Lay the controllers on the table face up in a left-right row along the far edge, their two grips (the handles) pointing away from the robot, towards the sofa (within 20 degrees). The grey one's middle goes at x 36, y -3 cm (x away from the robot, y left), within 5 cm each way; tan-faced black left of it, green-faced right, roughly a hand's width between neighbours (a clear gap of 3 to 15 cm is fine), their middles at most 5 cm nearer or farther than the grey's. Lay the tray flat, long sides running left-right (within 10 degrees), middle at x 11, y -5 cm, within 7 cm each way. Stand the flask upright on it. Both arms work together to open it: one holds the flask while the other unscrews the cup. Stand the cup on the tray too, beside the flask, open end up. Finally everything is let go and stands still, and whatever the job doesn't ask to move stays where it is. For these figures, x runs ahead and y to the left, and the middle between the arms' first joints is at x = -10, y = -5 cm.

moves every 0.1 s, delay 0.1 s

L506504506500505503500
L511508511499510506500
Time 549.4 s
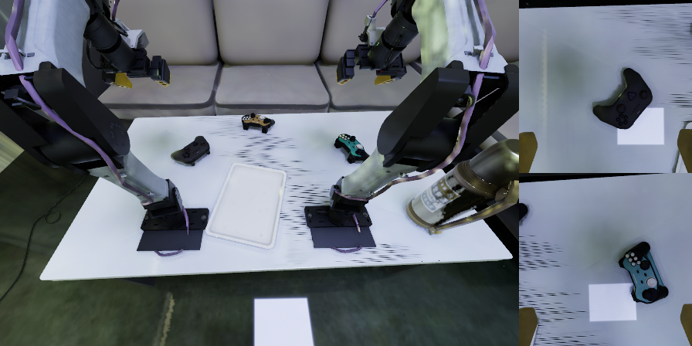C552 R572568382498589546600501501094 L421567379501589547600497505095

L527519522498521510500
L539528532497530514500
L549535539496537516500
L551537542497540517500
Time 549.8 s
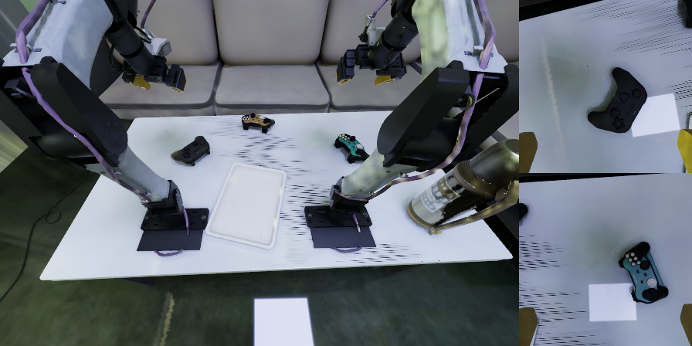C552 R572568382498589546600501501094 L431574385504591541598504482095

L552536543498541516500
L552536542499542516500
L553536541499544514500
L554533542500545513500
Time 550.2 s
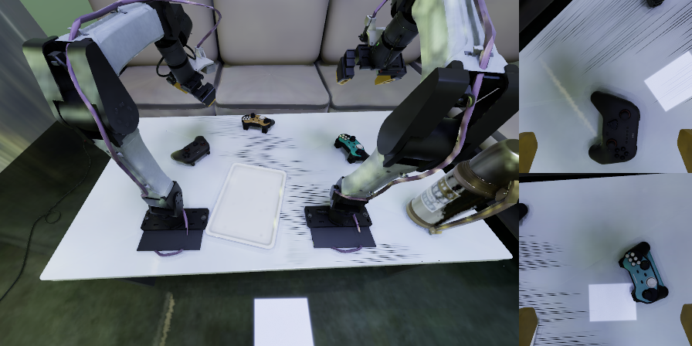C552 R572568382498589546600501501094 L449588397507595531580513441095

L555529543502546511500
L557529542502547510500
L557531540501547508500
L557532538500547508500
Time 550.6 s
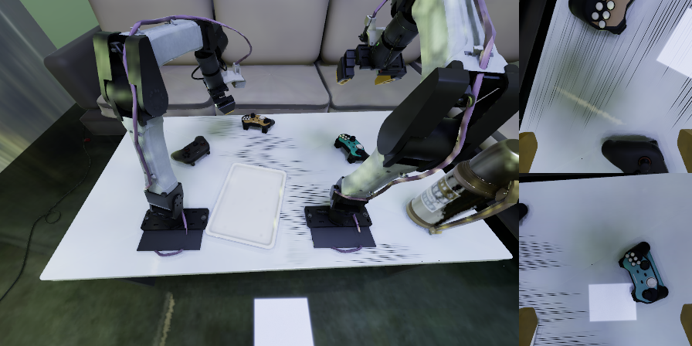C552 R572568382498589546600501501094 L467601410509597523543517412095

L553531534499544506500
L550530528498542504500
L540524518497534503500
L531519510497527502500
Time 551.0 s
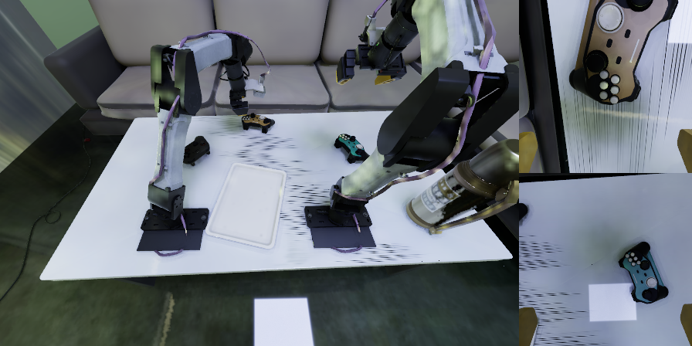C552 R572568382498589546600501501094 L484612424512597520503520402095

L521512503497519501500
L515508499497513500500
L509505496496508500500
L506504494496506499500
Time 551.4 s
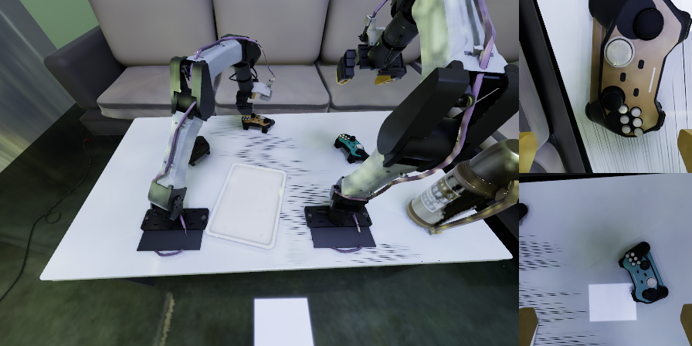C552 R572568382498589546600501501094 L490615429513597519486521403095

L504505493496504499500
L504505492496503499500
L504505492496503499500
L504505492496503499500
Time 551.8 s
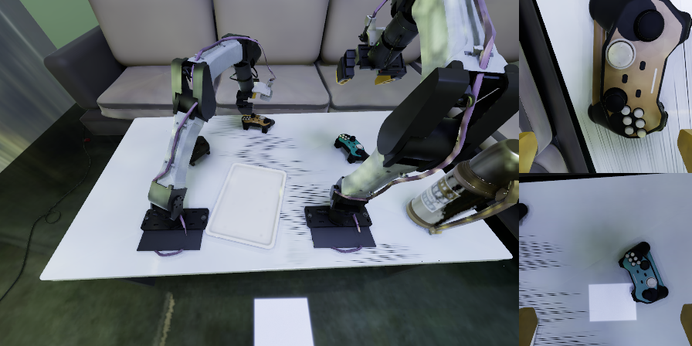C552 R572568382498589546600501501094 L491615429514597518484521403095

L503505493496502500500
L502505494497502500500
L501504497
L501502499
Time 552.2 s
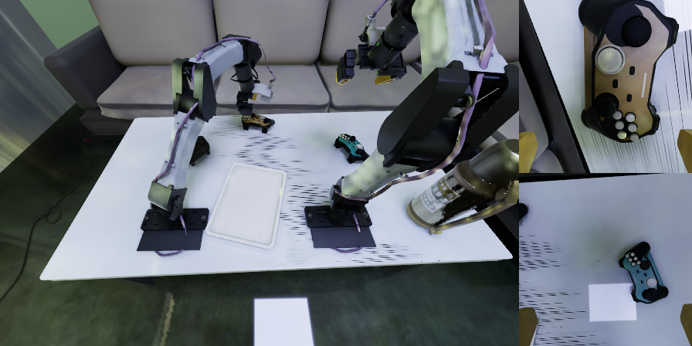C552 R572568382498589546600501501094 L491616427515598515482518403095

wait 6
L508509503501502500500
L516517505501504500500
L519531506500505500500
L518540507500504500500
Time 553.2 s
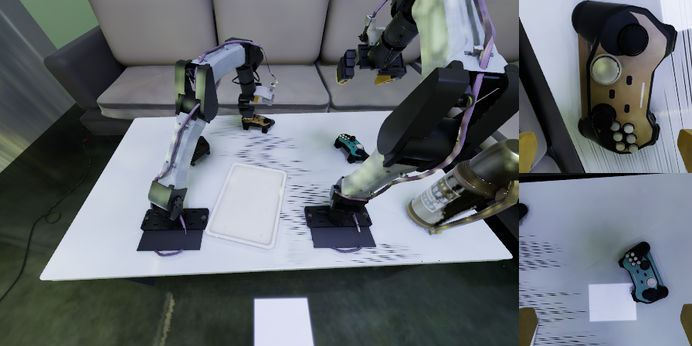C552 R572568382498589546600501501094 L493620427514598513479516403095

L511540507499502501500
L505539506499501501500
L502531505499500501500
L500524504499500501500
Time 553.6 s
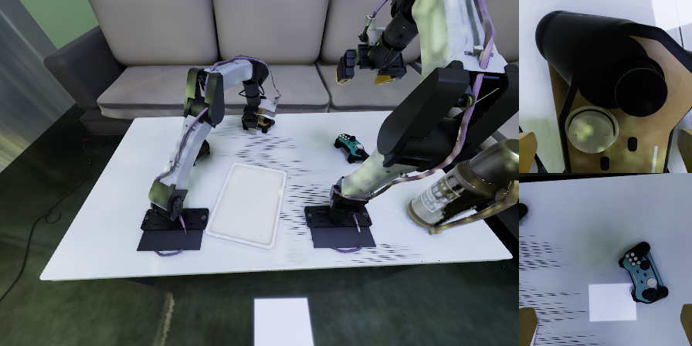C552 R572568382498589546600501501094 L497634426513599508476511403095

L501512505
L501504505
L501502505
L501502505
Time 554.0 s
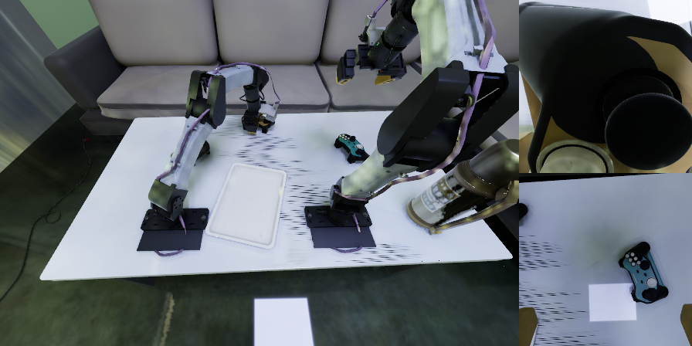C552 R572568382498589546600501501094 L497638426512599506476509403095

L501502505
L501502505
L501502505502500499493
L501502504502500499493
L500502504501500499486
L500502503501500500486
L500502502500500500486
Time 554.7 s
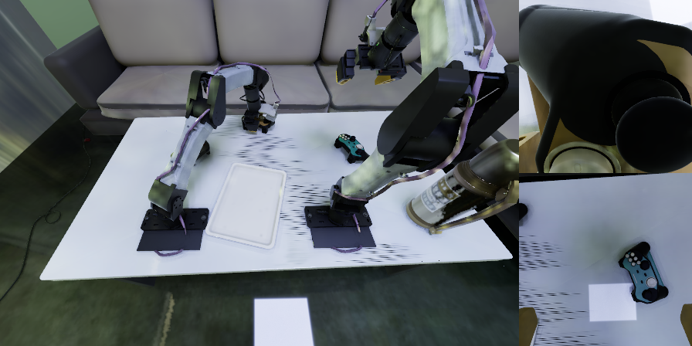C552 R572568382498589546600501501094 L497638427512599507476510404081

L500502500500500500486
L499501500500500500486
L499502500500500500493
L499502500500500500493
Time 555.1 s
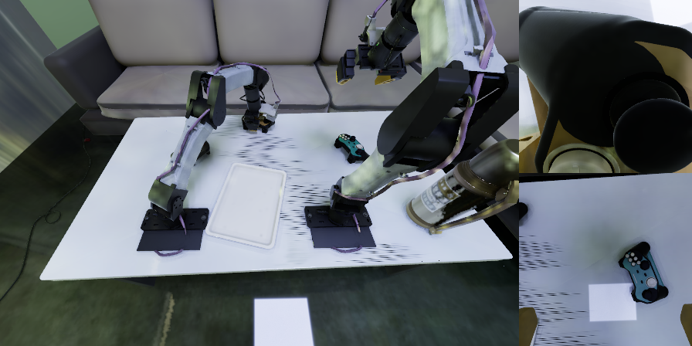C552 R572568382498589546600501501094 L497638427513599508476511404076

L499493498500500500493
L498485496
L498473497
L498462497501500500490
L500458499503500499490
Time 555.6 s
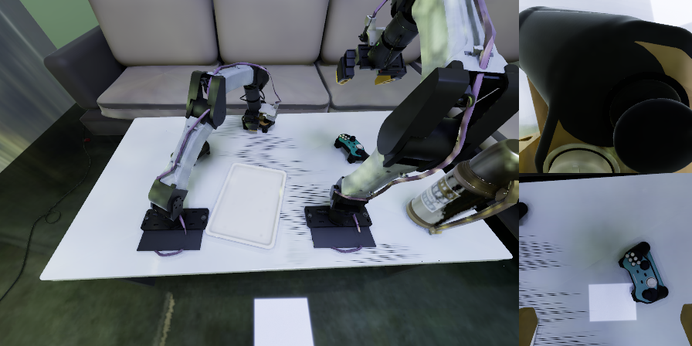C552 R572568382498589546600501501094 L497637428513599508476511404076

L499459498503500499490
L497468495
L496471496
L496475496
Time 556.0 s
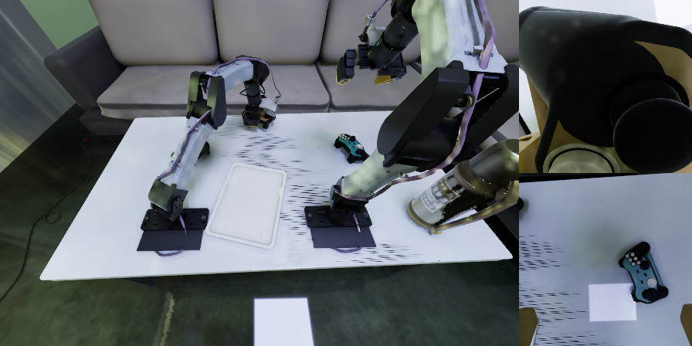C552 R572568382498589546600501501094 L498633429514599510476513404076

L497476496
L498476497
L497476497
L498477498
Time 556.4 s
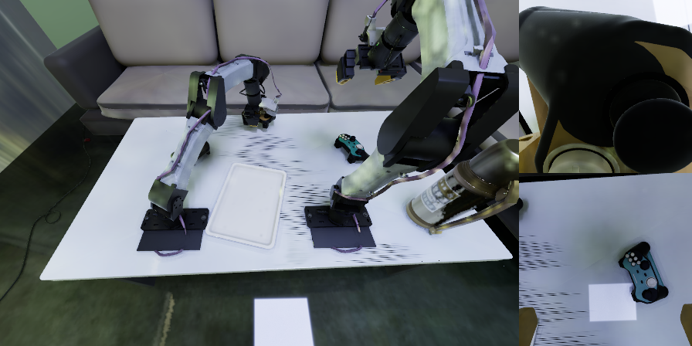C552 R572568382498589546600501501094 L498632428513599509476512404076

L498483498
L499484499
L500485501503499499490
L500486502503499498490
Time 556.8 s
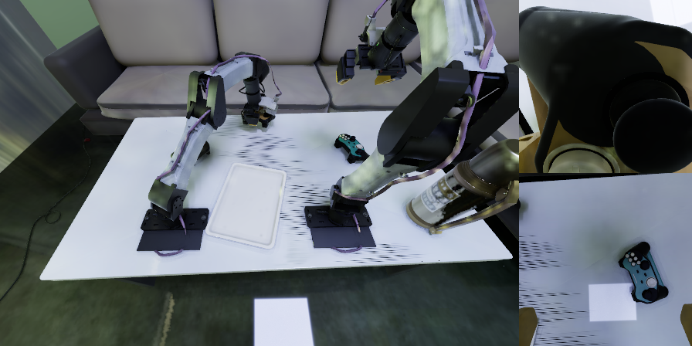C552 R572568382498589546600501501094 L497630427513599508475511404076

L500490503503499499490
L500498501
L500507499
L499510499
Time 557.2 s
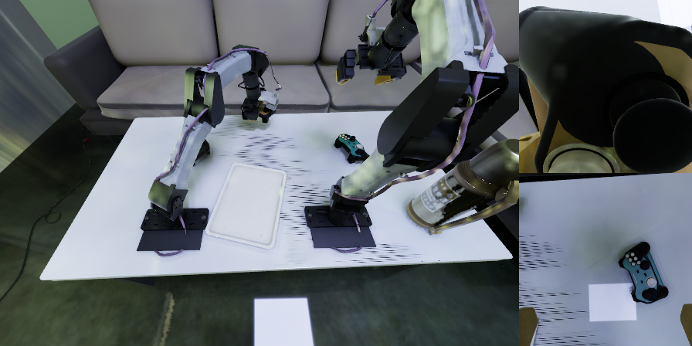C552 R572568382498589546600501501094 L497624428514598512476515404076

L500509500
L500506501
L501504502
L501504502
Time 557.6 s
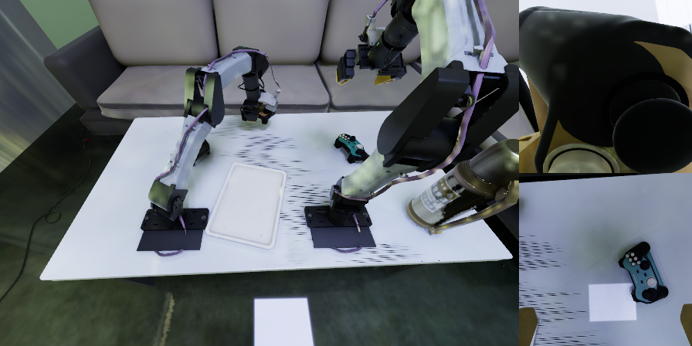C552 R572568382498589546600501501094 L497626427514598511476514404076

L501504501
L501504500
L500504501
L494504502
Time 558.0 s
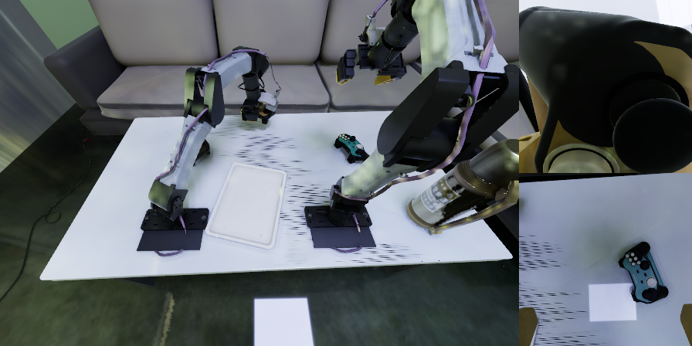C552 R572568382498589546600501501094 L497625427514598511476514404077

L488503504501499499490
L466503501500497499490
L442498500500494499490
L425483502503492498490
L420472507506492497490
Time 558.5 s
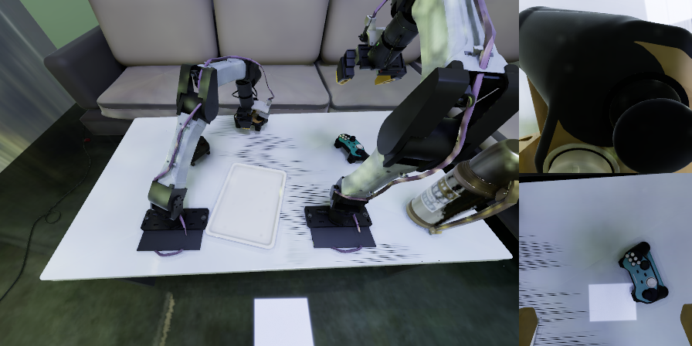C552 R572568382498589546600501501094 L485633424510599505482506402076

L423473505507493497490
L426481500504495497490
L428489496502495498490
L428491496501495498490
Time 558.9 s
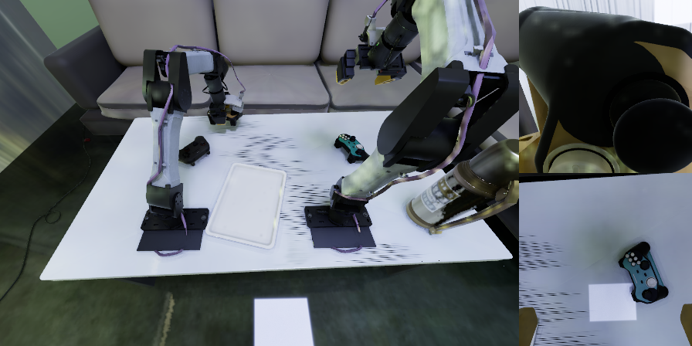C552 R572568382498589546600501501094 L457628426509599509495510401076

L436497497502496498490
L445502498503497498490
L469513497503500498490
L488521497503502497490
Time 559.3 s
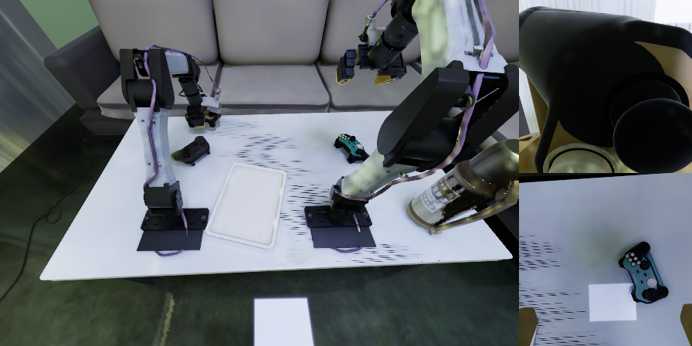C552 R572568382498589546600501501094 L434632425507599509506509401076

L501518497502503497490
L506513497502504497490
L506505500502504497490
L506503498501504497490
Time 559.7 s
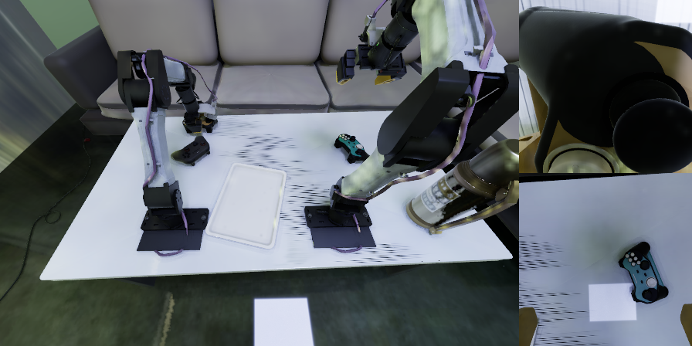C552 R572568382498589546600501501094 L431638424507599510507510401077

L505501496500503497490
L505501495499503497490
L506501494499503497519
L506501494499503498519
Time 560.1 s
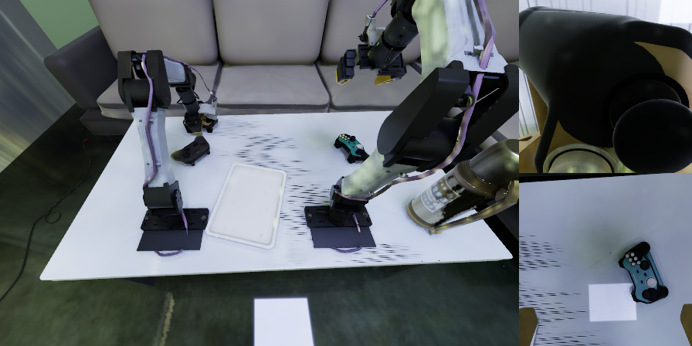C552 R572568382498589546600501501094 L431638425508599512507511401078

L504501494499503498514
L503502493498502499500
L503502493
L502502495
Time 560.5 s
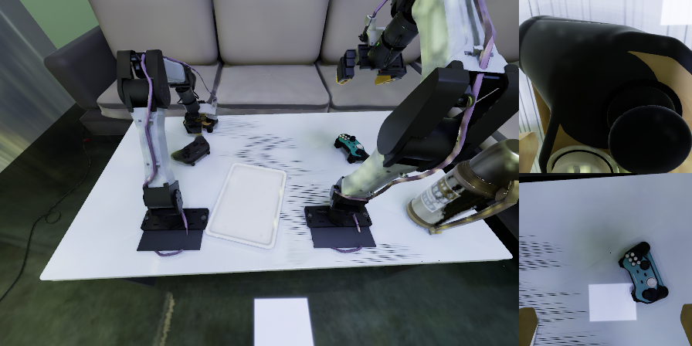C552 R572568382498589546600501501094 L432638425510599513505513401093

L501501496
L501501497
L501501497
L501501497
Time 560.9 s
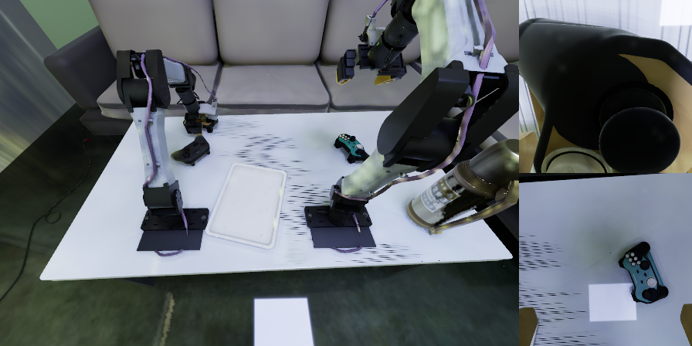C552 R572568382498589546600501501094 L432638425510599512504512401093

L500501498
hold
hold
L499492497498500500500
L499483494497500500500
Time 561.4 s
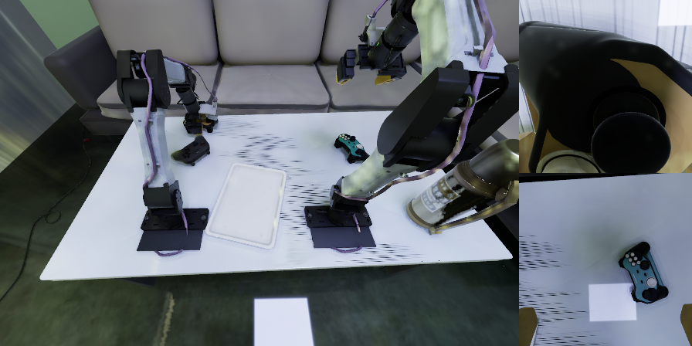C552 R572568382498589546600501501094 L433638424510599511504511401093

L499470495
L499457500500499500500
L499440503502496500500
L499427505504493500500
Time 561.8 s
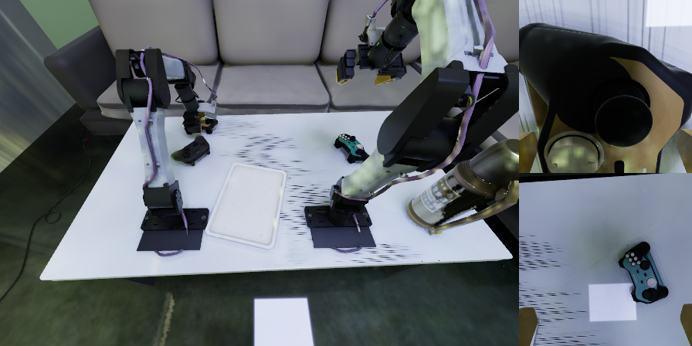C552 R572568382498589546600501501094 L433633421510599505504505400093

L499438481503478499500
L499455456501464498500
L498475431496455497500
L498484430496452497500
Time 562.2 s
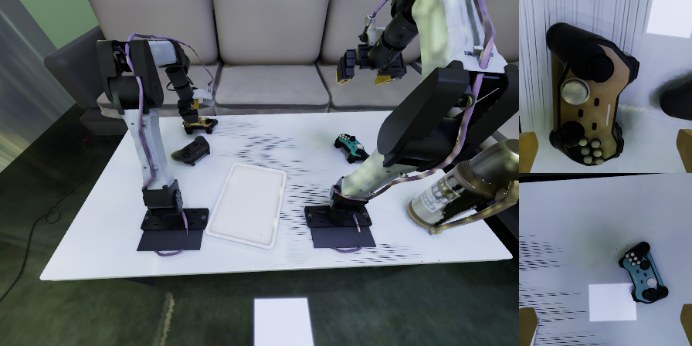C552 R572568382498589546600501501094 L433618412510599507523504403093

L497489440498453499500
L496492448499456500500
L495492462501462501500
L495493471502468502500
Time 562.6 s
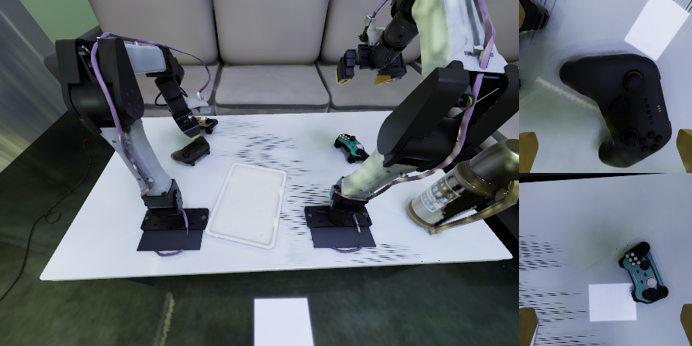C552 R572568382498589546600501501094 L434615386511599502560495420093

L495494483503476503500
L495495490503483503500
L495496499504489503500
L494496505504493503500
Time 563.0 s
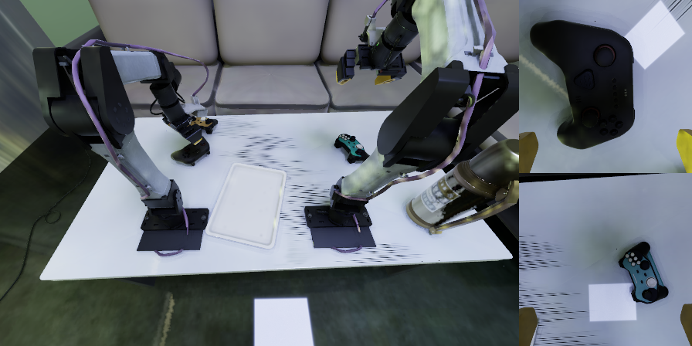C552 R572568382498589546600501501094 L435614377510599503576494435093

L494496507504495503500
L494496509504497503500
L494496509504497503500
L494496509504497503500
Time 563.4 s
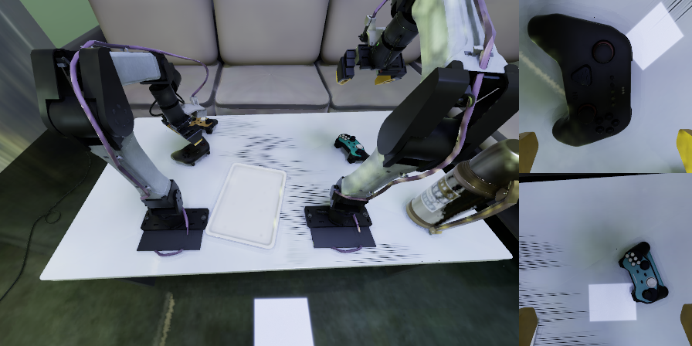C552 R572568382498589546600501501094 L435614376509600502577494437093

L495496509504498502500
L496496508504498501500
L498496507503499501500
L499496505
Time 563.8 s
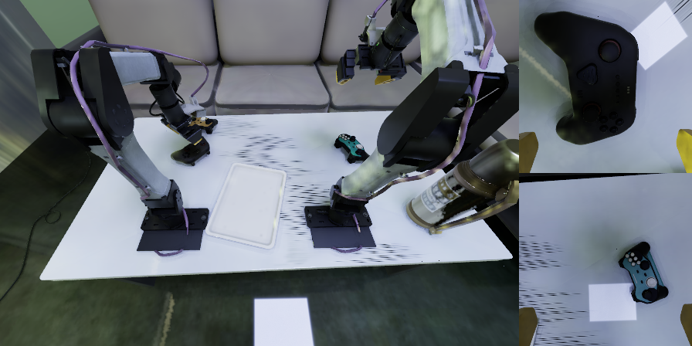C552 R572568382498589546600501501094 L434614377508600504578496438093

L500496504
L500497502
hold
hold
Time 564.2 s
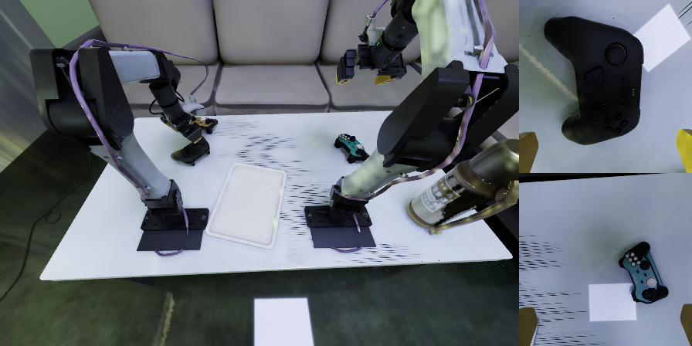C552 R572568382498589546600501501094 L434613378507600505579498438093

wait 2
L502510505501499500500
L504520511503498500500
L504535511503498500500
L504548507
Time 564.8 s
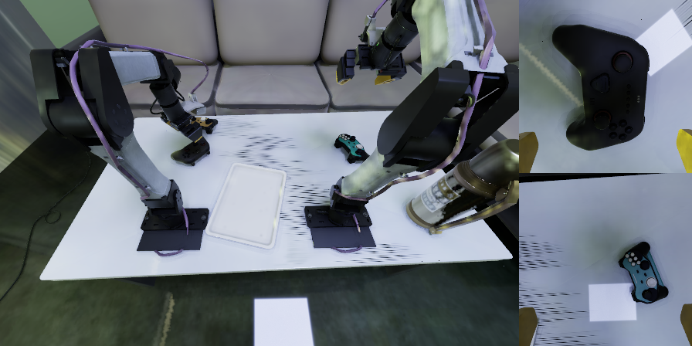C552 R572568382498589546600501501094 L434615380507599509580500439093

L503553503
L502552502498500500500
L501542500498500500500
L501534498497501500500
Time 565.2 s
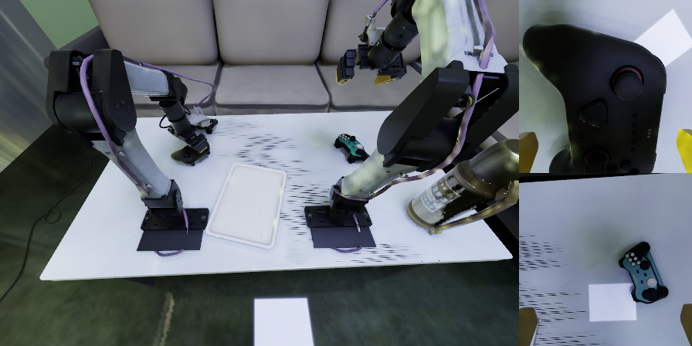C552 R572568382498589546600501501094 L435628380507599508580499440093

L501523497
L501517496
L501513495
L501513493496501500500
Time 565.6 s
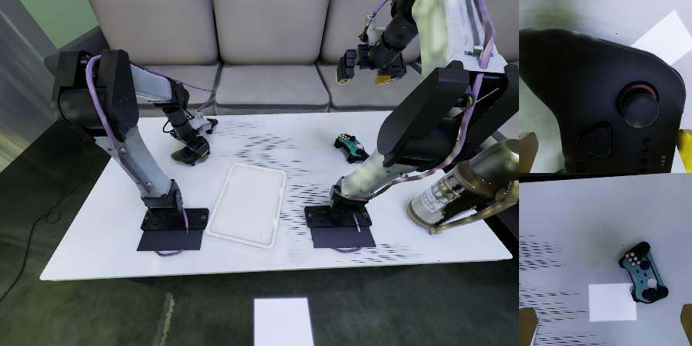C552 R572568382498589546600501501094 L435632381507599509580500440093

L501513492496501500500
L501513491496501500500
L501511492496501500493
L501506495497500500493
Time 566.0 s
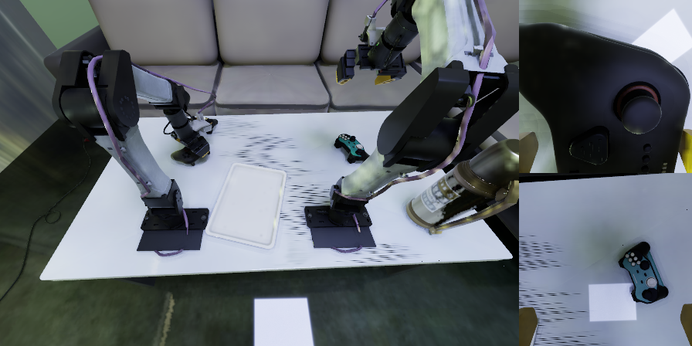C552 R572568382498589546600501501094 L435634380507599507580499440092

L501502499499500500486
L500500500500500500486
L500500500500500500486
L500500500500500500486
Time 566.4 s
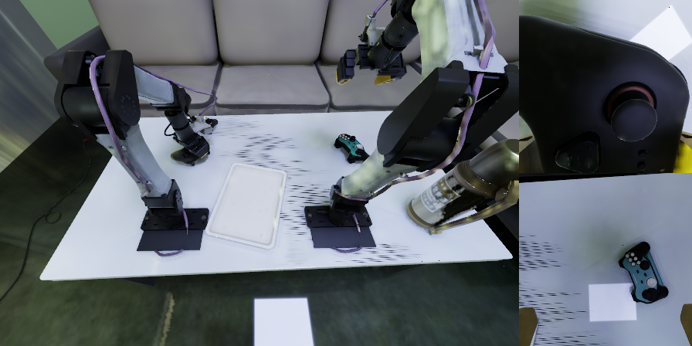C552 R572568382498589546600501501094 L435635379507600506580498440076

L500500500500500500486
L500500500500500500493
L499500500500500500493
L500492497499500500493
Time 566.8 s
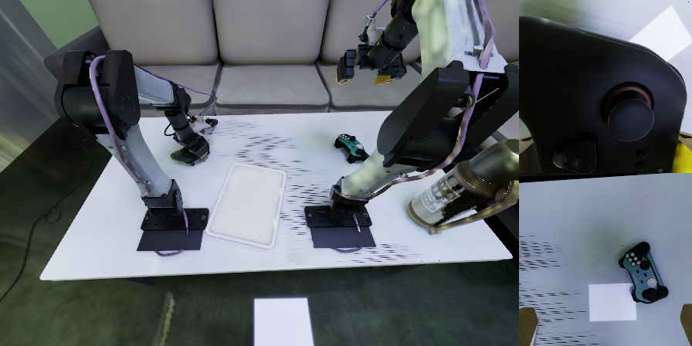C552 R572568382498589546600501501094 L435635379507600506580498440075

L500483494498500500490
L500471496
L500460498
L499459504503500500490
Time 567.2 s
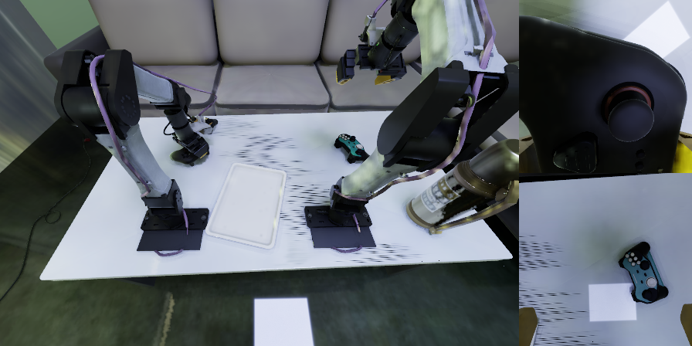C552 R572568382498589546600501501094 L435633378507600502580496440075

L499463507505500500490
L500475503503500500490
L500483501
L499486501
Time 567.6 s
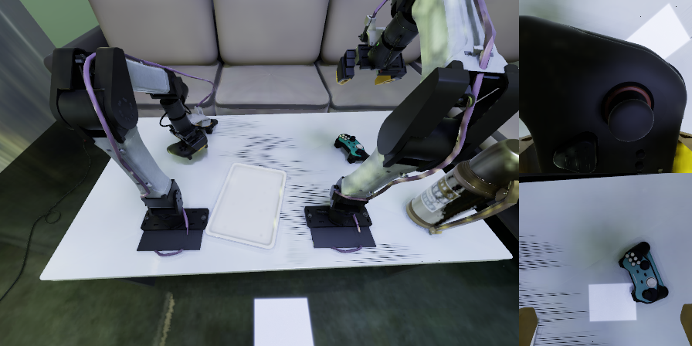C552 R572568382498589546600501501094 L435626379507600504580497440075

L499486503503500500490
L500486504504500500490
L500488504504500500490
L499491503503500500490
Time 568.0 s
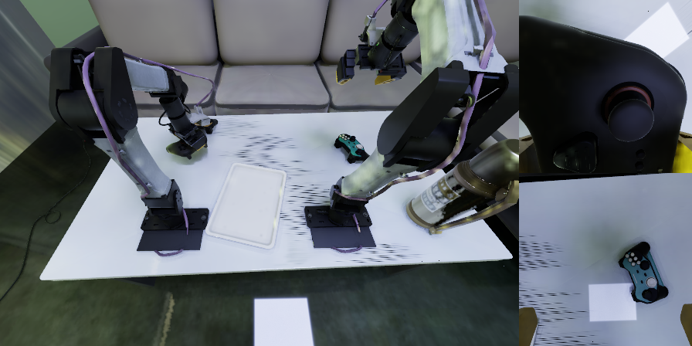C552 R572568382498589546600501501094 L435624379507600504580497440075

L499496502
hold
hold
hold
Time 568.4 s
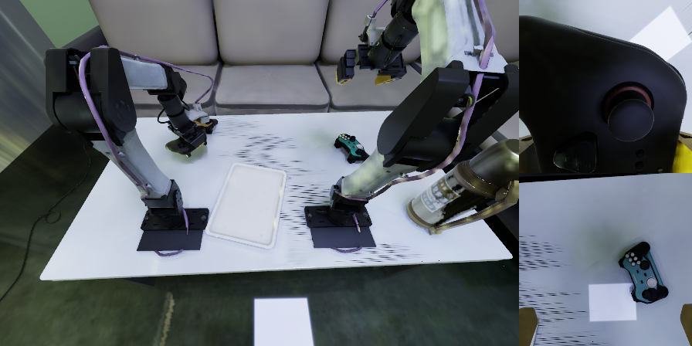C552 R572568382498589546600501501094 L435622380507600506580498440075

L505496504499504500490
L510491508498508500490
L522481524498515500490
L532478535497521500490
L544480542497527500490
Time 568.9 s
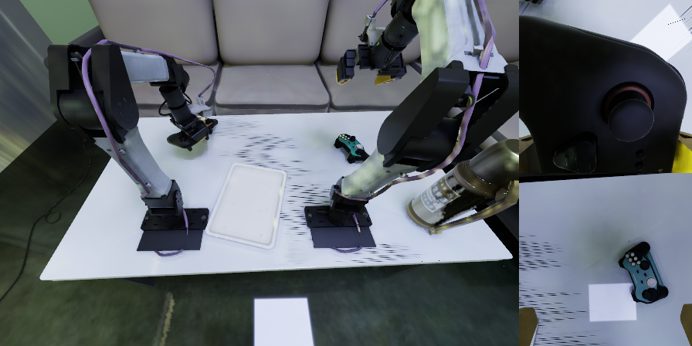C552 R572568382498589546600501501094 L439617385507600506574499433075

L551485542497530500490
L557495537496531501490
L560503535495531501490
L562514533495530501490
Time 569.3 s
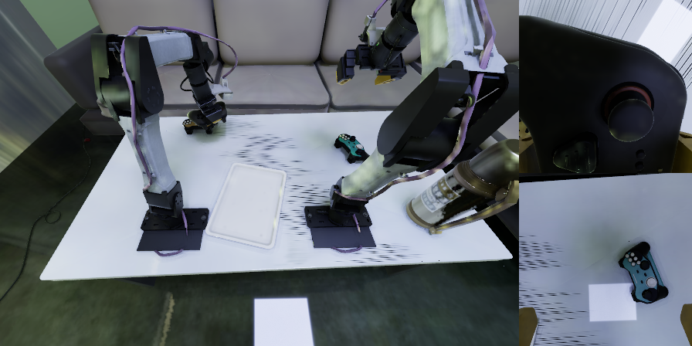C552 R572568382498589546600501501094 L456609404509599508551502414075

L563521532495530500490
L564531526496528500490
L564538520497527500490
L554545512496522500490
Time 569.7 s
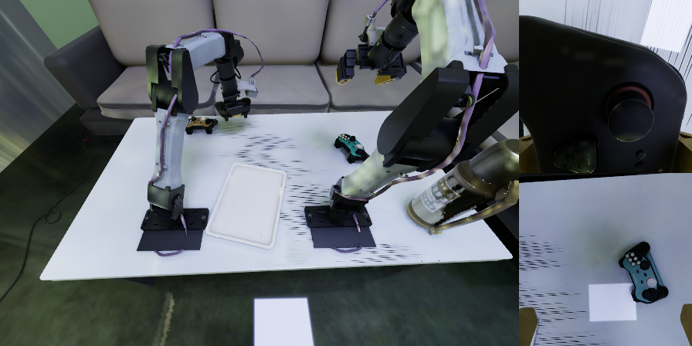C552 R572568382498589546600501501094 L477614418510599506522504403074

L545549510496518499490
L526550505495511500490
L513548502495506500490
L503539499495502500490
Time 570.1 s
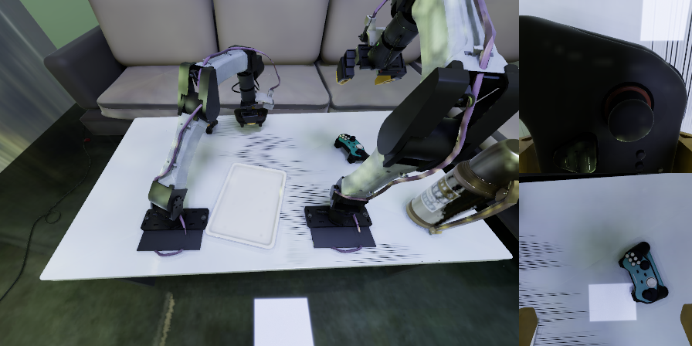C552 R572568382498589546600501501094 L491626421509600502504502400074

L502533498495501500490
L502527498496501499490
L501523498496501499490
L501520497496501499490
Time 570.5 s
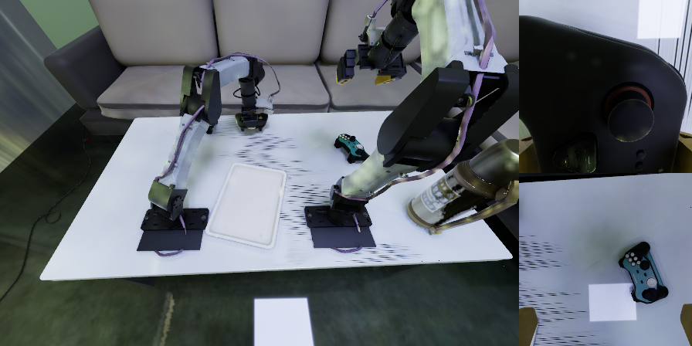C552 R572568382498589546600501501094 L491631421509600500503500400074

L501517497496500499490
L501517497496500499521
L501517497496500499521
L500516496496500500515
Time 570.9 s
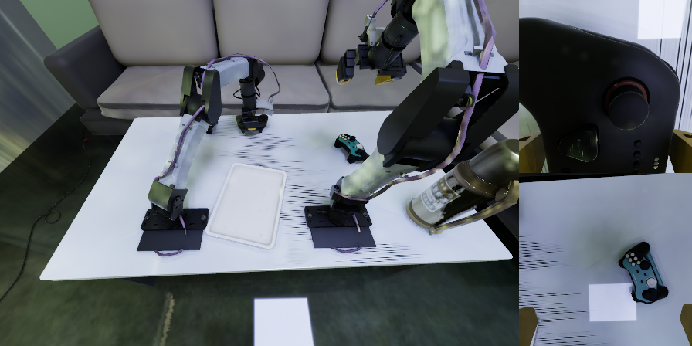C552 R572568382498589546600501501094 L492632421509600501503500400086

L499516496496500500500
L498512496497500501500
L498506498
hold
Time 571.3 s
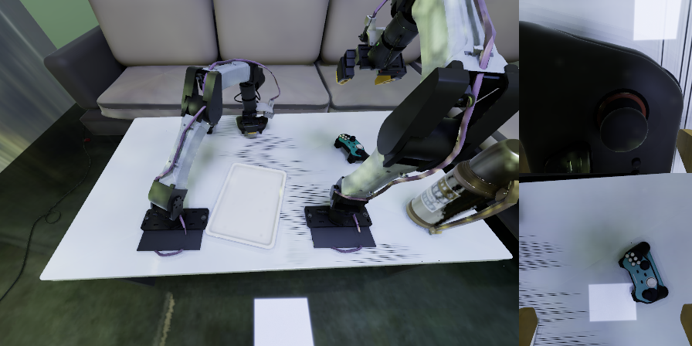C552 R572568382498589546600501501094 L492636420509600498503497400093

L499498501
L499498501
L500498500
L500498500
L500498500
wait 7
R504509501498497498500 L499489498
R509517503497493497500 L498480496499500500500
R520539504492488495500 L499467498501500500500
R528556505488484494500 L501455501503500498500
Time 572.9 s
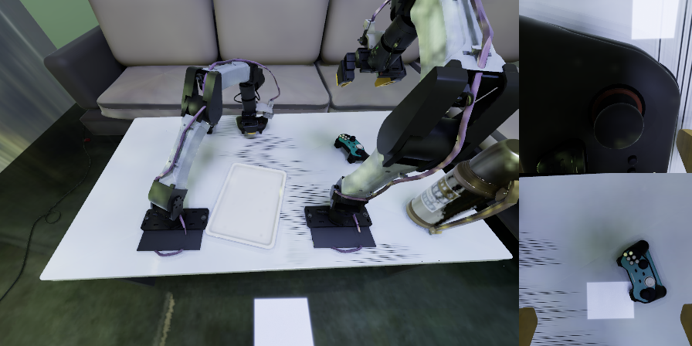C552 R574571382499590544600500503094 L491635420509600497503496400093

R533570506484481494500 L500444504509498496500
R534574507483479495500 L498438503513497494500
R532569507485479496500 L482444492513492495500
R530564505487480497500 L469448488514487496500
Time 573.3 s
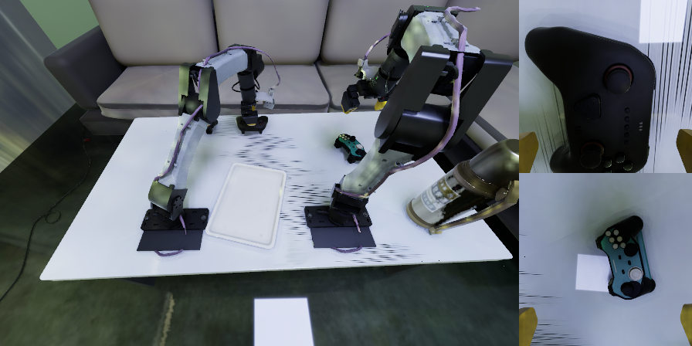C552 R585593382498597525599498516094 L491622420512599503503502400093

R525553503489483498500 L450459480513481498500
R522545501490486498500 L439468478513476499500
R516532500492489499500 L433475475512474500500
R510524497494492500500 L433475474512473501500
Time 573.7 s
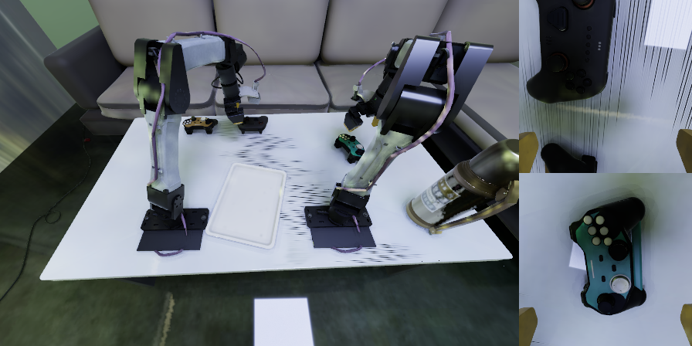C552 R593611384496599512596500529094 L474612407511599510520508402093

R505514496496495500500 L434474475513474500500
R501508495497496500500 L434475473513474500500
R499505494497497501500 L436478473512476500500
R498505494496498501500 L440480474511478500500
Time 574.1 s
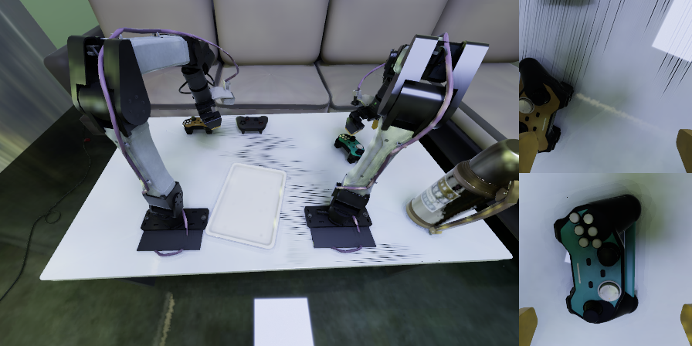C552 R596614385497599511594499533094 L452606394506598519544515411093

R498506493496498502500 L451483480510482500500
R498506493496499502500 L459486483509484500500
R498505494496499501500 L472489490507489501500
R498503495497499501500 L479492494506491501500
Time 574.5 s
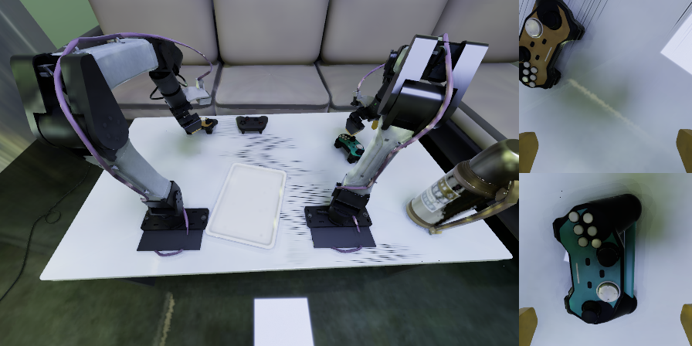C552 R596615385497599510594499534094 L436602385502596527560520423093

R498502496 L489494500505495501500
R498501497 L493496502504496501500
R498501498 L496495504504498501500
L497495504504498501500
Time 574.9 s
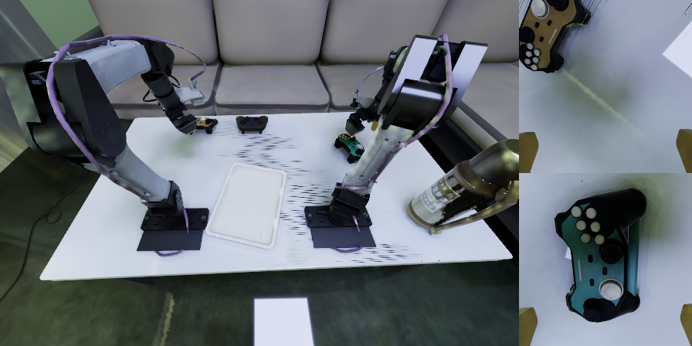C552 R595615384496600508594501535094 L433601384501596528563521425093

L497495504504498501500
L497495504504498501500
L497495504503498501500
L497497503502498500500
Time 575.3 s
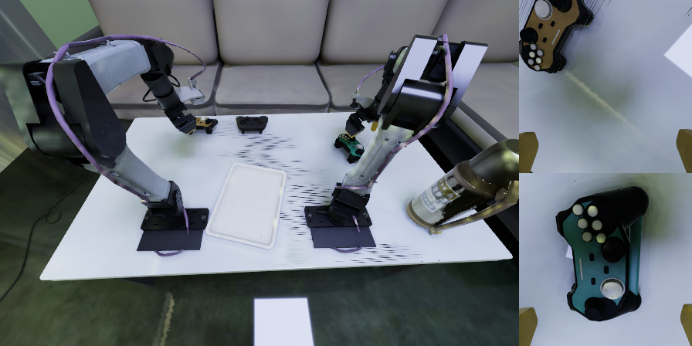C552 R595615383496600507594501535094 L433601384501595530563523426093

L498498502
L499499501
hold
hold
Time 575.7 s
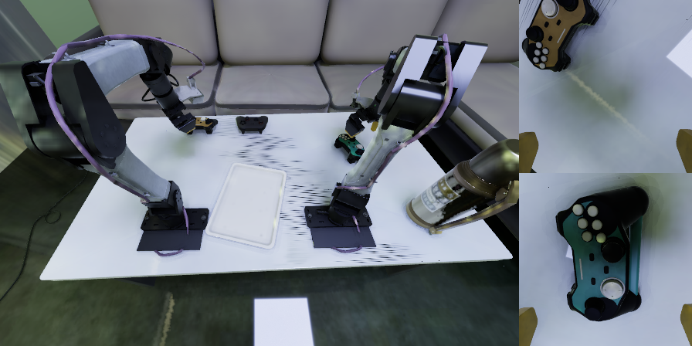C552 R595615383496600507594501535094 L432600385500595531564524427093

R501510506502501499500
R502521512503501499500
R502534514503501499500
R503541516504501498500
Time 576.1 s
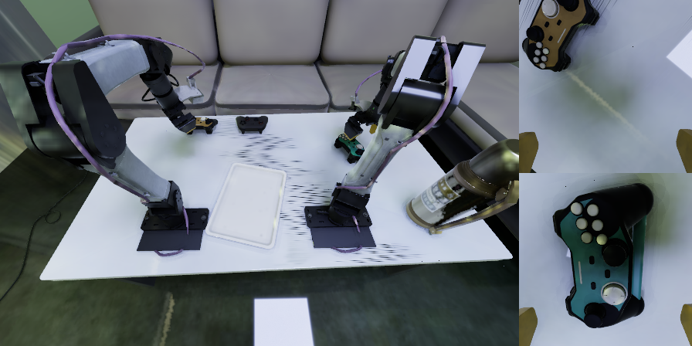C552 R595620383496600506594502535094 L432600385500595531564524427093

R502542513504500498500
R502539512505500498500
R502529511504500498500
R501522510504500498500
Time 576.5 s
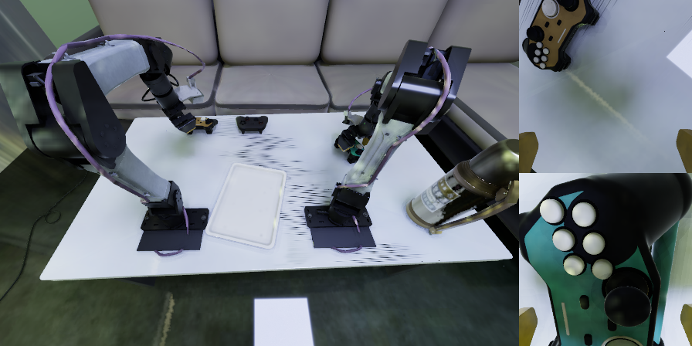C552 R595634383495600504594504535094 L432600385500595531564524427093

R502510510504500498500
R501504509504500499500
R501499509503501499500
R500499507
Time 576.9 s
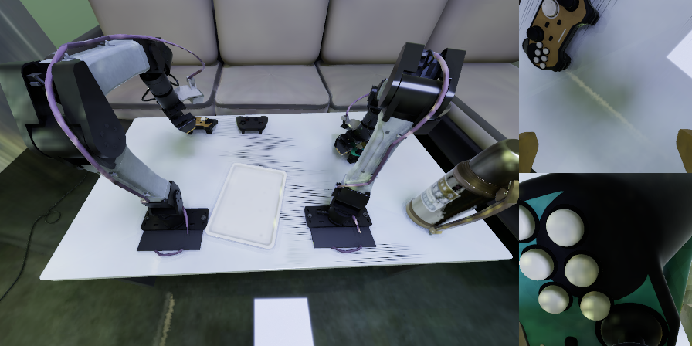C552 R595639383495600506594502535094 L432600385500595531564524427093

R500499506
R500499506
R500499506502500499493
R500499505502500500493
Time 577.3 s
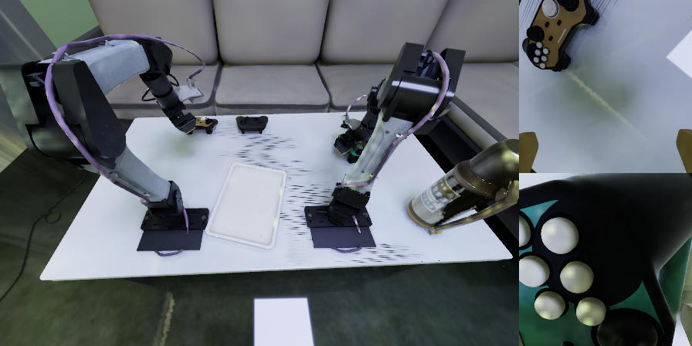C552 R595639384496600506594502535093 L432600385500595531564524427093

R500499503501500500486
R501499502501500500486
R500499501501500500486
R500499501501500500486
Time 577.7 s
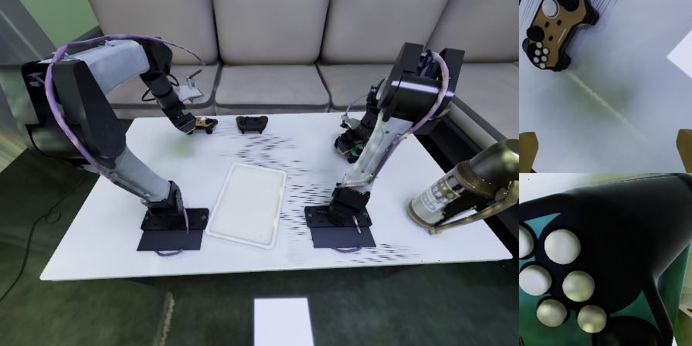C552 R595639385496600507594501535079 L432600385500595531564524427093

R500499501500500500493
R500499501500500500493
R499490498499500501493
R498482497
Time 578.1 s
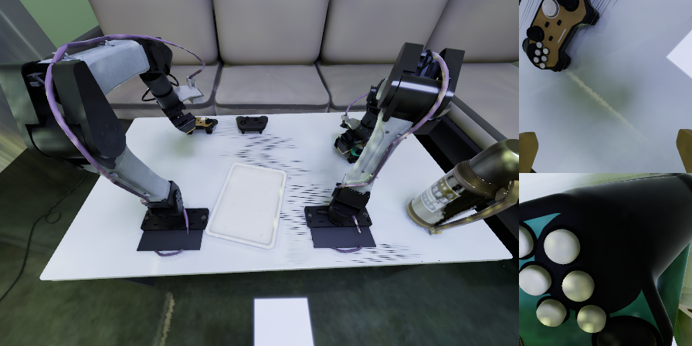C552 R595639385496600507594501535078 L432600385500595531564524427093

R498470497
R499461499
R501461502
R501464503503500499490
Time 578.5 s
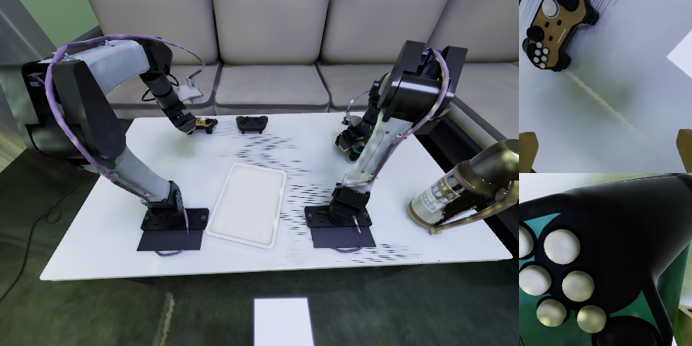C552 R595634385495600505594503535078 L432600385500595531564524427093

R499476500
R498484497
R498487497
R499487499
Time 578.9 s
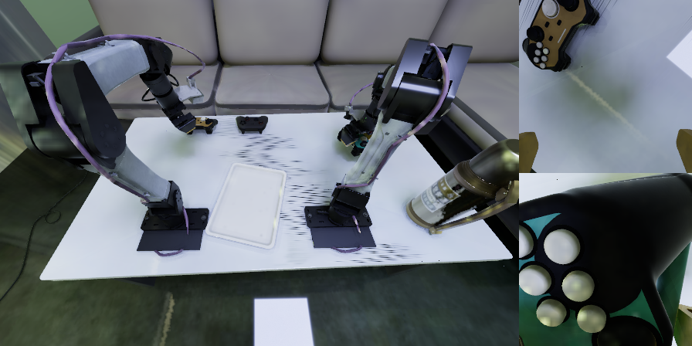C552 R595629385495600505594503535078 L432600385500595531564524427093

R500487500503500499490
R500487500503500499490
R500488501503500499490
R500492501
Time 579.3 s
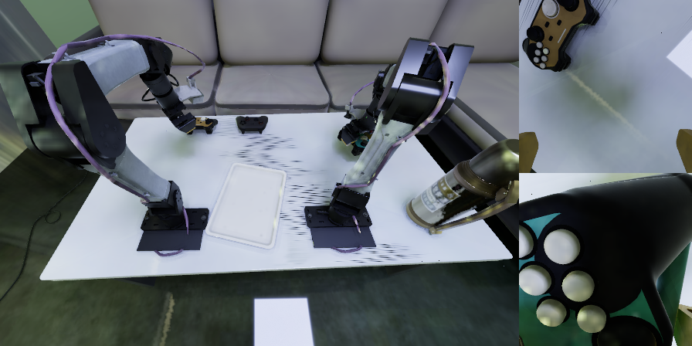C552 R595627385496600506594502535078 L432600385500595531564524427093

R500497501
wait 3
R494500506500494500490
R487501511499488500490
R472501525499475499490
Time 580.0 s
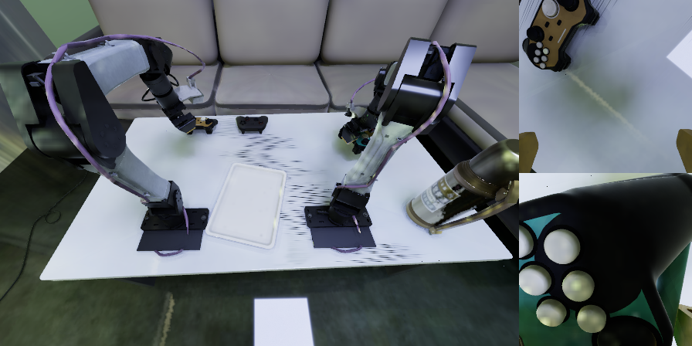C552 R594625386496600507593501536078 L432600385500595531564524427093

R460504535497464500490
R452508542496457500490
R450511542494454500490
R450511540494453500490
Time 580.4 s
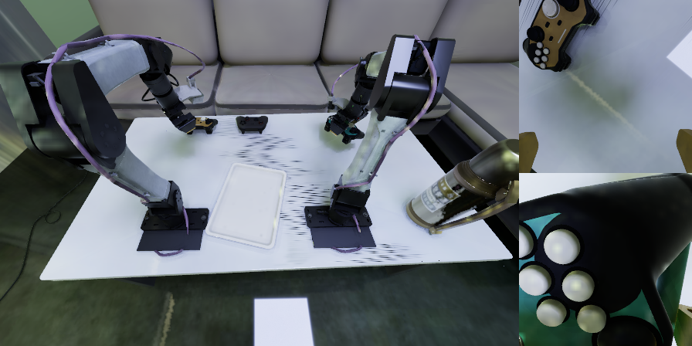C552 R581623399495600507575499566078 L432600385500595531564524427093

R450510539494452501490
R450510538495452501490
R450511538495452501490
R455520534495457501490
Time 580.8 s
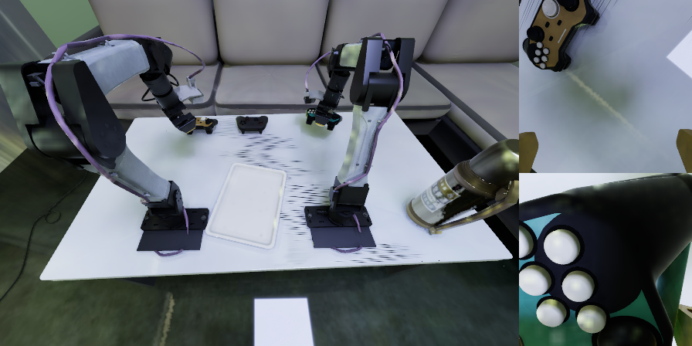C552 R564623417494600505537498593078 L432600385500595531564524427093

R460528532496462501490
R476541516495475501490
R488548504495485500490
R498544494494492500490
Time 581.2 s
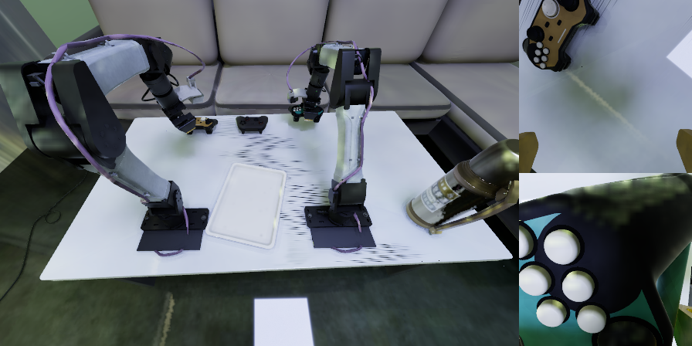C552 R551628429492600504504496600078 L432600385500595531564524427093

R500539492494496500490
R500531494495497500490
R500526494495498500490
R501523494495498500490
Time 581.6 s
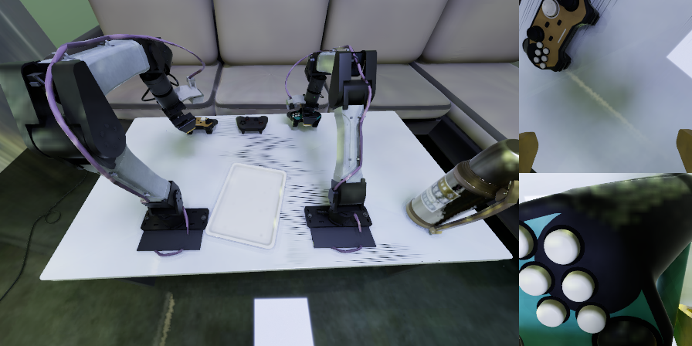C552 R551633429492600502501498600078 L432600385500595531564524427093

R501522493495498500490
R501522493495498500517
R501522492495498500517
R500519493495498500512
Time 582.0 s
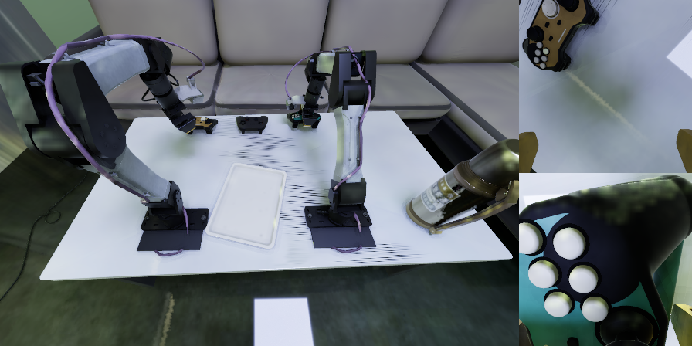C552 R551634429491600502500498600088 L432600385500595531564524427093

R501515494496499500500
R501509497
R501502498
hold
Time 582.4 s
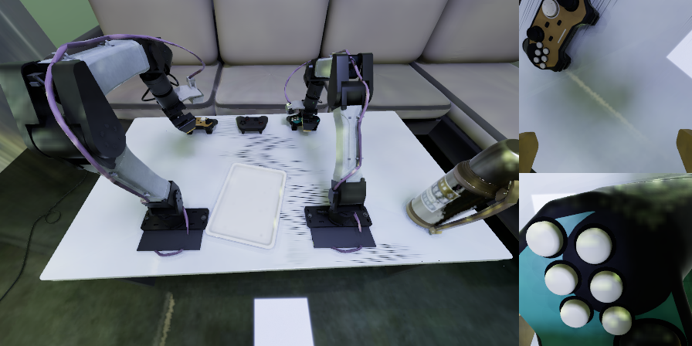C552 R551639427491600498499502600094 L432600385500595531564524427093

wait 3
R500489497498500500500
R500479494497500499500
R500465494497500499500
R501455494
R497443493499502499500
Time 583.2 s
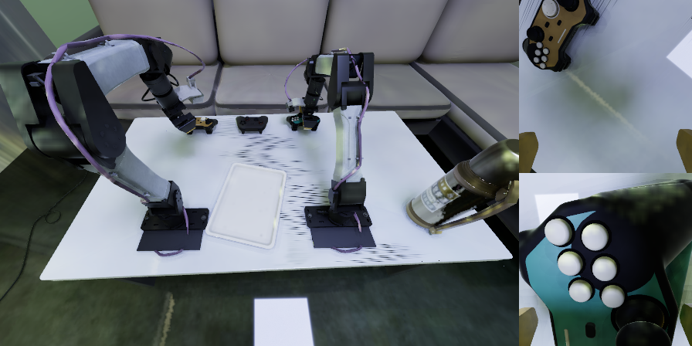C552 R551634427491600497499503600094 L432600385500595531564524427093

R492434490501504499500
R475447471502507498493
R459463453503509497493
R447474435502510496486
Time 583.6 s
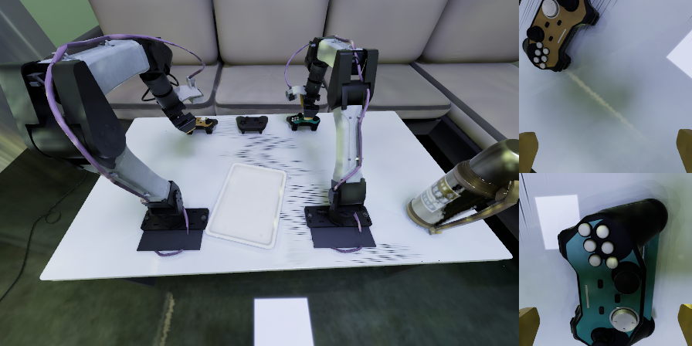C552 R547622423492600496502504600089 L432600385500595531564524427093

R443478439505512496489
R447482444506514496486
R450487445506516495492
R451488445506517495488
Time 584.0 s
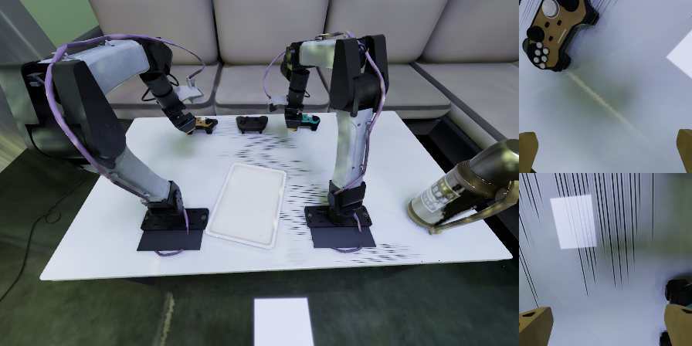C552 R528618398495600493505508600071 L432600385500595531564524427093

R450488444506517495491
R453488447507516496488
R456488449507516497493
R464489459506514497492
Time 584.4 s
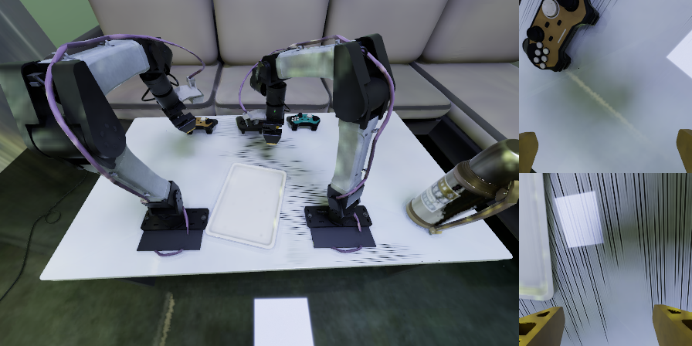C552 R510618376500600493512507599056 L432600385500595531564524427093

R469489467506512498495
R480490479506510499500
R487490487506508499500
R495490496506506500500
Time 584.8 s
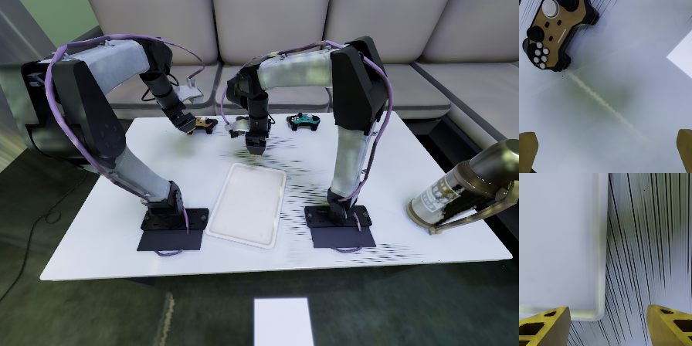C552 R499617364502600494518506598050 L432600385500595531564524427093

R499490501505505500500
R501490503505504501500
R501490504505503501500
R501490504505502501500
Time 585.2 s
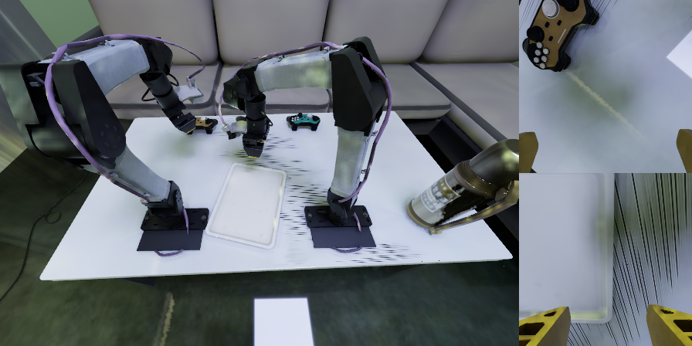C552 R498617363502600494521505598050 L432600385500595531564524427093

R501490504505502501500
R501491503505502501500
R500493502503501501500
R500496501
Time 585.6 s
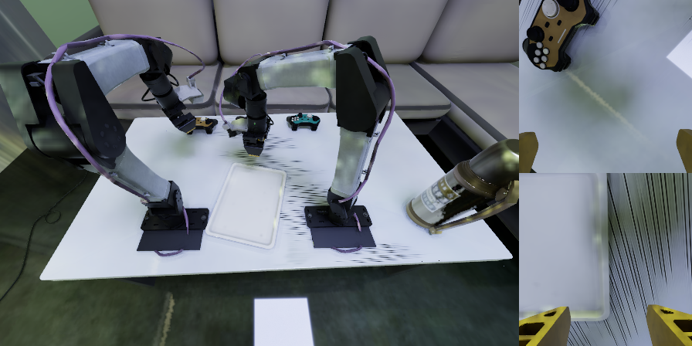C552 R499615363502600498523502597050 L432600385500595531564524427093

hold
hold
hold
R495512501501500501500
R492523502502500502500
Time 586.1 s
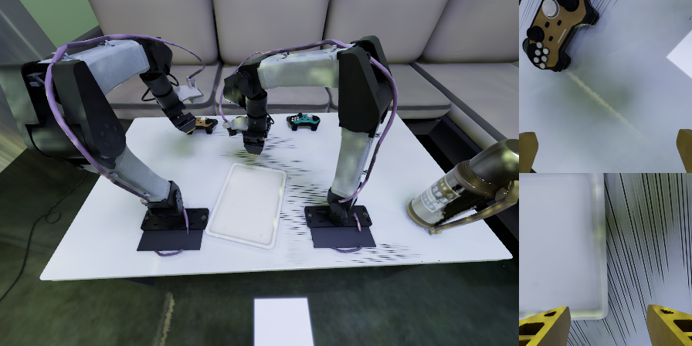C552 R499615364501600499523501597050 L432600385500595531564524427093

R492543501502500502500
R492557500
R493556501
R493552503501501501500
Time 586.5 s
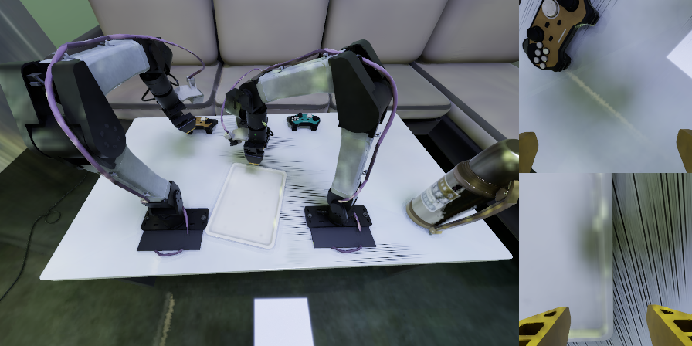C552 R499626362502600499523501597050 L432600385500595531564524427093

R494540504500501501500
R497532503
R498521502
R499515501
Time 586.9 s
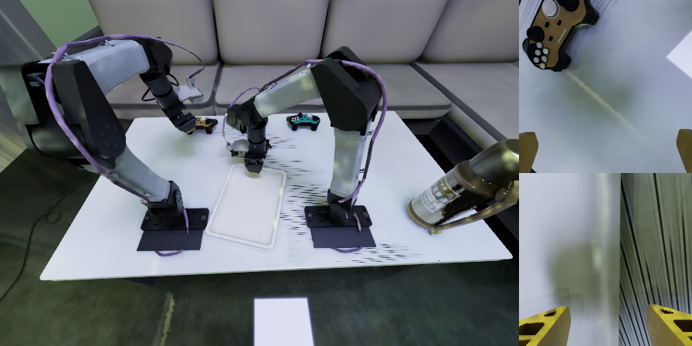C552 R498637362501600499523500597050 L432600385500595531564524427093

R499511501499500499494
R500511500499500499494
R501510499498500498488
R501510499498500498488
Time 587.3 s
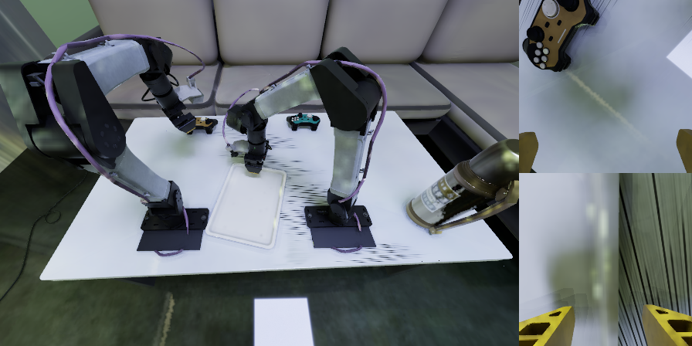C552 R498637362500600500523500597042 L432600385500595531564524427093

R502509499498500498488
R501505500499500499488
R500501500500500500488
R501500500500500500488
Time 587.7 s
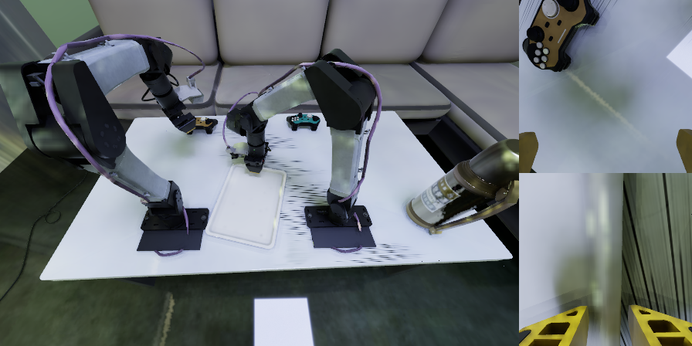C552 R498640362502600499523501597023 L432600385500595531564524427093

R501500499500500500489
R501500499500500500491
R501500499500500500492
R501500499500500500495
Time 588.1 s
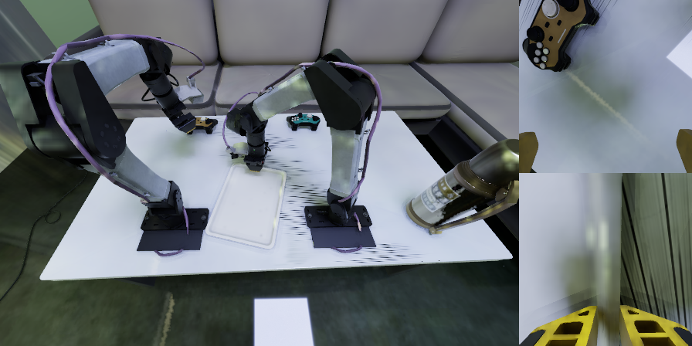C552 R498640362502600499523500597013 L432600385500595531564524427093

R501500499500500500495
R501500499500500500504
hold
hold
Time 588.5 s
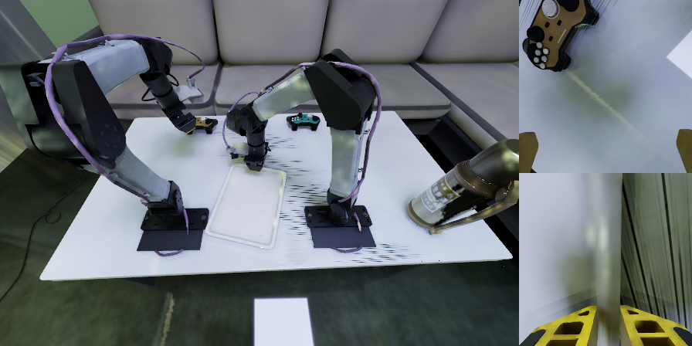C552 R498640362502600499523500597013 L432600385500595531564524427093

hold
R508496504499502500500
R516492508499503499500
R528491515499509500500
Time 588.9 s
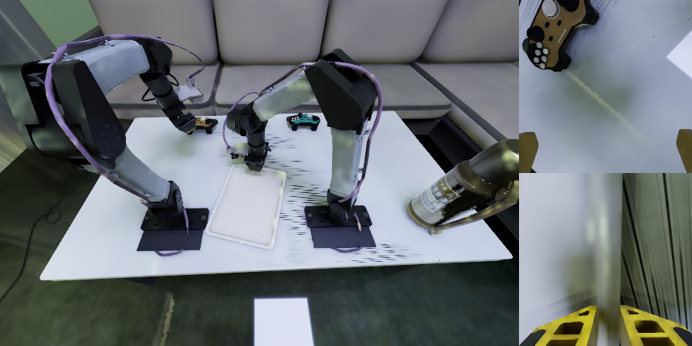C552 R498640362501600499523501597013 L432600385500595531564524427093

R538491522500515500500
R542491525501521500500
R539491525502524500500
R533491521503526500500
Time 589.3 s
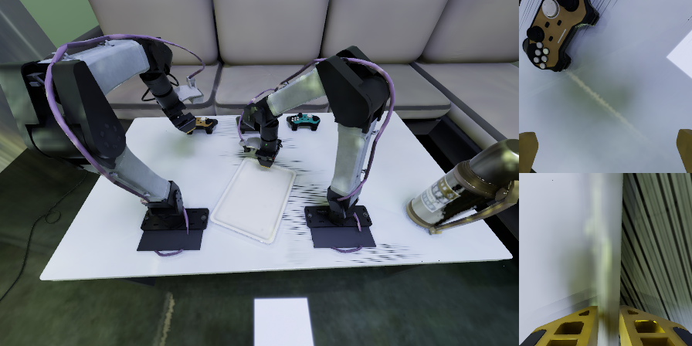C552 R510640367501600495539504592012 L432600385500595531564524427093

R529491518503528500500
R526491515504529500500
R523491514504530500500
R521491512504530500500
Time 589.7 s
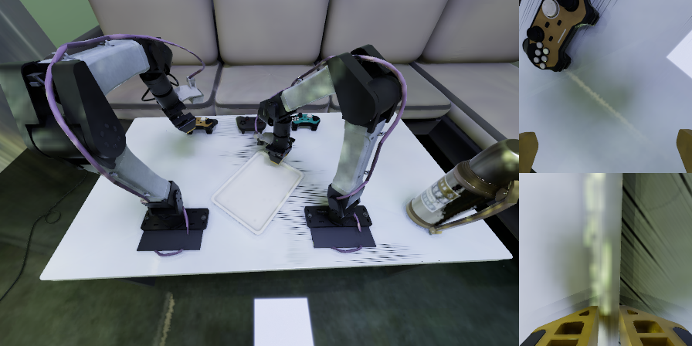C552 R520640370501600494562504578012 L432600385500595531564524427093

R518491511505531499500
R517492508505531499500
R516492507505532499500
R515492506505532499500
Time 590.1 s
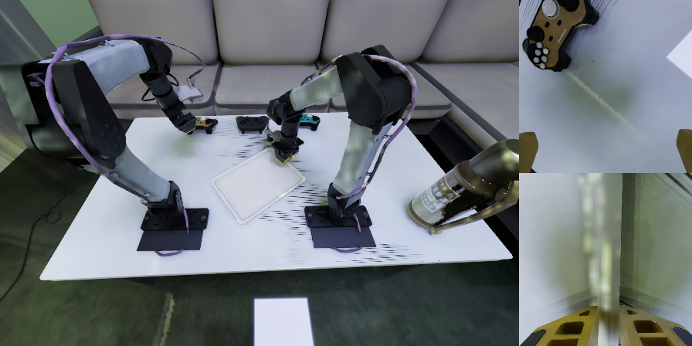C552 R526639369500600494582504558012 L432600385500595531564524427093

R513492505505533499500
R511493503505532499500
R510494502505532499500
R509496501505530499500
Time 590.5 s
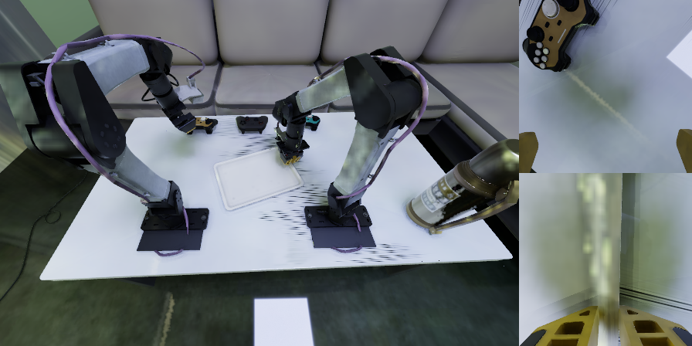C552 R530639367499600494595503532012 L432600385500595531564524427093

R508498501505529499500
R506498502504522499500
R506499503504517499500
R505499505503511499500
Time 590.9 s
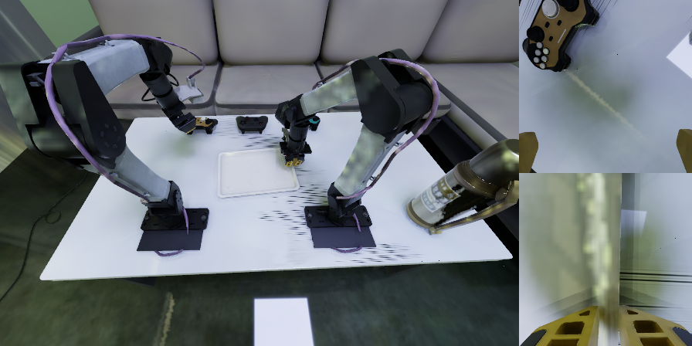C552 R532639365498600496599502510012 L432600385500595531564524427093

R505499505503508498500
R505499505502506498500
R504499505502505498500
R504499505502504498529
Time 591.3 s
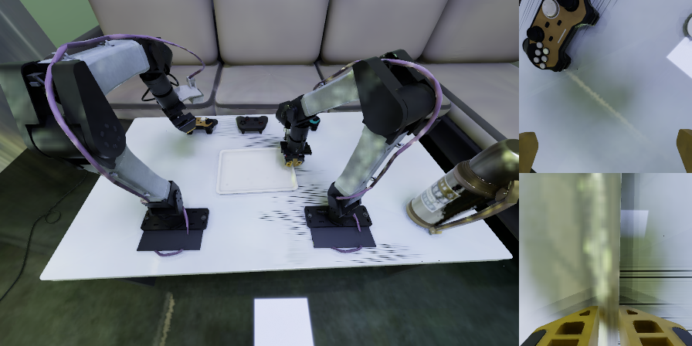C552 R532639364497600497600503506012 L432600385500595531564524427093

R505499505502504498529
R503498505502503499517
R501497505
R499498504
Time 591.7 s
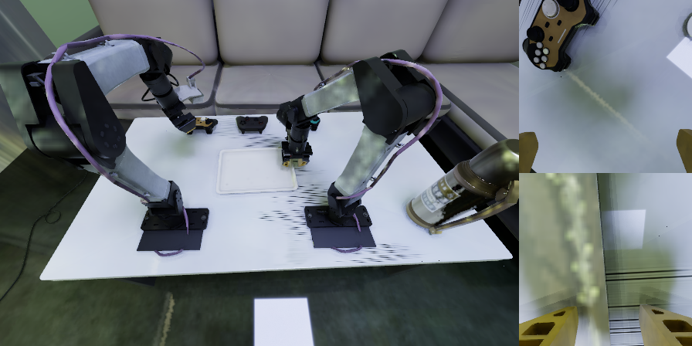C552 R533640365499600498600501501040 L432600385500595531564524427093

R498497503
R498498503
R498498502
R498498502
R498498502
R498498502
R498498502
R498498502
R498498502
R499499501
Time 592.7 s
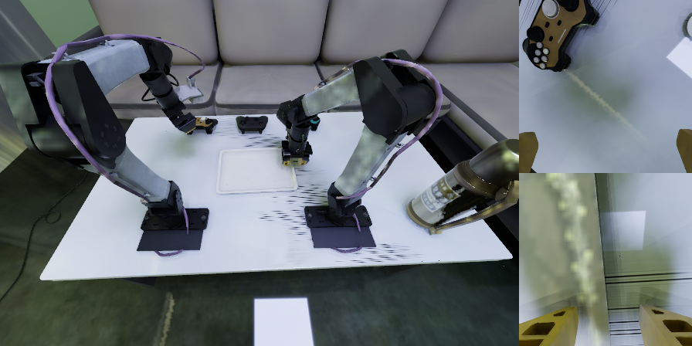C552 R533639365499600498600501501040 L432600385500595531564524427093

hold
hold
hold
R502489495498500499500
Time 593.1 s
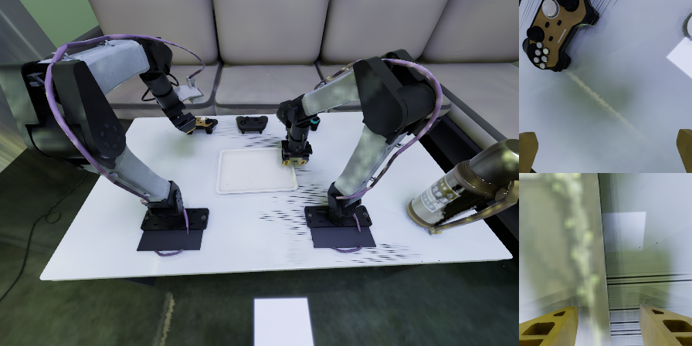C552 R533639366499600499600501501040 L432600385500595531564524427093

R505479492496500498500
R508455493498501496500
R511438493499502495500
R522426493505504492509
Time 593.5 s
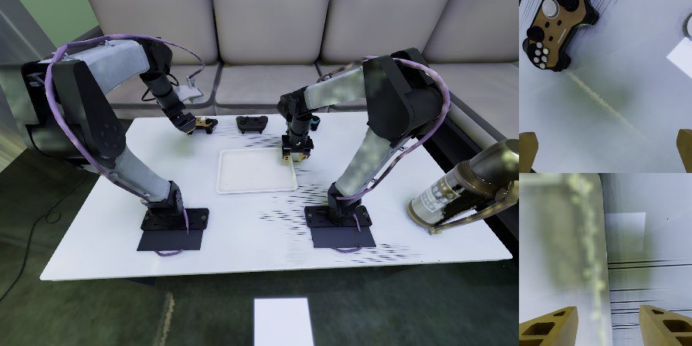C552 R533630367499600500600501501040 L432600385500595531564524427093

R533424492510507489509
R543427490513509487513
R546429492515511486509
R546430495516511486513
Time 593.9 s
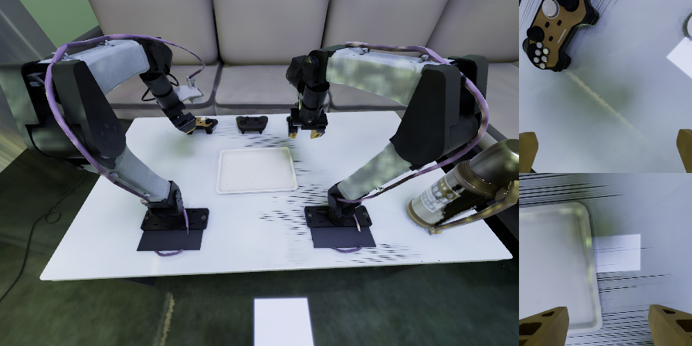C552 R539604368502598517600499497054 L432600385500595531564524427093

R545429497517512487509
R544429499518511488513
R543428500519511489508
R541429501520510490512
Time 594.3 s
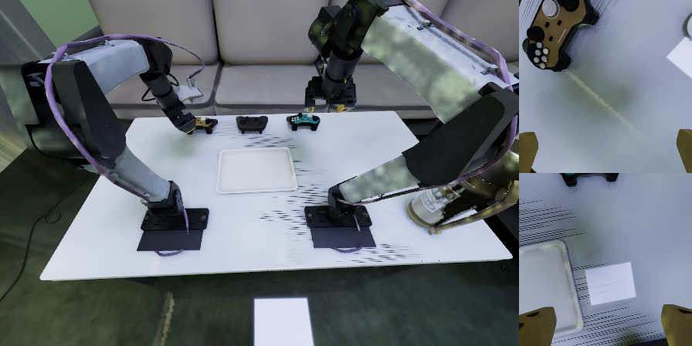C552 R550578369511592539599494486071 L432600385500595531564524427093

R540429502520509490509
R541430504519508491513
R542431505518508492508
R552444500513511490508
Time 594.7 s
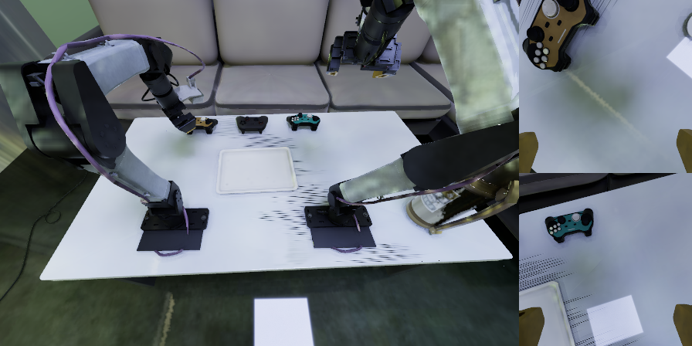C552 R563552370520578559596496474087 L432600385500595531564524427093

R560458495508513489505
R567479483500517489500
R566491475495518491500
R560499466492517494500
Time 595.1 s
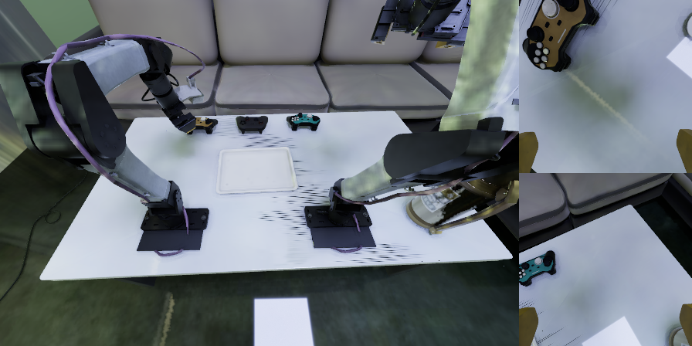C552 R585537364541568561587491451093 L432600385500595531564524427093

R555501459492517495500
R545503455494515497500
R536505454497512498500
R525511458500508499500
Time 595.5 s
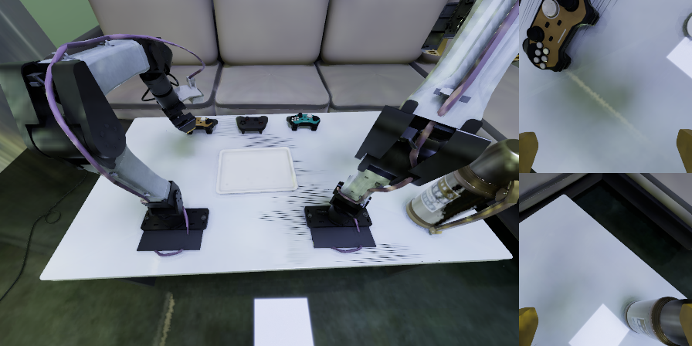C552 R605537345560569539567482428093 L432600385500595531564524427093

R520515464503504500500
R514517473507500497500
R512516479510498494500
R509517483511495492500
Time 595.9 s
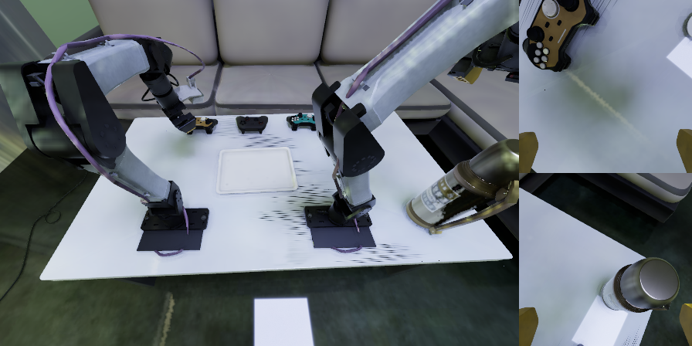C552 R609544326566571526551484415093 L432600385500595531564524427093

R510515485512494491500
R511516483512494491500
R513519481512494492500
R511518481511495493500
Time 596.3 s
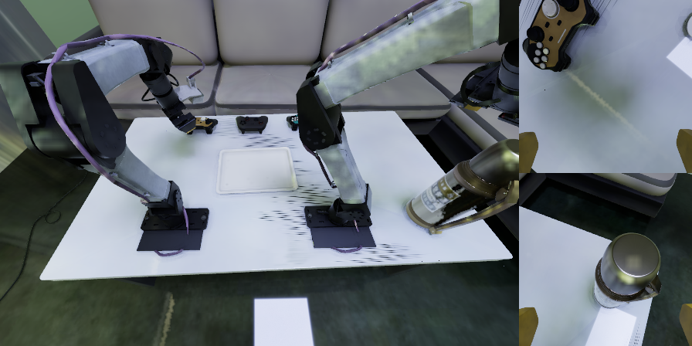C552 R610551314571565525540490409093 L432600385500595531564524427093

R509518482511495494500
R508515487510496496500
R507514489510497498500
R506508497508496498500
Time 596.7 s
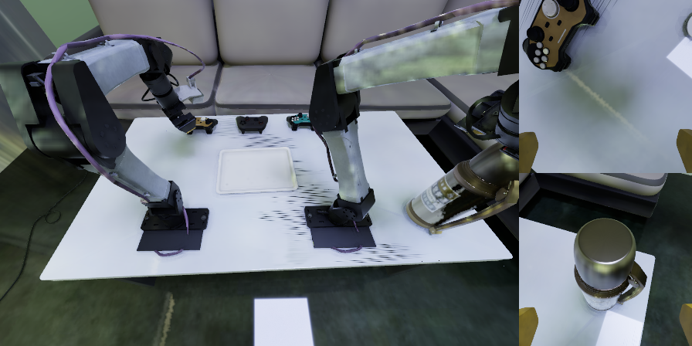C552 R611557305574562526536495407093 L432600385500595531564524427093

R505504502506496498500
R504502504506496498500
R504502504506497499500
R504503504506497499500
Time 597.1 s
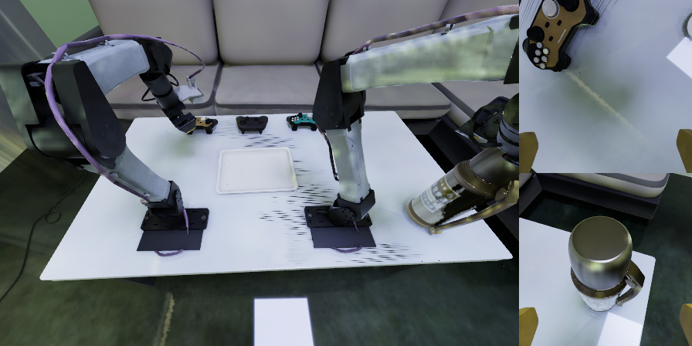C552 R612558304574561527538495408093 L432600385500595531564524427093

R504503504506498500500
R503503502506498500500
R503501501504499500500
hold
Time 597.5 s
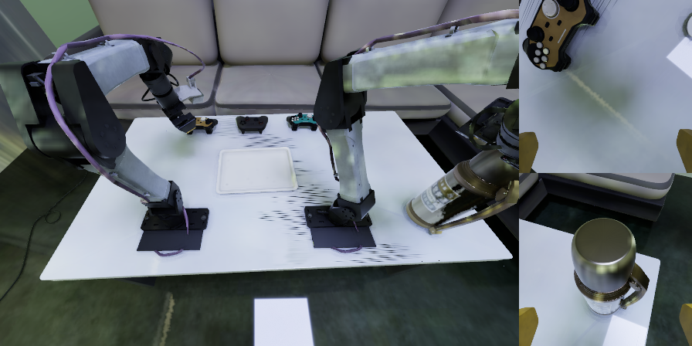C552 R612559305574559531539499408093 L432600385500595531564524427093

hold
hold
hold
R509504501499497499500
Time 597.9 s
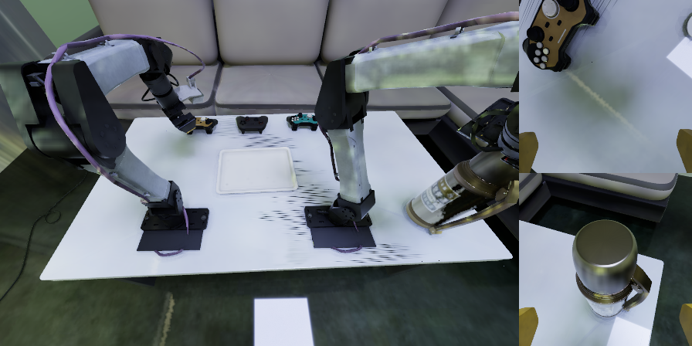C552 R613559305574559532540500408093 L432600385500595531564524427093

R518509502498494499500
R530517506498488499500
R538521506497486498500
R536522503497491499500
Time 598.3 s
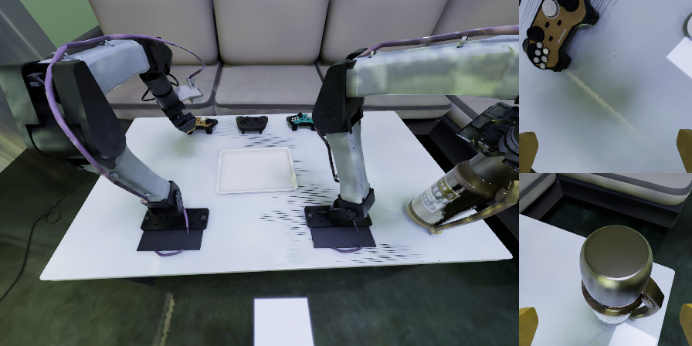C552 R618563309570558542550501414093 L432600385500595531564524427093

R531519501497496499500
R525514500496501499500
R522509501495503498500
R521509502495504498500
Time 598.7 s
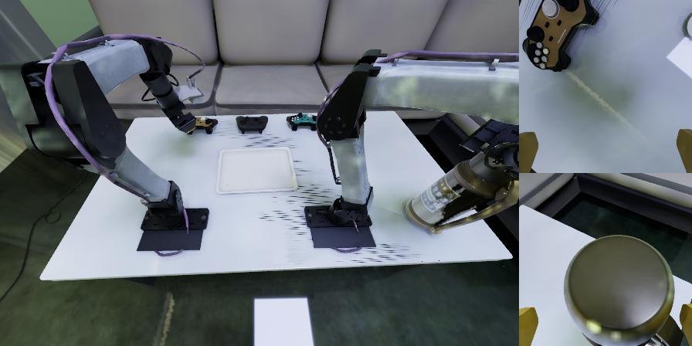C552 R626570312564558550558505419093 L432600385500595531564524427093

R520509502496505498500
R517509501496504498500
R514508502496503499500
R510505500497503499500
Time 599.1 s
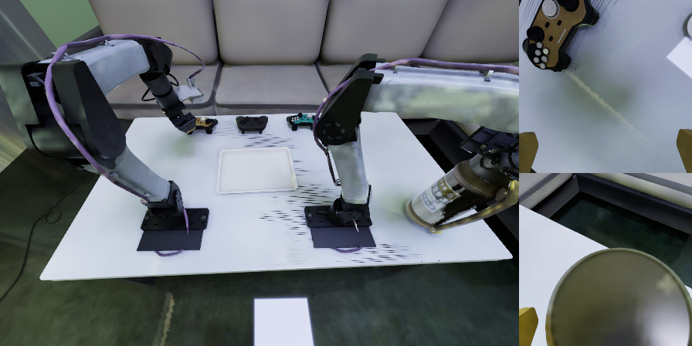C552 R631574315564558549559504419093 L432600385500595531564524427093

R507502498497503499500
R505500496497503499500
R504499496497503499500
R504499496496503499500
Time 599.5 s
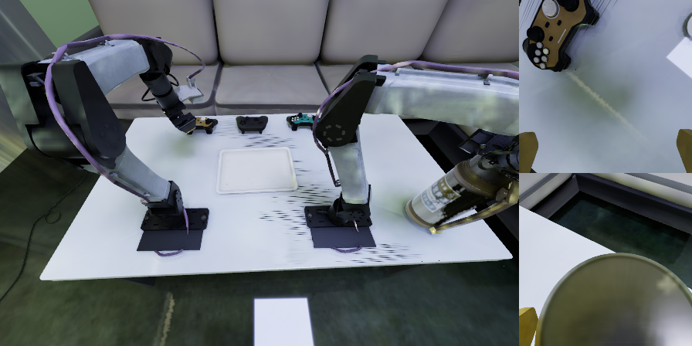C552 R632575316564558549558504419093 L432600385500595531564524427093

R504499496496503499500
R503499496497502499500
R502499496498502499500
R501499498
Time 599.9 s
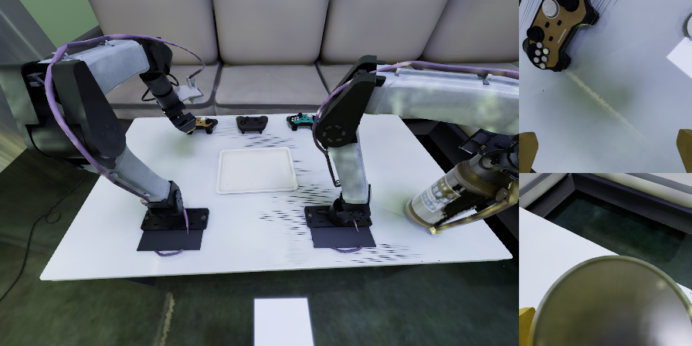C552 R633575315565559547557502418093 L432600385500595531564524427093

hold
hold
hold
hold
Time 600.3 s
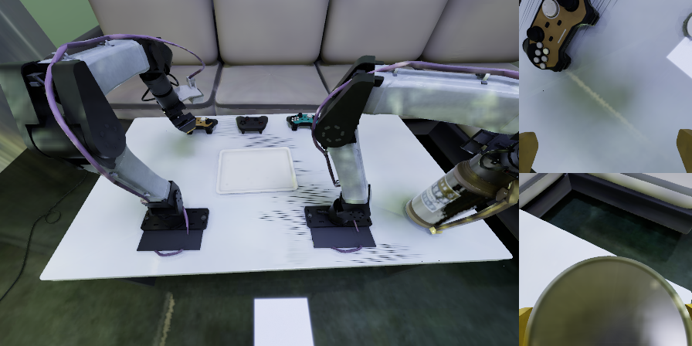C552 R633575315566559546556501417093 L432600385500595531564524427093

hold
R500500500500499500460
R500501500500499500460
R500500501500499500460
R500499501500499499460
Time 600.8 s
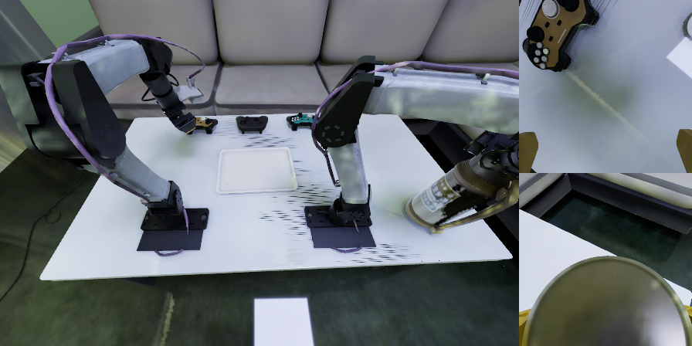C552 R633575315566559546556501417080 L432600385500595531564524427093

R503490502500498495460
R506480504500497490490
R507469505500495486490
R508458507499494482490
R508450507499493481490
R507442508499493480490
R507434510499493480490
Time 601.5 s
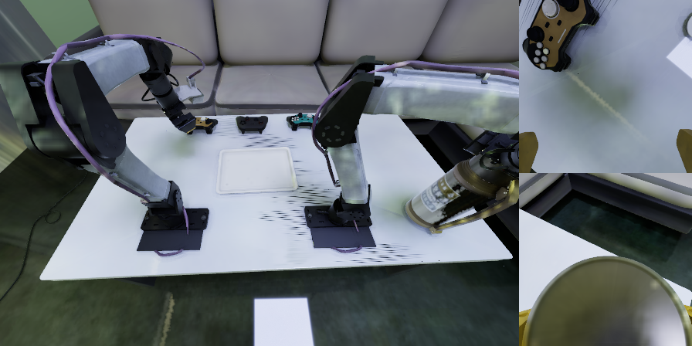C552 R633574315566559546556501417080 L432600385500595531564524427093

R507430512499493480490
R506431518500492481490
R505435523500491482490
R503442532501490483490
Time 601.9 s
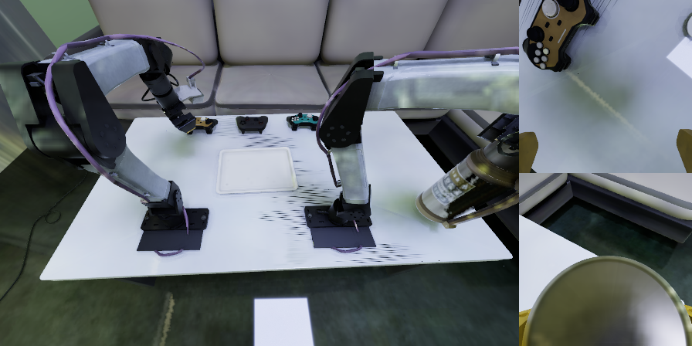C552 R633564317567557547558498419080 L432600385500595531564524427093

R501446537501490483490
R497450547502489482490
R494450553503489481490
R487446560504488478490
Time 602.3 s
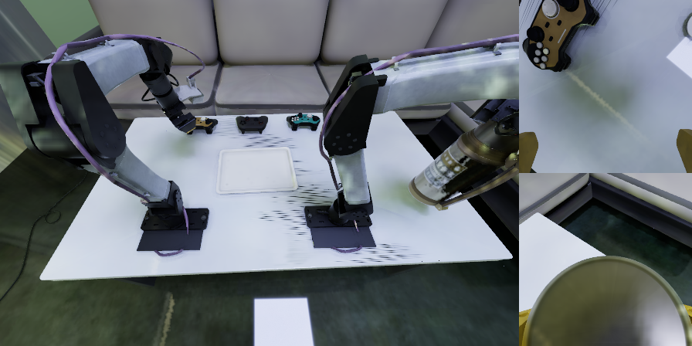C552 R631562330560558555567501426080 L432600385500595531564524427093

R483444563507488477490
R477445564510488478490
R474446564512488479490
R469445561515489481490
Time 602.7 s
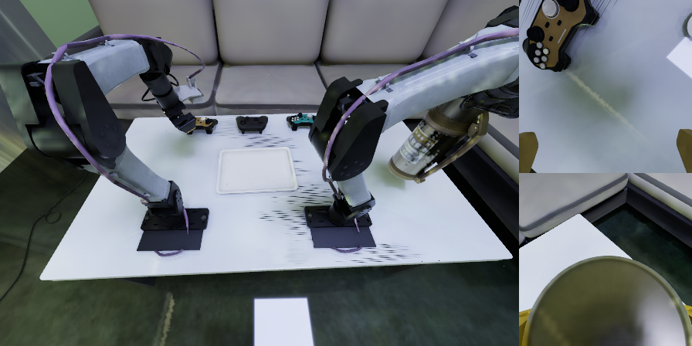C552 R620559352549557566580500440080 L432600385500595531564524427093

R466442559518490482490
R461440555520492483490
R459437553523492485490
R455436549525493488490
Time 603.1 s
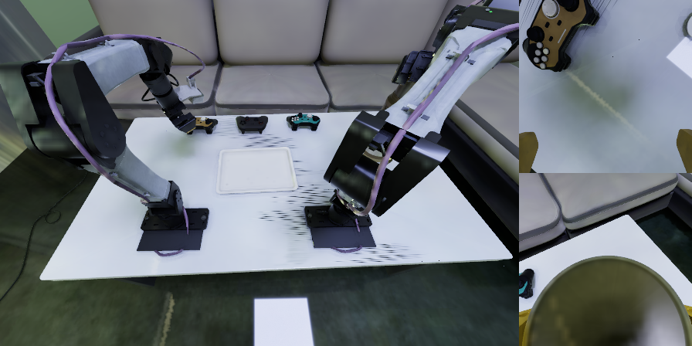C552 R602560372533559574591501459080 L432600385500595531564524427093

R453435546527494491490
R450436543528495494490
R448437542528495497490
R445438538528496500490
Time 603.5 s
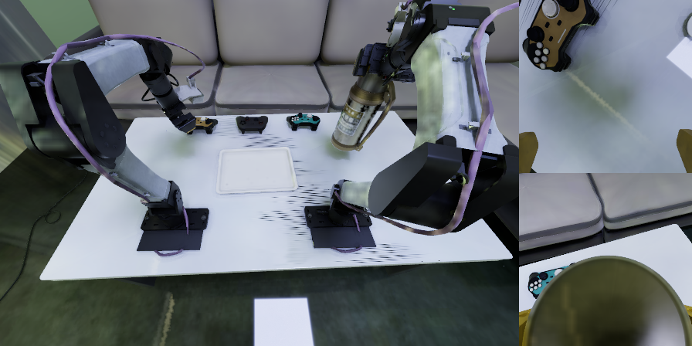C552 R579560384517558579598501478080 L432600385500595531564524427093

R443438535528496503490
R440435529528496505490
R438432526528497508490
R436429521528497509490
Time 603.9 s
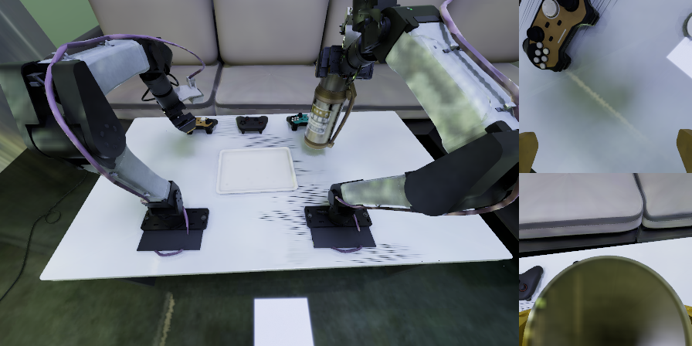C552 R554563390503561579600501496080 L432600385500595531564524427093

R434427517528498512490
R434428510527498514490
R434430506525499516490
R434433500523499517490
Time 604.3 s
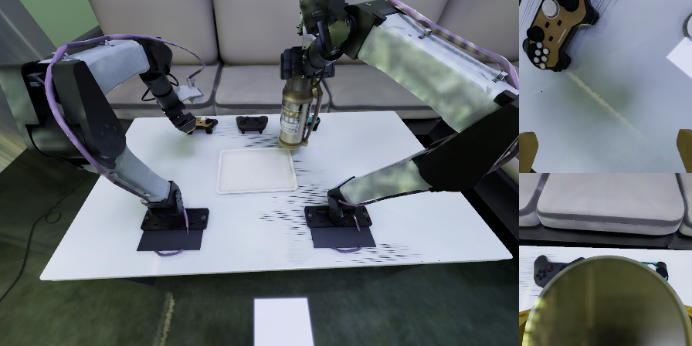C552 R528563390489561579599501513080 L432600385500595531564524427093

R434435496521499517490
R438437490520499518490
R442439487518500518490
R450441485517501518490
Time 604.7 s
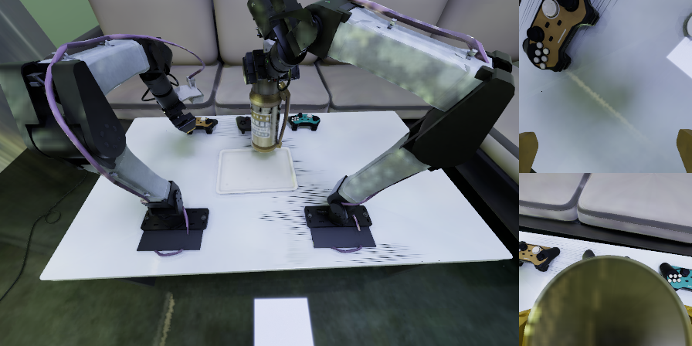C552 R502562383476560577596502528080 L432600385500595531564524427093

R455442485516502518490
R464444487515504518490
R470445490514505518490
R479448496514506518490
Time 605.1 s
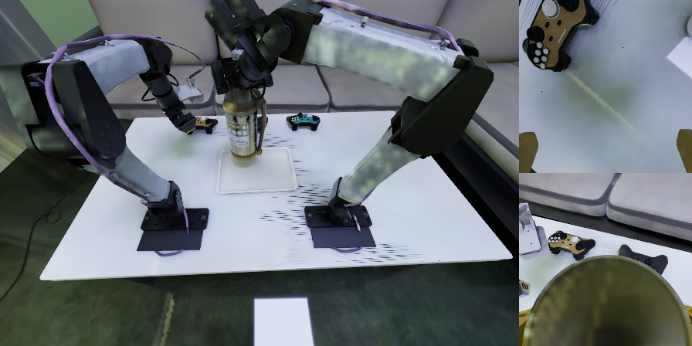C552 R485562372467559573592503539080 L432600385500595531564524427093

R485451500514507519490
R491454506514508519490
R493458509514509519490
R495463513514510518490
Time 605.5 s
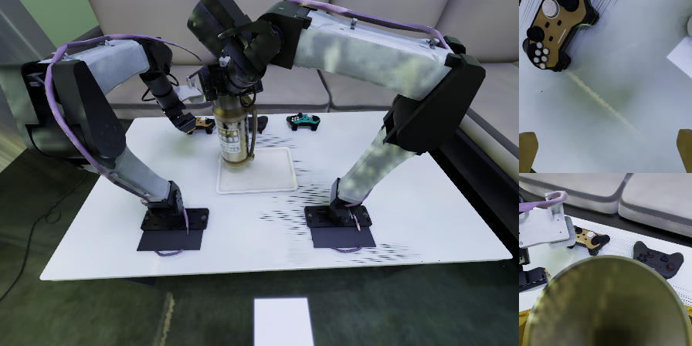C552 R479563367464559572591504542080 L432600385500595531564524427094

R497466514514510518490
R497464515514509518490
R498462515514509519490
R498457515514509520490
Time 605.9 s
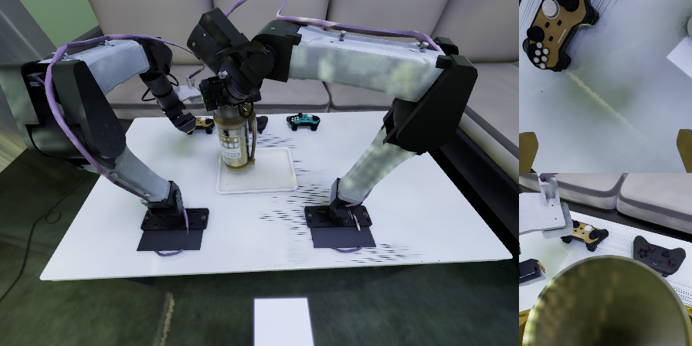C552 R479569367466560572591502542080 L432600385500595531564524427094

R498454515514509521490
R498452514514509521490
R499452514514509521490
R500462510512507516490
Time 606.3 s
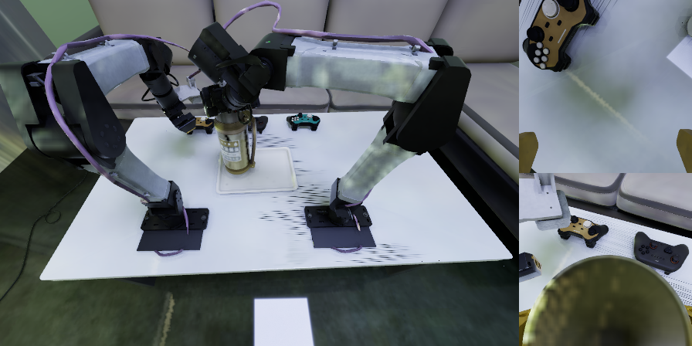C552 R478573367466561572591501542080 L432600385500595531564524427094

R501472507509506512490
R503483503506504507490
R503495500503503502490
R503499499502503500490
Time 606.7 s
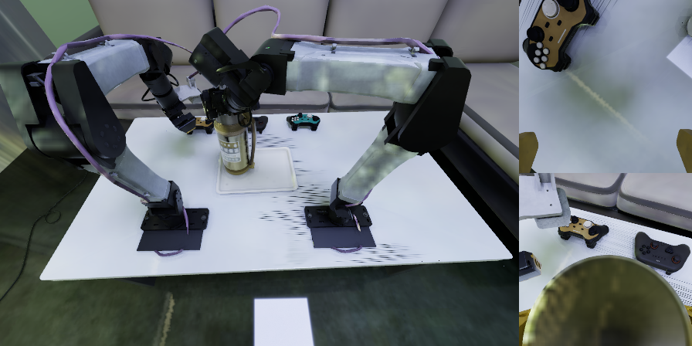C552 R478574367466560573591501542080 L432600385500595531564524427094

R503503499501502499490
R504503500
R504503500
R504502500501502499515
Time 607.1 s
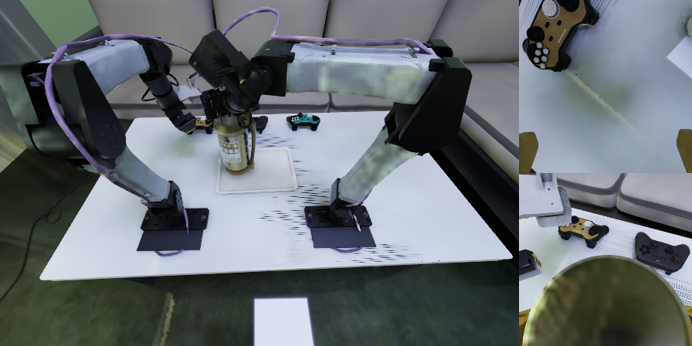C552 R478574366466559573591501542080 L432600385500595531564524427094

R504502501501502499515
R504502501501502499514
R503501501
R503499501
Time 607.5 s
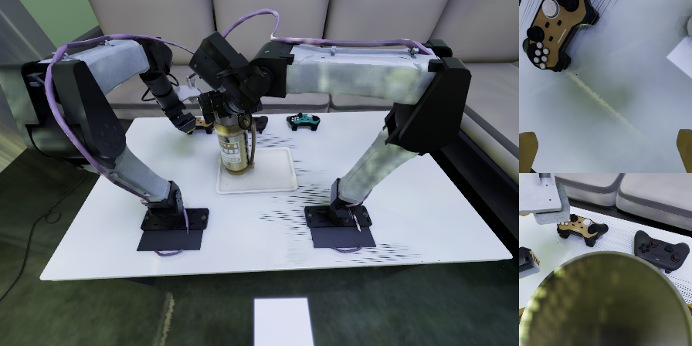C552 R478575366467560573591501541093 L432600385500595531564524427094

R502498501
R502498501
R502498501
R502499501
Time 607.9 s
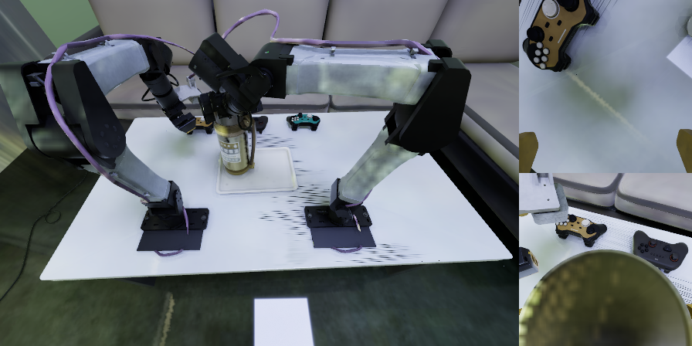C552 R479575366467559574591500540094 L432600385500595531564524427094

hold
hold
hold
R501491499499501499500 L505493492500502497500
R503482498499501497500 L510485484500503493500
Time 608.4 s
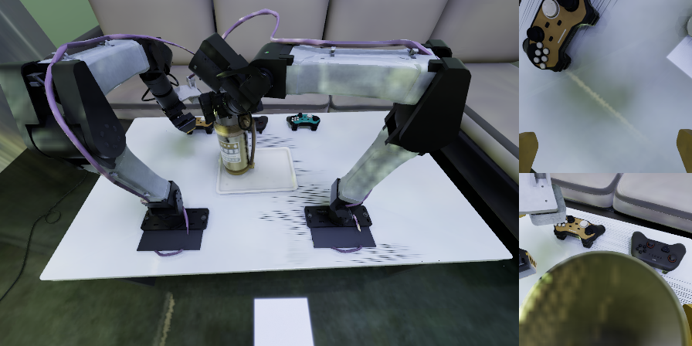C552 R479575366468559574592499540094 L432600384500595531564524427094

R503467494 L518466470502506487500
R501458490500502499500 L524448460504508482500
R509471466498497498500 L529435454507510478500
R518486443496492497500 L532432450507511476500
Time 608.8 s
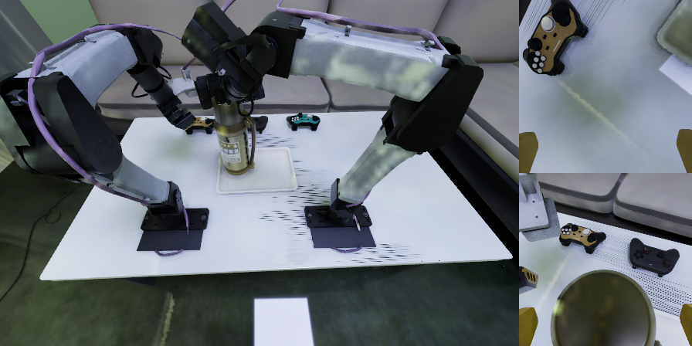C552 R480563364467558574592501540094 L436589377512592536564520426094

R525498453495475497500 L538436448506514473500
R529496477495463500500 L543439448505516470500
R530498504496460504500 L548451454504518467500
R517497508498456508500 L551461459503520465500
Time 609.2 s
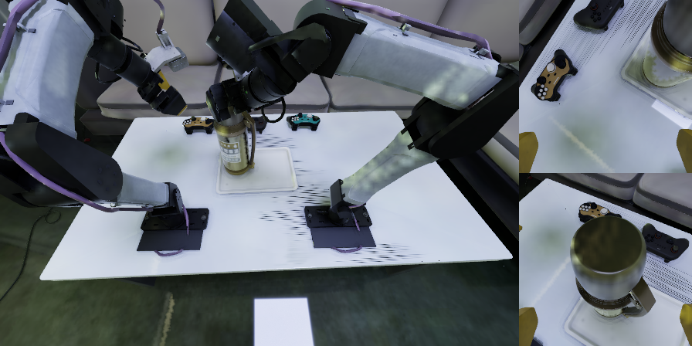C552 R490562352454563563582502557094 L445566364537581546561516422094

R502510501503453510493 L545478469501519468500
R496520497507451511493 L539486478500516472500
R497530491512451514486 L528494486499512479500
R500531490517452519489 L521498490499509484500
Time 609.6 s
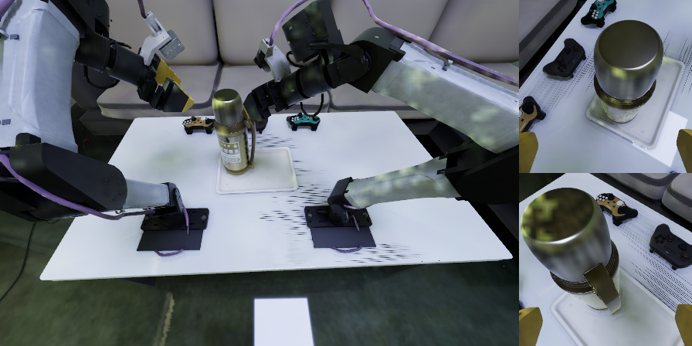C552 R501570359435561545562508578085 L456559356564566540551503414094

R502534489519456521484 L513498494499506489500
R502534492520459522490 L509499497500504493500
R500527494519464521488 L506498498500503495500
R501522495518469520493 L505500499500503496500
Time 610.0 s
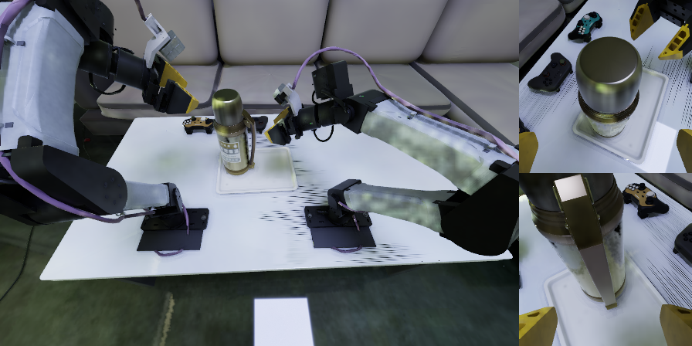C552 R508591360418550529538509592066 L459559354571560537548498412094

R499511495515476517494 L504500499500503496500
R498507496511482513500 L504500499499502497500
R496496495509487510500 L503500500
R495490495508490508500
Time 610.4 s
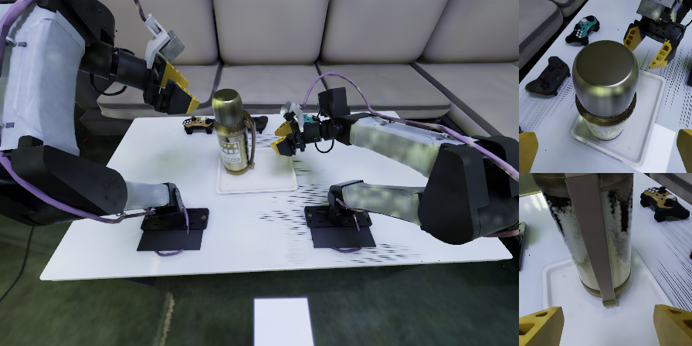C552 R510601361410540518523506597059 L460559354572559536546498411094

R496488496506492507500
R497491496504493506500
R497492496503494505500
R497494496502494505500
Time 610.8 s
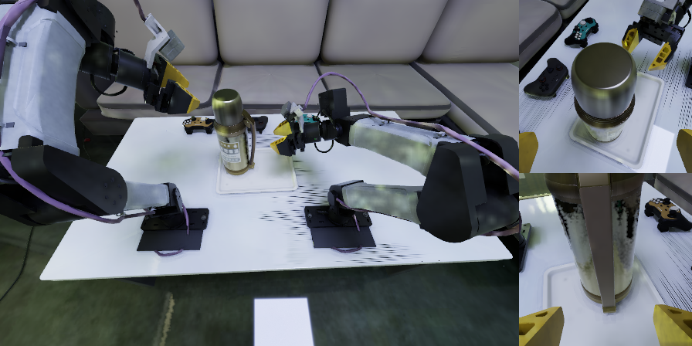C552 R509600360409537517519502598059 L460559354573558536546497411094

R498495496501495504500
R498497497500497503500
R499498497
R499499498
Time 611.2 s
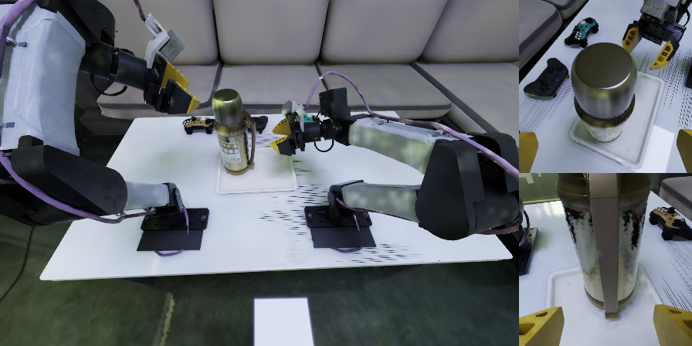C552 R509598360407533514515501599059 L460559354573558536546497411094

hold
hold
hold
R492499506501502500500 L504503505501505501500
R484498511502503500500 L509507511502510502500
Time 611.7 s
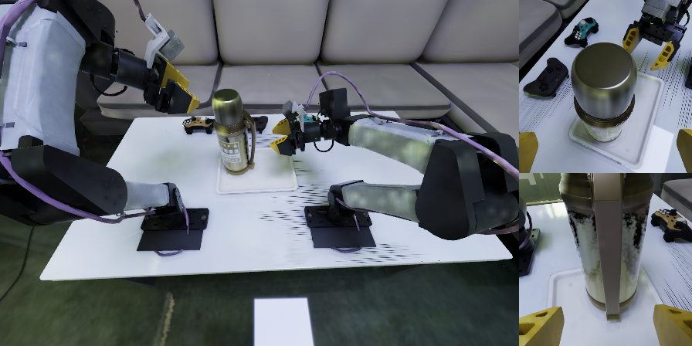C552 R508598360406532513514501599059 L460559354573558536546497411094

R472500515502504500500 L517512519503518501500
R464502518502505500500 L521517526504523501500
R465505518502505499500 L523518526504522500500
R470505517504506500500 L523517524505519499500
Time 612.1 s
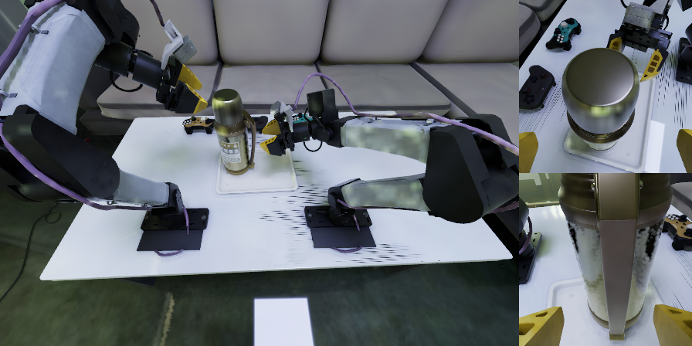C552 R499599360406532510511501599059 L466564359578559520530493405094

R477503516505506500500 L520511515506512499500
R481502514505506500500 L518507509506506499500
R488503511503505500500 L517506505505502499500
R494505509502505499500 L516506505504500499500
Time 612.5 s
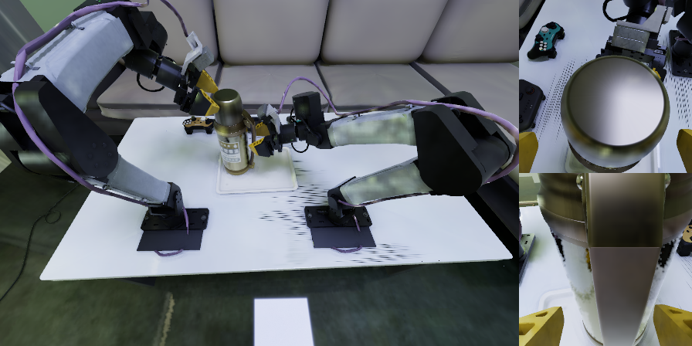C552 R492602361406533510511499599059 L472570364580559510517494402094

R498504508501504499500 L515505505504499499500
R499503506501504499500 L514506506504498500500
R498502505500503499500 L512507505503498501500
R499502505500503499500 L509507504503499502500
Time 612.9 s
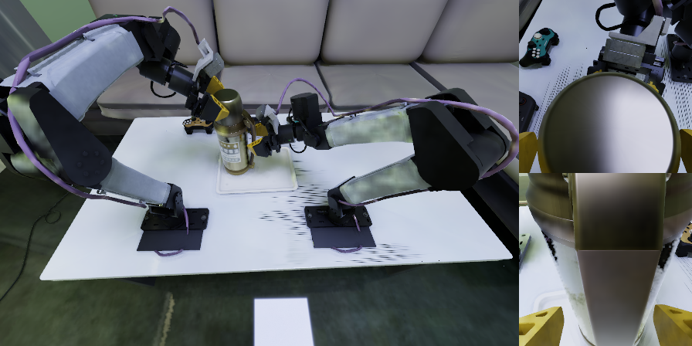C552 R491602362406533512512498599058 L478573364582557508515494401094

R499502505500503499460 L504503505503498502500
R499502505500503499460 L500501505503498502500
R499501504500503499461 L498499505504498502500
R499501502500502500480 L498500503503498502500
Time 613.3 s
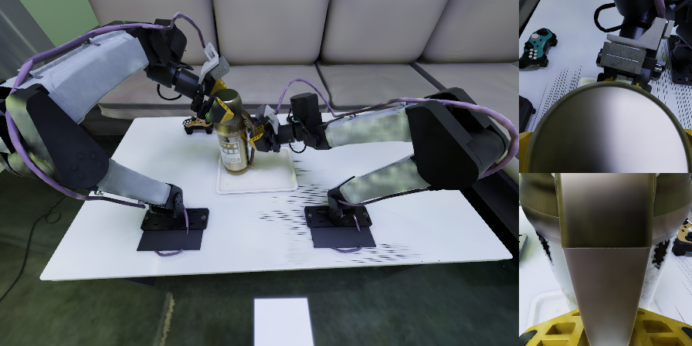C552 R491603363406533513513498599020 L480574364582557508515493401094

R499501502500502500481 L498500503503499502500
R500501502500501500481 L498500502503499502500
R500501502 L498500502503499502500
hold
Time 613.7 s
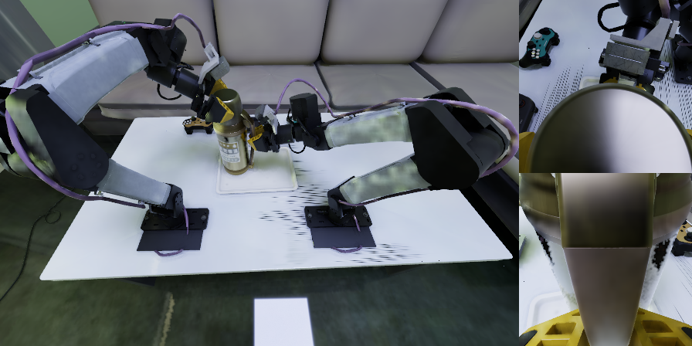C552 R491603363407533514514498599020 L480574365581557510516495401094

hold
hold
hold
hold
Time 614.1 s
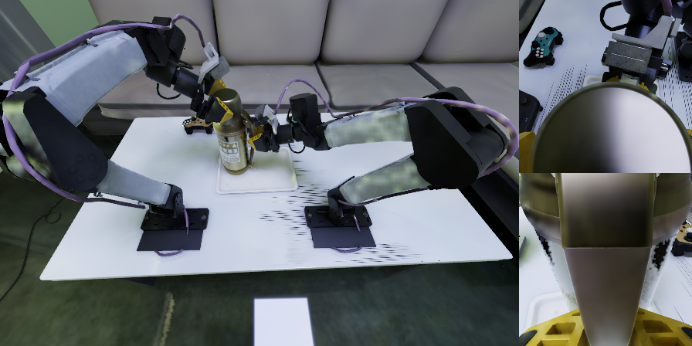C552 R490603363406533514514498599020 L480574365581558511516497401094

R500500500 L498501499500501500460
L496501499500501500460
L495501500500500500460
L496501499500500500460
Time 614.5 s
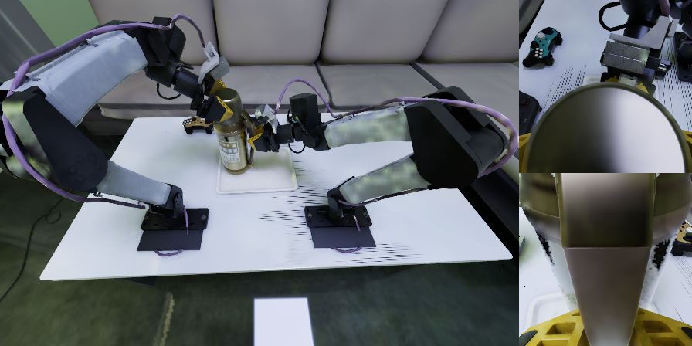C552 R490603363407533514515498599020 L480574365581558511516497401083

L497500500499500500460
L496500501
L496500503499494500490
L496500506499489500490
L495499507499480500490
L494499509499474501490
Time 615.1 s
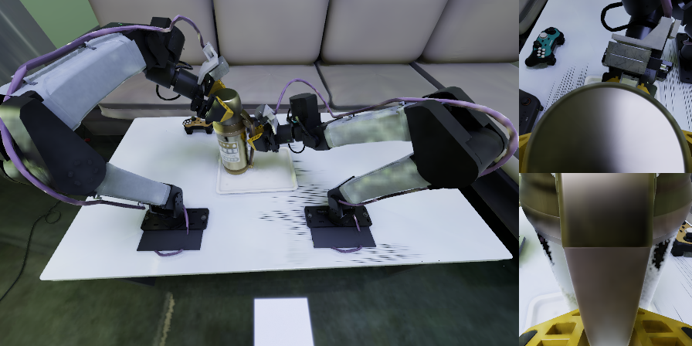C552 R490603363407533514514498599020 L480574365581557514520497402082

L493500511498468501490
L491500513498465501490
L490500514498462501490
L489501514498461500490
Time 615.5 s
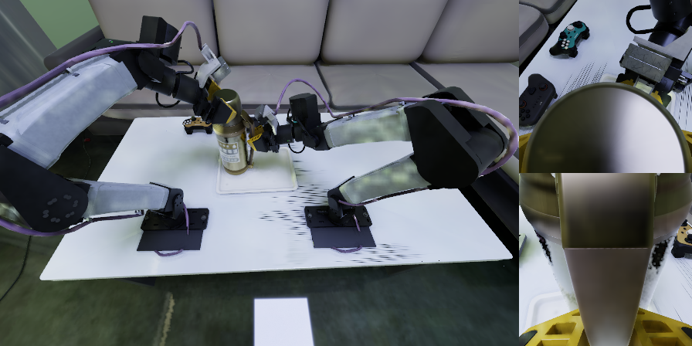C552 R490603363406532513513497599020 L479574364574557534542498409082

L488501513498462500490
L488501513498463500490
L488502512498464500490
L487502511498465500490
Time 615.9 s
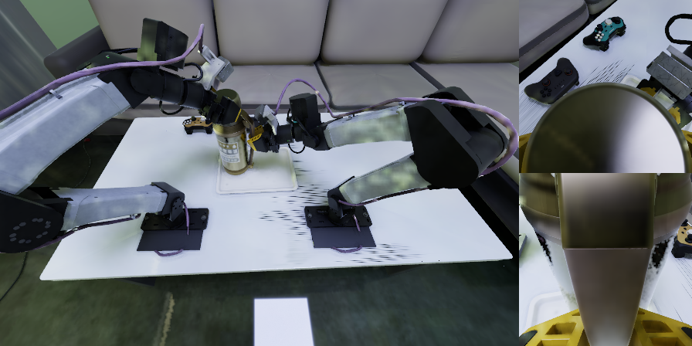C552 R490603363406532513513497599020 L479574365560558555568499427082

L487502509499466500490
L486502508500466500490
L486502507500466500490
L485502506500465500490
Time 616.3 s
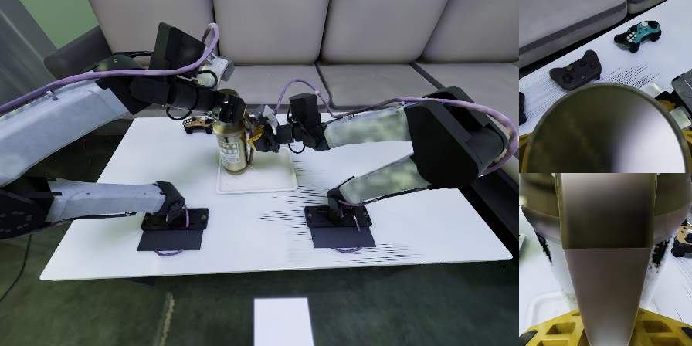C552 R490603363406533514513497599020 L479574365542558570586498449082

L486501505499465501490
L485500503499465501490
L487500501500467501490
L488500500500469502490
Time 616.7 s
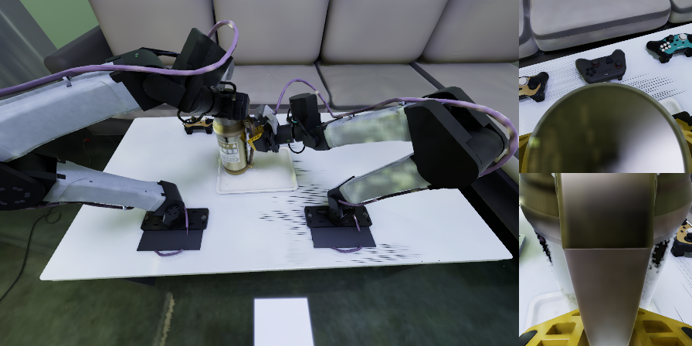C552 R490603363407533514514498599020 L478574366520558579597497478082

L491502499500475503490
L493502498499479503490
L495501498500486503490
L497501498499491504490
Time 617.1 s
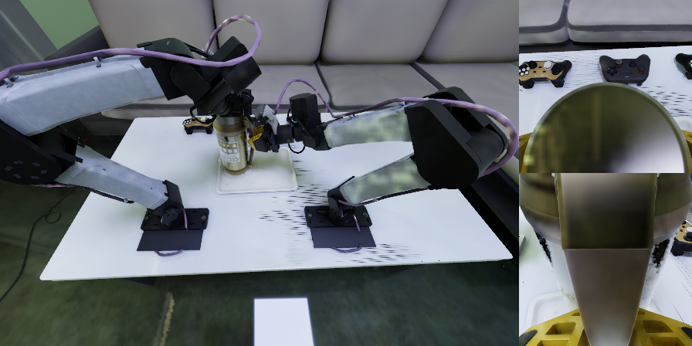C552 R490603363407533514514498599020 L478574366500558582600497503082

L498501498499495504490
L498501498499497504490
L497495498499499505490
L496489497498500506490
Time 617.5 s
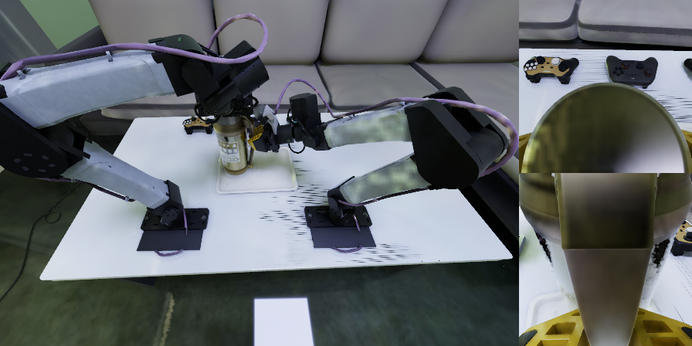C552 R490603363407533514514498599020 L477574366494557582600497509082

L495478497498501506490
L494468497498501507490
L494461497499501507490
L494457497499501507490
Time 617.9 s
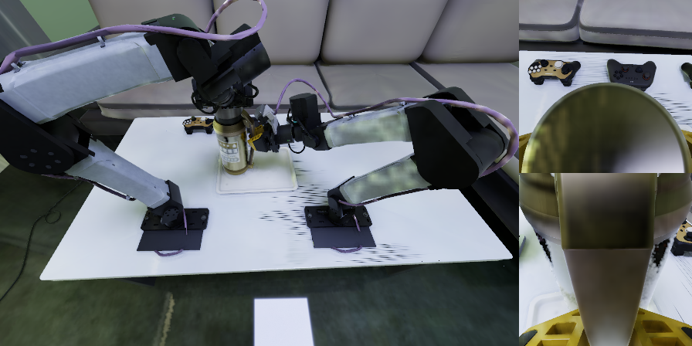C552 R490603363407533514514498599020 L478566366494558581599497510082

L495457498499501506490
L495459499499501506490
L497469499500501505490
L496479500500501506490
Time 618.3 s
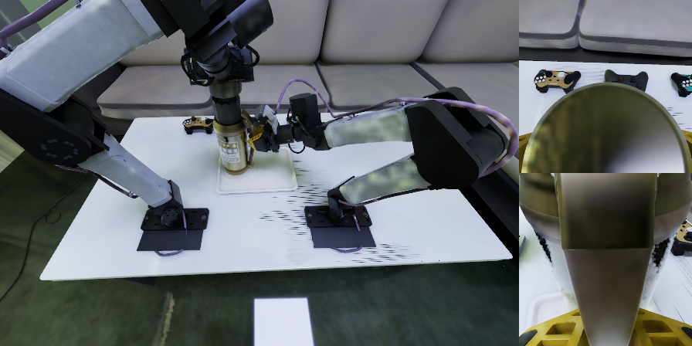C552 R490603363407533514514498599020 L478552366495558581599495509082

L495490500500500506490
L495495500500500506490
L496497501500500505490
L496497501500500505490
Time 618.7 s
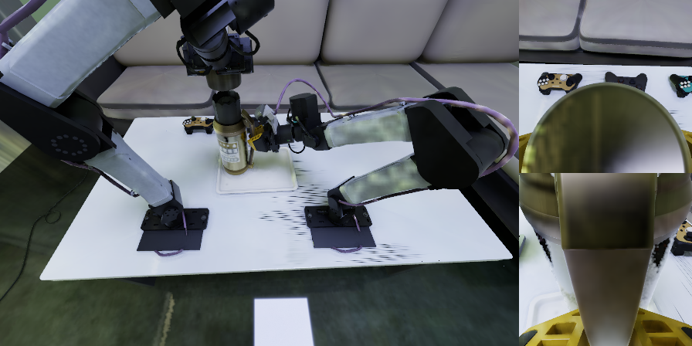C552 R490603363407533514514498599020 L478549366495559581600497509082

L497496501501500504490
L497496502501500504490
L497497502501500503490
L498497502
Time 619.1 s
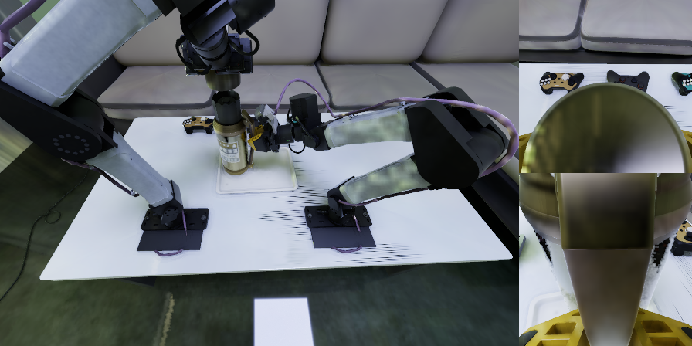C552 R490603363407533514514498599020 L478548365494559580600498508082

L498498502
L498498501
L498498501
L499498501
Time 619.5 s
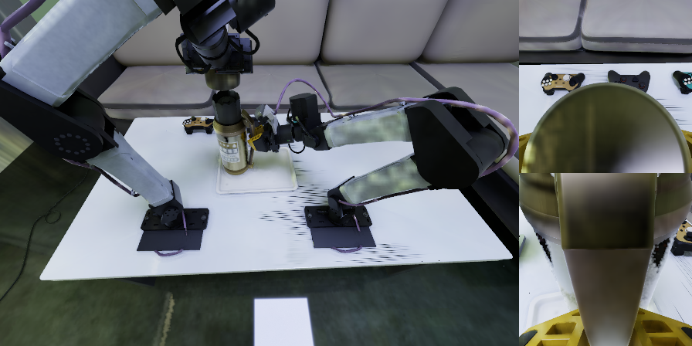C552 R490603363407533514514498599020 L478548365494559580600500507082

L499499501
hold
hold
hold
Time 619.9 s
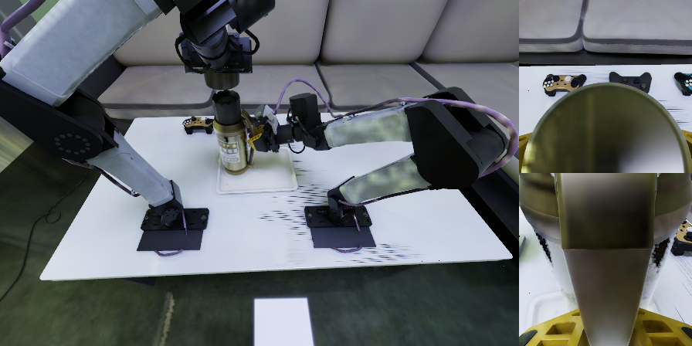C552 R490603363407533514514498599020 L478548366493559581600500508082

hold
R499500500500500500537 L506493506502502498490
R499500500500500500537 L512485512503504496490
R499499500501500501529 L521471527503508485490
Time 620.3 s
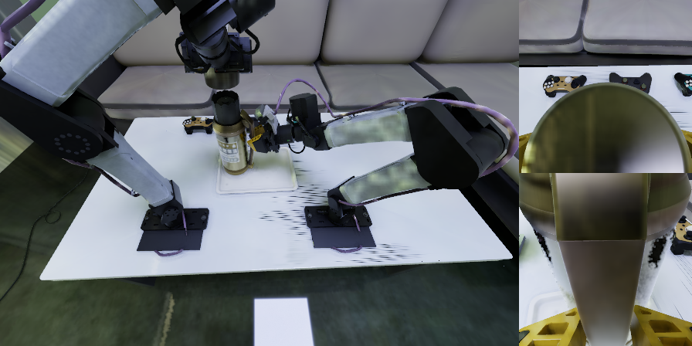C552 R491603363407534514515499599040 L478547366494558581600501507082

R499497500 L528460539503511474490
R498496500 L529468537499516463490
R498496499 L534478528496521456490
R507496495499497501500 L536487520493525453490
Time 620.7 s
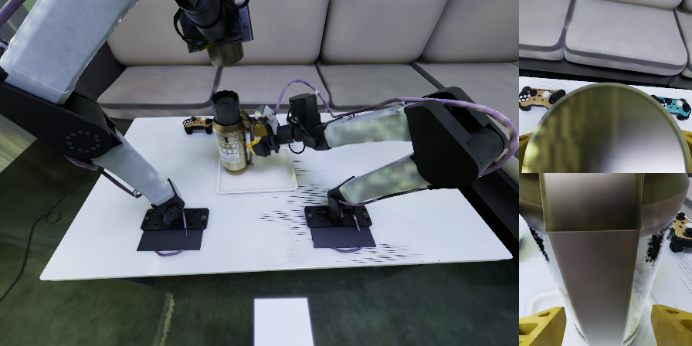C552 R491604364407534515516499599055 L479539378507556582597478506082

R517497490496494500500 L536486515493526451490
R528494485495493500500 L537482514494527449490
R535490483495492500500 L538479513494527447490
R539479484496494501500 L537475512495527446490
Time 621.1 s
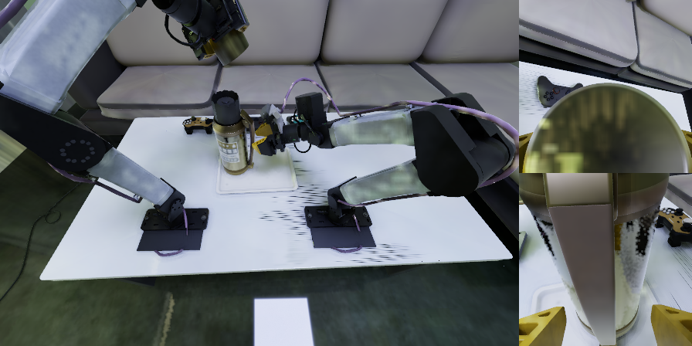C552 R496603364407534514515502599055 L481542386538556574581442502082

R541470487496496502500 L535470511496527446490
R529450496498500503511 L531467509497526446490
R515436502498503503511 L528464507499526447490
R504427506498504504514 L524464504500524453490
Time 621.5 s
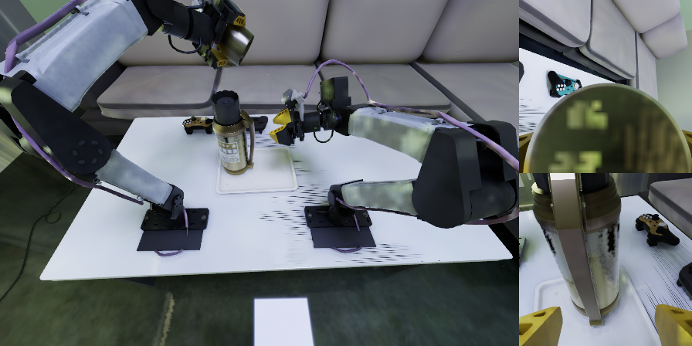C552 R509590367407533519520500598063 L485546395567539563547412505082

R502425509497506505509 L520464501502523459490
R503426513496508505514 L517466499504520467490
R504427518496510505509 L513474498504518474490
R506429529497514507500 L510480495504515482490
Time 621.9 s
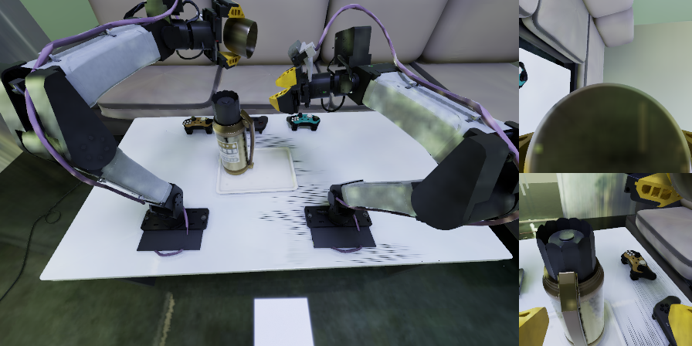C552 R508562371407525525525495597081 L488544400583515554513401508082

R508431537499517509500 L507483493505512487490
R513447544500519513479 L506484491506510492490
R516458549503520516479 L505485490506509494490
R517477543503517515475 L504488491505508496490
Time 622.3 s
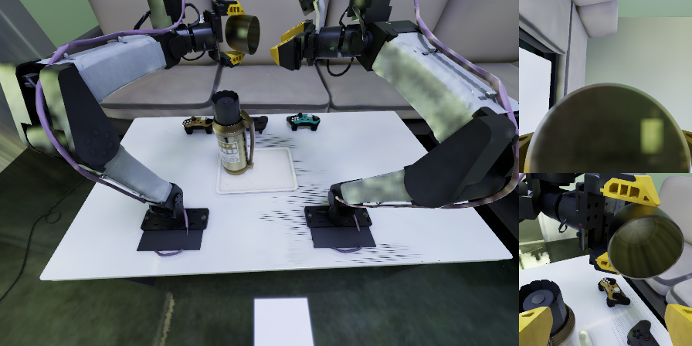C552 R511541382409515539539496592068 L490542402586506550502400508082

R514488536503514513486 L504490491505507497490
R510498525501510509488 L503492492505507497490
R508501518501507507494 L503492492505507498490
R506499511501505504500 L503493492504506498490
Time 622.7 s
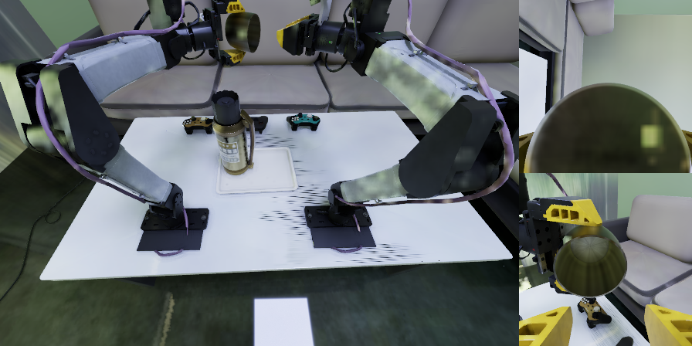C552 R514539392414505550550500586046 L490541401587504549501400507082

R505499507501504502500 L502494494503505499490
R504500504 L502496496502503499490
R503501504 L501498498
R503502503
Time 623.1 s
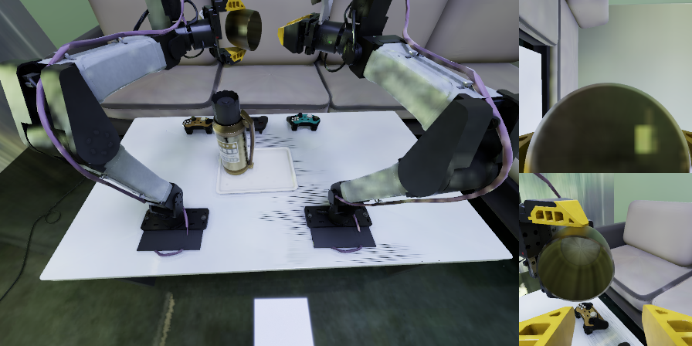C552 R514538394415502552552500585044 L491539400590501545499400504082

R503502503
R502503502 L500502501
R502503502 L500502501
R501502501
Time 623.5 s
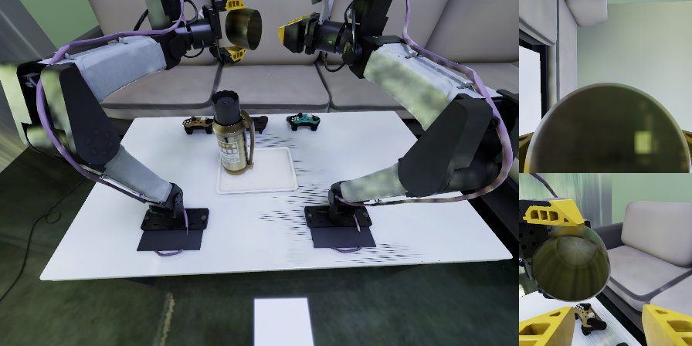C552 R515538394415502553553500585044 L491539399590501544499400503082

hold
hold
hold
R491500507
R483500514501502501500
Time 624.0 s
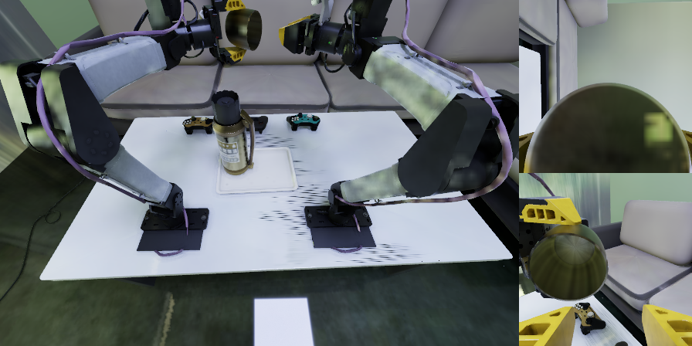C552 R515538395416502554554501584044 L491539399590501544499400503082

R471501522
R461498525
R463492524503501501500
R469486521504501501500
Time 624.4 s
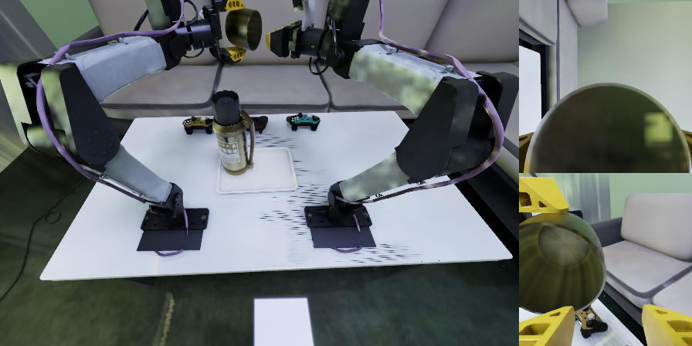C552 R506543401416505554554504584044 L491539399590501544499400503082

R477483515505501501500
R480484510504500501500
R487485505504499501500
R492487502504499501500
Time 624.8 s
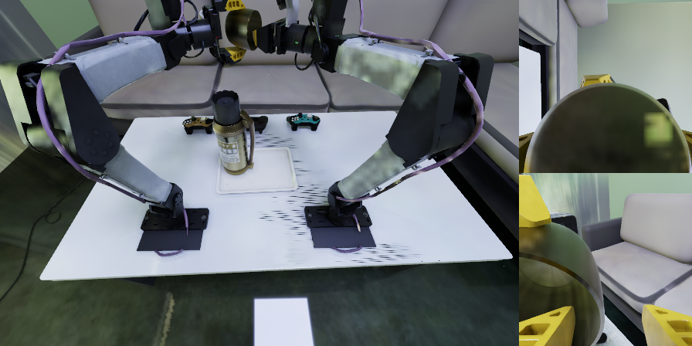C552 R498543406416505554554503584044 L491539399590501544499400503082

R495488500503499501500
R496488499503499501500
R496488499503499501494
R495489499503499501494
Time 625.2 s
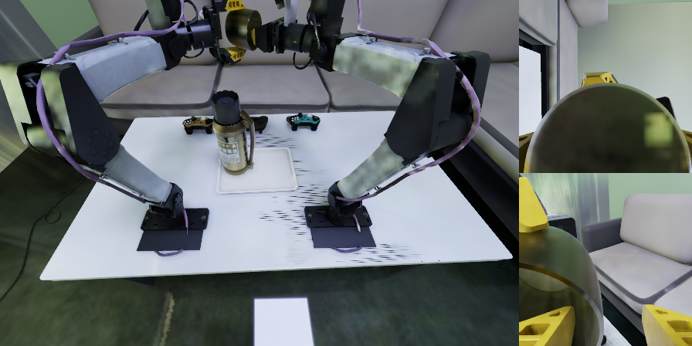C552 R498542407416505554555503584042 L491539400590501544499400504082

R496491499503499501488
R497495499502499500488
R499499500501500500488
R499500500500500500488
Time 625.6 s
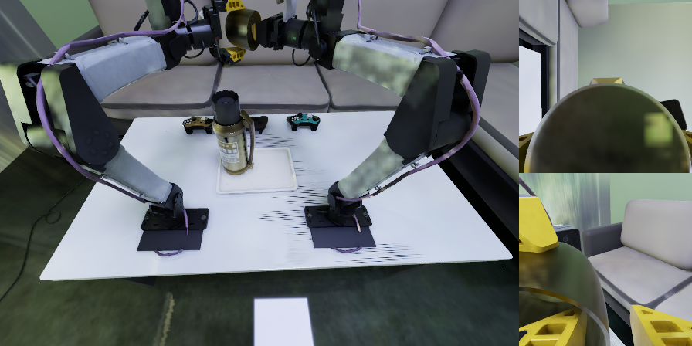C552 R497540407416502554554501584026 L491539400590501544499400504082

R499500499500500500488
R500500500500500500489
R500500500500500500491
R500500500500500500494
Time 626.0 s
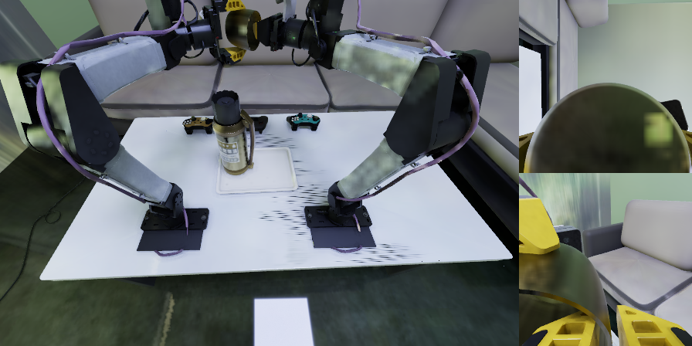C552 R496540407416502554554501584008 L491539400590501545499400504082

R502501501500501500495
R502500501500501500495
hold
R502500501499500500504
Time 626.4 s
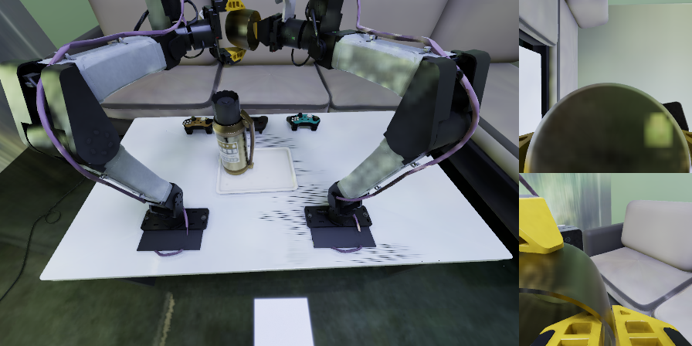C552 R496540406416502554554500584004 L491540400589501545499400504082

hold
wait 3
L500500500500500500514
L500500500501500500513
L500500500501500500512
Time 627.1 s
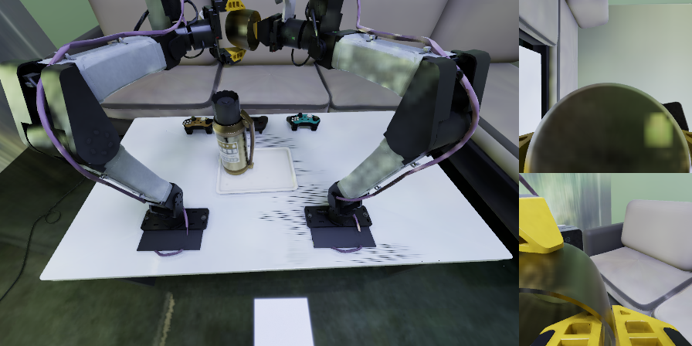C552 R496540407416503554554501584004 L491540400589501545499400504088

hold
R500497499
R500497499
R500498500
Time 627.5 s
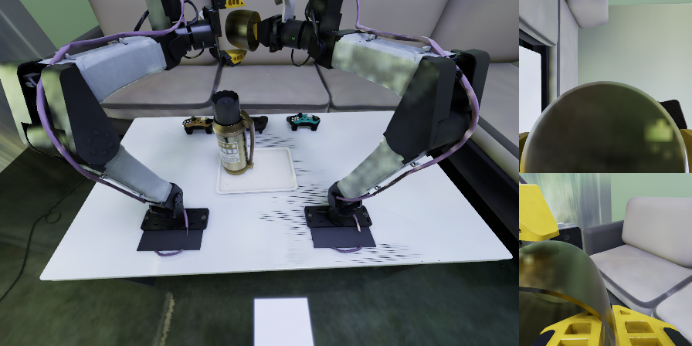C552 R496540407416504553554502584004 L491540400589501545499400504093

R500498500
R508498493 L492500494500502500500
R517499487501498500500 L484500489
R530503479500498499500 L471499481
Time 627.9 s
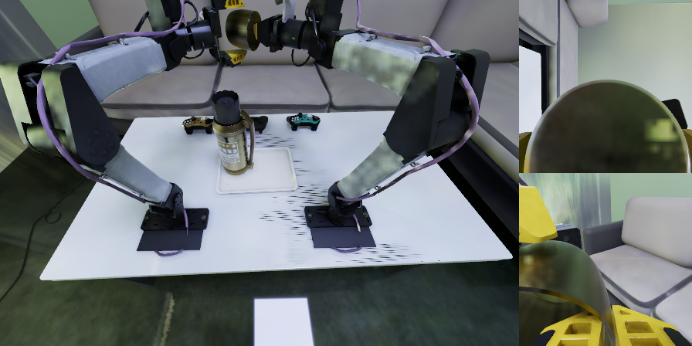C552 R497540407416504554554502584004 L490540400590501544499400504093

R538507469498497499500 L463495474501503500500
R538518463490498494500 L461494472
R533532461481498490500 L465496473500504500500
R524548463472499485500 L475500479498503500500
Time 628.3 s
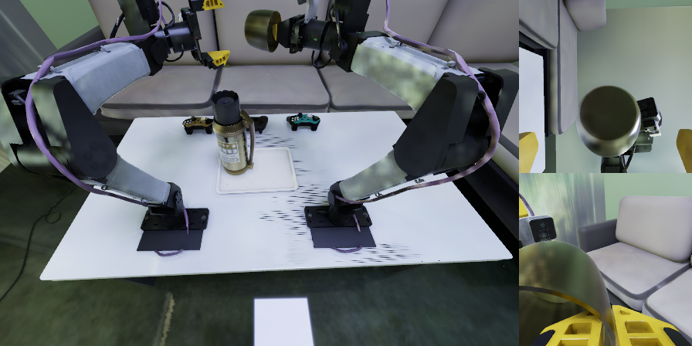C552 R511540401418506557557504582004 L477539395589499546498400502093

R519560466465500481500 L483502485497503500500
R519563465461503478500 L492502489497503500500
R522565462459506475500 L497502492497502500500
R526570463457510473500 L499502493497502500500
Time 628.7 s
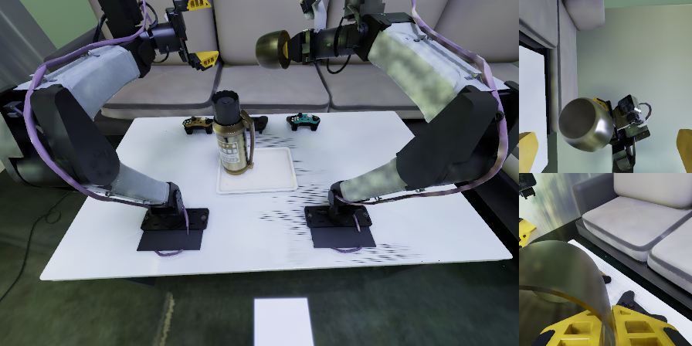C552 R517551393423534553561517578004 L472539392589499546498400501093

R528574462455513471500 L499501494497501500500
R529575461456516470500 L499501494
R529571458458517469500 L499500495
R530566458461520469500 L499500496
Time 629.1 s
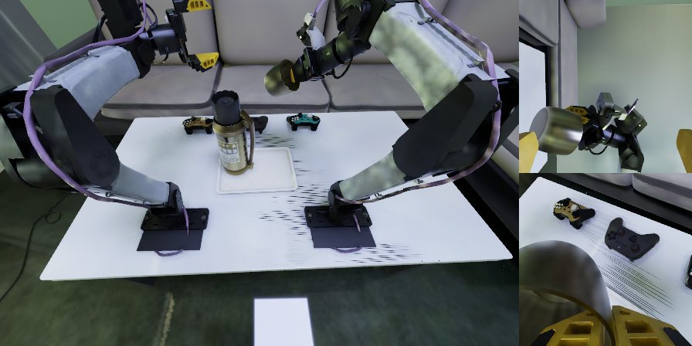C552 R525569385443571542576526559004 L472539391589500545498400503093

R531562460463522468500 L499500498
R531559462466524467500
R530558464469526467500
R522564466474524469500
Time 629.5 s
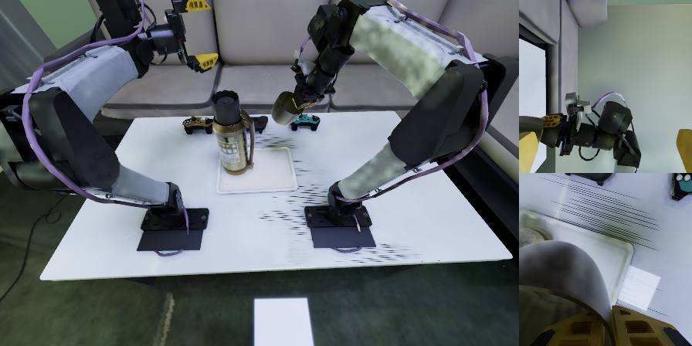C552 R531586376474594523592517535004 L471539390589500545498400504093

R514571467477522472500
R501572470483515479500
R490567477490510487500
R485559482496506493500
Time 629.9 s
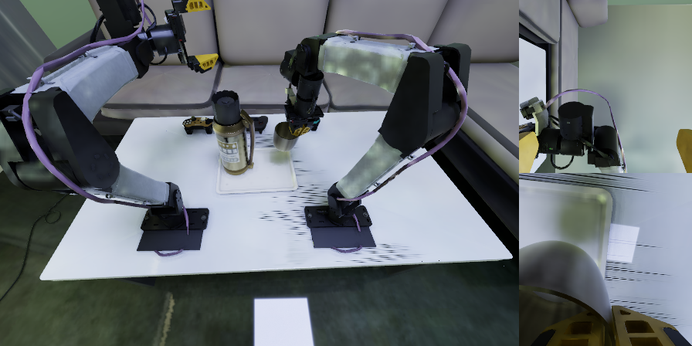C552 R532606368500600504598499518004 L471539390590500545498400505093

R484553486498503496500
R491544489498502496500
R498538490497501496500
R505530489496501496500
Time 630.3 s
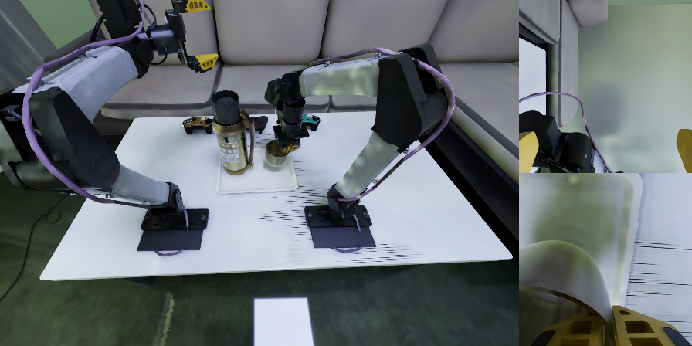C552 R526621365502600503599498515004 L471539390590500545498400505093

R509526487495500495500
R510518486495499495500
R510513485495499494500
R510510485495499494500
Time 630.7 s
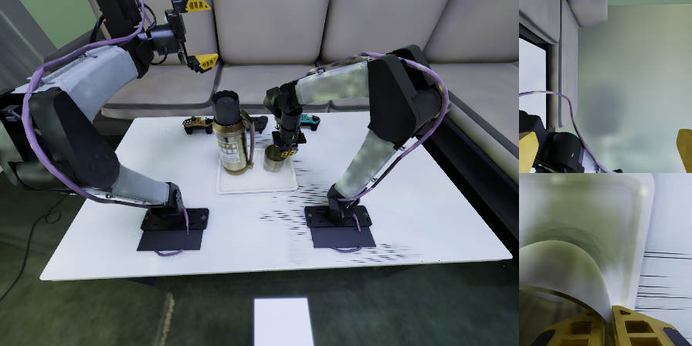C552 R525627366501600503599498514004 L471539390590500545498400505093

R511509484494499494500
R512509483494499494536
R512509483494499494536
R511508485494499494522
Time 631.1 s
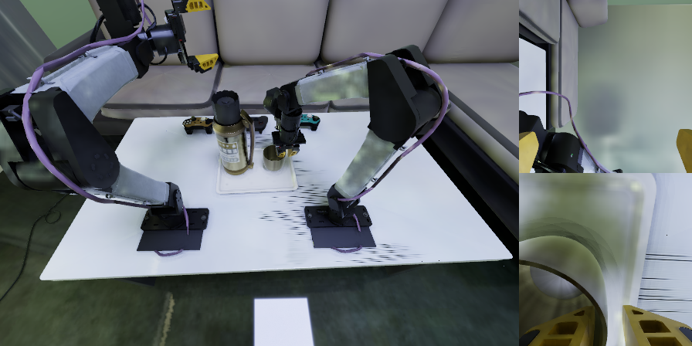C552 R525627365502600504599498514028 L471539390590500545498400505093

R508504489496499496500
R506502493497499497500
R505502495498499498500
R503501496
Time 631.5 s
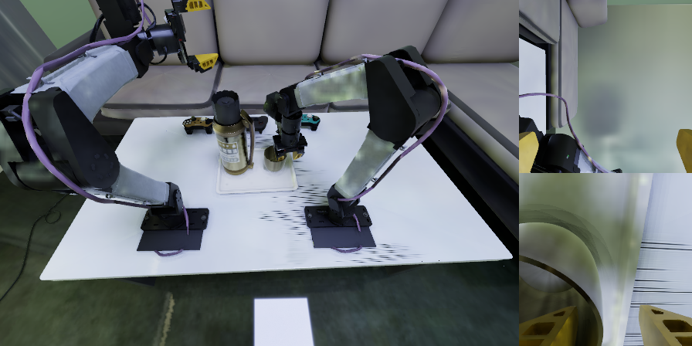C552 R527629363505600500599495514039 L471539390589500545498400504093

R502500498
hold
hold
hold
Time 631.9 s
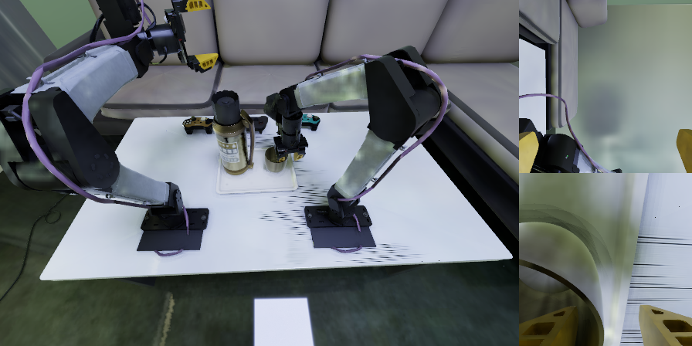C552 R528629362506600499599494515039 L471539390590500545498400504093

R501491501499500499500
R502483502498499499500
R502470506
R501460511499499500500
R505453512
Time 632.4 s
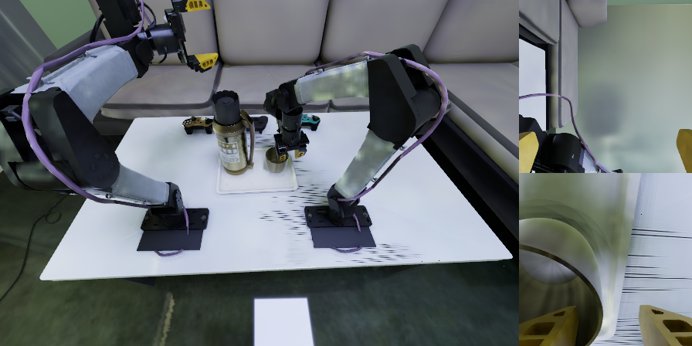C552 R528624362508600497598493516039 L471539390589500545498400504093

R512449511499499500500
R525450506
R535450502
R536456499500498500500
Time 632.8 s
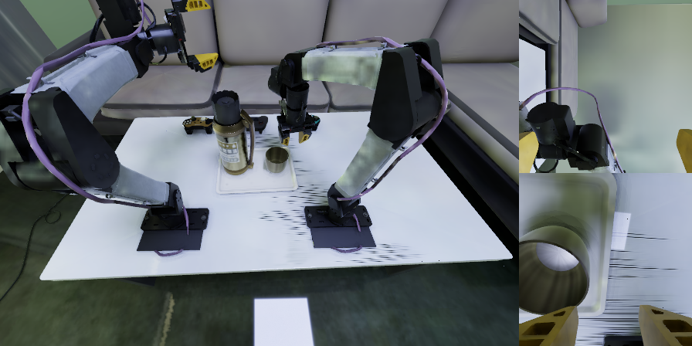C552 R531610366507600497599493515039 L471539390590500545498400504093

R532459499502498501500
R521468500503498502500
R514475502503499502500
R507484503503499502500
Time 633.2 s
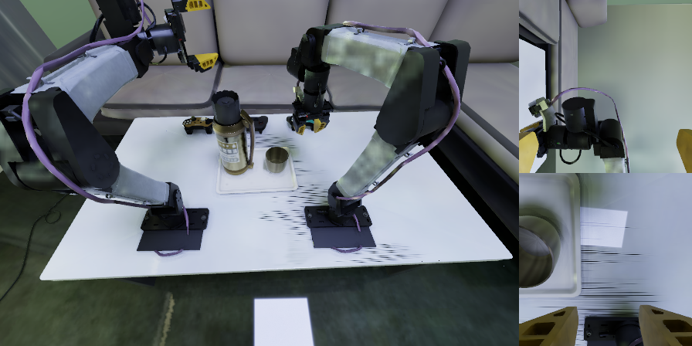C552 R541600367508600497599493515039 L471539390589500545498400504093

R503488503503499502500
R501490503503499502500
R500491504504500502500
R500491505504500502500
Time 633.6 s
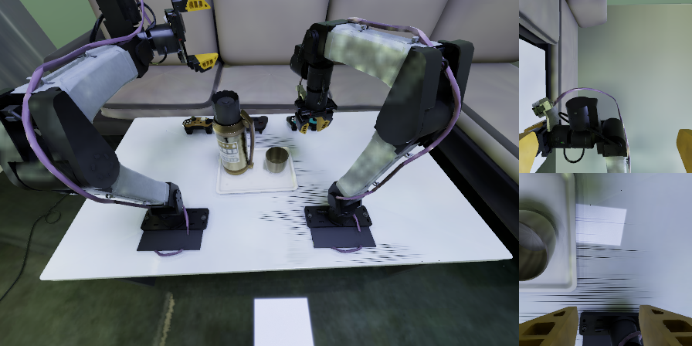C552 R542599366508600495598493516039 L471539390589500545498400504093

R499491505504501502500
R499492505504501502500
R500494503503500502500
R500497501
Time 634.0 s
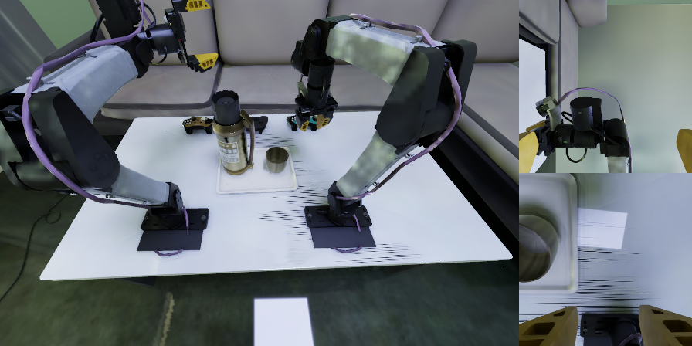C552 R542597367507600498599493516039 L471539390589500545498400504093

hold
hold
hold
hold
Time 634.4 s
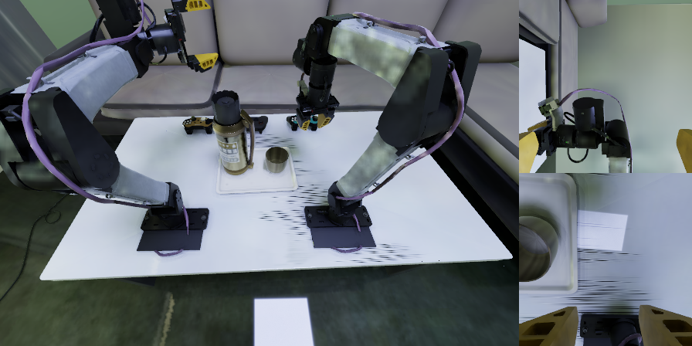C552 R543596367507600499599494515039 L471539390589500545498400504093

hold
hold
hold
hold
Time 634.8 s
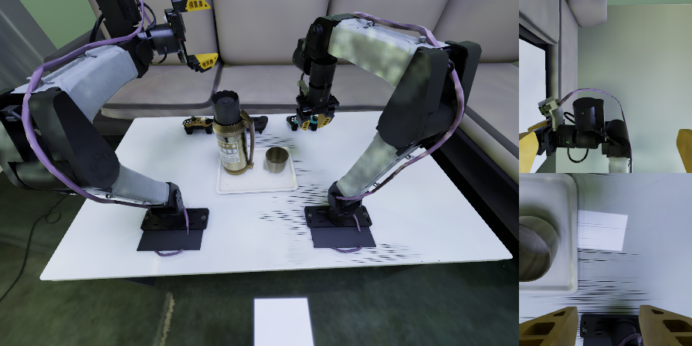C552 R543596367507600499599494516039 L471539390589500545498400504093

hold
hold
hold
hold
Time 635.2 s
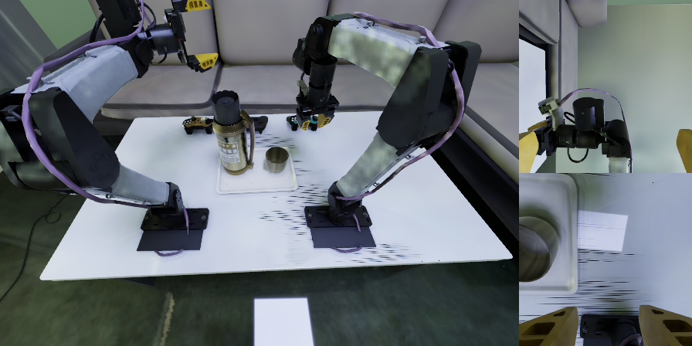C552 R543596367506600499599494516039 L471539390589500545498400504093

hold
hold
hold
hold
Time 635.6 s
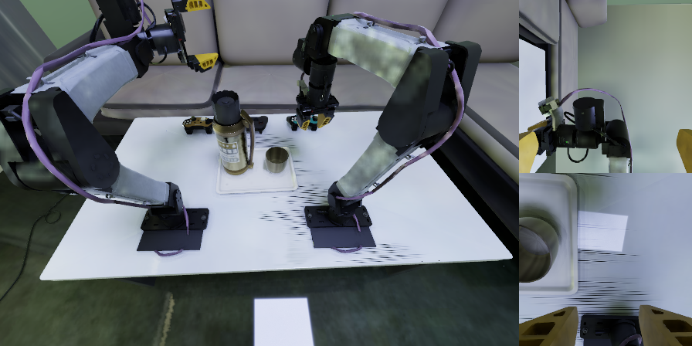C552 R542596367506600500599494516039 L471539390589500545498400504093

done
